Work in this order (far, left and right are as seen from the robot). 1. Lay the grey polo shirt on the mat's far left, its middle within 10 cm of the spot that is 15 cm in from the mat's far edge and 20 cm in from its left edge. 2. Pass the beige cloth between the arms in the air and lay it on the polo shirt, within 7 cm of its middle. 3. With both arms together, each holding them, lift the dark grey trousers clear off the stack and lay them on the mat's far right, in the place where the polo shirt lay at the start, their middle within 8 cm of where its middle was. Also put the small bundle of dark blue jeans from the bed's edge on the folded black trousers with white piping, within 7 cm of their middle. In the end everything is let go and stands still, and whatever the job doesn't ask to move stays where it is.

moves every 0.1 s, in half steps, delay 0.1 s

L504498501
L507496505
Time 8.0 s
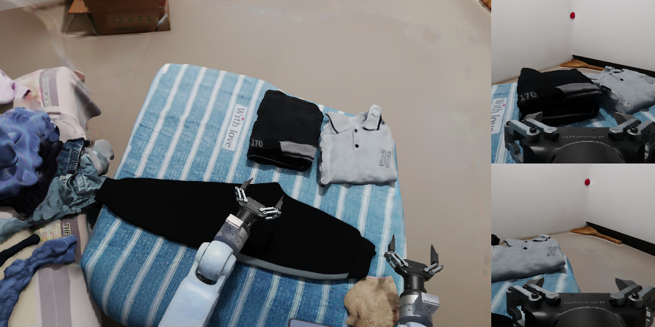C564 R620779323527530592596502471104e566771171 L523780365551531581584502446104e443770225

L518490511498502502492e476498540
L527488514497502505492e473498557
L540478520497504507490
L550474524495506505494
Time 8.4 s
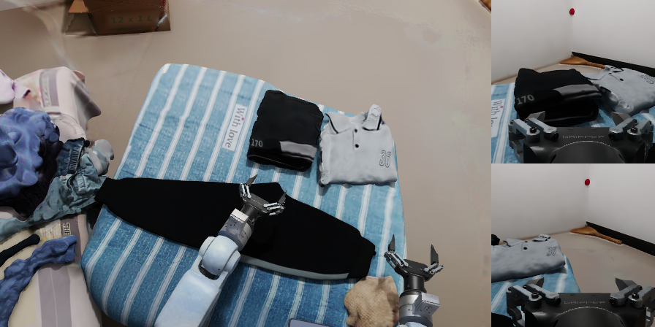C564 R620779323527530592596502471104e566771171 L528778368550535579584503445095e441771235

L554466532497506505492e513506583
L558468533497504505494e512502589
L560474533495506507491
L562478533493506507493
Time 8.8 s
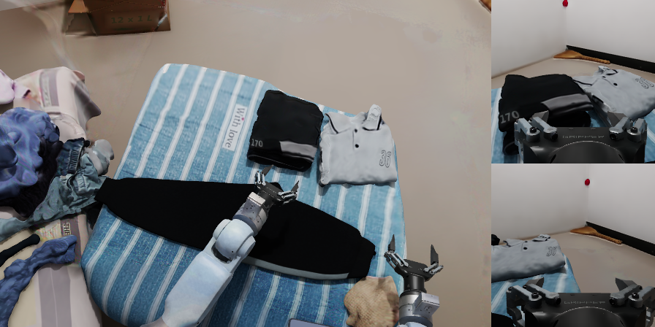C564 R620779323527530592596502471104e566771171 L539773373552540575582503442086e442770252

L559482537495506507490
L560488537498508510493
L564498534495506509490e502448619
L561500539496506511493
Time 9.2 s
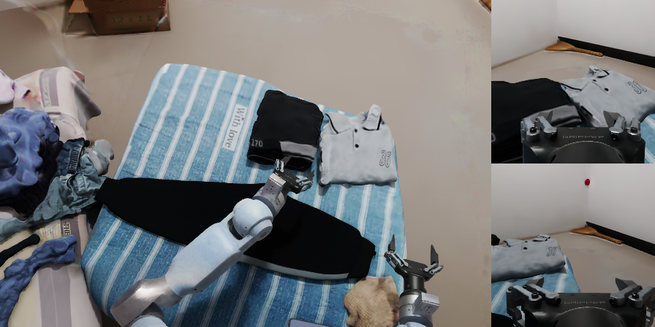C564 R620779323527530592596502471104e566771171 L551771380553546571579503439074e440762277

L561502539495506509490
L561502539495506509493
L560504537493504509490e536444585
L559502539493504509493e541442581
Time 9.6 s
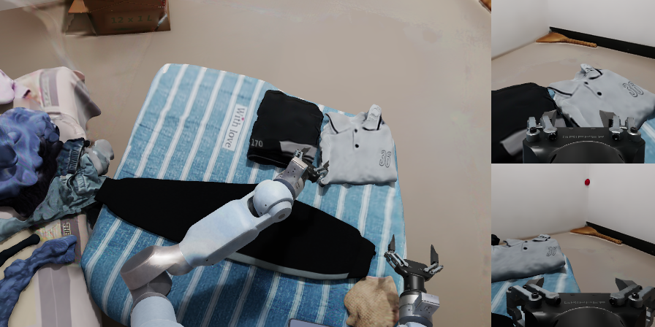C564 R620779323527530592596502471104e566771171 L563773386553552567577504436064e445754293

L555504542495506509495
L557508542495504509500
L559514537495504507500
L556516536497504507500
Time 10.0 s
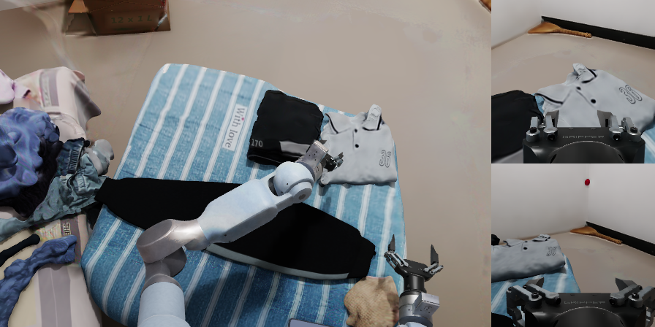C564 R620779323527530592596502471104e566771171 L575774393552558562574505433058e455744306

L550526537495502507500e553454540
L552530534495502505500e553450540
L549528539
L545532531499500504500
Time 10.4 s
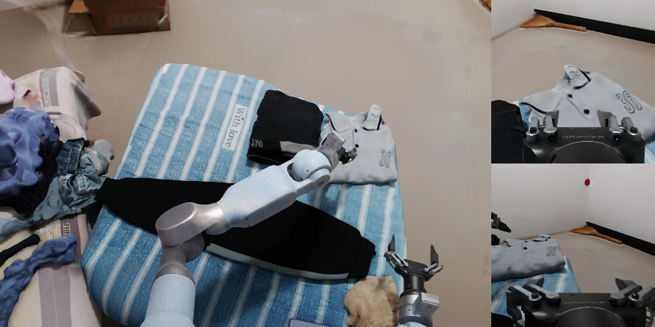C564 R620779323527530592596502471104e566771171 L588779400552562559572505431058e468736313

L525526520e535468519
L519518519e525462520
L518516522501500504500
L523516515
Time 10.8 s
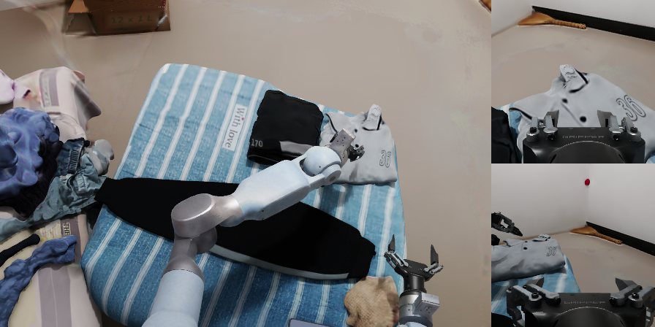C564 R620779323527530592596502471104e566771171 L593784403551563558572506431058e475731316

L516510514498502502500
L510510513e518474511
L508506513e516472512
L510506511
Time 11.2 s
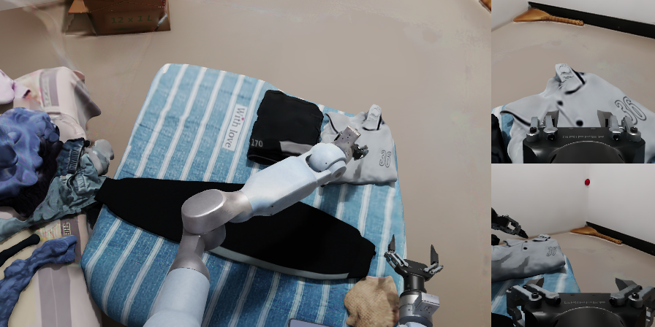C564 R620779323527530592596502471104e566771171 L597786405551564557571505430058e480728317

L511506506
L509506505
L507504507e513478508
L507504507e516474510
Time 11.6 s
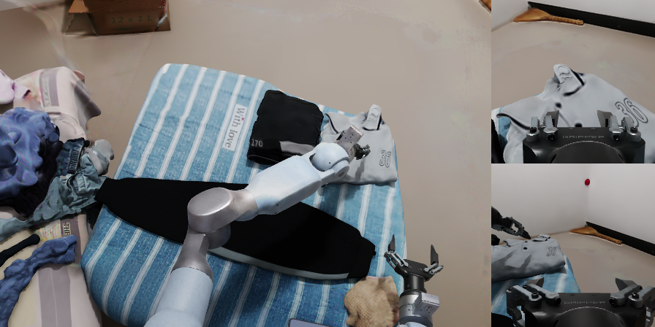C564 R620779323527530592596502471104e566771171 L600788406551564557571505430058e483726318

L503500508
hold
hold
hold
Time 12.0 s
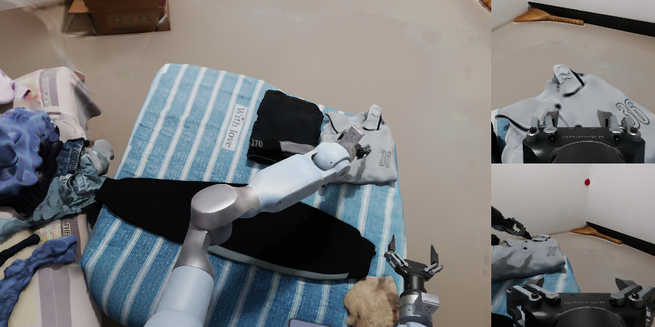C564 R620779323527530592596502471104e566771171 L600788407551564557571506430058e485723319

hold
L503504504
L505508507
L503510508
L501510508
L502510510e514486502
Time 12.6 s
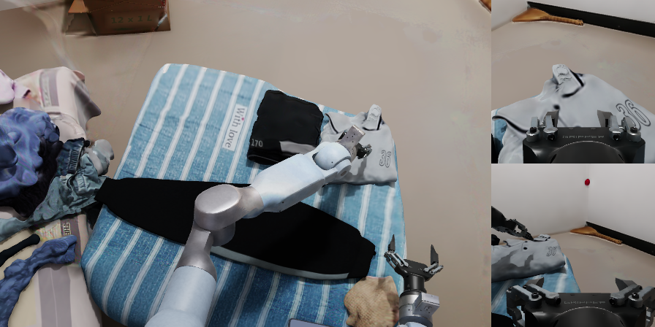C564 R620779323527530592596502471104e566771171 L601790408551564557571506430058e487723318

L501510508e515484504
L499510508
L499514504
L498512502
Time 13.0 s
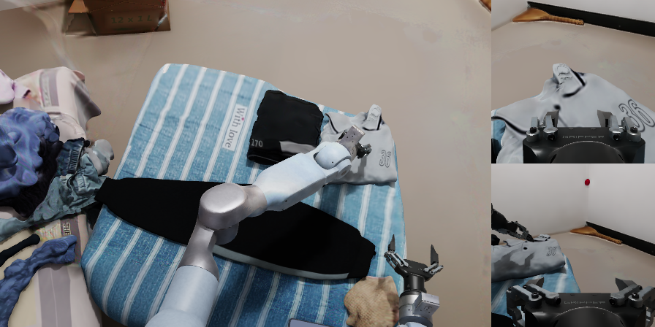C564 R620779323527530592596502471104e566771171 L602792409551564557571506430058e489721318

L498514500
L498518498
L497518496
L498518498
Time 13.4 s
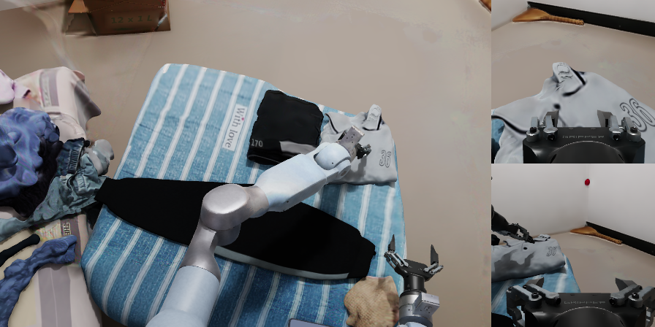C564 R620779323527530592596502471104e566771171 L602793410551564557571506430058e490722318

L500518498e508496499
L498516498e506494501
L496516499
L496520499
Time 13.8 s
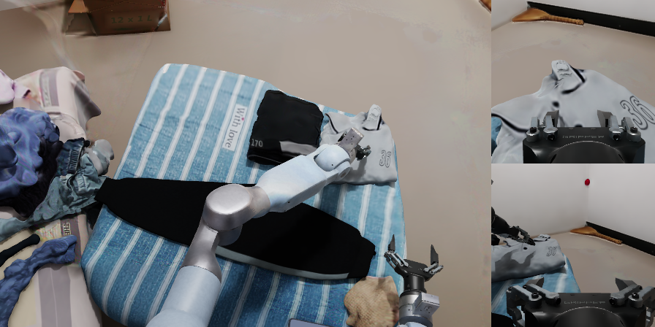C564 R620779323527530592596502471104e566771171 L602795410552563558571506430058e491721318

L500500500500500500500
L500500500
hold
hold
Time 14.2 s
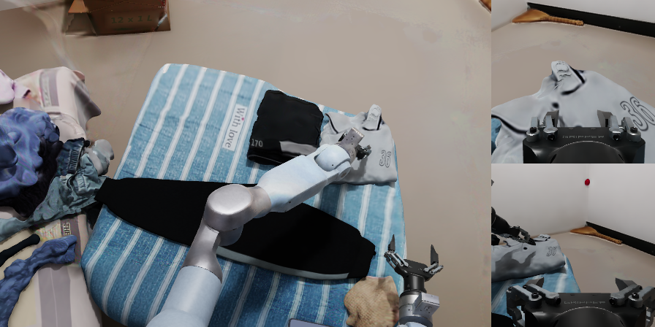C564 R620779323527530592596502471104e566771171 L603795410552563558571506430058e491721318

L495508497
L493514495
L493514495500500500460
L495512495500500500460
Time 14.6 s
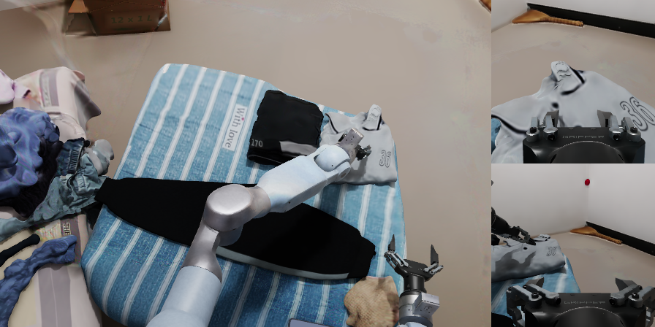C564 R620779323527530592596502471104e566771171 L602795410552562558571506430047e491721318

L497514494498500502460
L497514492498500502472
L499514492498500502485
L495512497498500500491
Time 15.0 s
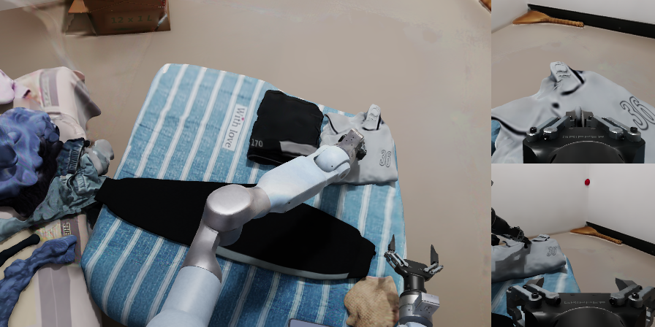C564 R620779323527530592596502471104e566771171 L602795410552562558571506430010e491721318

L495512497498500500491
L495510497498500500491
L495490497
L495470497
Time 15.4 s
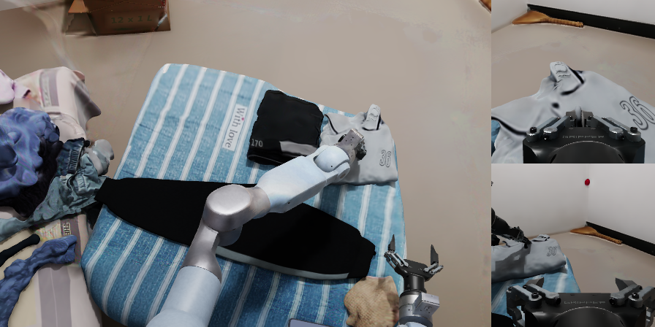C564 R620779323527530592596502471104e566771171 L602795410552563558571506430010e490721318

L500434500
L505402503
L509382505
L511370506
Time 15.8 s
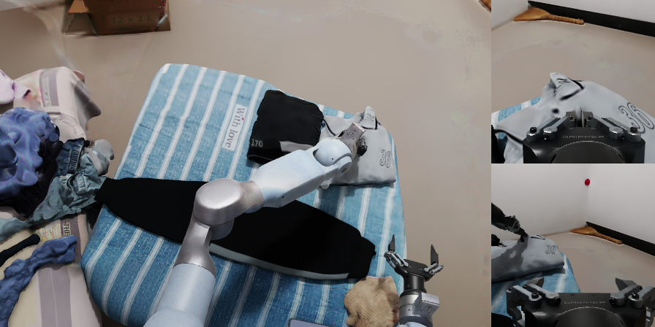C564 R620779323527530592596502471104e566771171 L600785409551565557571506430010e485717321

L509360507
L504360510
L494372513
L486382514e474434516
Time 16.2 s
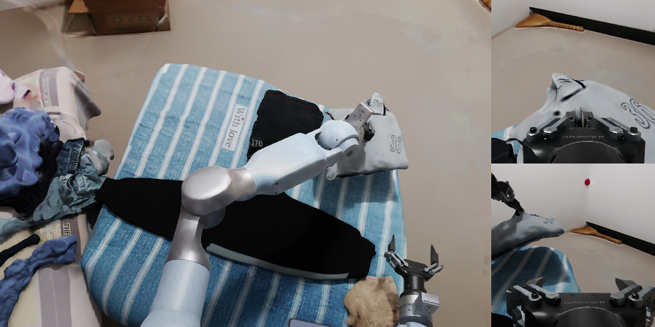C564 R620779323527530592596502471104e566771171 L599761409551565556571505430010e479707325

L471406521e464434516
L458422527506500499491
L472456517
L497474505
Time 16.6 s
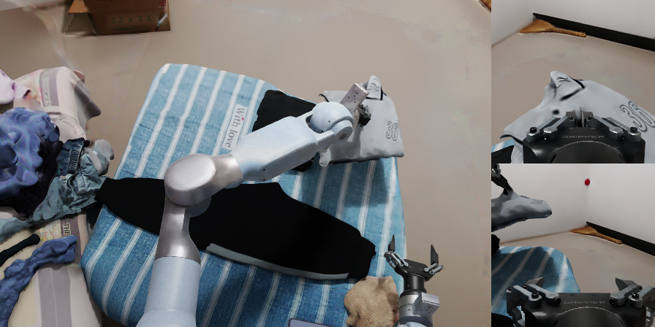C564 R620779323527530592596502471104e566771171 L591749413551564557572506430010e474699327

L510482498
L508482501
L507482503
L507482503
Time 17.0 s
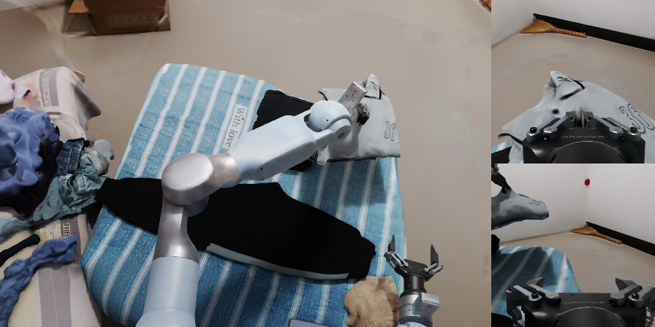C564 R620779323527530592596502471104e566771171 L592748412551564557571505430010e473698327

L505486503
L502490502
L500494502
L500496502
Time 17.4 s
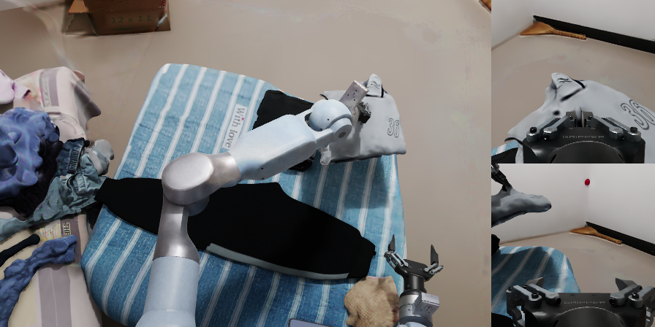C564 R620779323527530592596502471104e566771171 L593747412552563557571505430010e473698327

hold
hold
hold
hold
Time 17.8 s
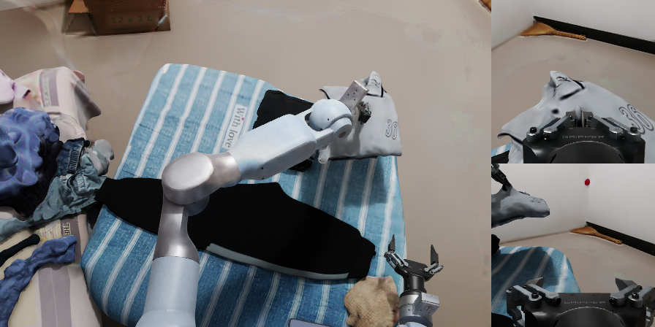C564 R620779323527530592596502471104e566771171 L593747412552563557571505430010e473698327

hold
hold
hold
hold
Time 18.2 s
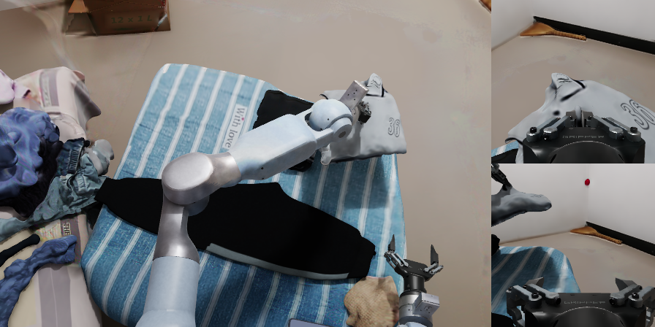C564 R620779323527530592596502471104e566771171 L593747412552563557571505430010e473698327

L492500503
L487500506500498500491
Re540492484 L469500511500492500491
Re553490479 L457500513500490500491e472474502
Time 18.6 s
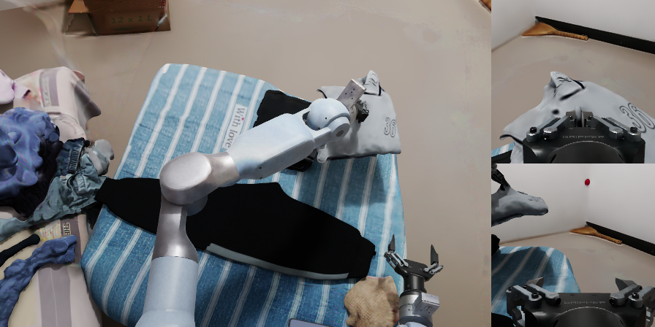C564 R621779323527530592596503471104e567771171 L590746414550563559573506432010e470697327

L444506517498490500491e464470504
L433504523500488502491
Re544488483 L433504523500488500491
Re554486481 L436506518498488500491
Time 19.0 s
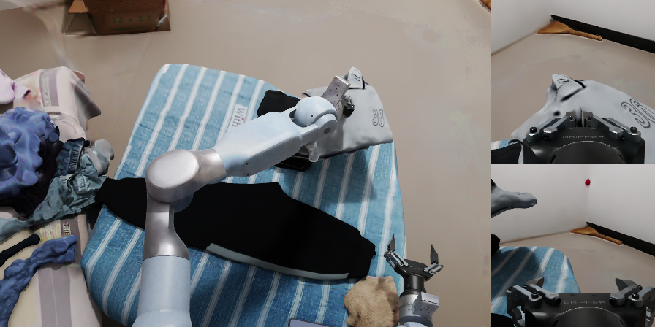C564 R620779323527530592596502471104e571770169 L579746418546563563578505438010e464694327

L436508518498488500491e465486497
L438508518498488500491e465482497
L434504520500488502491
Re541488488 L434504520500488500491
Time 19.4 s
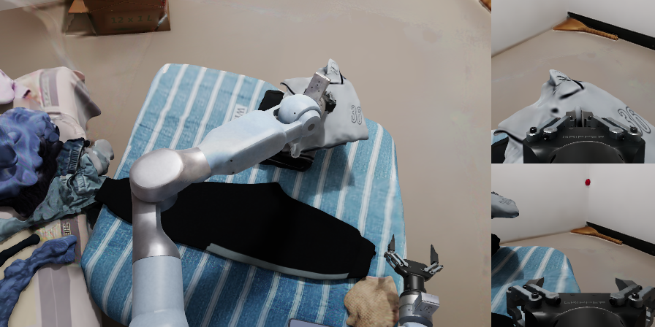C564 R620779323527530592596502471104e577768167 L564746424540563567584505446010e456692327

Re543488487 L434506520498486498491
L434506520498486498491
L436508520498488500491e471486494
L434510520498488500491e473484494
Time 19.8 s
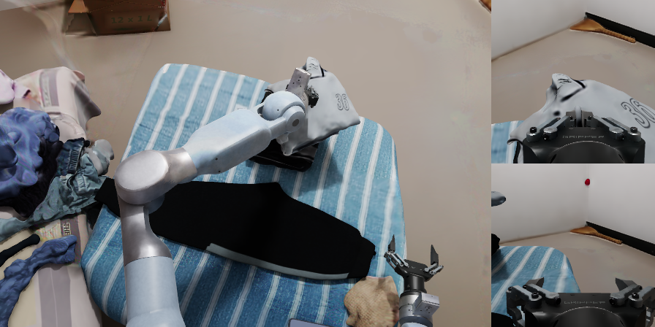C564 R620779323527530592596501471104e581767166 L550746428534563570589503454010e449692326

L433504523500488502491
Re525492494 L431502523500486500491
Re523492494 L434504520498486500491
L434506520498488500491
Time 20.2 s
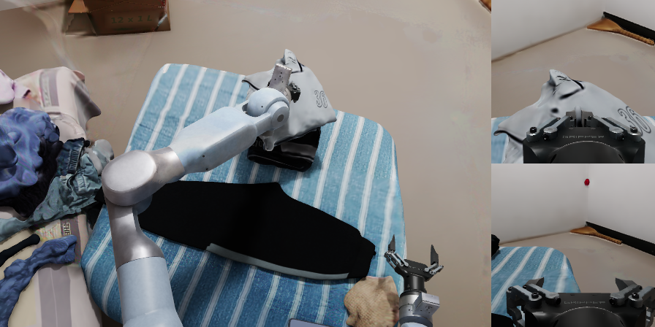C564 R620779323527530592596502471104e583767166 L536746433527563573593503463010e444690324

L434504520498488498491
L431504523498486498491
L433506523500486500491
L433508523500486500491
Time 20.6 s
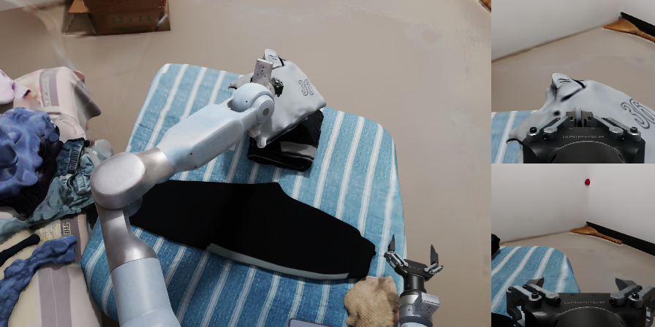C564 R620779323527530592596502471104e584766165 L523746438521563575596502472010e439690323

L430510521498486500491
Re516494498 L431508523498486500491
Re515494496 L433508523498486498491
L432508521498486498491
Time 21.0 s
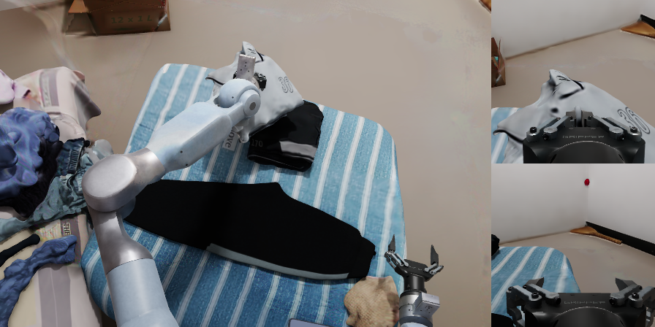C564 R620779323527530592596502471104e585766165 L511746443514563576598502480010e436690322

R497502492498496500500 L428508521498486500491e487492494
R494502485496490499500 L431508523498486500491e489492496
R491506471493484497500 L429504523498486500491
R488506461491480497500 L429504523498486500491
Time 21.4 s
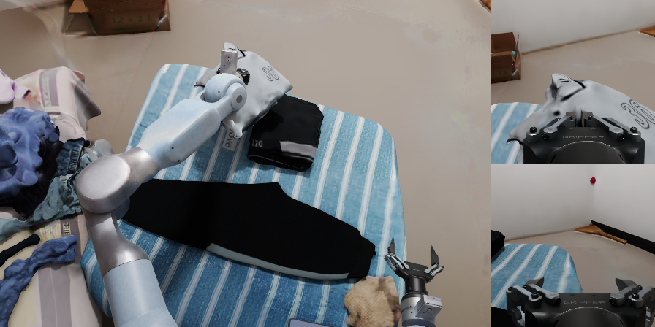C564 R619780321520532593598500478104e590762161 L496746448507564577600501491010e434689321

R487508455491476497500 L429504523500486500491
R487506454491474497500 L431504523500486500491
R489510453489474496500 L430506521498486500491
R487508454489474496500e561436460 L430508521498486498491
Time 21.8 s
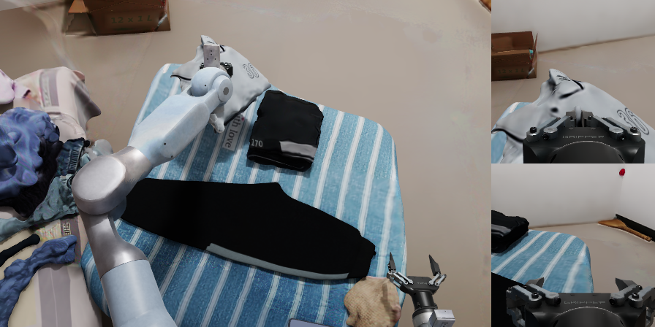C564 R616781313506537593600498495104e598754153 L484746452500564577600501499010e432689320

R487506454490476498500e557436465 L430510521498486498491
R485508454489474496500 L430512521498488500491
R485508454491474495500 L446526517498490500491
R487510454490474498500 L457540513498492500491
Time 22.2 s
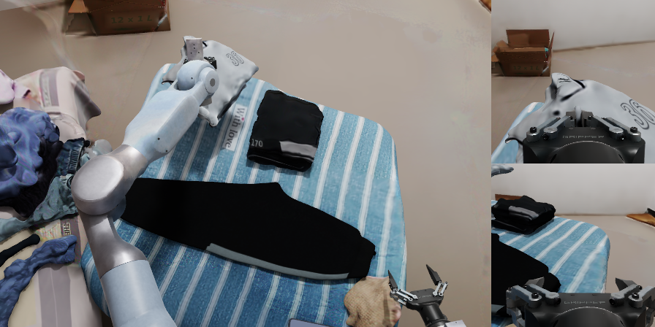C564 R612782302487544589598495517104e610741146 L469747458493564577600499509010e432690320

R486512452488474498500 L478560503
R491508453489476496500 L488572500
R489510453489476496500 L495582497
R487510454490474498500 L497584494
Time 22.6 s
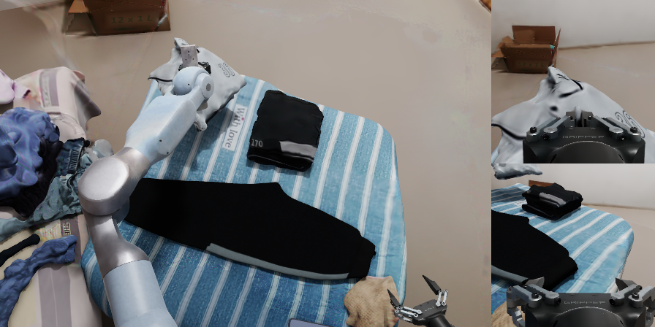C564 R609783294473550582594495534104e616731143 L467756459492564577599499511010e434694320

R487508455490474498500 L497582494
R489510455490476498500 L497582494
R489508455491474497500 L495582495
R489510453491474495500 L493584495
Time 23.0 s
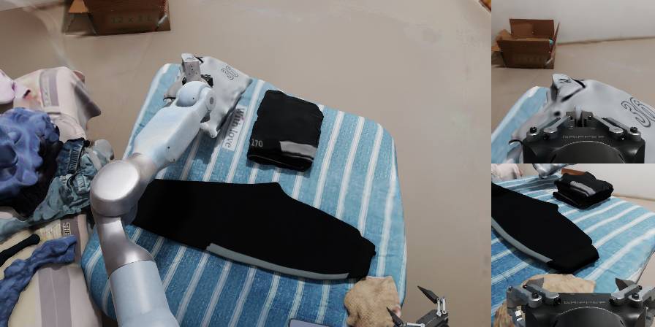C564 R605785284459556572585496552104e622722143 L467771459493564577599499510010e437699321

R498506474493486497500 L493554495
R495504479494488499500 L493548495
R490504473494484499500 L496548499
R494506473493486497500 L497556494
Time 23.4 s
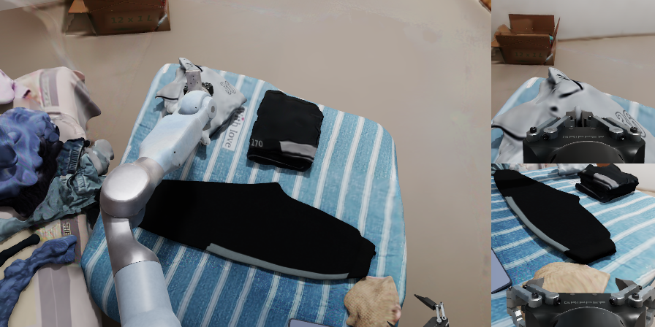C564 R603786277450561562576498565104e626717144 L467782459493564576599499511010e440704321

R498504484496492499500 L495536495
R496502488498492500500 L493530495e508524497
R494502487498492500500 L493530497e510524496
R496502488496492499500 L501536494
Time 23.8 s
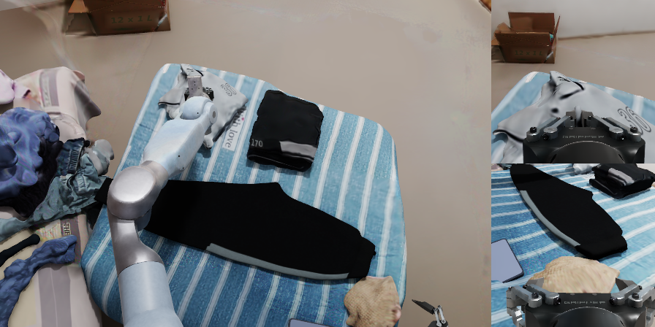C564 R602787273447562557572499569104e628714145 L467787459492564576599500511010e442708321

R496502490496494499500 L499528494
R497502492498494498500e502498502 L497524494
R497502492e500500500 L497522496
R499500494500496500500 L497522496
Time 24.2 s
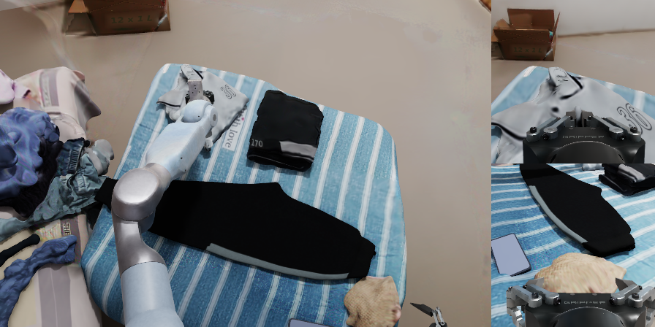C564 R601787271445564553569499572104e629713146 L467790459492564576599499511010e444710321

R497500492498496500500 L497524494
R499502494 L497524494
L499520492
L499516492
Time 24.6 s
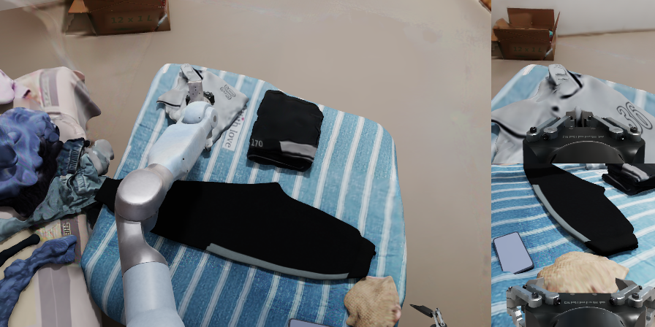C564 R601787270444565552568500574104e629712146 L467792459492564577599499511010e445711321

L499514492
L499514492
L499514492
L499514492
L497512494
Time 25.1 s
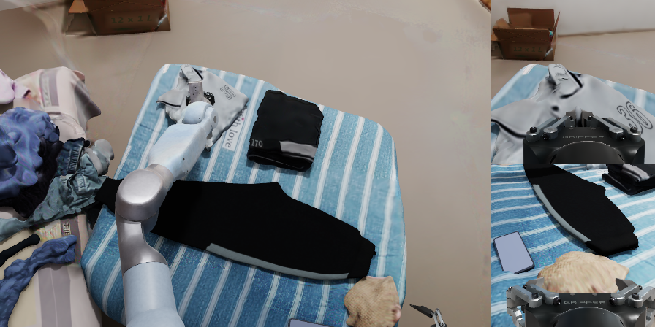C564 R601787270444565552568500574104e630712146 L467792459492564577599499511010e445711321

L497510496
L498506498
hold
hold
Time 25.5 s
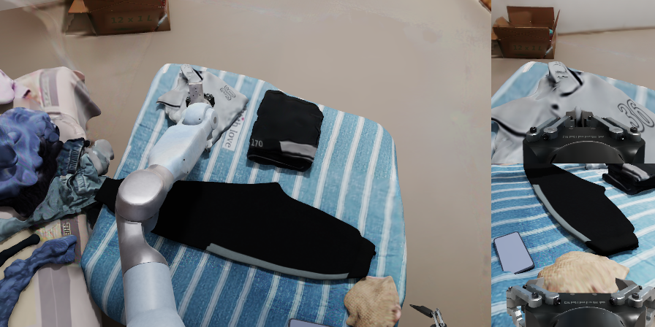C564 R601787270444565552568500574104e630712146 L467793458492564576599500511010e445711321

hold
L500500500500498500540
L500498500500498500540
L502494500500500500539
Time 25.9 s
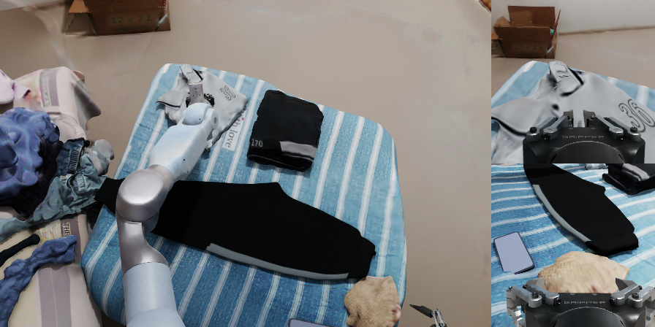C564 R601787270444565552568500574104e630712146 L466793458491565576599500511026e445711321

L502490500500500500519
L501480496500500500506
L503470491
L506452477
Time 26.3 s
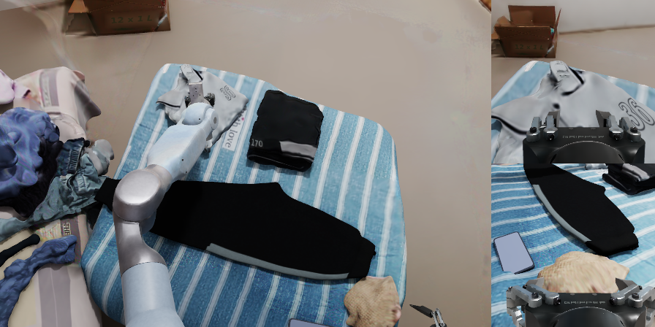C564 R601787270444565552568500574104e630712146 L466791457491565575599501511054e441709321

L513438466
L519452477
L526458470503506493505
L523456454501506492505
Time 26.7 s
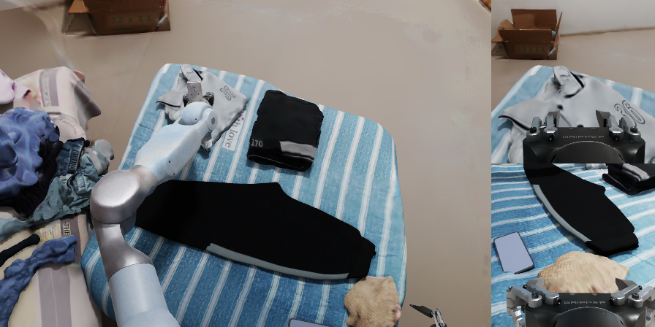C564 R601787270444565552568500574104e630712146 L468783450493565576600500510056e432705318

L515460465501504494500
L530470461503508491500
L530478447502510490500
L527480437502512490505e441500461
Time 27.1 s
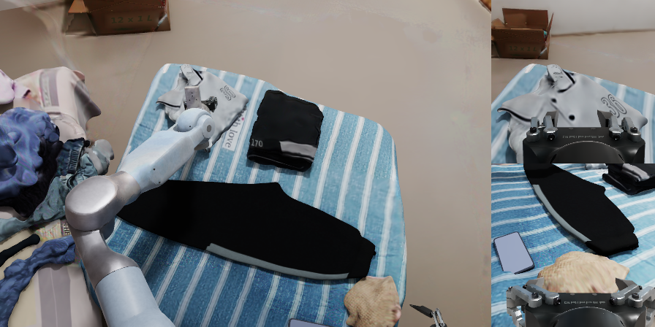C564 R601787270444565552568500574104e630712146 L470778442498565576600495506059e422702313

L534486434500512488505e445502460
L534486434500512488507
L534484434502512488500
L532484434502512488505
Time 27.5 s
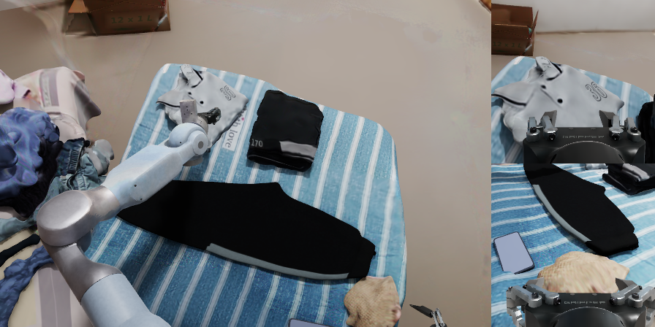C564 R601787270444565552568500574104e630712146 L476775428511563577599486497066e410701305

L532486432500512488500
L530484435500512488505
L530484435502512488500
L530486435502512488505
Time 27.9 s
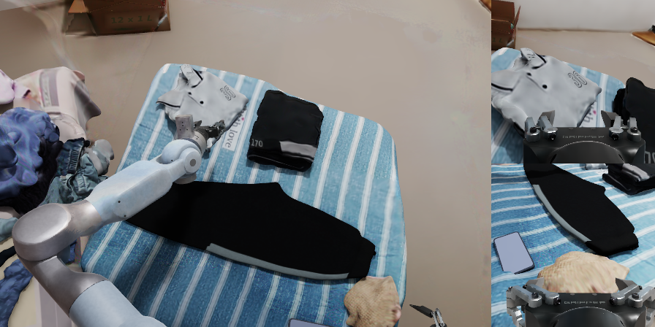C564 R601787270444565552568500574104e630712146 L480772416521562576597479490071e403698298

L530486433500514488500
L528486433500512490505
L526488433500510490500
L532490432500512488505
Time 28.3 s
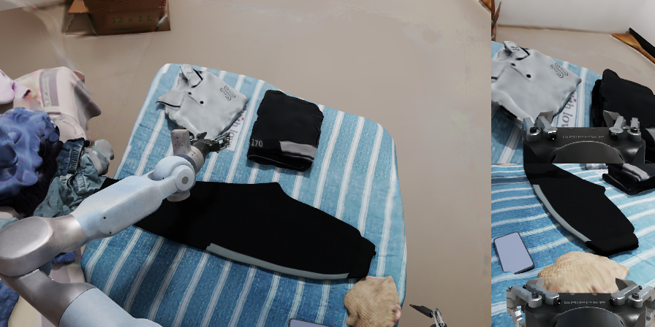C564 R601787270444565552568500574104e630712146 L486769403533559574594471481076e397695290

L528488433502512488500
L528490433500512490500
L528494433500512490500
L532494434502514488505
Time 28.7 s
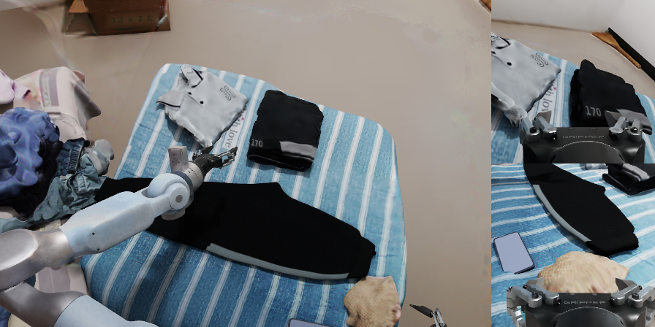C564 R601787270444565552568500574104e630712146 L491767390544555571589463473080e392692284

L532500434500514488505
L532502436500512488506
L532500436500512488500
R498500500 L534502434500514488500
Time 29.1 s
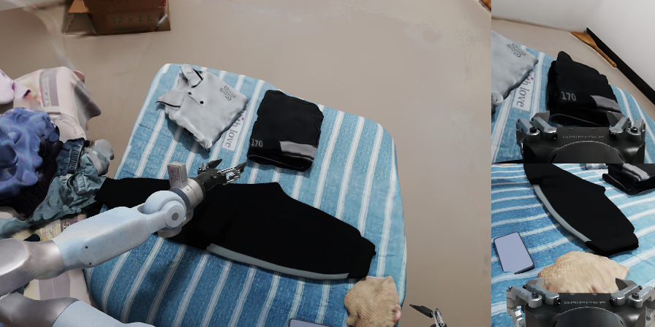C564 R601787270444565552568500574104e630712146 L498766377556550567582455464086e390690279

L535502438502514488500
R494502503500498500489 L532504436500512488505
R491504507500498500489 L532504436500512488505
R488504514500500500486 L532502436500514488506
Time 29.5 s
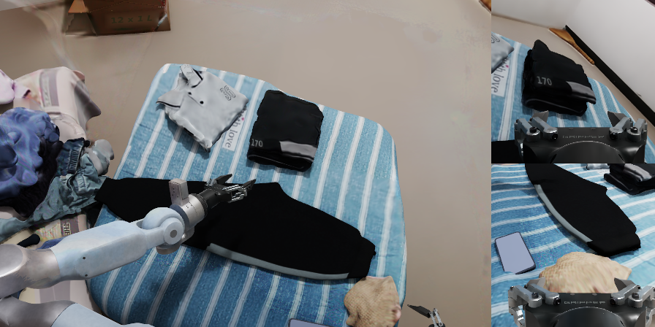C564 R600788270443565551567500574095e630712147 L506766362568542561572448455091e389689277

R484506517500502500491 L532504436500514488500
R479504520500502500488 L531502438500512488500
R477504520500500500492 L532504436500512488500
R477506520500500500488 L534502436500512488505
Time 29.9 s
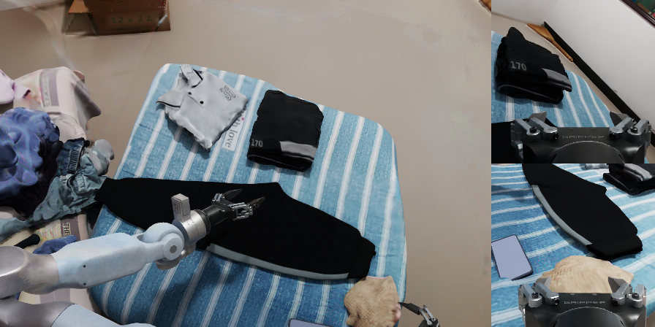C564 R597789273444565552568500573083e631713149 L512766351576536555564442449094e388689276

R479506520500502500492 L536504436500514488505
R479506520502502500488 L536502436500514488506
R477506520502500500492 L533502438500512488500
R486502512500500500495 L520500462501508494500
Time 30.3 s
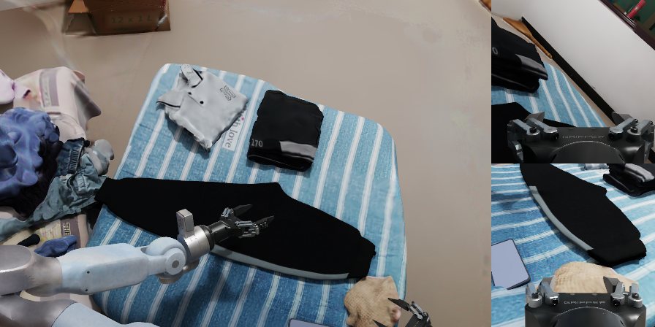C564 R592791277445565552569500573070e632716151 L519766339584528547553437443100e389690278

R490500512500500500492 L517502467499506494500
R488504514500502500492 L522498462501508492500
R486504514500502500495 L524502458501508492500
R491500507 L513502478499504496500
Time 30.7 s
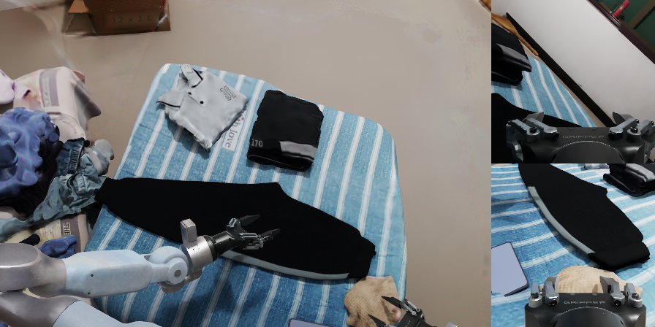C564 R590792279445565552569500572061e632719153 L523766331587523543547435440101e390692280

R495500507 L509502482499504496500
R495502509 L511498482501504496500
R493502509 L511502480500504498500
R495502507 L510500484499504496500e499512496
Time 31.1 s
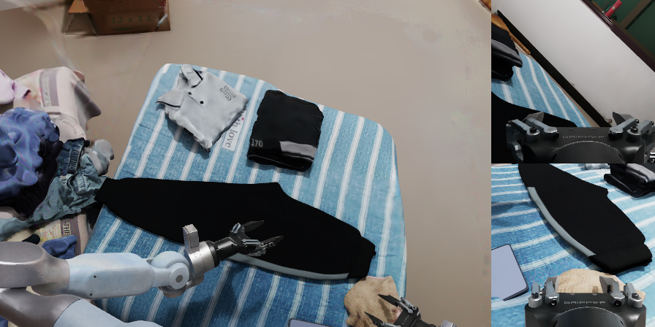C564 R588792281445565552569500572061e632721154 L525767327589521540543434439101e391693281

R497502505 L510498484e499512496
R497500505 L505500491
R497500507 L507498491502502498500
R495500507 L511494490
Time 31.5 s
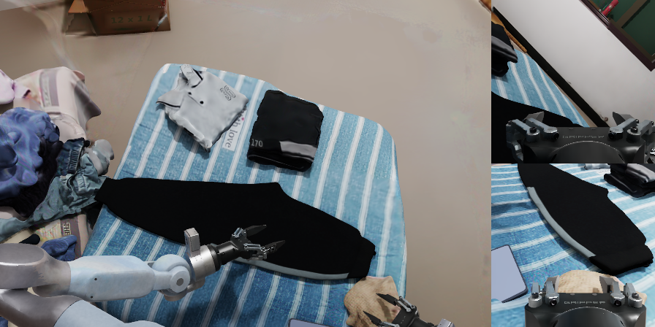C564 R587792281445565552569500572061e631722154 L527767323591519538540433438101e391695280

R497500505 L507498493502502498500
L503498495
hold
hold
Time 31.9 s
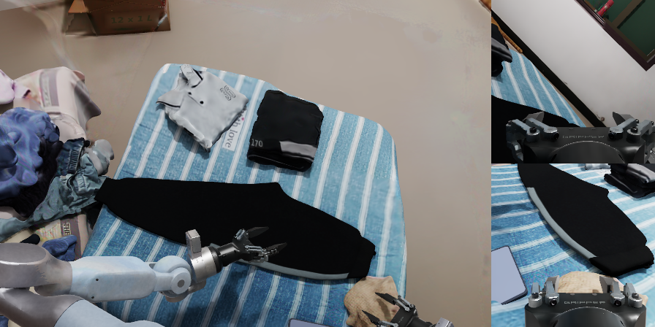C564 R587793282445565552569500572061e631723155 L528767322591518537539433437101e391695281

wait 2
R498506502
R495510505
R497510505500498500500
R499510504
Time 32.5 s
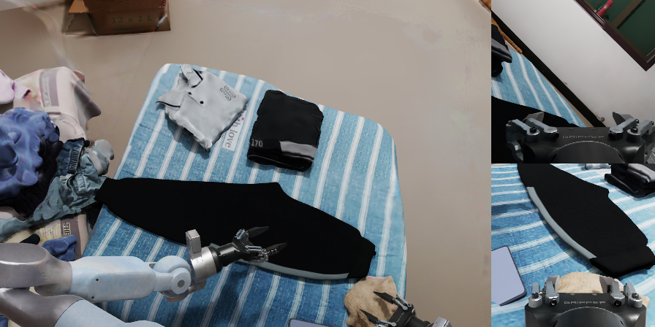C564 R586794283445565552569500573061e631724155 L528766322591518537539433437101e391695281

R497512505
R496510501
R496510503500498502500
R496512503
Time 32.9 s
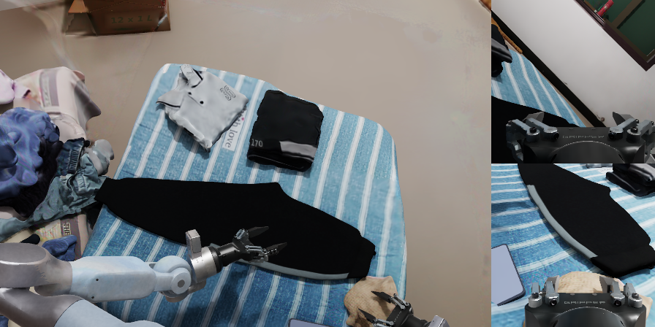C564 R585796283444565552568500573061e630726156 L528766322591518537539433437101e391695281

R498510502
R500510500
R502512500
R500516500
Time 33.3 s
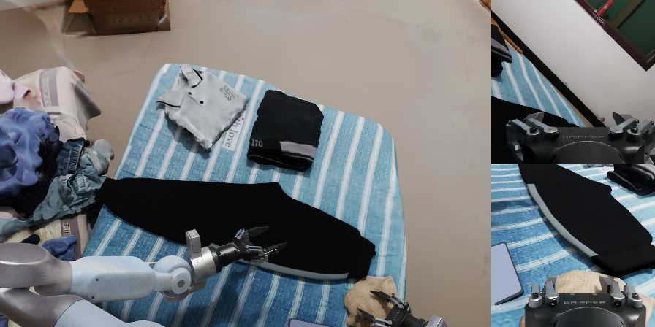C564 R585798284444565552568500574061e630728157 L528766322591518537539433437101e391695281

R500514500
R500514498
R502516498
R504520497
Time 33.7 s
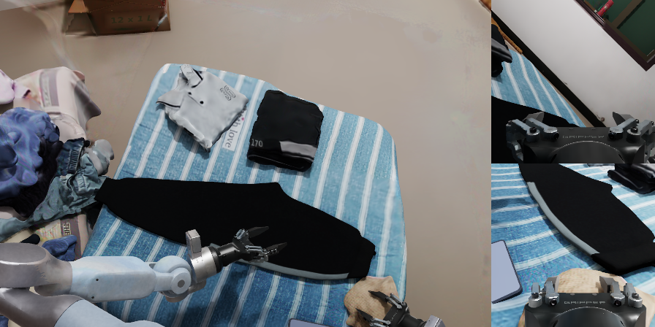C564 R584800284443564552567500574061e629729158 L528766322591518537539433437101e391695281

R500500500500500500500
R500500500
hold
hold
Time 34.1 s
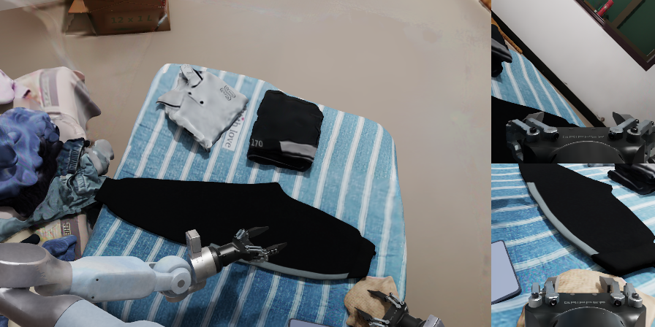C564 R584800284443564552567500574061e629730158 L528766322591518537539433437101e391695281

R504508497
R507514495
R507512495500500500460
R505510493498500500460
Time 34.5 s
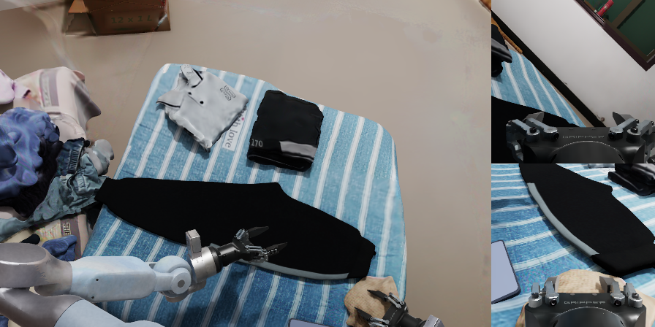C564 R584801285443563553567499574049e629730158 L528766322591518537539433437101e391695281

R503510493498500500460
R501506494498500500469
R501506496498500500481
R501506496498500500491
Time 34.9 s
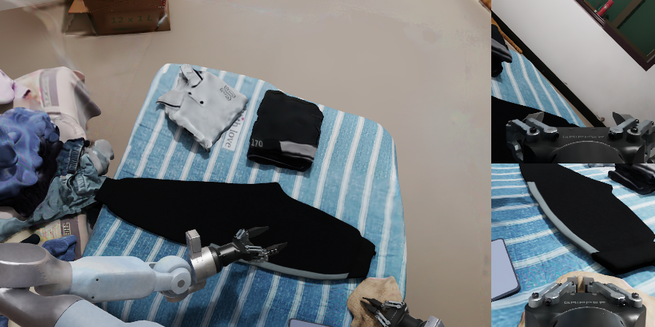C564 R584801284443563552567499574010e629730158 L528766322591518537539433437101e391695281

R501504496500500500491
R502504498500500500491
R502476498
R502448498
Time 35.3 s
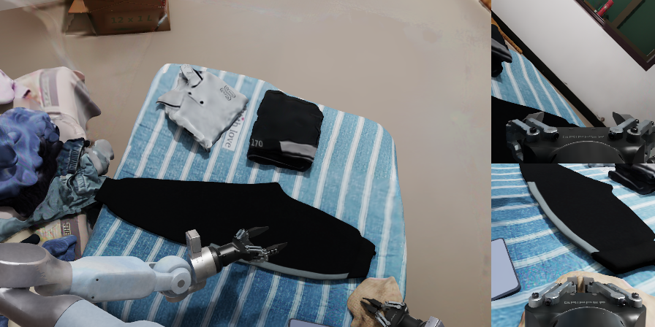C564 R585801284443564552568500574010e629729157 L528766322591518537539433437101e391695281

R497412507
R489396510
R481392523
R473398535
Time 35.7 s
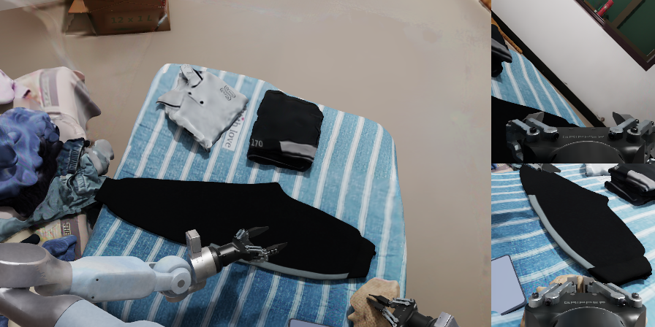C564 R584783285443564552568501573010e633724158 L528766322591518537539433437101e391695281

R471414545
R469432549
R465450548
R469462545e516512552
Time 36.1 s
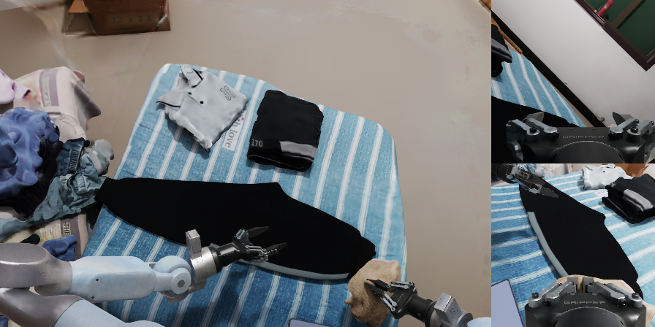C564 R579771294443564552568500573010e635726165 L528766322591518537539433437101e391695281

R473472537e519500546
R487482522
R489486520
R487486522
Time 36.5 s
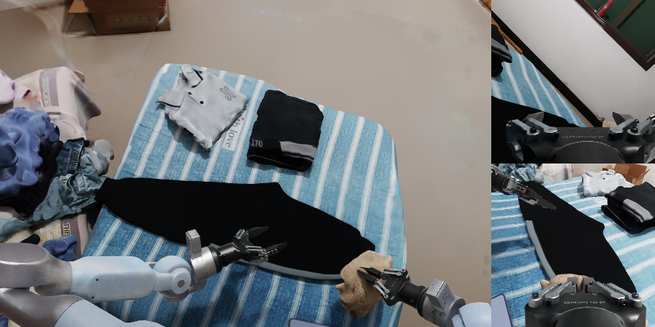C564 R576768299443564552567500574010e637727172 L528766322591518537539433437101e391695281

R487486520e514488526
R488486516e518478522
R494490515
R490490516
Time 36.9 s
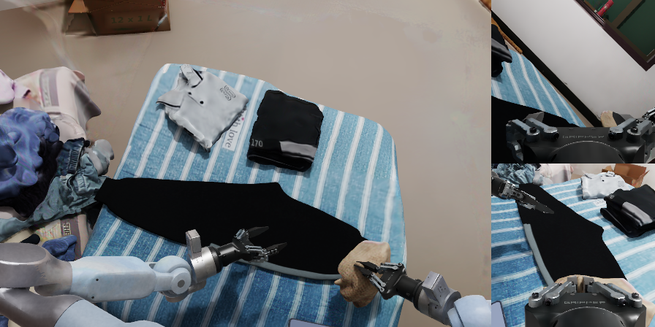C564 R574766303443564552567500574010e639727176 L528766322591518537539433437101e391695281

R490490516
R490488514e515482518
R493490509e514478512
R501492504
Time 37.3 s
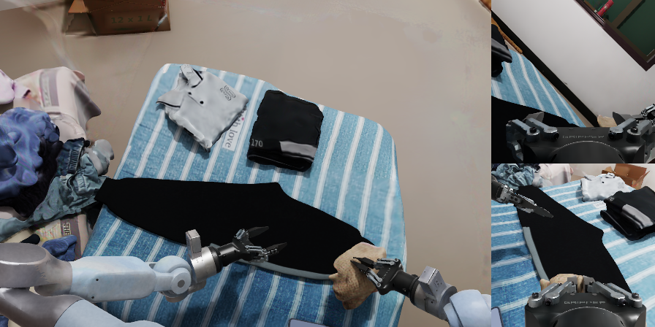C564 R572766305443564552567500574010e640726179 L528766322591518537539433437101e391695281

R498492502
R498492502
R498492502
R498492502
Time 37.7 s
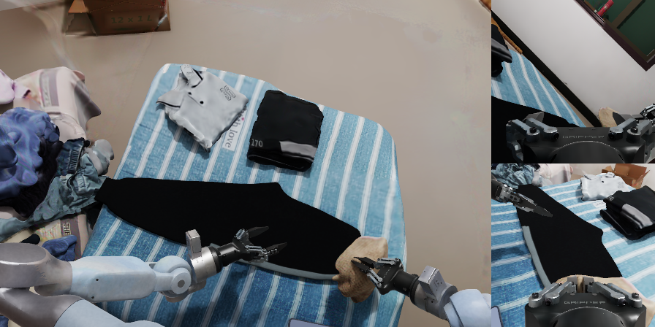C564 R572766305443564552567500574010e640726179 L528766322591518537539433437101e391695281

R498494502
R498496502
hold
hold
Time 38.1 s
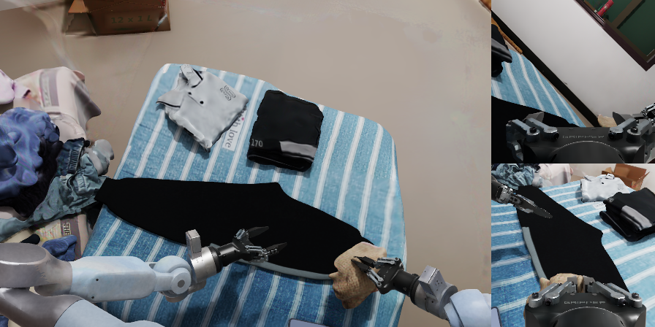C564 R572765305443563552567500574010e640725179 L528766322591518537539433437101e391695281

hold
hold
hold
hold
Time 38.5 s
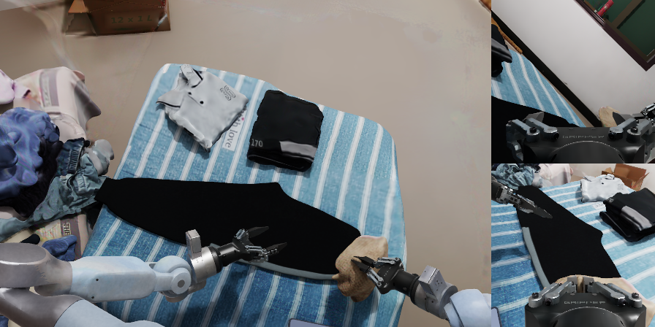C564 R572765305443563552567500574010e640726179 L528766322591518537539433437101e391695281

hold
R492496511 L500502500
R486494525 L502502502
R478492540 L504502501
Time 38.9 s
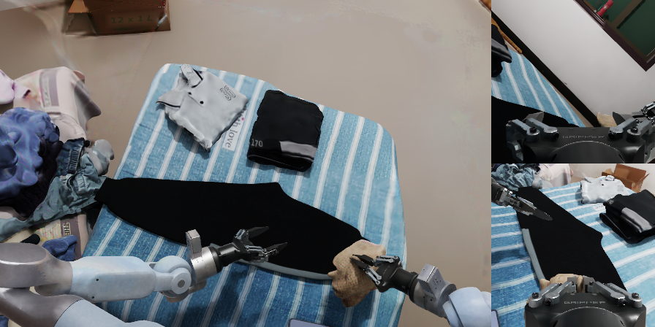C564 R570764308443563553567499574010e641726184 L528766322591518537539433437101e391696281

R474490551e515492571 L505502503
R468486556498498498491e531458578 L505502503
R474490557 L505500505
R473490557 L505500505
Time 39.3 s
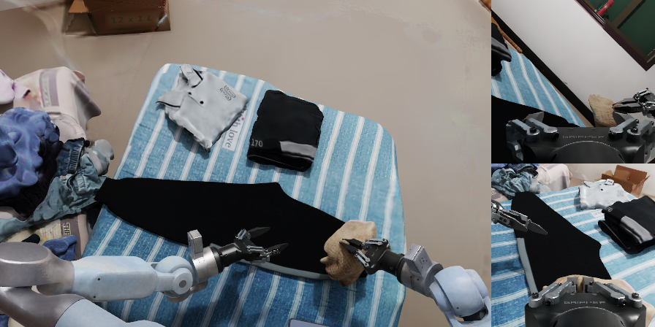C564 R564761319443563552567500574010e643724197 L529767322591518537539433437101e392697282

R472490555 L505500505
R473490557e510458575 L505500505500500498500
R473490557e504458576 L505500507
R474490557 L505500507
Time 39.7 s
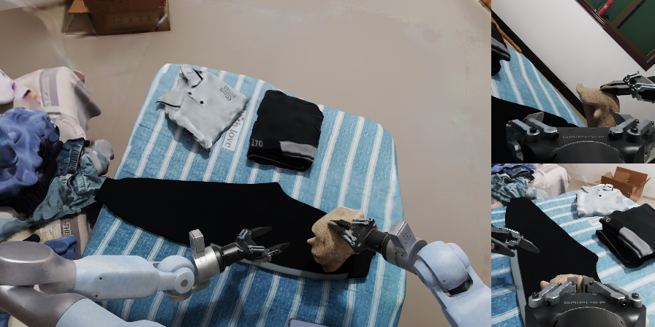C564 R557758329442564551567500575010e645718211 L530767323591518537538432437101e392698282

R474490557 L505500505
R473490557e491464572 L505500505
R475490559e489458573 L507500507
R483492547499500496491 L520502513
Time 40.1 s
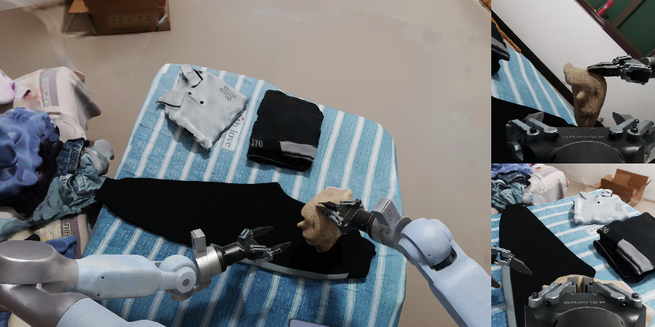C564 R550755342442564551566500575010e643713226 L531768323591517537538432437101e393700284

R487496534 L533504517
R497502519 L550506524
R503504506e506462511 L553508526
R504504501e509452507 L536502521
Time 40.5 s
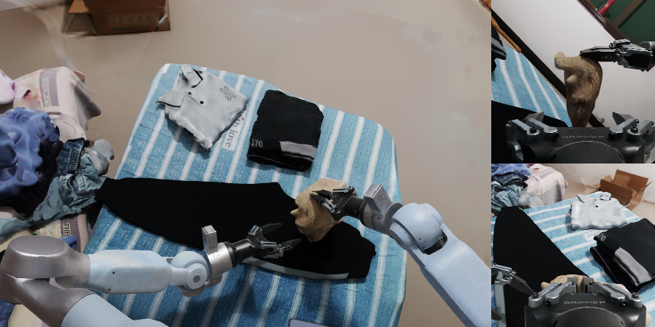C564 R547754346442564551566500575010e641709233 L540769327591517537538432437101e397705288

R509502503 L527504518
R506504499 L529504518
R506506499e505468503 L529502516e513528508
R504504499e505454505 L523502515e510524502
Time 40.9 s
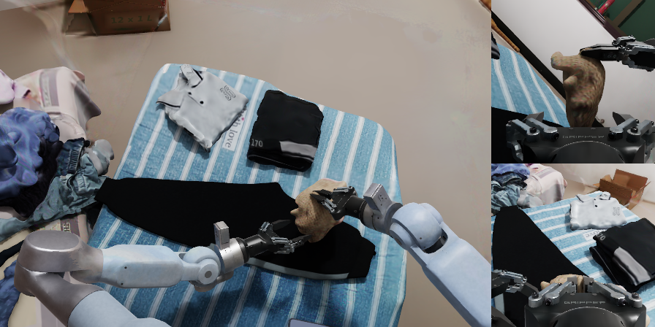C564 R547754346443564551566500575010e642704233 L546770329591517537538432437101e400710291

R507500503 L516506512
L513506508
Re503458506 L511504508
Re503448508 L513502508
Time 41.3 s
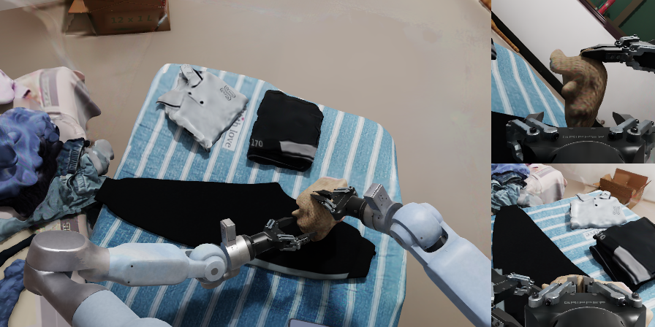C564 R548755346443564551566500575010e643700234 L549771331591517537538432437101e403713292

R504498501 L514500510
L511500508
L505500507500500500460
Re501470506 L501498506500500500460
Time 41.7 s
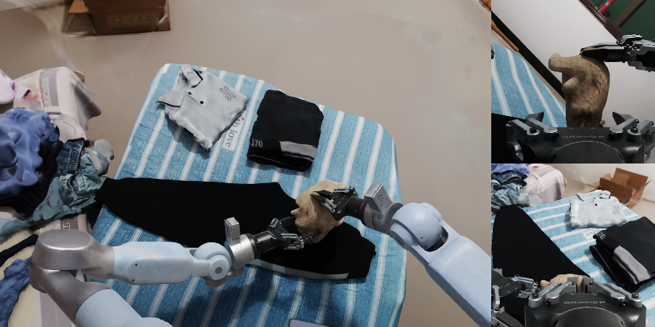C564 R548755346443565551566499575010e643695234 L552772332591517537538432437091e404715293

Re499474504 L501498504500500500460
L501498504500500500460
L501498504500500500460
L501498504500500500460
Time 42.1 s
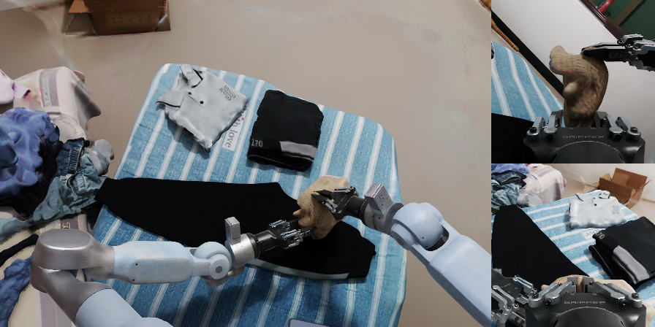C564 R548754346443565551567499575010e643693235 L552771331592517536538432437033e404715294

L499500504500498500468
L497500507500498500473
L497500505500498500474
R500504498 L497500505500498500474
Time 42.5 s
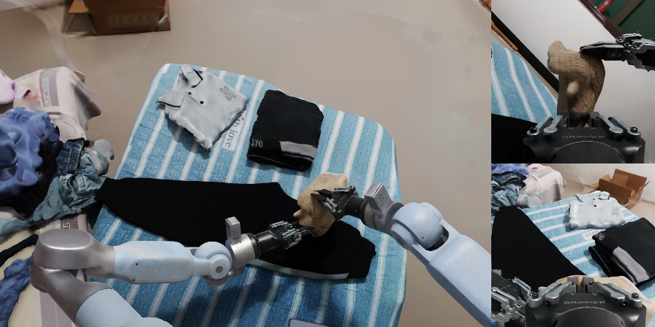C564 R548754347443564551567499575010e643692235 L552771331592517536538432437027e404715294

R500504498 L497500505
R497502496 L497502505
R497502496 L497502505
R497502496 L497502505
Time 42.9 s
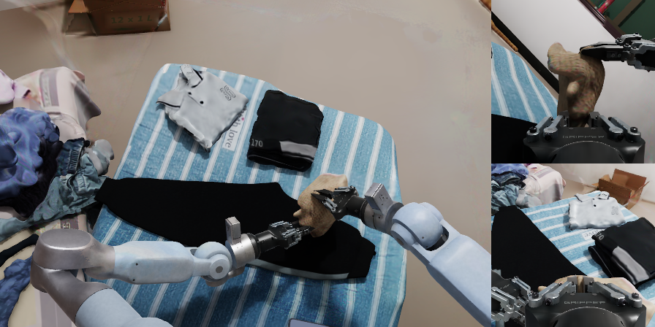C564 R548754347443564552567499574010e643692235 L552771332592517536538432437026e404715294

R497502496 L497502505
R497502496 L499502504
R497502496 L499502504
R497502496 L497502505
R497500496498500500540 L497502505
R497498496498500500540 L497500505
R500494500500500500533 L500500498
R503492504500500500513e499466504 L505498491500502500476
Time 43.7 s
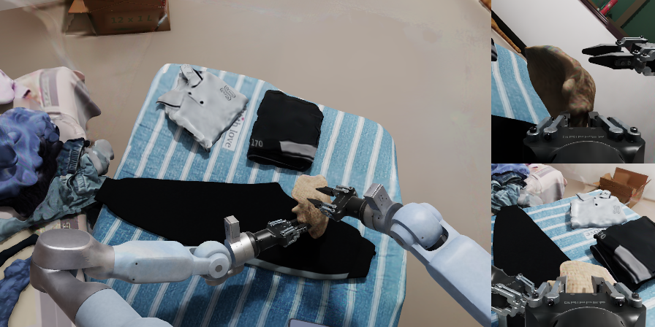C564 R548754346443565551567500575047e643691235 L551772333591518538539432438024e404715293

R506490499500500500508e500458500 L505498491500502500477
R514488498502500498506 L503498493500502500477
R521482491502502500505 L498498500
R526478484 L493496507498498500490
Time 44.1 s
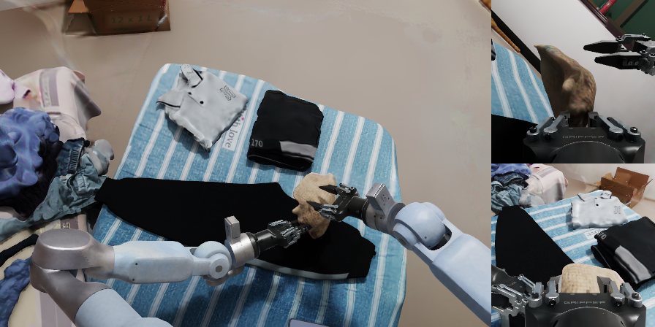C564 R549752344443565550566500575054e644685234 L551771332591517537538432437024e404715293

R524478484e508470476 L477492524496492501490
R519482489e506466485 L469486535496488499490
R512490496 L458480545496484499490
R506496501 L455480548494482499490
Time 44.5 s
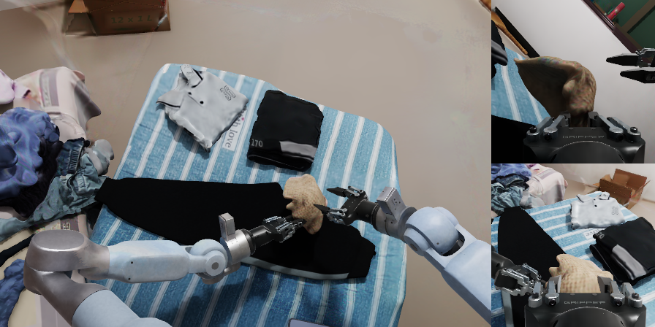C564 R553749341443565551567500575055e645681230 L545770339588519543543430443024e401712292

R502496502 L453480550492482499490
R503496504e497478505 L453480550492484499490
R503498504e495474505 L451478550494482501490
L453476552496482501490
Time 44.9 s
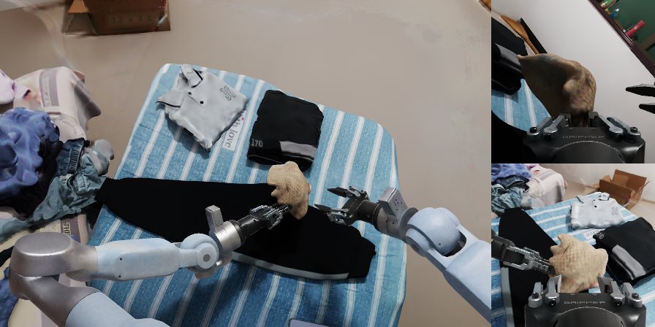C564 R553749341443564551567500575055e645680230 L536767347583522552549427453024e398707289

L455476550494484499490
L453476552494482499490
L453476552494482499490
Re495476505 L455476550494484499490
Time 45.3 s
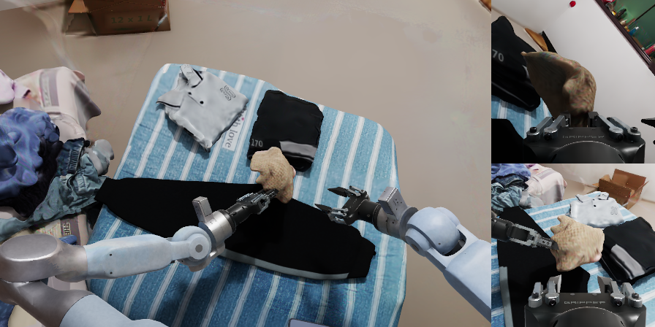C564 R553749342443565551567500574055e645678230 L526763359574525562554424465023e395701286

Re495474505 L453478552494482499490
L454478554494482499490
R500500502 L458484557496484499490
R499502504 L461488561496484501490
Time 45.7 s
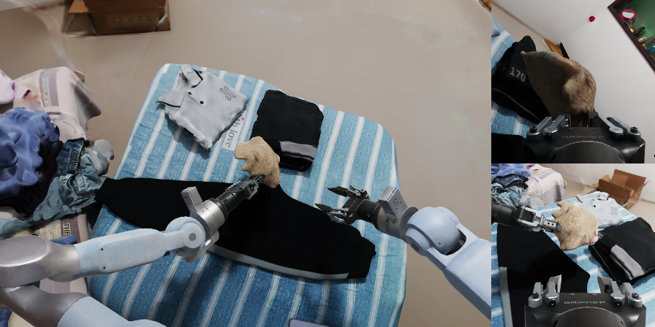C564 R553749342443565551567500574055e644676231 L517760368567527568557422475023e393699284

R500508514500506500500 L464498564494484501490
R502512524500510500500 L468496568494484499490e505518503
R499520535500512500500 L468500570494484499490e507522505
R501524546500514500500e485502535 L468504566494484499490
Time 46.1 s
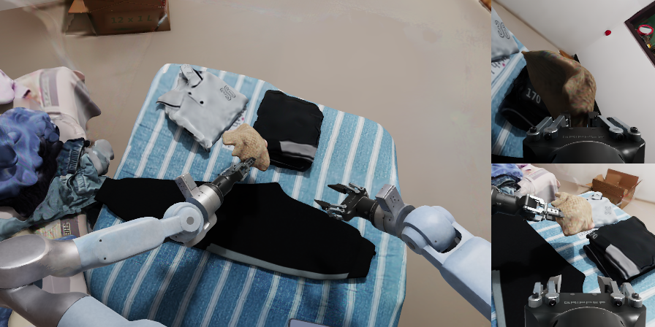C564 R553751346446564554570499571055e643677233 L511760381559531574559421486023e394700285

R502528548500516502500 L468508566494484501490
R506528550500516500500 L468502568494484501490
R503530548500516500500 L468498570496482499490
R502524552502516502500 L468498570496482499490
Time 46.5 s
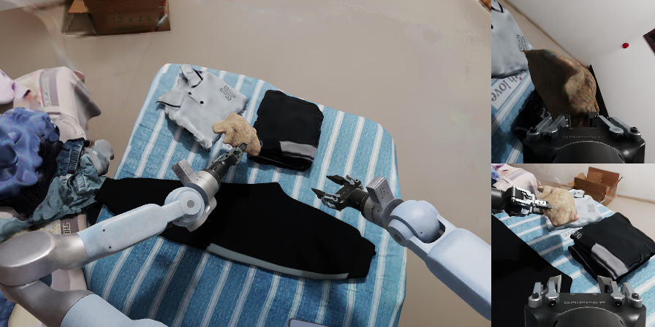C564 R554757357454564561579499561055e640680241 L503762395549535580560420498023e396704288

R504526550500516502500 L470502567494484499490
R506526550500518500500 L468498570494484499490
R504524552502518500500 L466498570494484499490
R502526550502516502500 L466498570496484499490
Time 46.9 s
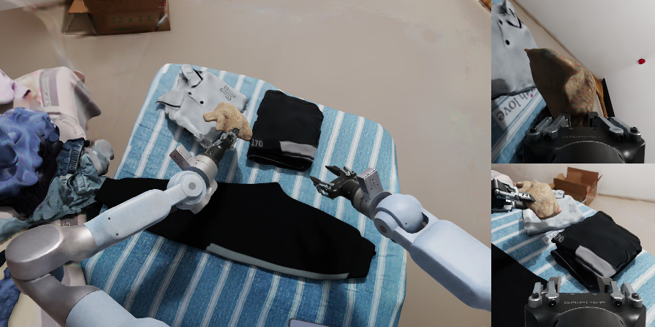C564 R554762368461563567586499551055e635685249 L497764408540540583560420509023e400707292

R504526550500516502500 L466498570496484499490
R506526552500518500500 L468500568494484499490
R506524552502518500500 L466498568494482499490
R504526550502516502500e472536531 L466498568494482499490e530528522
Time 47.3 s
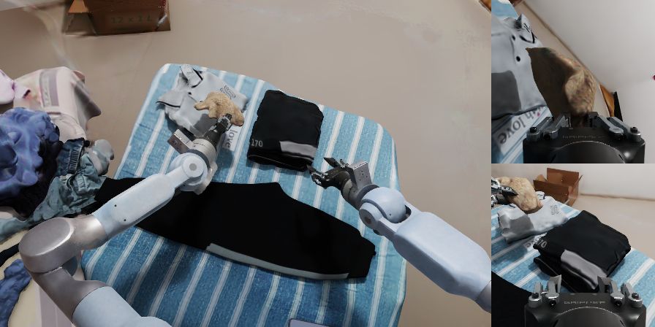C564 R555767378469563572592499540055e630690255 L491765421530544585558421520023e405711296

R505524546500516502500e474534526 L468502566496484499490e532528521
R507522541500514500500 L466510564496486499490
R505512530500510500500 L466526554496490501490
R505508519500506500500 L467528550498492500490
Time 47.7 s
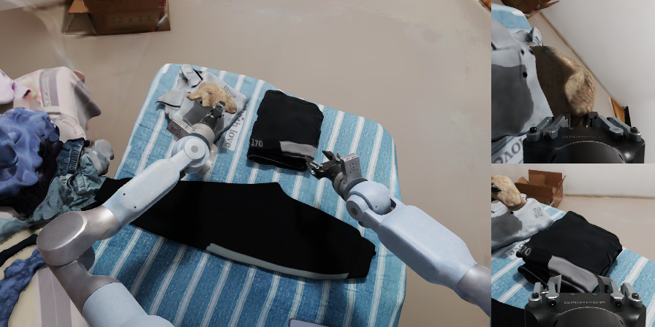C564 R555771385475562574595500532055e626695260 L486768432524546585555421527023e410715300

R504502510 L470540539
R501500504 L476540530
L479538522
L485526510
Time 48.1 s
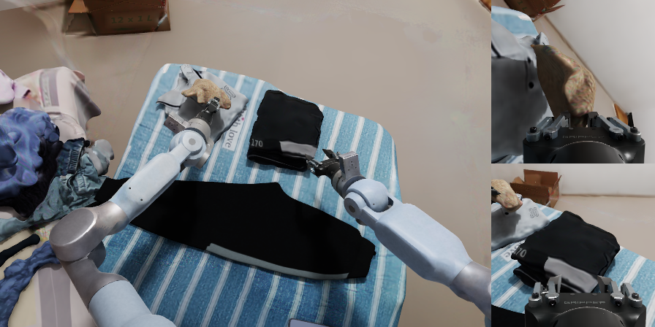C564 R556772387476562574595500530055e624696261 L481775439522547586554421529023e415718302

L487520508
L491518509
L491522509
L491520507e508516499
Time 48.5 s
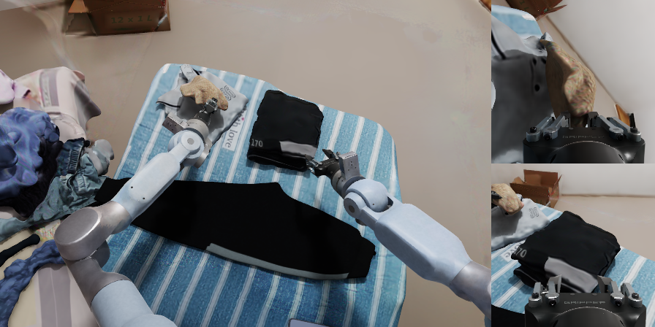C564 R556772387476562575595500530055e624696261 L480778441522547586554421529023e416720303

L491518507e508514497
L493512505
L493510505
L493512507
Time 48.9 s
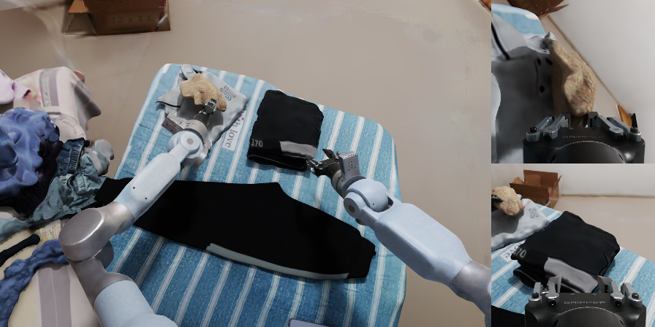C564 R556772387477562575595500530055e624696261 L479781443521547586554421529023e418722303

L493512505
L494506503
hold
hold
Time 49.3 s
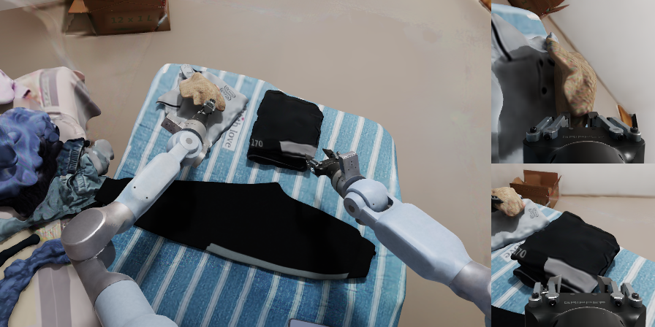C564 R556772387477562575595500530055e624696261 L478782443521547586554421529023e418722303

hold
L500500500500500500532
L500498500500500500532
L500494500500500500527
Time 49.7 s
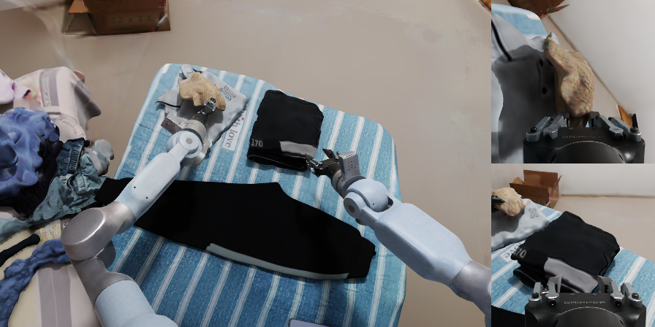C564 R556772387477562575595500530055e624696261 L478782443521547586555422529046e418722303

L500492500500500500509
L497490494
L494488489
L492484473
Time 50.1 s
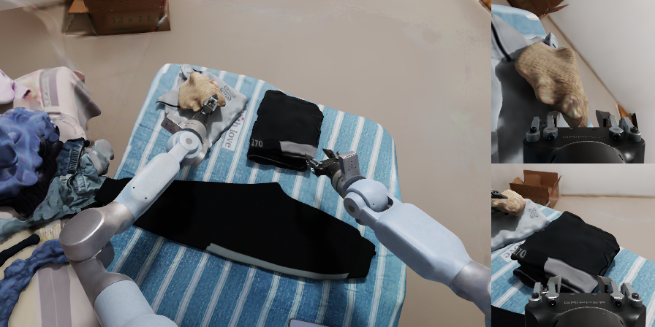C564 R556772387477562575595500530055e624696261 L478781443521547586555422529054e417722303

L489482457
L492476449
L495474444500504502500
L507478452503510506500
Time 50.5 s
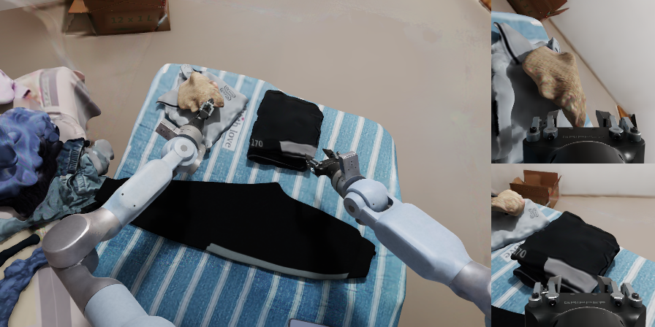C564 R556772387477562575595500530055e624696261 L475776433521546586556422528054e409717298

L514484463504516510500
L529492479504522515500
L533494491507526519500
L538490498507528519500
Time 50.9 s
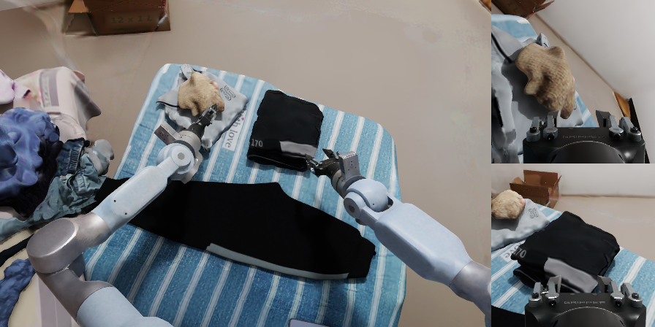C564 R556772387477562575595500530055e624696261 L481773428530546584567427516054e406714296

L535490503507528519500
L535488505509528521500e507504507
L537492502509528521500e509506509
R500500502 L539492502509528519500
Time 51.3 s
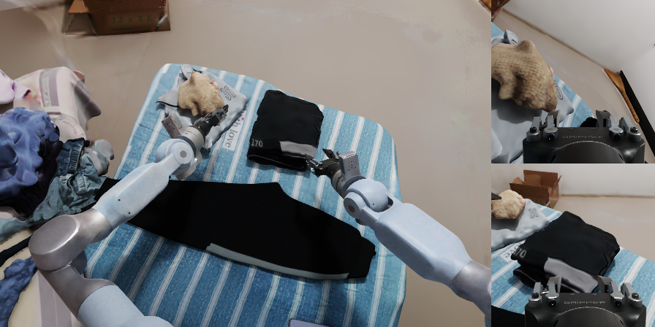C564 R556772387477562575595500530055e624696261 L488772428539546580578437498054e407714297

R499502504 L535490505509528519500
R495506509 L535490505507528519500
R494510513 L535490505507528521500
R493514517 L540492508509528521500
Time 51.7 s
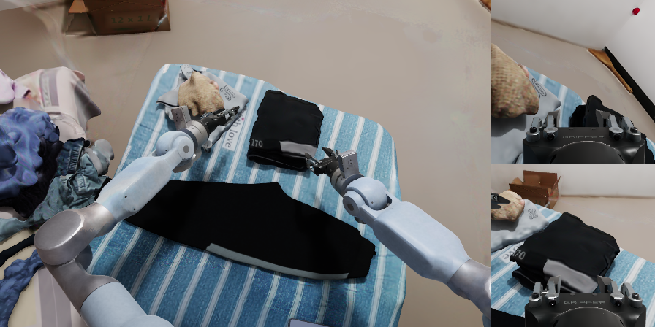C564 R555772389477562575595500530055e622697263 L497770428550549571584452474054e410713301

R493516521 L542498510509528519500
R492518524e480526513 L542508512509528519500
R494520525e480528513 L543512516509526521500
R492520524 L545516517507526521500
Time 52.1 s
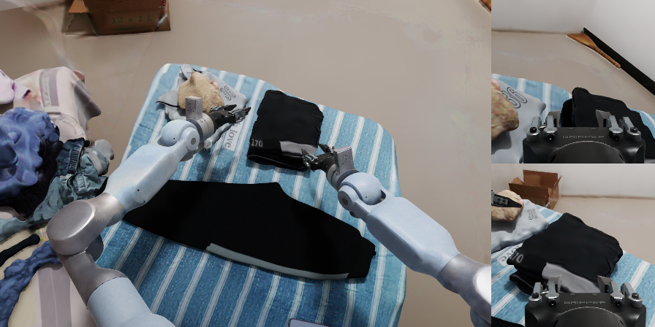C564 R553775394477562575595500530055e618699266 L507772429557552563582468453054e417713307

R492516524 L549516519507528519500
R494516523500502500500 L546518523509528519500
R494518525 L544520523509526521500
R494516523 L538518520507524519500
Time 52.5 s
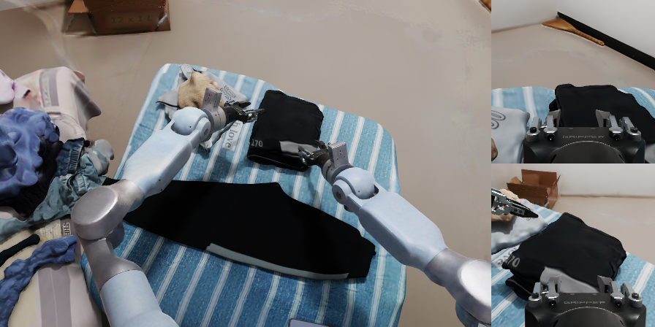C564 R551778399477562575596500529055e614702269 L518777432562558553573483434054e428712314

R495514519 L533512519506520515500
R498512514e485522504 L521508519506514513500
R499510508e492520501 L510504511503508508500
R497508505 L509502509503506506500
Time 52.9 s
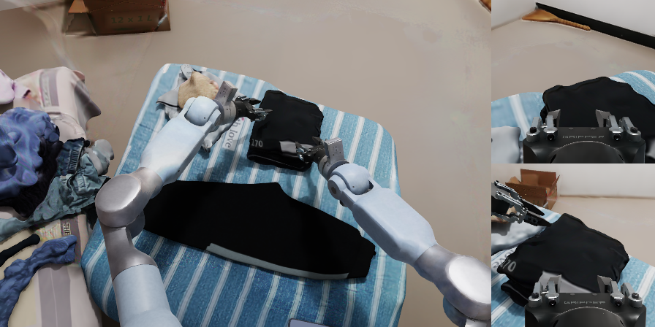C564 R550780402477562575596499529055e610705271 L524779434563561548565491425054e438711319

R497508507 L511506508503508508500
R495508505 L517504507503510508500
R499508504 L512500510503508506500
R497506505 L508502511503506506500
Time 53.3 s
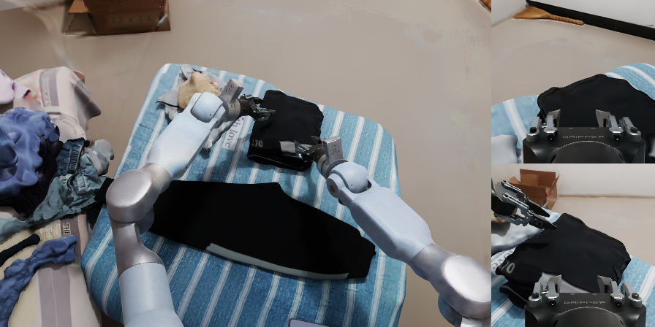C564 R550781404477562575596500529055e609706271 L527780435563564544560495421054e443710321

R496506503 L503500508
R498506502 L505500505503504504500
R499508504 L509502505503506504500
R498508502e496514499 L509500505
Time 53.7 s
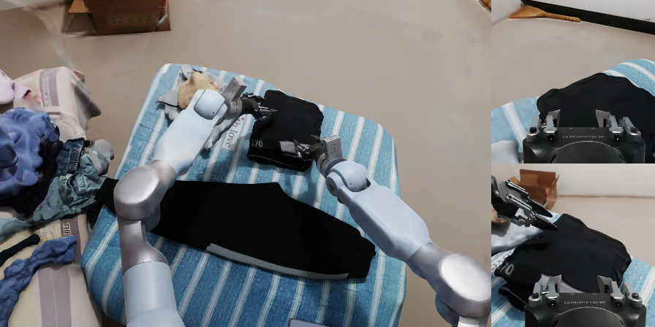C564 R550781405477562575596500529055e608706272 L528781436563565543558498419054e446709322

R498506498e500514498 L501498504
R497504496 L497498505
L496498503
R502504498 L498498502
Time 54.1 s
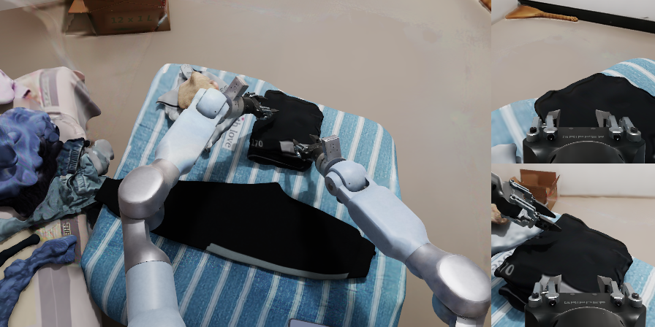C564 R549781405477562575596500529055e607708272 L529781436563565543557498418054e448709323

R502504498
hold
hold
hold
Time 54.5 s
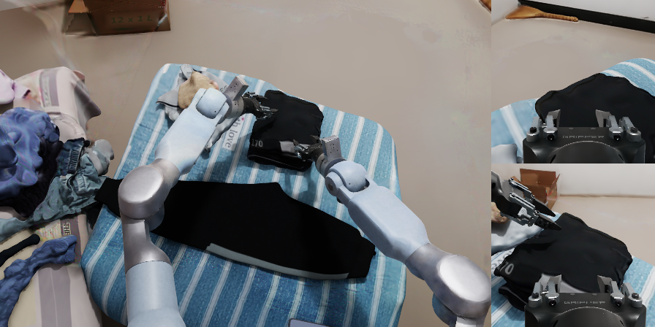C564 R549782405477562575596500529055e607708272 L529781436563565543557499418054e448709323

hold
R500504502 L502504502
R503508504 L506508501
R503508506 L508510499
R501510506 L508512499500498500500
R499510506 L508516499
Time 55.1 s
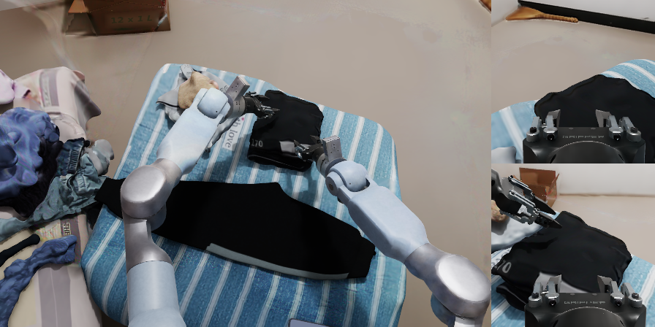C564 R550783406477562575596500529055e606708272 L530782437562565544558500419054e449710323

R501510504500498500500 L512514496
R501508504 L512514498
R503510506 L506516499500498500500
R499508504 L504514497
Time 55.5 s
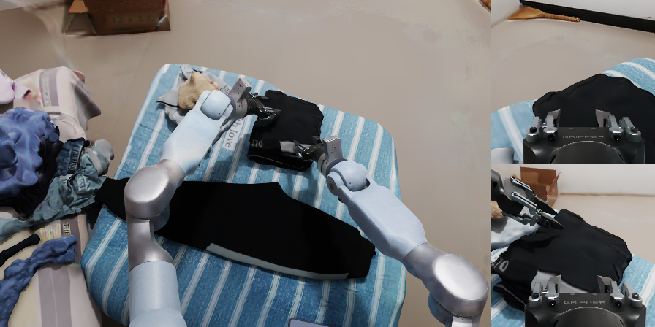C564 R550785406477562575595500530055e605709272 L531784437562565545559500419054e451711323

R498510502 L505514495
R498512502e495518497 L504514497
R498516500e495522497 L501520496
R496516499 L501520496
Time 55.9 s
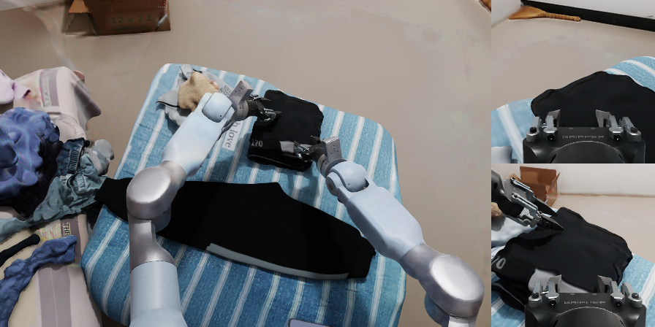C564 R551787407477562575595499530055e604711272 L532786437562564545559500419054e451712323

R493520497 L501524496
R500500500 L500500500500500500500
R500500500500500500500 L500500500
hold
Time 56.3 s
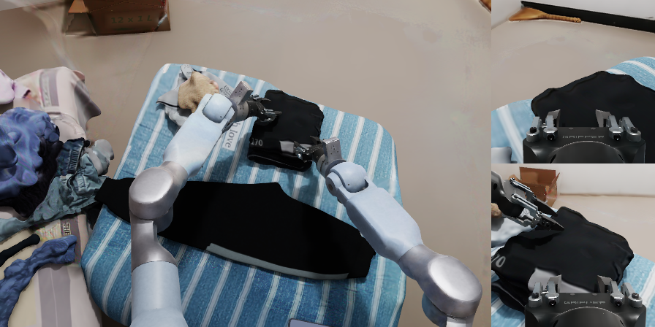C564 R551787407477562575595500530055e604712272 L532786438562564545559500419054e452712323

hold
R501510496 L497510496
R503516491 L495516493
R503516491 L493518493
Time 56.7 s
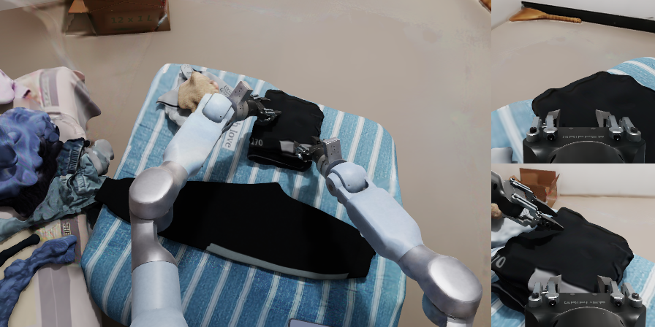C564 R551788407477561576595500530055e604713272 L532786438562563546559501419054e452712323

R501516492498500498460 L495516493498500500460
R501514494498500498460 L495516493498500500460
R505514493498500498460 L495516493498500500460
R505512495498500498475 L491516495498498502476
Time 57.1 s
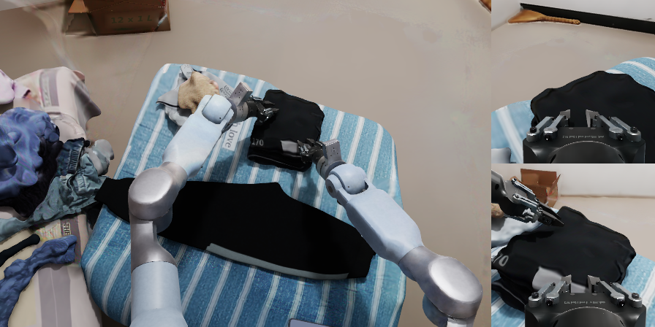C564 R550788407476561576595500530018e604713272 L533786437563563545558501418018e452713323

R505512495498500498488 L488514500498498502489
R504510497498500500490 L488512500498498502491
R504508497500502500490 L488512500498498502491
R504508497500502498490 L488512500498498502491
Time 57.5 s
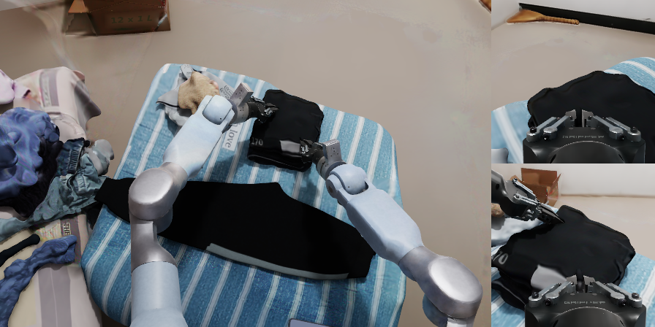C564 R550789407476561576595500530010e605713271 L533787437563563545558500418010e452713323

R504494497 L488498500
R504478497 L488484500
R506480499 L488486502
R505488503 L493490505
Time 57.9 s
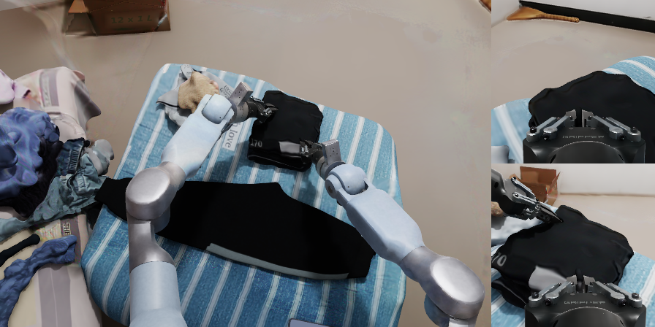C564 R550787406477562575595499530010e605712271 L532785436563564545558500418010e451712323

R505492503 L495496505
R505492503 L495496505
R505492503 L495498505
R505492503 L496498503
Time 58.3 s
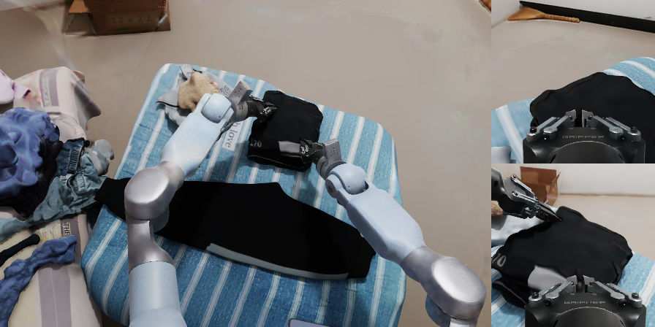C564 R550787406477562575595499530010e606712271 L532785436563564545558500419010e450711323

R505494503 L496498503
R503496504
hold
hold
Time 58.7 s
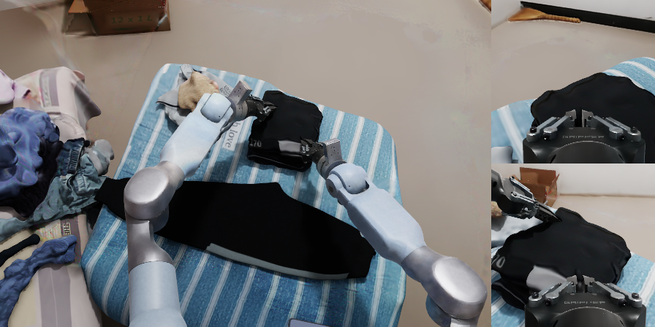C564 R551786406477562575596499530010e606711271 L532785437562564545558500419010e449711323

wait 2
R500488500 L500490500
R500476500 L500480500
R500446500 L502450500
R500424500 L504426499
R498398502 L506398501
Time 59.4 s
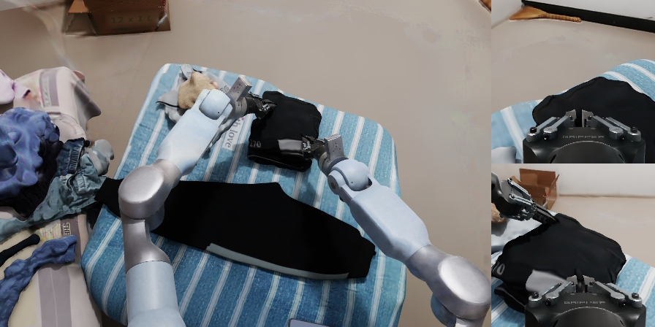C564 R551777406477562575596499529010e608707271 L530778437561565545559500419010e446707323

R496388501 L512382500
R504398497 L522390501
R513414494 L532404497
R532450485 L549436488
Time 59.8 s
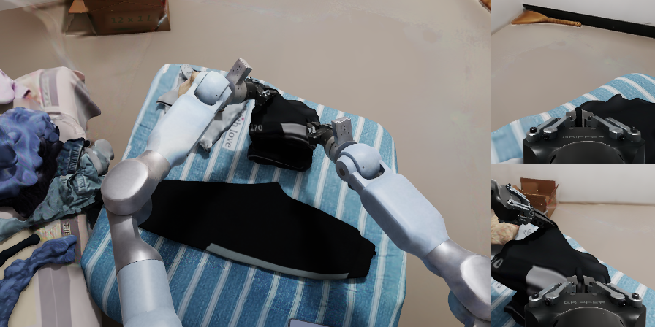C564 R553758405478562575596499529010e614699269 L532760436561565544559500419010e443701323

R544472481 L558458485
R553496476 L571482477
R557502475 L577490474
R560506472e539478467 L579496473
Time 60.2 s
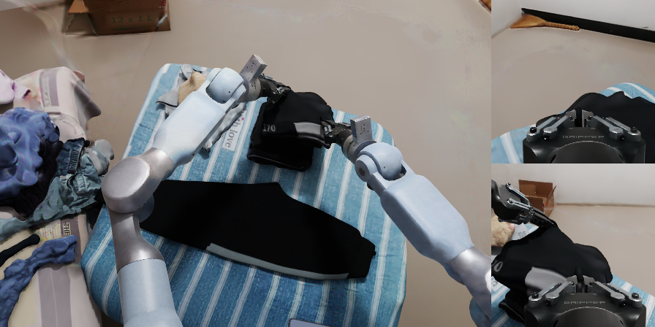C564 R565754401478562576596499529010e621695264 L543756432561565545559500419010e445700324

R558506473e537474468 L577498472
R560504472 L575496472
R558506473 L575496474
R561506474 L575496474
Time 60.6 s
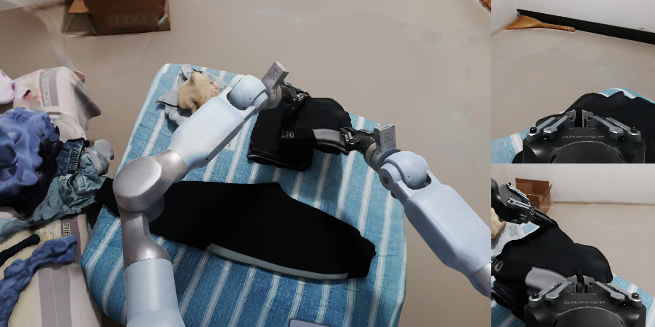C564 R576755397477562576596499529010e628692258 L555757428561565545559500419010e449701325

R561506474 L575496474e533492507
R561506474 L575496474e535490507
R559506475 L573494474
R559506475 L575492474
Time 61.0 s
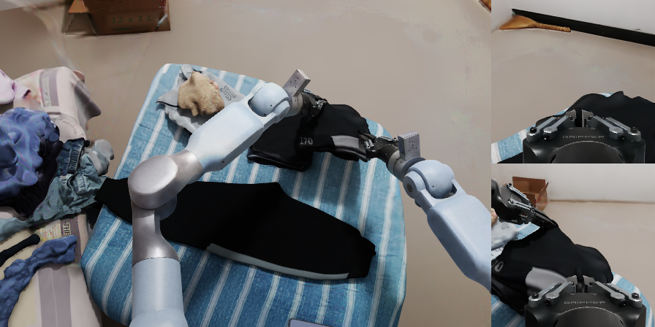C564 R590756392477562575596499529010e634691250 L568758422561565545559500419010e457701326

R561506474 L575494474
R557510475e518488473 L569502477
R551514478e515490477 L562508480e539492502
R536530484 L546522485e531494501
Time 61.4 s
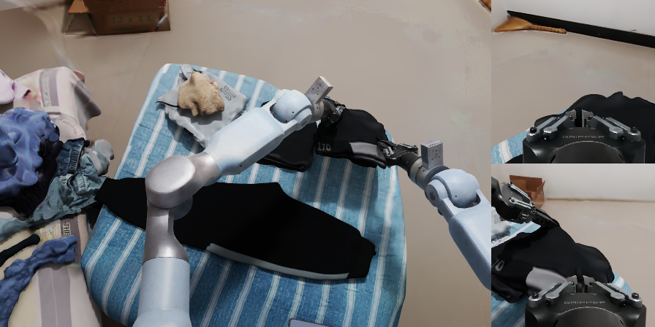C564 R603759386477562575596499529010e638691244 L583760417562565544559499419010e465703326

R525544490 L531530491
R507562493 L518546497
R501572496 L510562498
R493576497 L502568500
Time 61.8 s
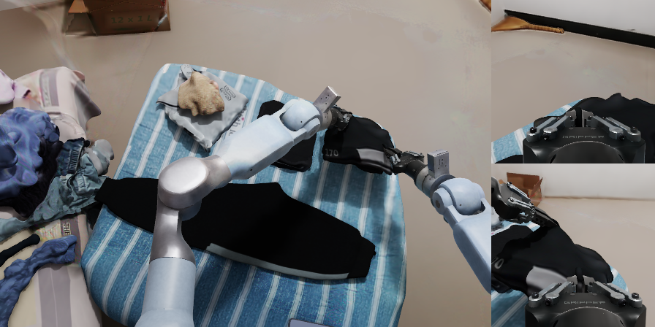C564 R607769386478561576596499529010e639694243 L587769416562564545558500419010e470705326

R495576497 L504566499
R497548496 L506536497
R497542496e494532501 L508532497
R496540501e492534503 L508532499
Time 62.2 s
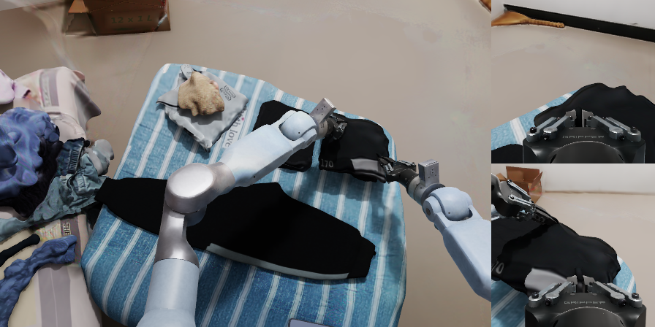C564 R607779386478561576596498529010e637699245 L586779416562564545559500419010e472709325

R495550497 L505542495
R498528498 L505524495
R500522500 L510518496
R500524500 L510518496
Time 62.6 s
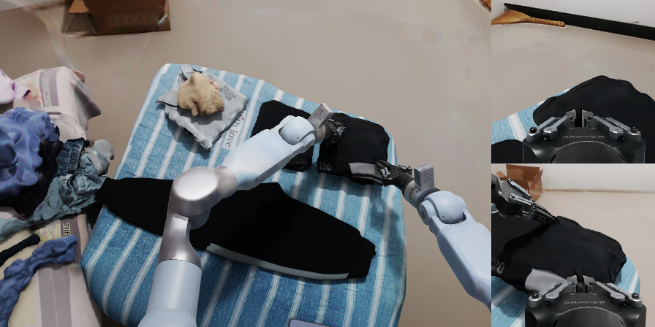C564 R607785385477561576596499529010e636703246 L586785417562564546559501419010e474712324

R497528496 L507522493
R500522498 L507518493
R500518498 L509516493
R500516498 L509514493
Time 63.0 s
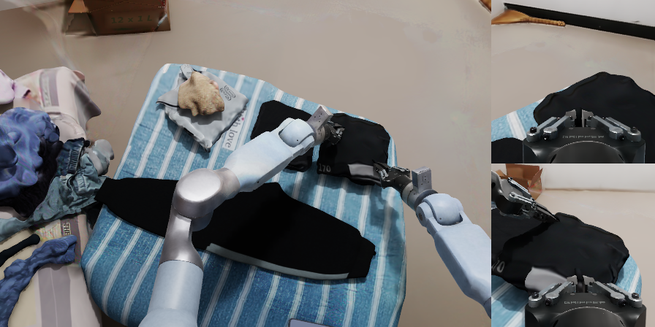C564 R607789385477561576596499529010e635706246 L586788417562564546559501419010e475713324

R500518498 L507516493
R500518498 L507516493
R500516498 L507516493
R502512498 L505512493
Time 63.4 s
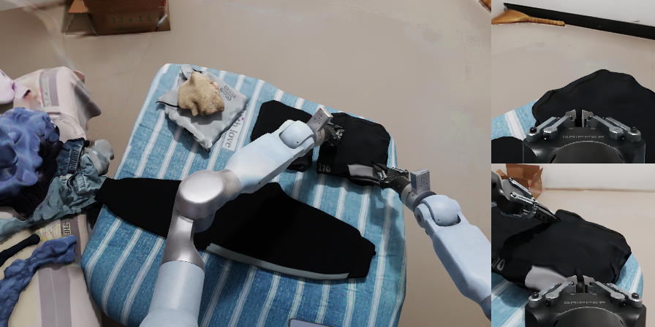C564 R606791385477561576596500530010e634706247 L586790417562564546559501419010e476714323

R502510498 L505508491
R504508497 L505506491
R504508497 L505506493
R504508497 L505506493
R504508497 L505506493
R504506497 L505504493
R504506497 L505502493
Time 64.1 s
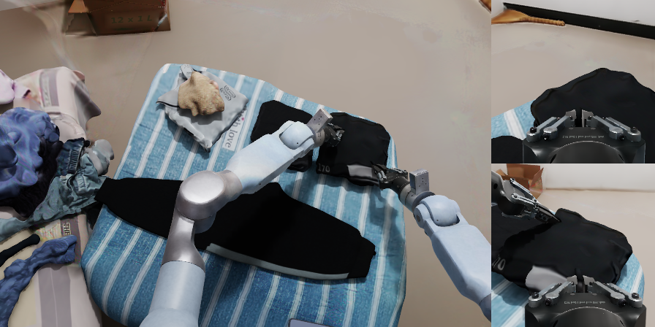C564 R606792385477561576595499530010e634707247 L587791417562564546559501419010e477715323

R504506497 L503502495
R504504497 L503502495
R504504497 L504502497
R504504497 L502500498
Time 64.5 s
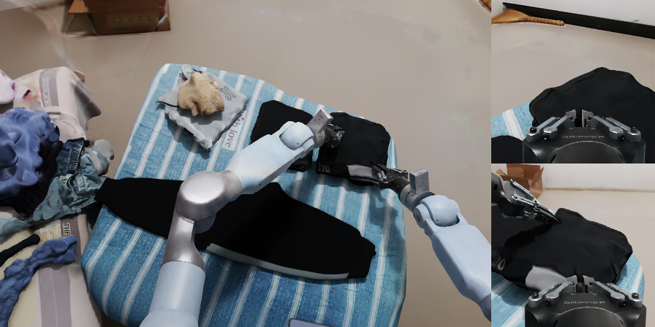C564 R606792385477561576595499530010e634707247 L587791416562564545559500419010e477715323

R504504497
R504504497
R504504497
R504504497
R504504497498500500540 L500498500500500500540
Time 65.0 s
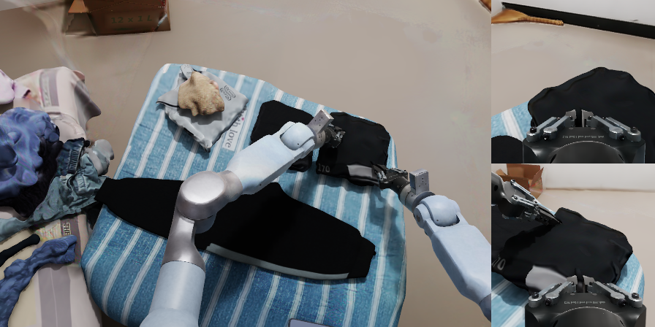C564 R606792385477561576595499530010e634707247 L587791416562564545558500419010e477715323

R504502497498500500540 L500496500500500500540
R498494500500500500538 L502490502502500498538
R488490500500498502518 L502488502502500498518
R493474495500498502506 L498474498500500500506
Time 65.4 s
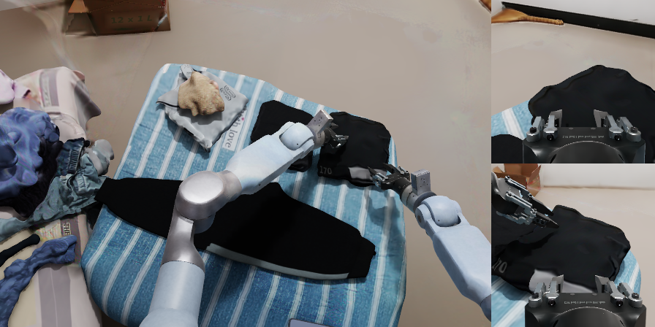C564 R608793385478562575596499529051e634706246 L587791416562564545558500419051e475714323

R498460488 L493460493
R502430475 L480428487502498498500
R500412462 L466414479502496498500
R500420462 L456430479501492496507
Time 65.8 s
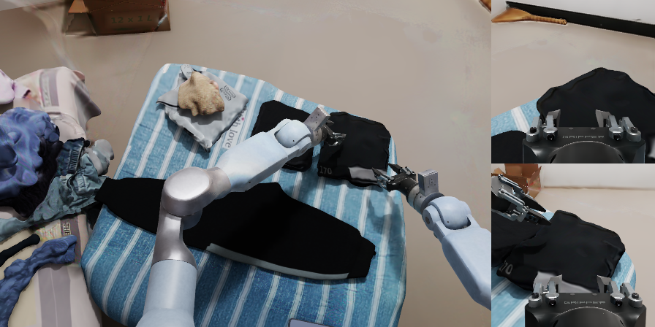C564 R610784380478563575596499529054e639702241 L581783414560565547560501420054e467711324

R494440460e526484449 L452456479499490496507
R492460463e521494456 L452480479498490498505
R497462466 L449486484500488498505
R496464462 L443488483500486498500
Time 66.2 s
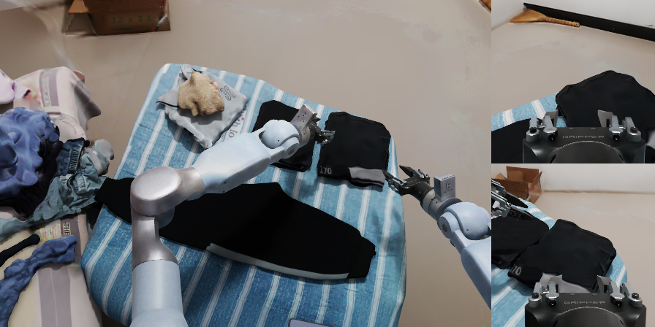C564 R612773371478562575596500529054e645697230 L568775412556564553568501427062e451709323

R503460465 L441490485500484498500
R500462464 L443488485500486498500
R498462464 L443490483500486498500e449486486
R501462465 L439490487500484498500e451484487
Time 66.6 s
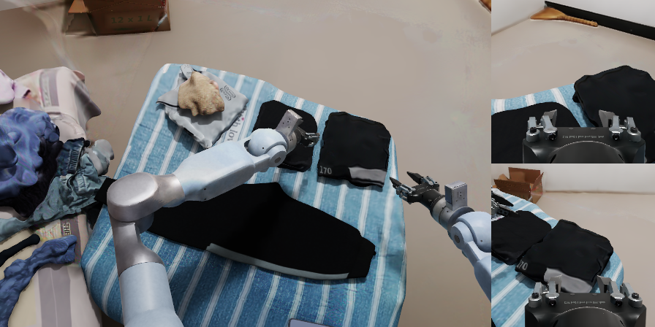C564 R615766363478562575596499529054e648694222 L553774410549564559577500436064e440709320

R496470476 L441488485500486500507
R493476483 L439484487500486498507
R492482485 L439488487500486498505
R493486493 L439490487500484500505
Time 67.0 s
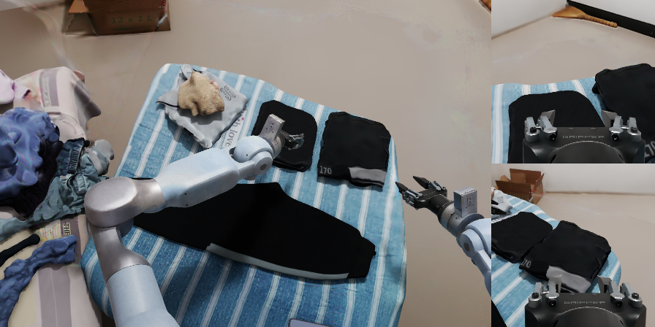C564 R616763359478562575596499529054e649692217 L541772408543564564583500444070e431707317

R490492500 L439490485500484498500
R490494502 L443488487502486498500
R490494502 L437490488500484500505
R490494502 L437490486500484498500
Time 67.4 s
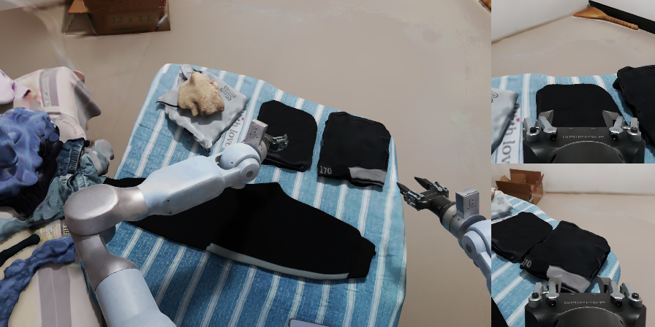C564 R616762358478562575596499529054e650692216 L527771406535564569589501454075e422706312

R492494501 L440488489500486498500
R496498501e501486504 L437492488500484498505
Re501486504 L438488490500484498500
L439492487500486500500
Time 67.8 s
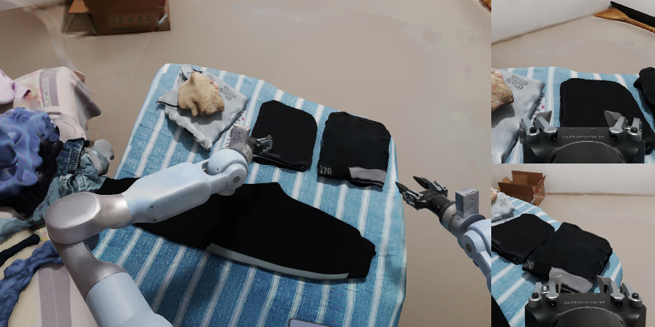C564 R615761359477562575596500530054e649691216 L513769404526564572594500465080e415704308

L438488492502484500500
L435492488500484498500e469502470
L438492490500484498500e469502470
L438492490500484498507
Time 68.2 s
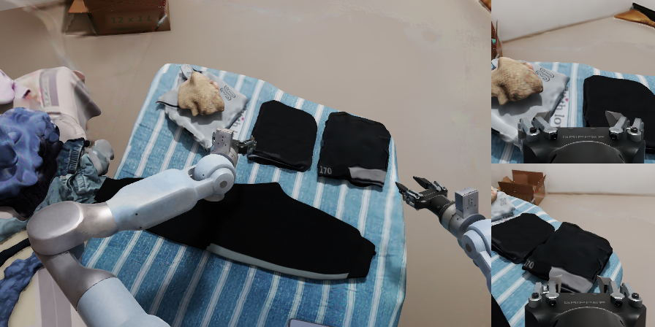C564 R615761359477562575595500530054e649690216 L498768402518564575597500477082e408703302

L437490488500484498507
L436490490500484500505
L438490490500484500505
L436490490500484498500
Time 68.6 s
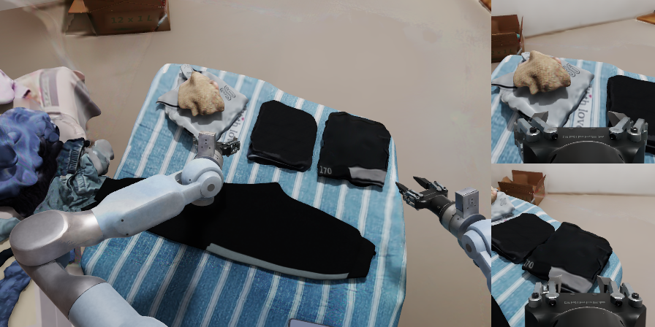C564 R615761359477562575595500530054e649690216 L483766400507564576600500490090e402700296

L436490490500484498500
Re500488502 L434490490500484500505
Re500488502 L436490490500484500500
L436490490500484498500
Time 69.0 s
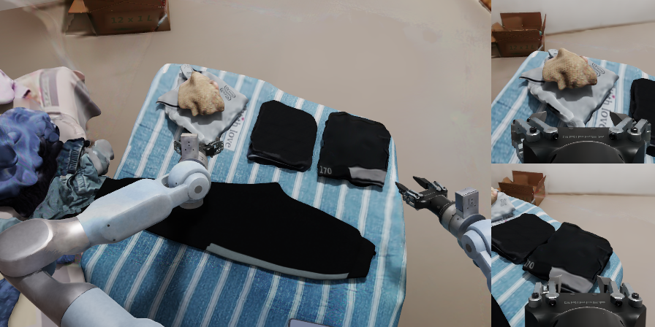C564 R615761359477562575595500530054e649689217 L468765398498564577600500502095e397697290

L436490490500484498500
L432490490500482500500
L436490492502484500500
L438490492502484500507
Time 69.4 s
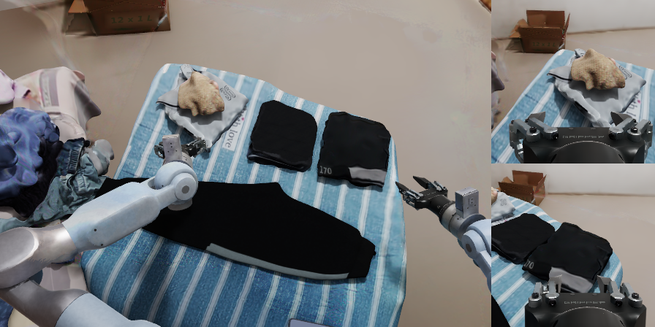C564 R615761358477562575595500530054e649689217 L454763396489564576599500514096e393694285

L434492490500482500507
L436492490500484498505
L434494492500484498500
L432496490500484500500
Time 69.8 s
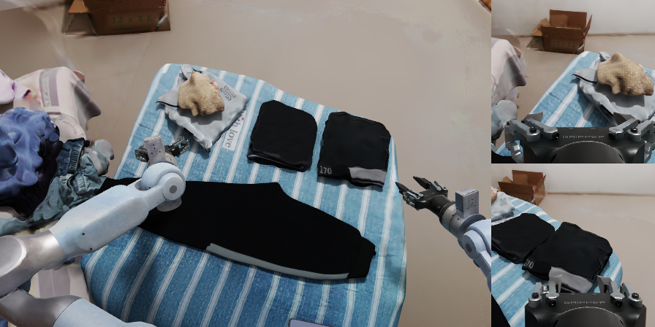C564 R615761359477562575595500530054e649689217 L440762394480564574597499526103e390691280

L434498492500484500500
L432502490500484500500
L430506491500484500500
L429508489500484500500
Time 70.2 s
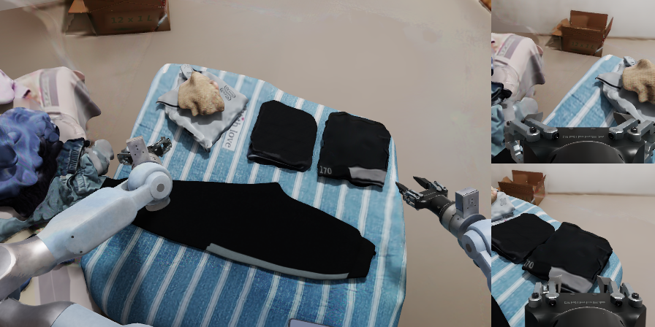C564 R615761359477562575595500530054e649689217 L426762392472564571593500537103e388688276

L432506490500484500500
L429508489500484500500
Re500490502 L432508490500486500500
Re500488502 L430508491498486500500
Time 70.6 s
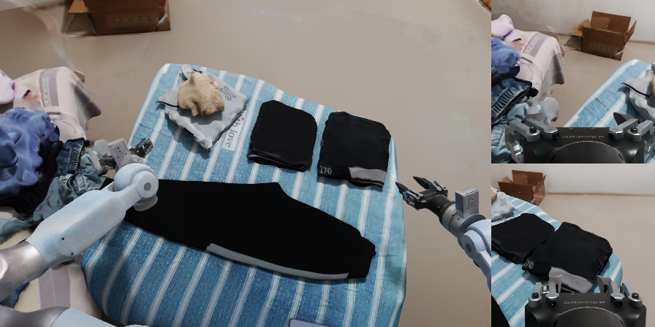C564 R615761359477562575595500530054e649688217 L412763390465564568589500546103e387686272

L428506491500484498500
L430506491500484500500
L429508489500484500500
L429508489500484500500
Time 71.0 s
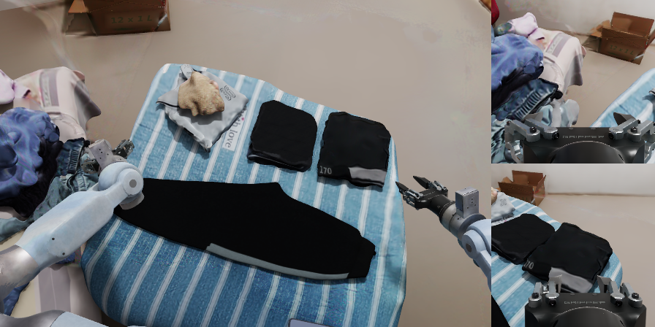C564 R615761359477562575595500530054e649687217 L398764388458565564583499556103e386683269

L429506489500484500500e499482494
L438506492500486500500e500484498
L446502494500488500500
L457502495500490500500
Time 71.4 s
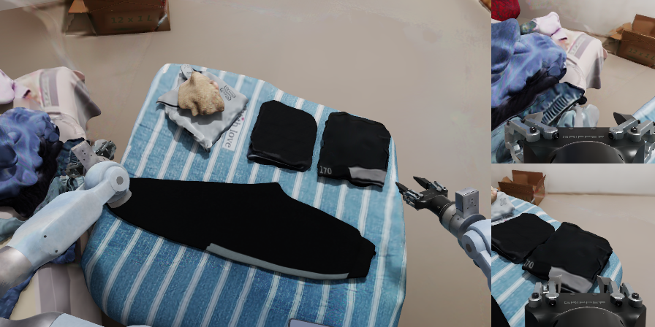C564 R615761359477562575595500530054e649687217 L385766386451565559577500564103e385681268

L465500497500492500500
L473502498500494500500
L479502497500496500500
L483504497500496500500
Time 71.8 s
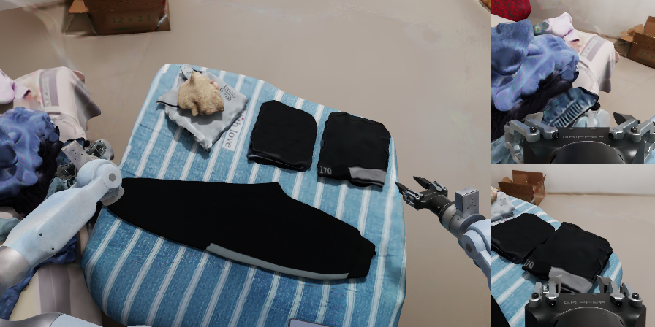C564 R615761359477562575595500530054e649687217 L379766386449565557574500567103e385681267

L484502499500496500500
L486502498500496498500
L486502498500496498500
L486502498
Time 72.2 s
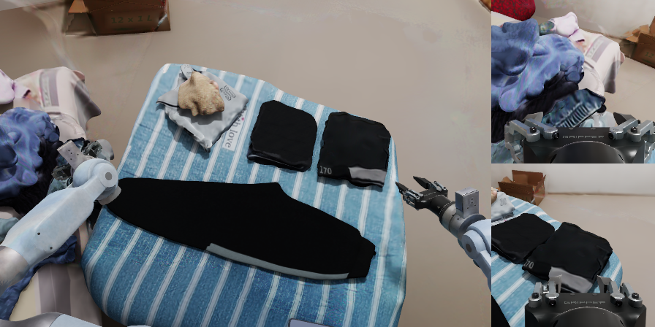C564 R615761359477562575595500530054e649687217 L376766385448565555572500569103e385681267

L490502500502498500500
L496502499
hold
hold
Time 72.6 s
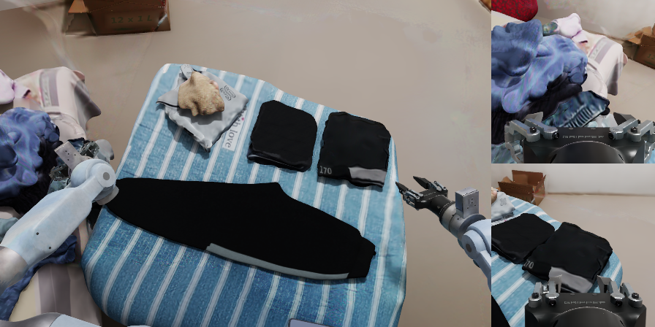C564 R615761359477562575595500530054e649687217 L375766385447564555572499569103e385680267

hold
L494502503500498500490
L491506506500498500490
L493506505500500500493
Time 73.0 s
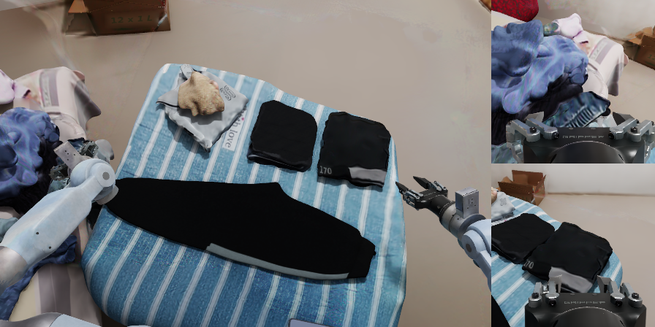C564 R615761359477562575595500530054e649687217 L374767386447564555571499570095e385681267

L493506505500500500488
L489506506498500500490
L491506506498500500493
L491506507500498500489
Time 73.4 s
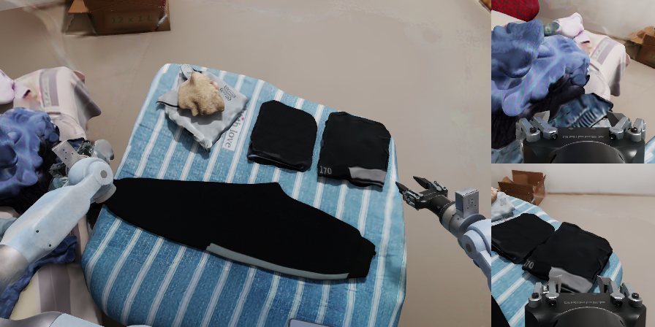C564 R615761359477562575595500530054e649687217 L372767386447565555571500570085e385681268

L493508507500498498490
L493506507500500500493
L491504506500500500488
L491508507500500500490
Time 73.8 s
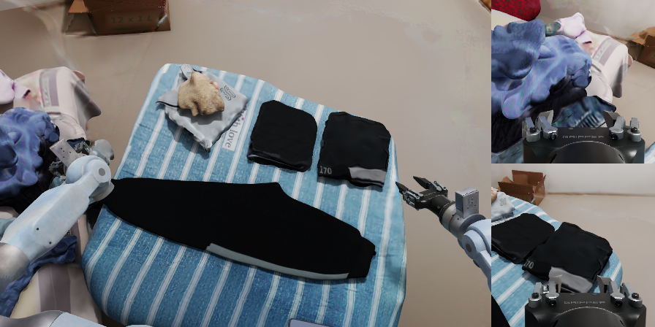C564 R615761359477562575595500530054e649687217 L370768388446565554571500570072e386682269

L493506505500500500493
L493508505500500500488
L491508507500500500490
L491506506500500500493
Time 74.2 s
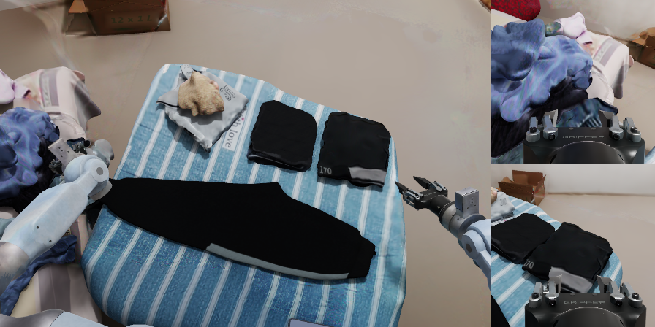C564 R615761359477562575595500530054e649687217 L368770389446565554571500571057e386683270

L491506506500500500489
L491508506500498500491
L493508505500498500494
L498510502
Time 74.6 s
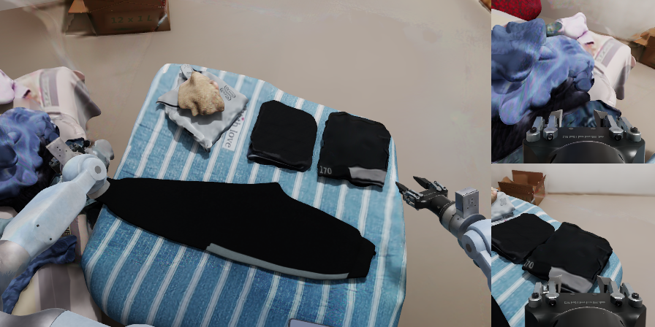C564 R615761359477562575595500530054e649687217 L366771390446564554570499571047e386683270

L500514500
L502512502
L502510502
L500512502
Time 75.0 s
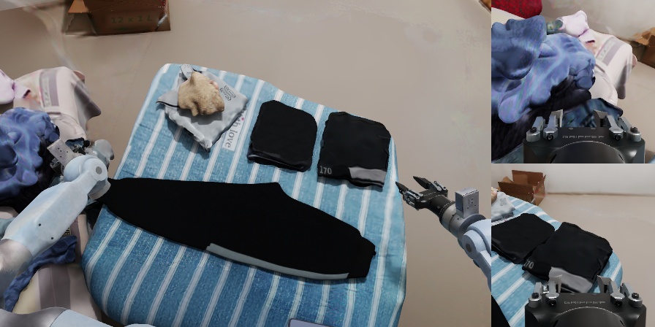C564 R615761359477562575595500530054e649687217 L366772390446564554570499571047e386684271

L502512500
L502514498
L504518497
L500500500500500500500
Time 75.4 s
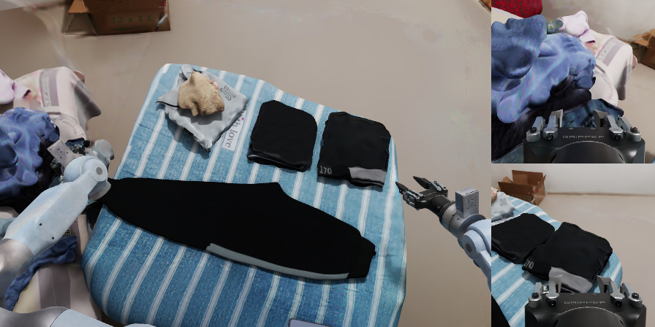C564 R615761359477562575595500530054e649687217 L366773390445564554570499572047e386684272

L500500500
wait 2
L504506499
L506510497
L506510497500500500460
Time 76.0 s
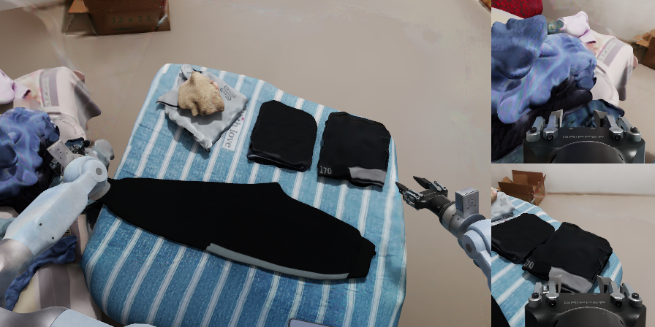C564 R615761359477562575595500530054e649687217 L365773390445563554570499572047e387684272

L506510497500500500460
L506508497498500500465
L504506497498500500484
L502506498498500500491
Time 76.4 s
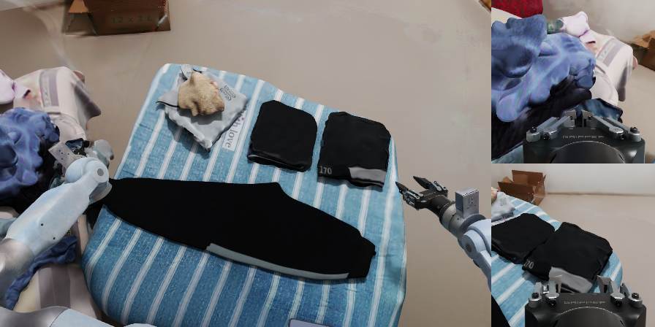C564 R615761359477562575595500530054e649687217 L366774390445563555570498572009e387684272

L502506498498500498491
L502504498498500498491
L505486503
L506468509
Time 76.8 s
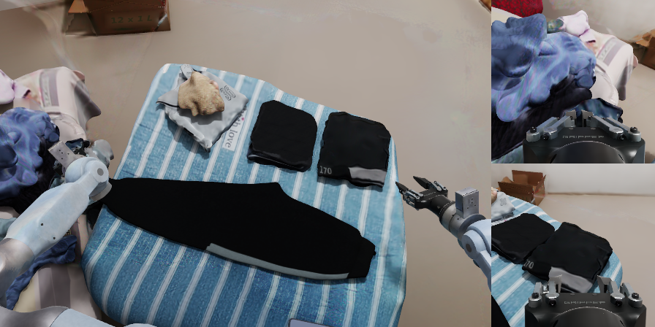C564 R615761359477562575595500530054e649687217 L366774390445564554570500572009e387684272

L507434519
L506410525
L509398529506500499491
L511394529506500501491
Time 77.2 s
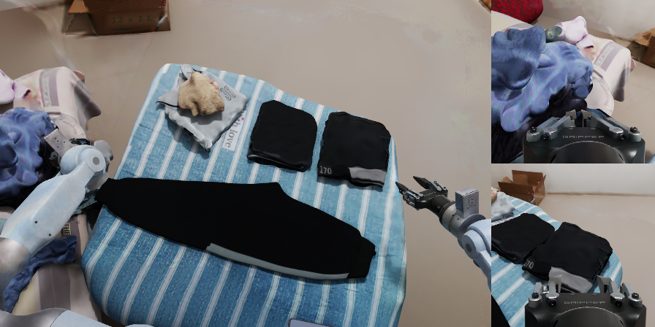C564 R615761359477562575595500530054e649687217 L367763392445566552570501572009e386684271

L526408526506500501491
L543424526506500499491
L533456519
L512476514506502499491
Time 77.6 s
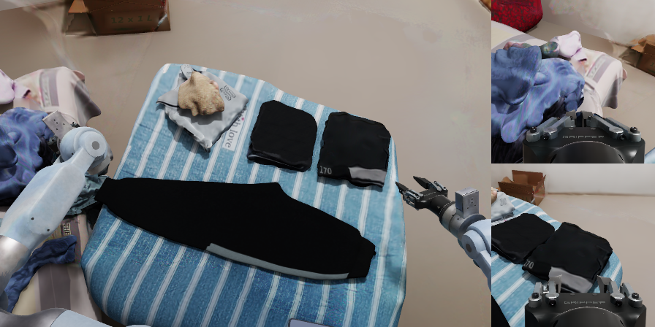C564 R615761359477562575595500530054e649687217 L374749396446565553570500571009e386685271

L497486505
L497486505
L497488505
L497488505
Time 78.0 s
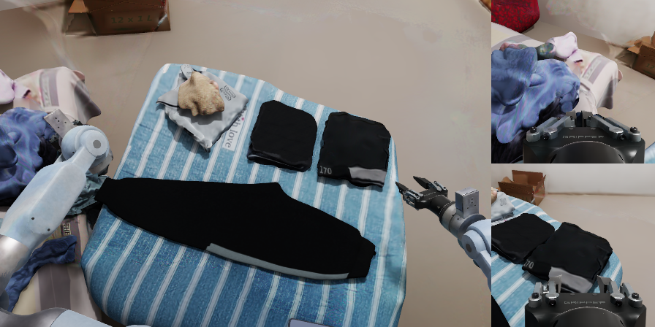C564 R615761359477562575595500530054e649687217 L374749396446565554570500571009e386685271

L496490503
L498492502
L498494502
hold
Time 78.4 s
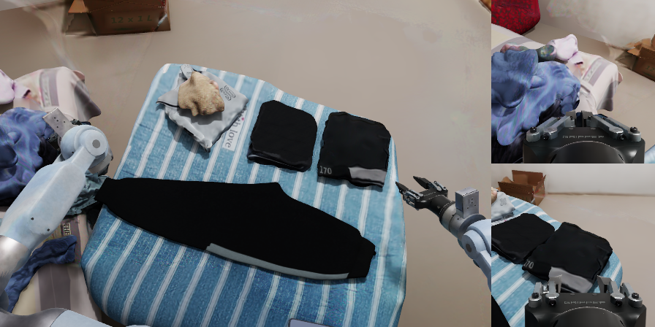C564 R615761359477562575595500530054e649687217 L373747396446564554570499571009e386685271

hold
hold
hold
hold
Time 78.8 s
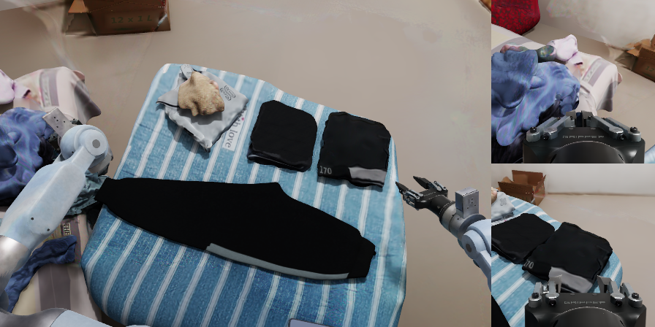C564 R615761359477562575595500530054e649687217 L373747396446564554570499571009e386685271

hold
hold
hold
hold
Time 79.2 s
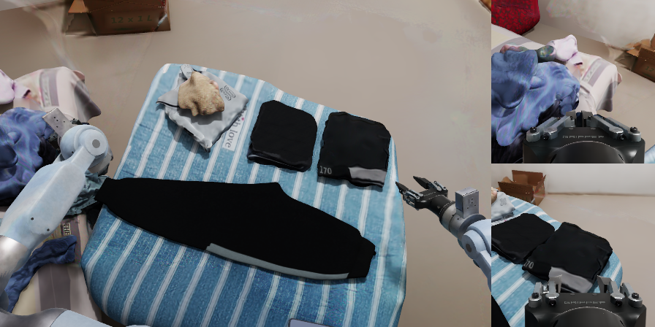C564 R615761359477562575595500530054e649687217 L373747396446564554570499571009e386685271

hold
hold
hold
hold
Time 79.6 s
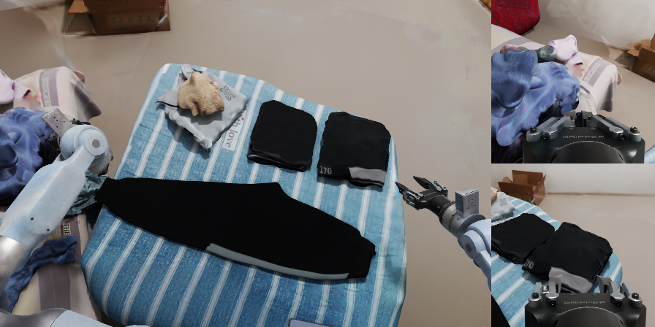C564 R615761359477562575595500530054e649687217 L373747396446564554570499571009e386685271

hold
hold
hold
hold
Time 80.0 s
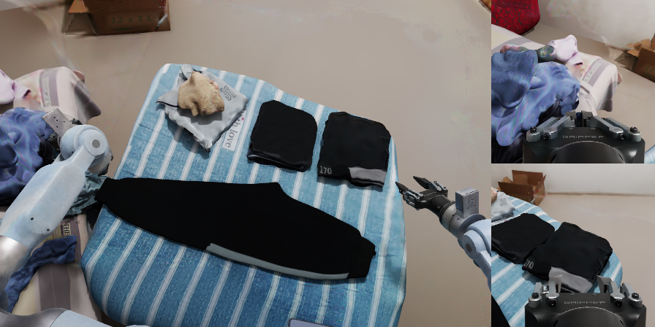C564 R615761359477562575595500530054e649687217 L373747396446564554570499571009e386685271

hold
hold
hold
hold
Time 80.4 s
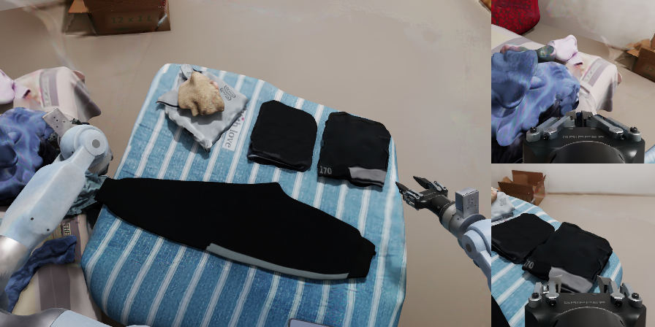C564 R615761359477562575595500530054e649687217 L373747396446564554570499571009e386685271

hold
hold
hold
hold
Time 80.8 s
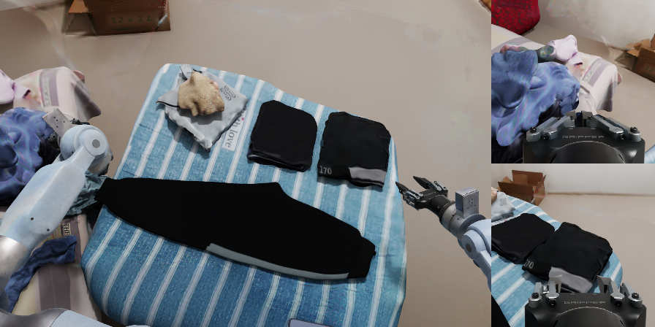C564 R615761359477562575595500530054e649687217 L373747396446564554570499571009e386685271

hold
L506500501
L510502502
L525502506500504500491
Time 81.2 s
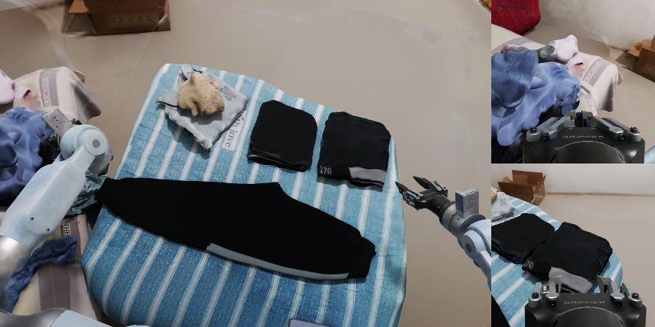C564 R615761359477562575595500530054e649687217 L373747396445564554570499572009e386685271

L535502507
L548502509500506500491
L558504511500510500491
L567504512500510498491
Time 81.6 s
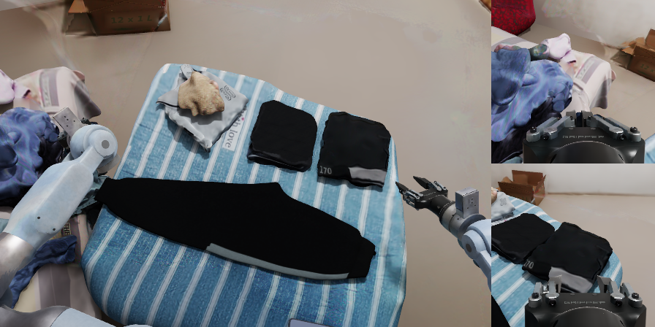C564 R615761359477562575595500530054e649687217 L382748398448564557573499568009e387686273

L573504513500510498491
L575502515502512500491
L573504515500512500491
L573504513500510500491
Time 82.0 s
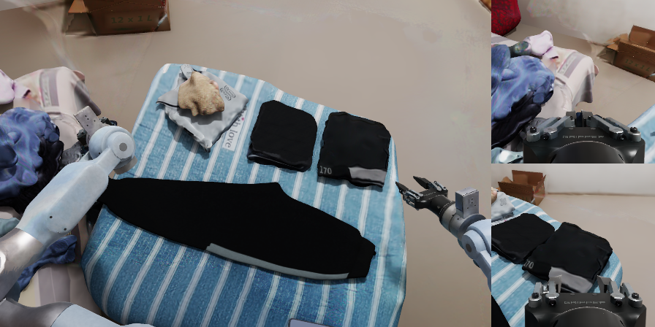C564 R615761359477562575595500530054e649687217 L394748400451564560577499563009e388689276

L575504513500510500491
L575504513500510498491
L575504513500512498491
L573502513500512500491
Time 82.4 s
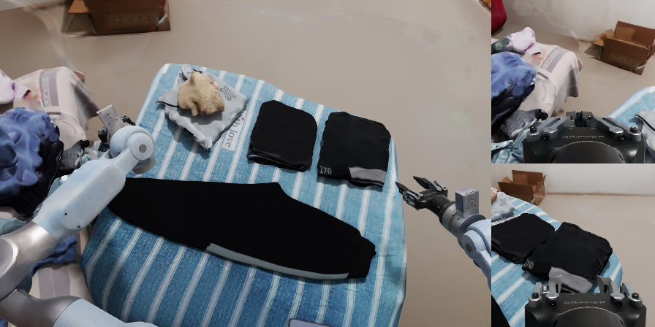C564 R615761359477562575595500530054e649687217 L410749403457564563582499557009e392693282

L573504513500510500491
L575504515500510500491
L573502513500510500491
L573502513500512498491
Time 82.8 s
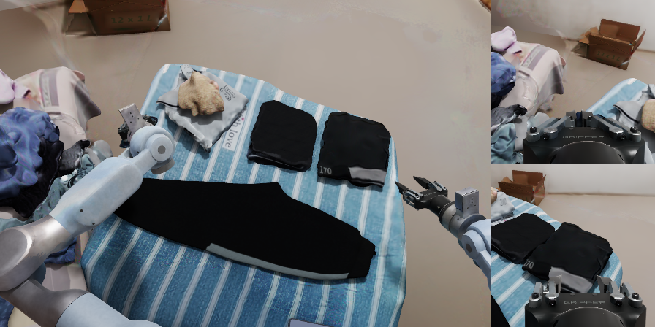C564 R615761359477562575595500530054e649687217 L424750406461564566586500551009e395696288

L573502513500512498491
L573502513500510500491
L575504513500510500491
L573504511500510500491
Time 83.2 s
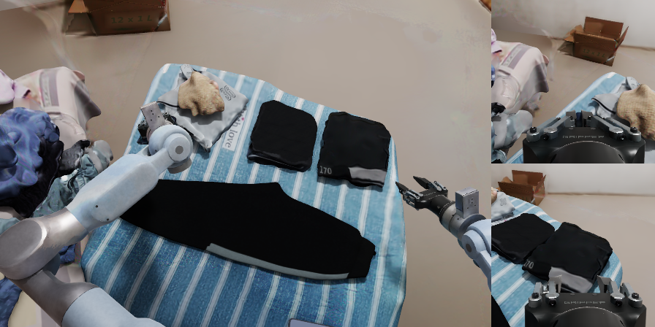C564 R615761359477562575595500530054e649687217 L437751408466564568589499545009e399699293

L569504511500510500491
L571506511500510500491
L571506511500510500491
L571506511498512500491
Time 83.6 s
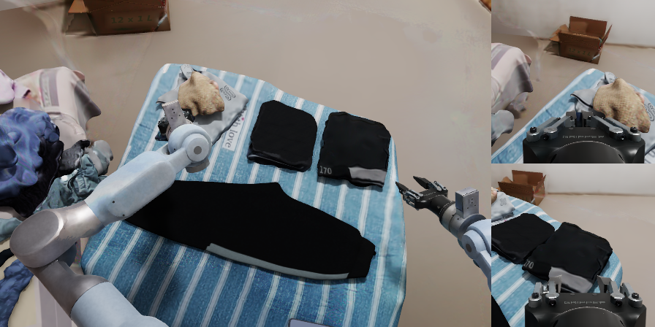C564 R615761359477562575595500530054e649687217 L451751411471564571592499539009e405703299

L571506511498510500491
L569504511500510500491e535524527
L571506511500510500491
L568512510500510500491
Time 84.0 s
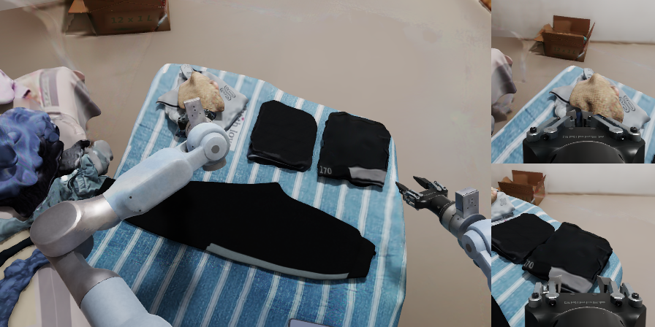C564 R615761359477562575595500530054e649687217 L466752413476564573595499532009e412707304

L570514509498510500491
L569516511498510500491
L569516511500510500491
L566522510500510500491
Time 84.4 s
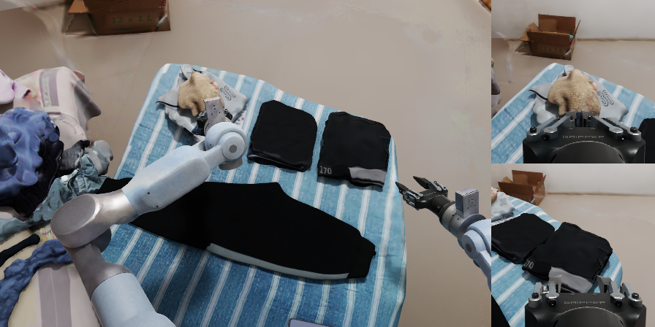C564 R615761359477562575595500530054e649687217 L481755416482564574597499525009e420711310

L566524510500510500491
L566526510500510500491
L566526510498510500491
L566526510498510500491
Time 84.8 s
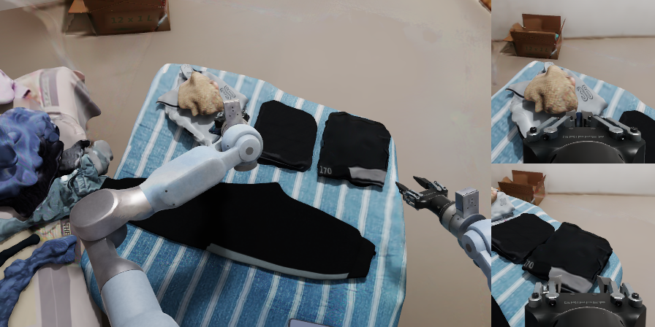C564 R615761359477562575595500530054e649687217 L495760418487565575598499518009e428714314

L567524512500508500491
L566526510500508500491
L568526510500510500491e543504518
L565524512500510500491e543502516
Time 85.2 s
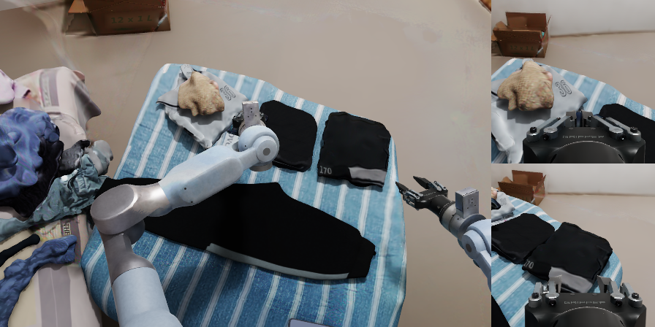C564 R615761359477562575595500530054e649687217 L508765420492565576599499511009e437716317

L565522512500510502491
L566524510500508502491
L568526510498508500491
L564528510498510500491
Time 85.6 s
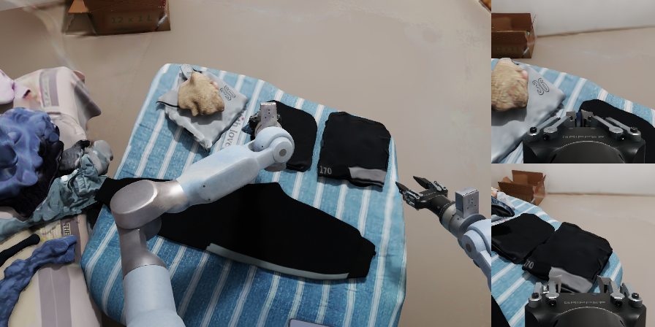C564 R615761359477562575595500530054e649687217 L520769423496565576600500505009e445717319

L556528511500508500491
L552538508
L546540507500504500491
L529532502
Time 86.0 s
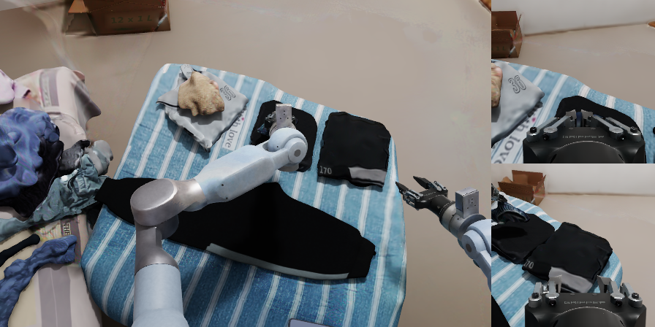C564 R615761359477562575595500530054e649687217 L532774425500564576600499500009e454719321

L516532499
L520532501
L520534499
L512526498e515518494
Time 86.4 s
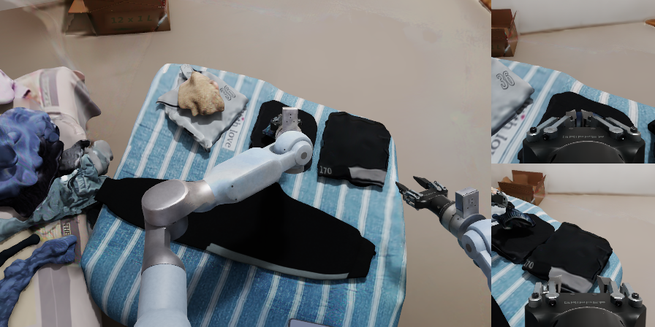C564 R615761359477562575595500530054e649687217 L536780426501564576600499500009e459721321

L510522496e511518494
L510522496
L510520496
L508520499
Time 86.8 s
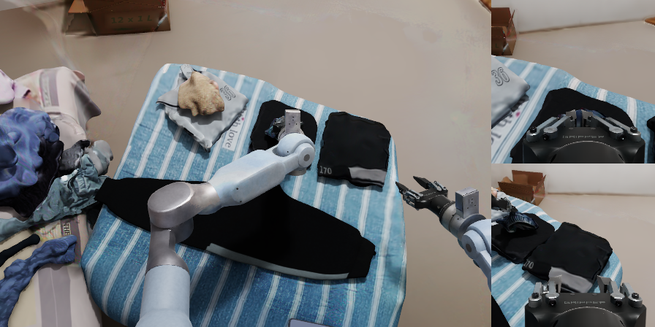C564 R615761359477562575595500530054e649687217 L538783426501564577600499500009e462723320

L508518497
L503518495
L503520495
L503518495
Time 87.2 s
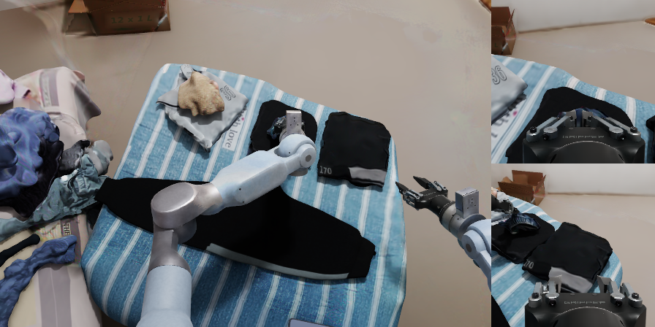C564 R615761359477562575595500530054e649687217 L539785427501564577600499500009e463724320

L503512495
L501508496
L505508493
L505508493
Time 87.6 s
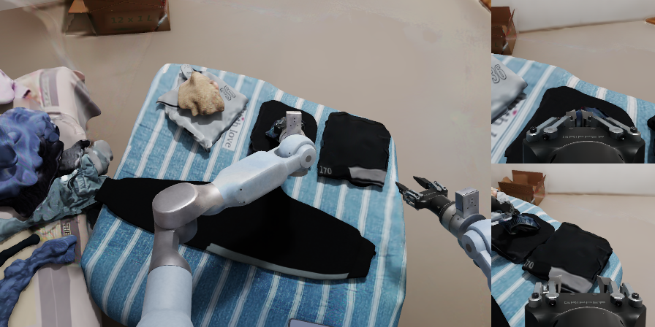C564 R615761359477562575595500530054e649687217 L539785427500564577600499500009e464724320

L503508493
L503506495
L501506496
L501504496
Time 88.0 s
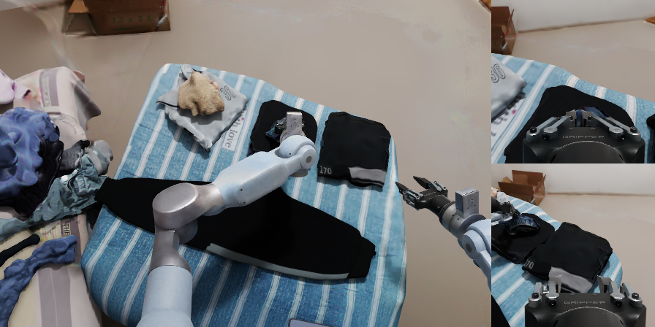C564 R615761359477562575595500530054e649687217 L539786426501564577600499500009e464724320

L500504498
hold
hold
hold
L500500500500502500540
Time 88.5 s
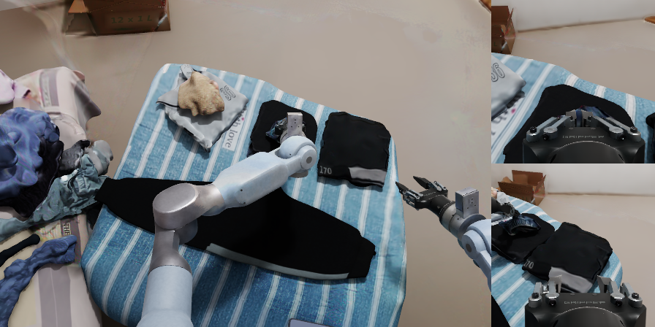C564 R615761359477562575595500530054e649687217 L539786426501565576600499500009e464724320

L500498500500502500540
L498494500500500500540
L500492500500500500524
L501480494500500500511
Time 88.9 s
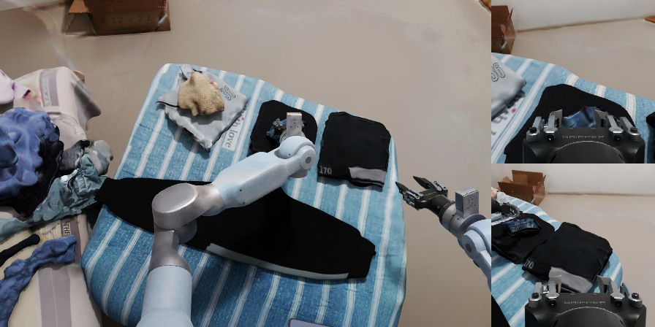C564 R615761359477562575595500530054e649687217 L539786426501565576600499499055e463724320

L500468488
L505446479
L506434471
L509428468
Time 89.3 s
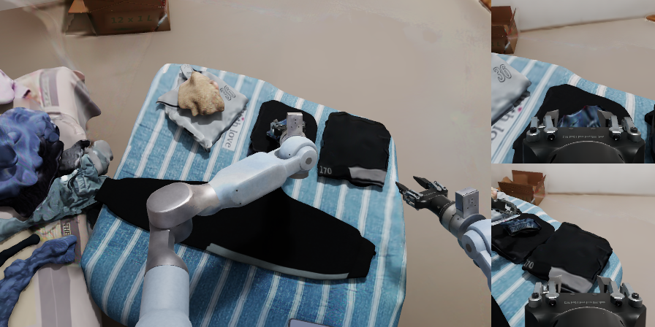C564 R615761359477562575595500530054e649687217 L538779421500565576600500500059e460723320

L509428468
L507428469
L507428469e484494501
L506440475e488496500
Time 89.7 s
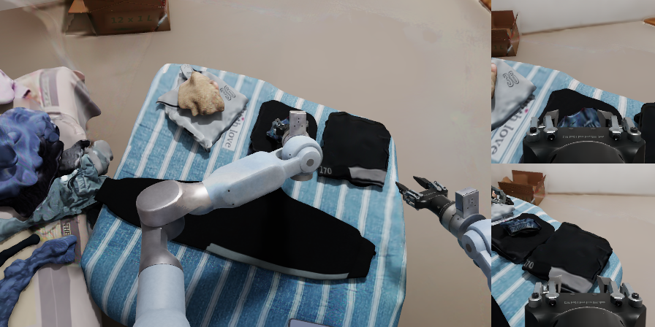C564 R615761359477562575595500530054e649687217 L538766414500565576600500500059e456720321

L507456481
L501476492
L504484499
L500492502
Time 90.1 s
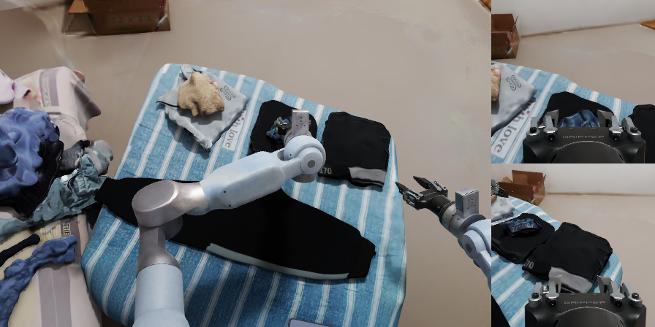C564 R615761359477562575595500530054e649687217 L539762411501565576600500499059e455720321

L500492502
L500492502
L500494502
L500494502
L500496502
hold
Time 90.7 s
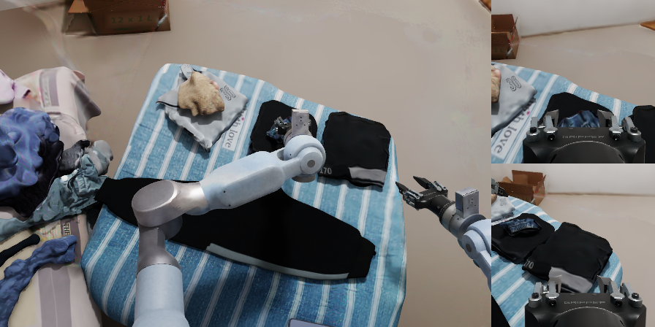C564 R615761359477562575595500530054e649687217 L539761412501565576600499499059e455720321

hold
hold
hold
hold
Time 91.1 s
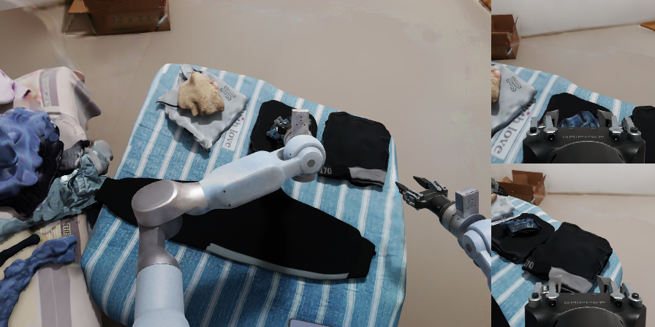C564 R615761359477562575595500530054e649687217 L539761412501565576600499499059e455720321

hold
hold
hold
hold
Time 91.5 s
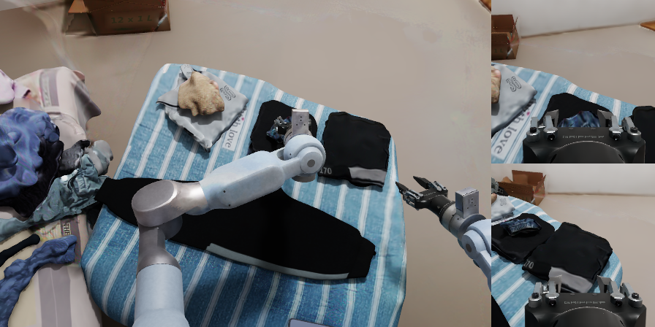C564 R615761359477562575595500530054e649687217 L539761412501565576600499499059e455720321

hold
hold
hold
hold
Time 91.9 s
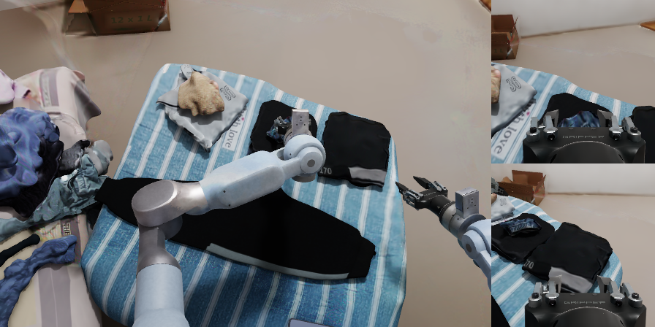C564 R615761359477562575595500530054e649687217 L539761412501565576600499499059e455720321

done
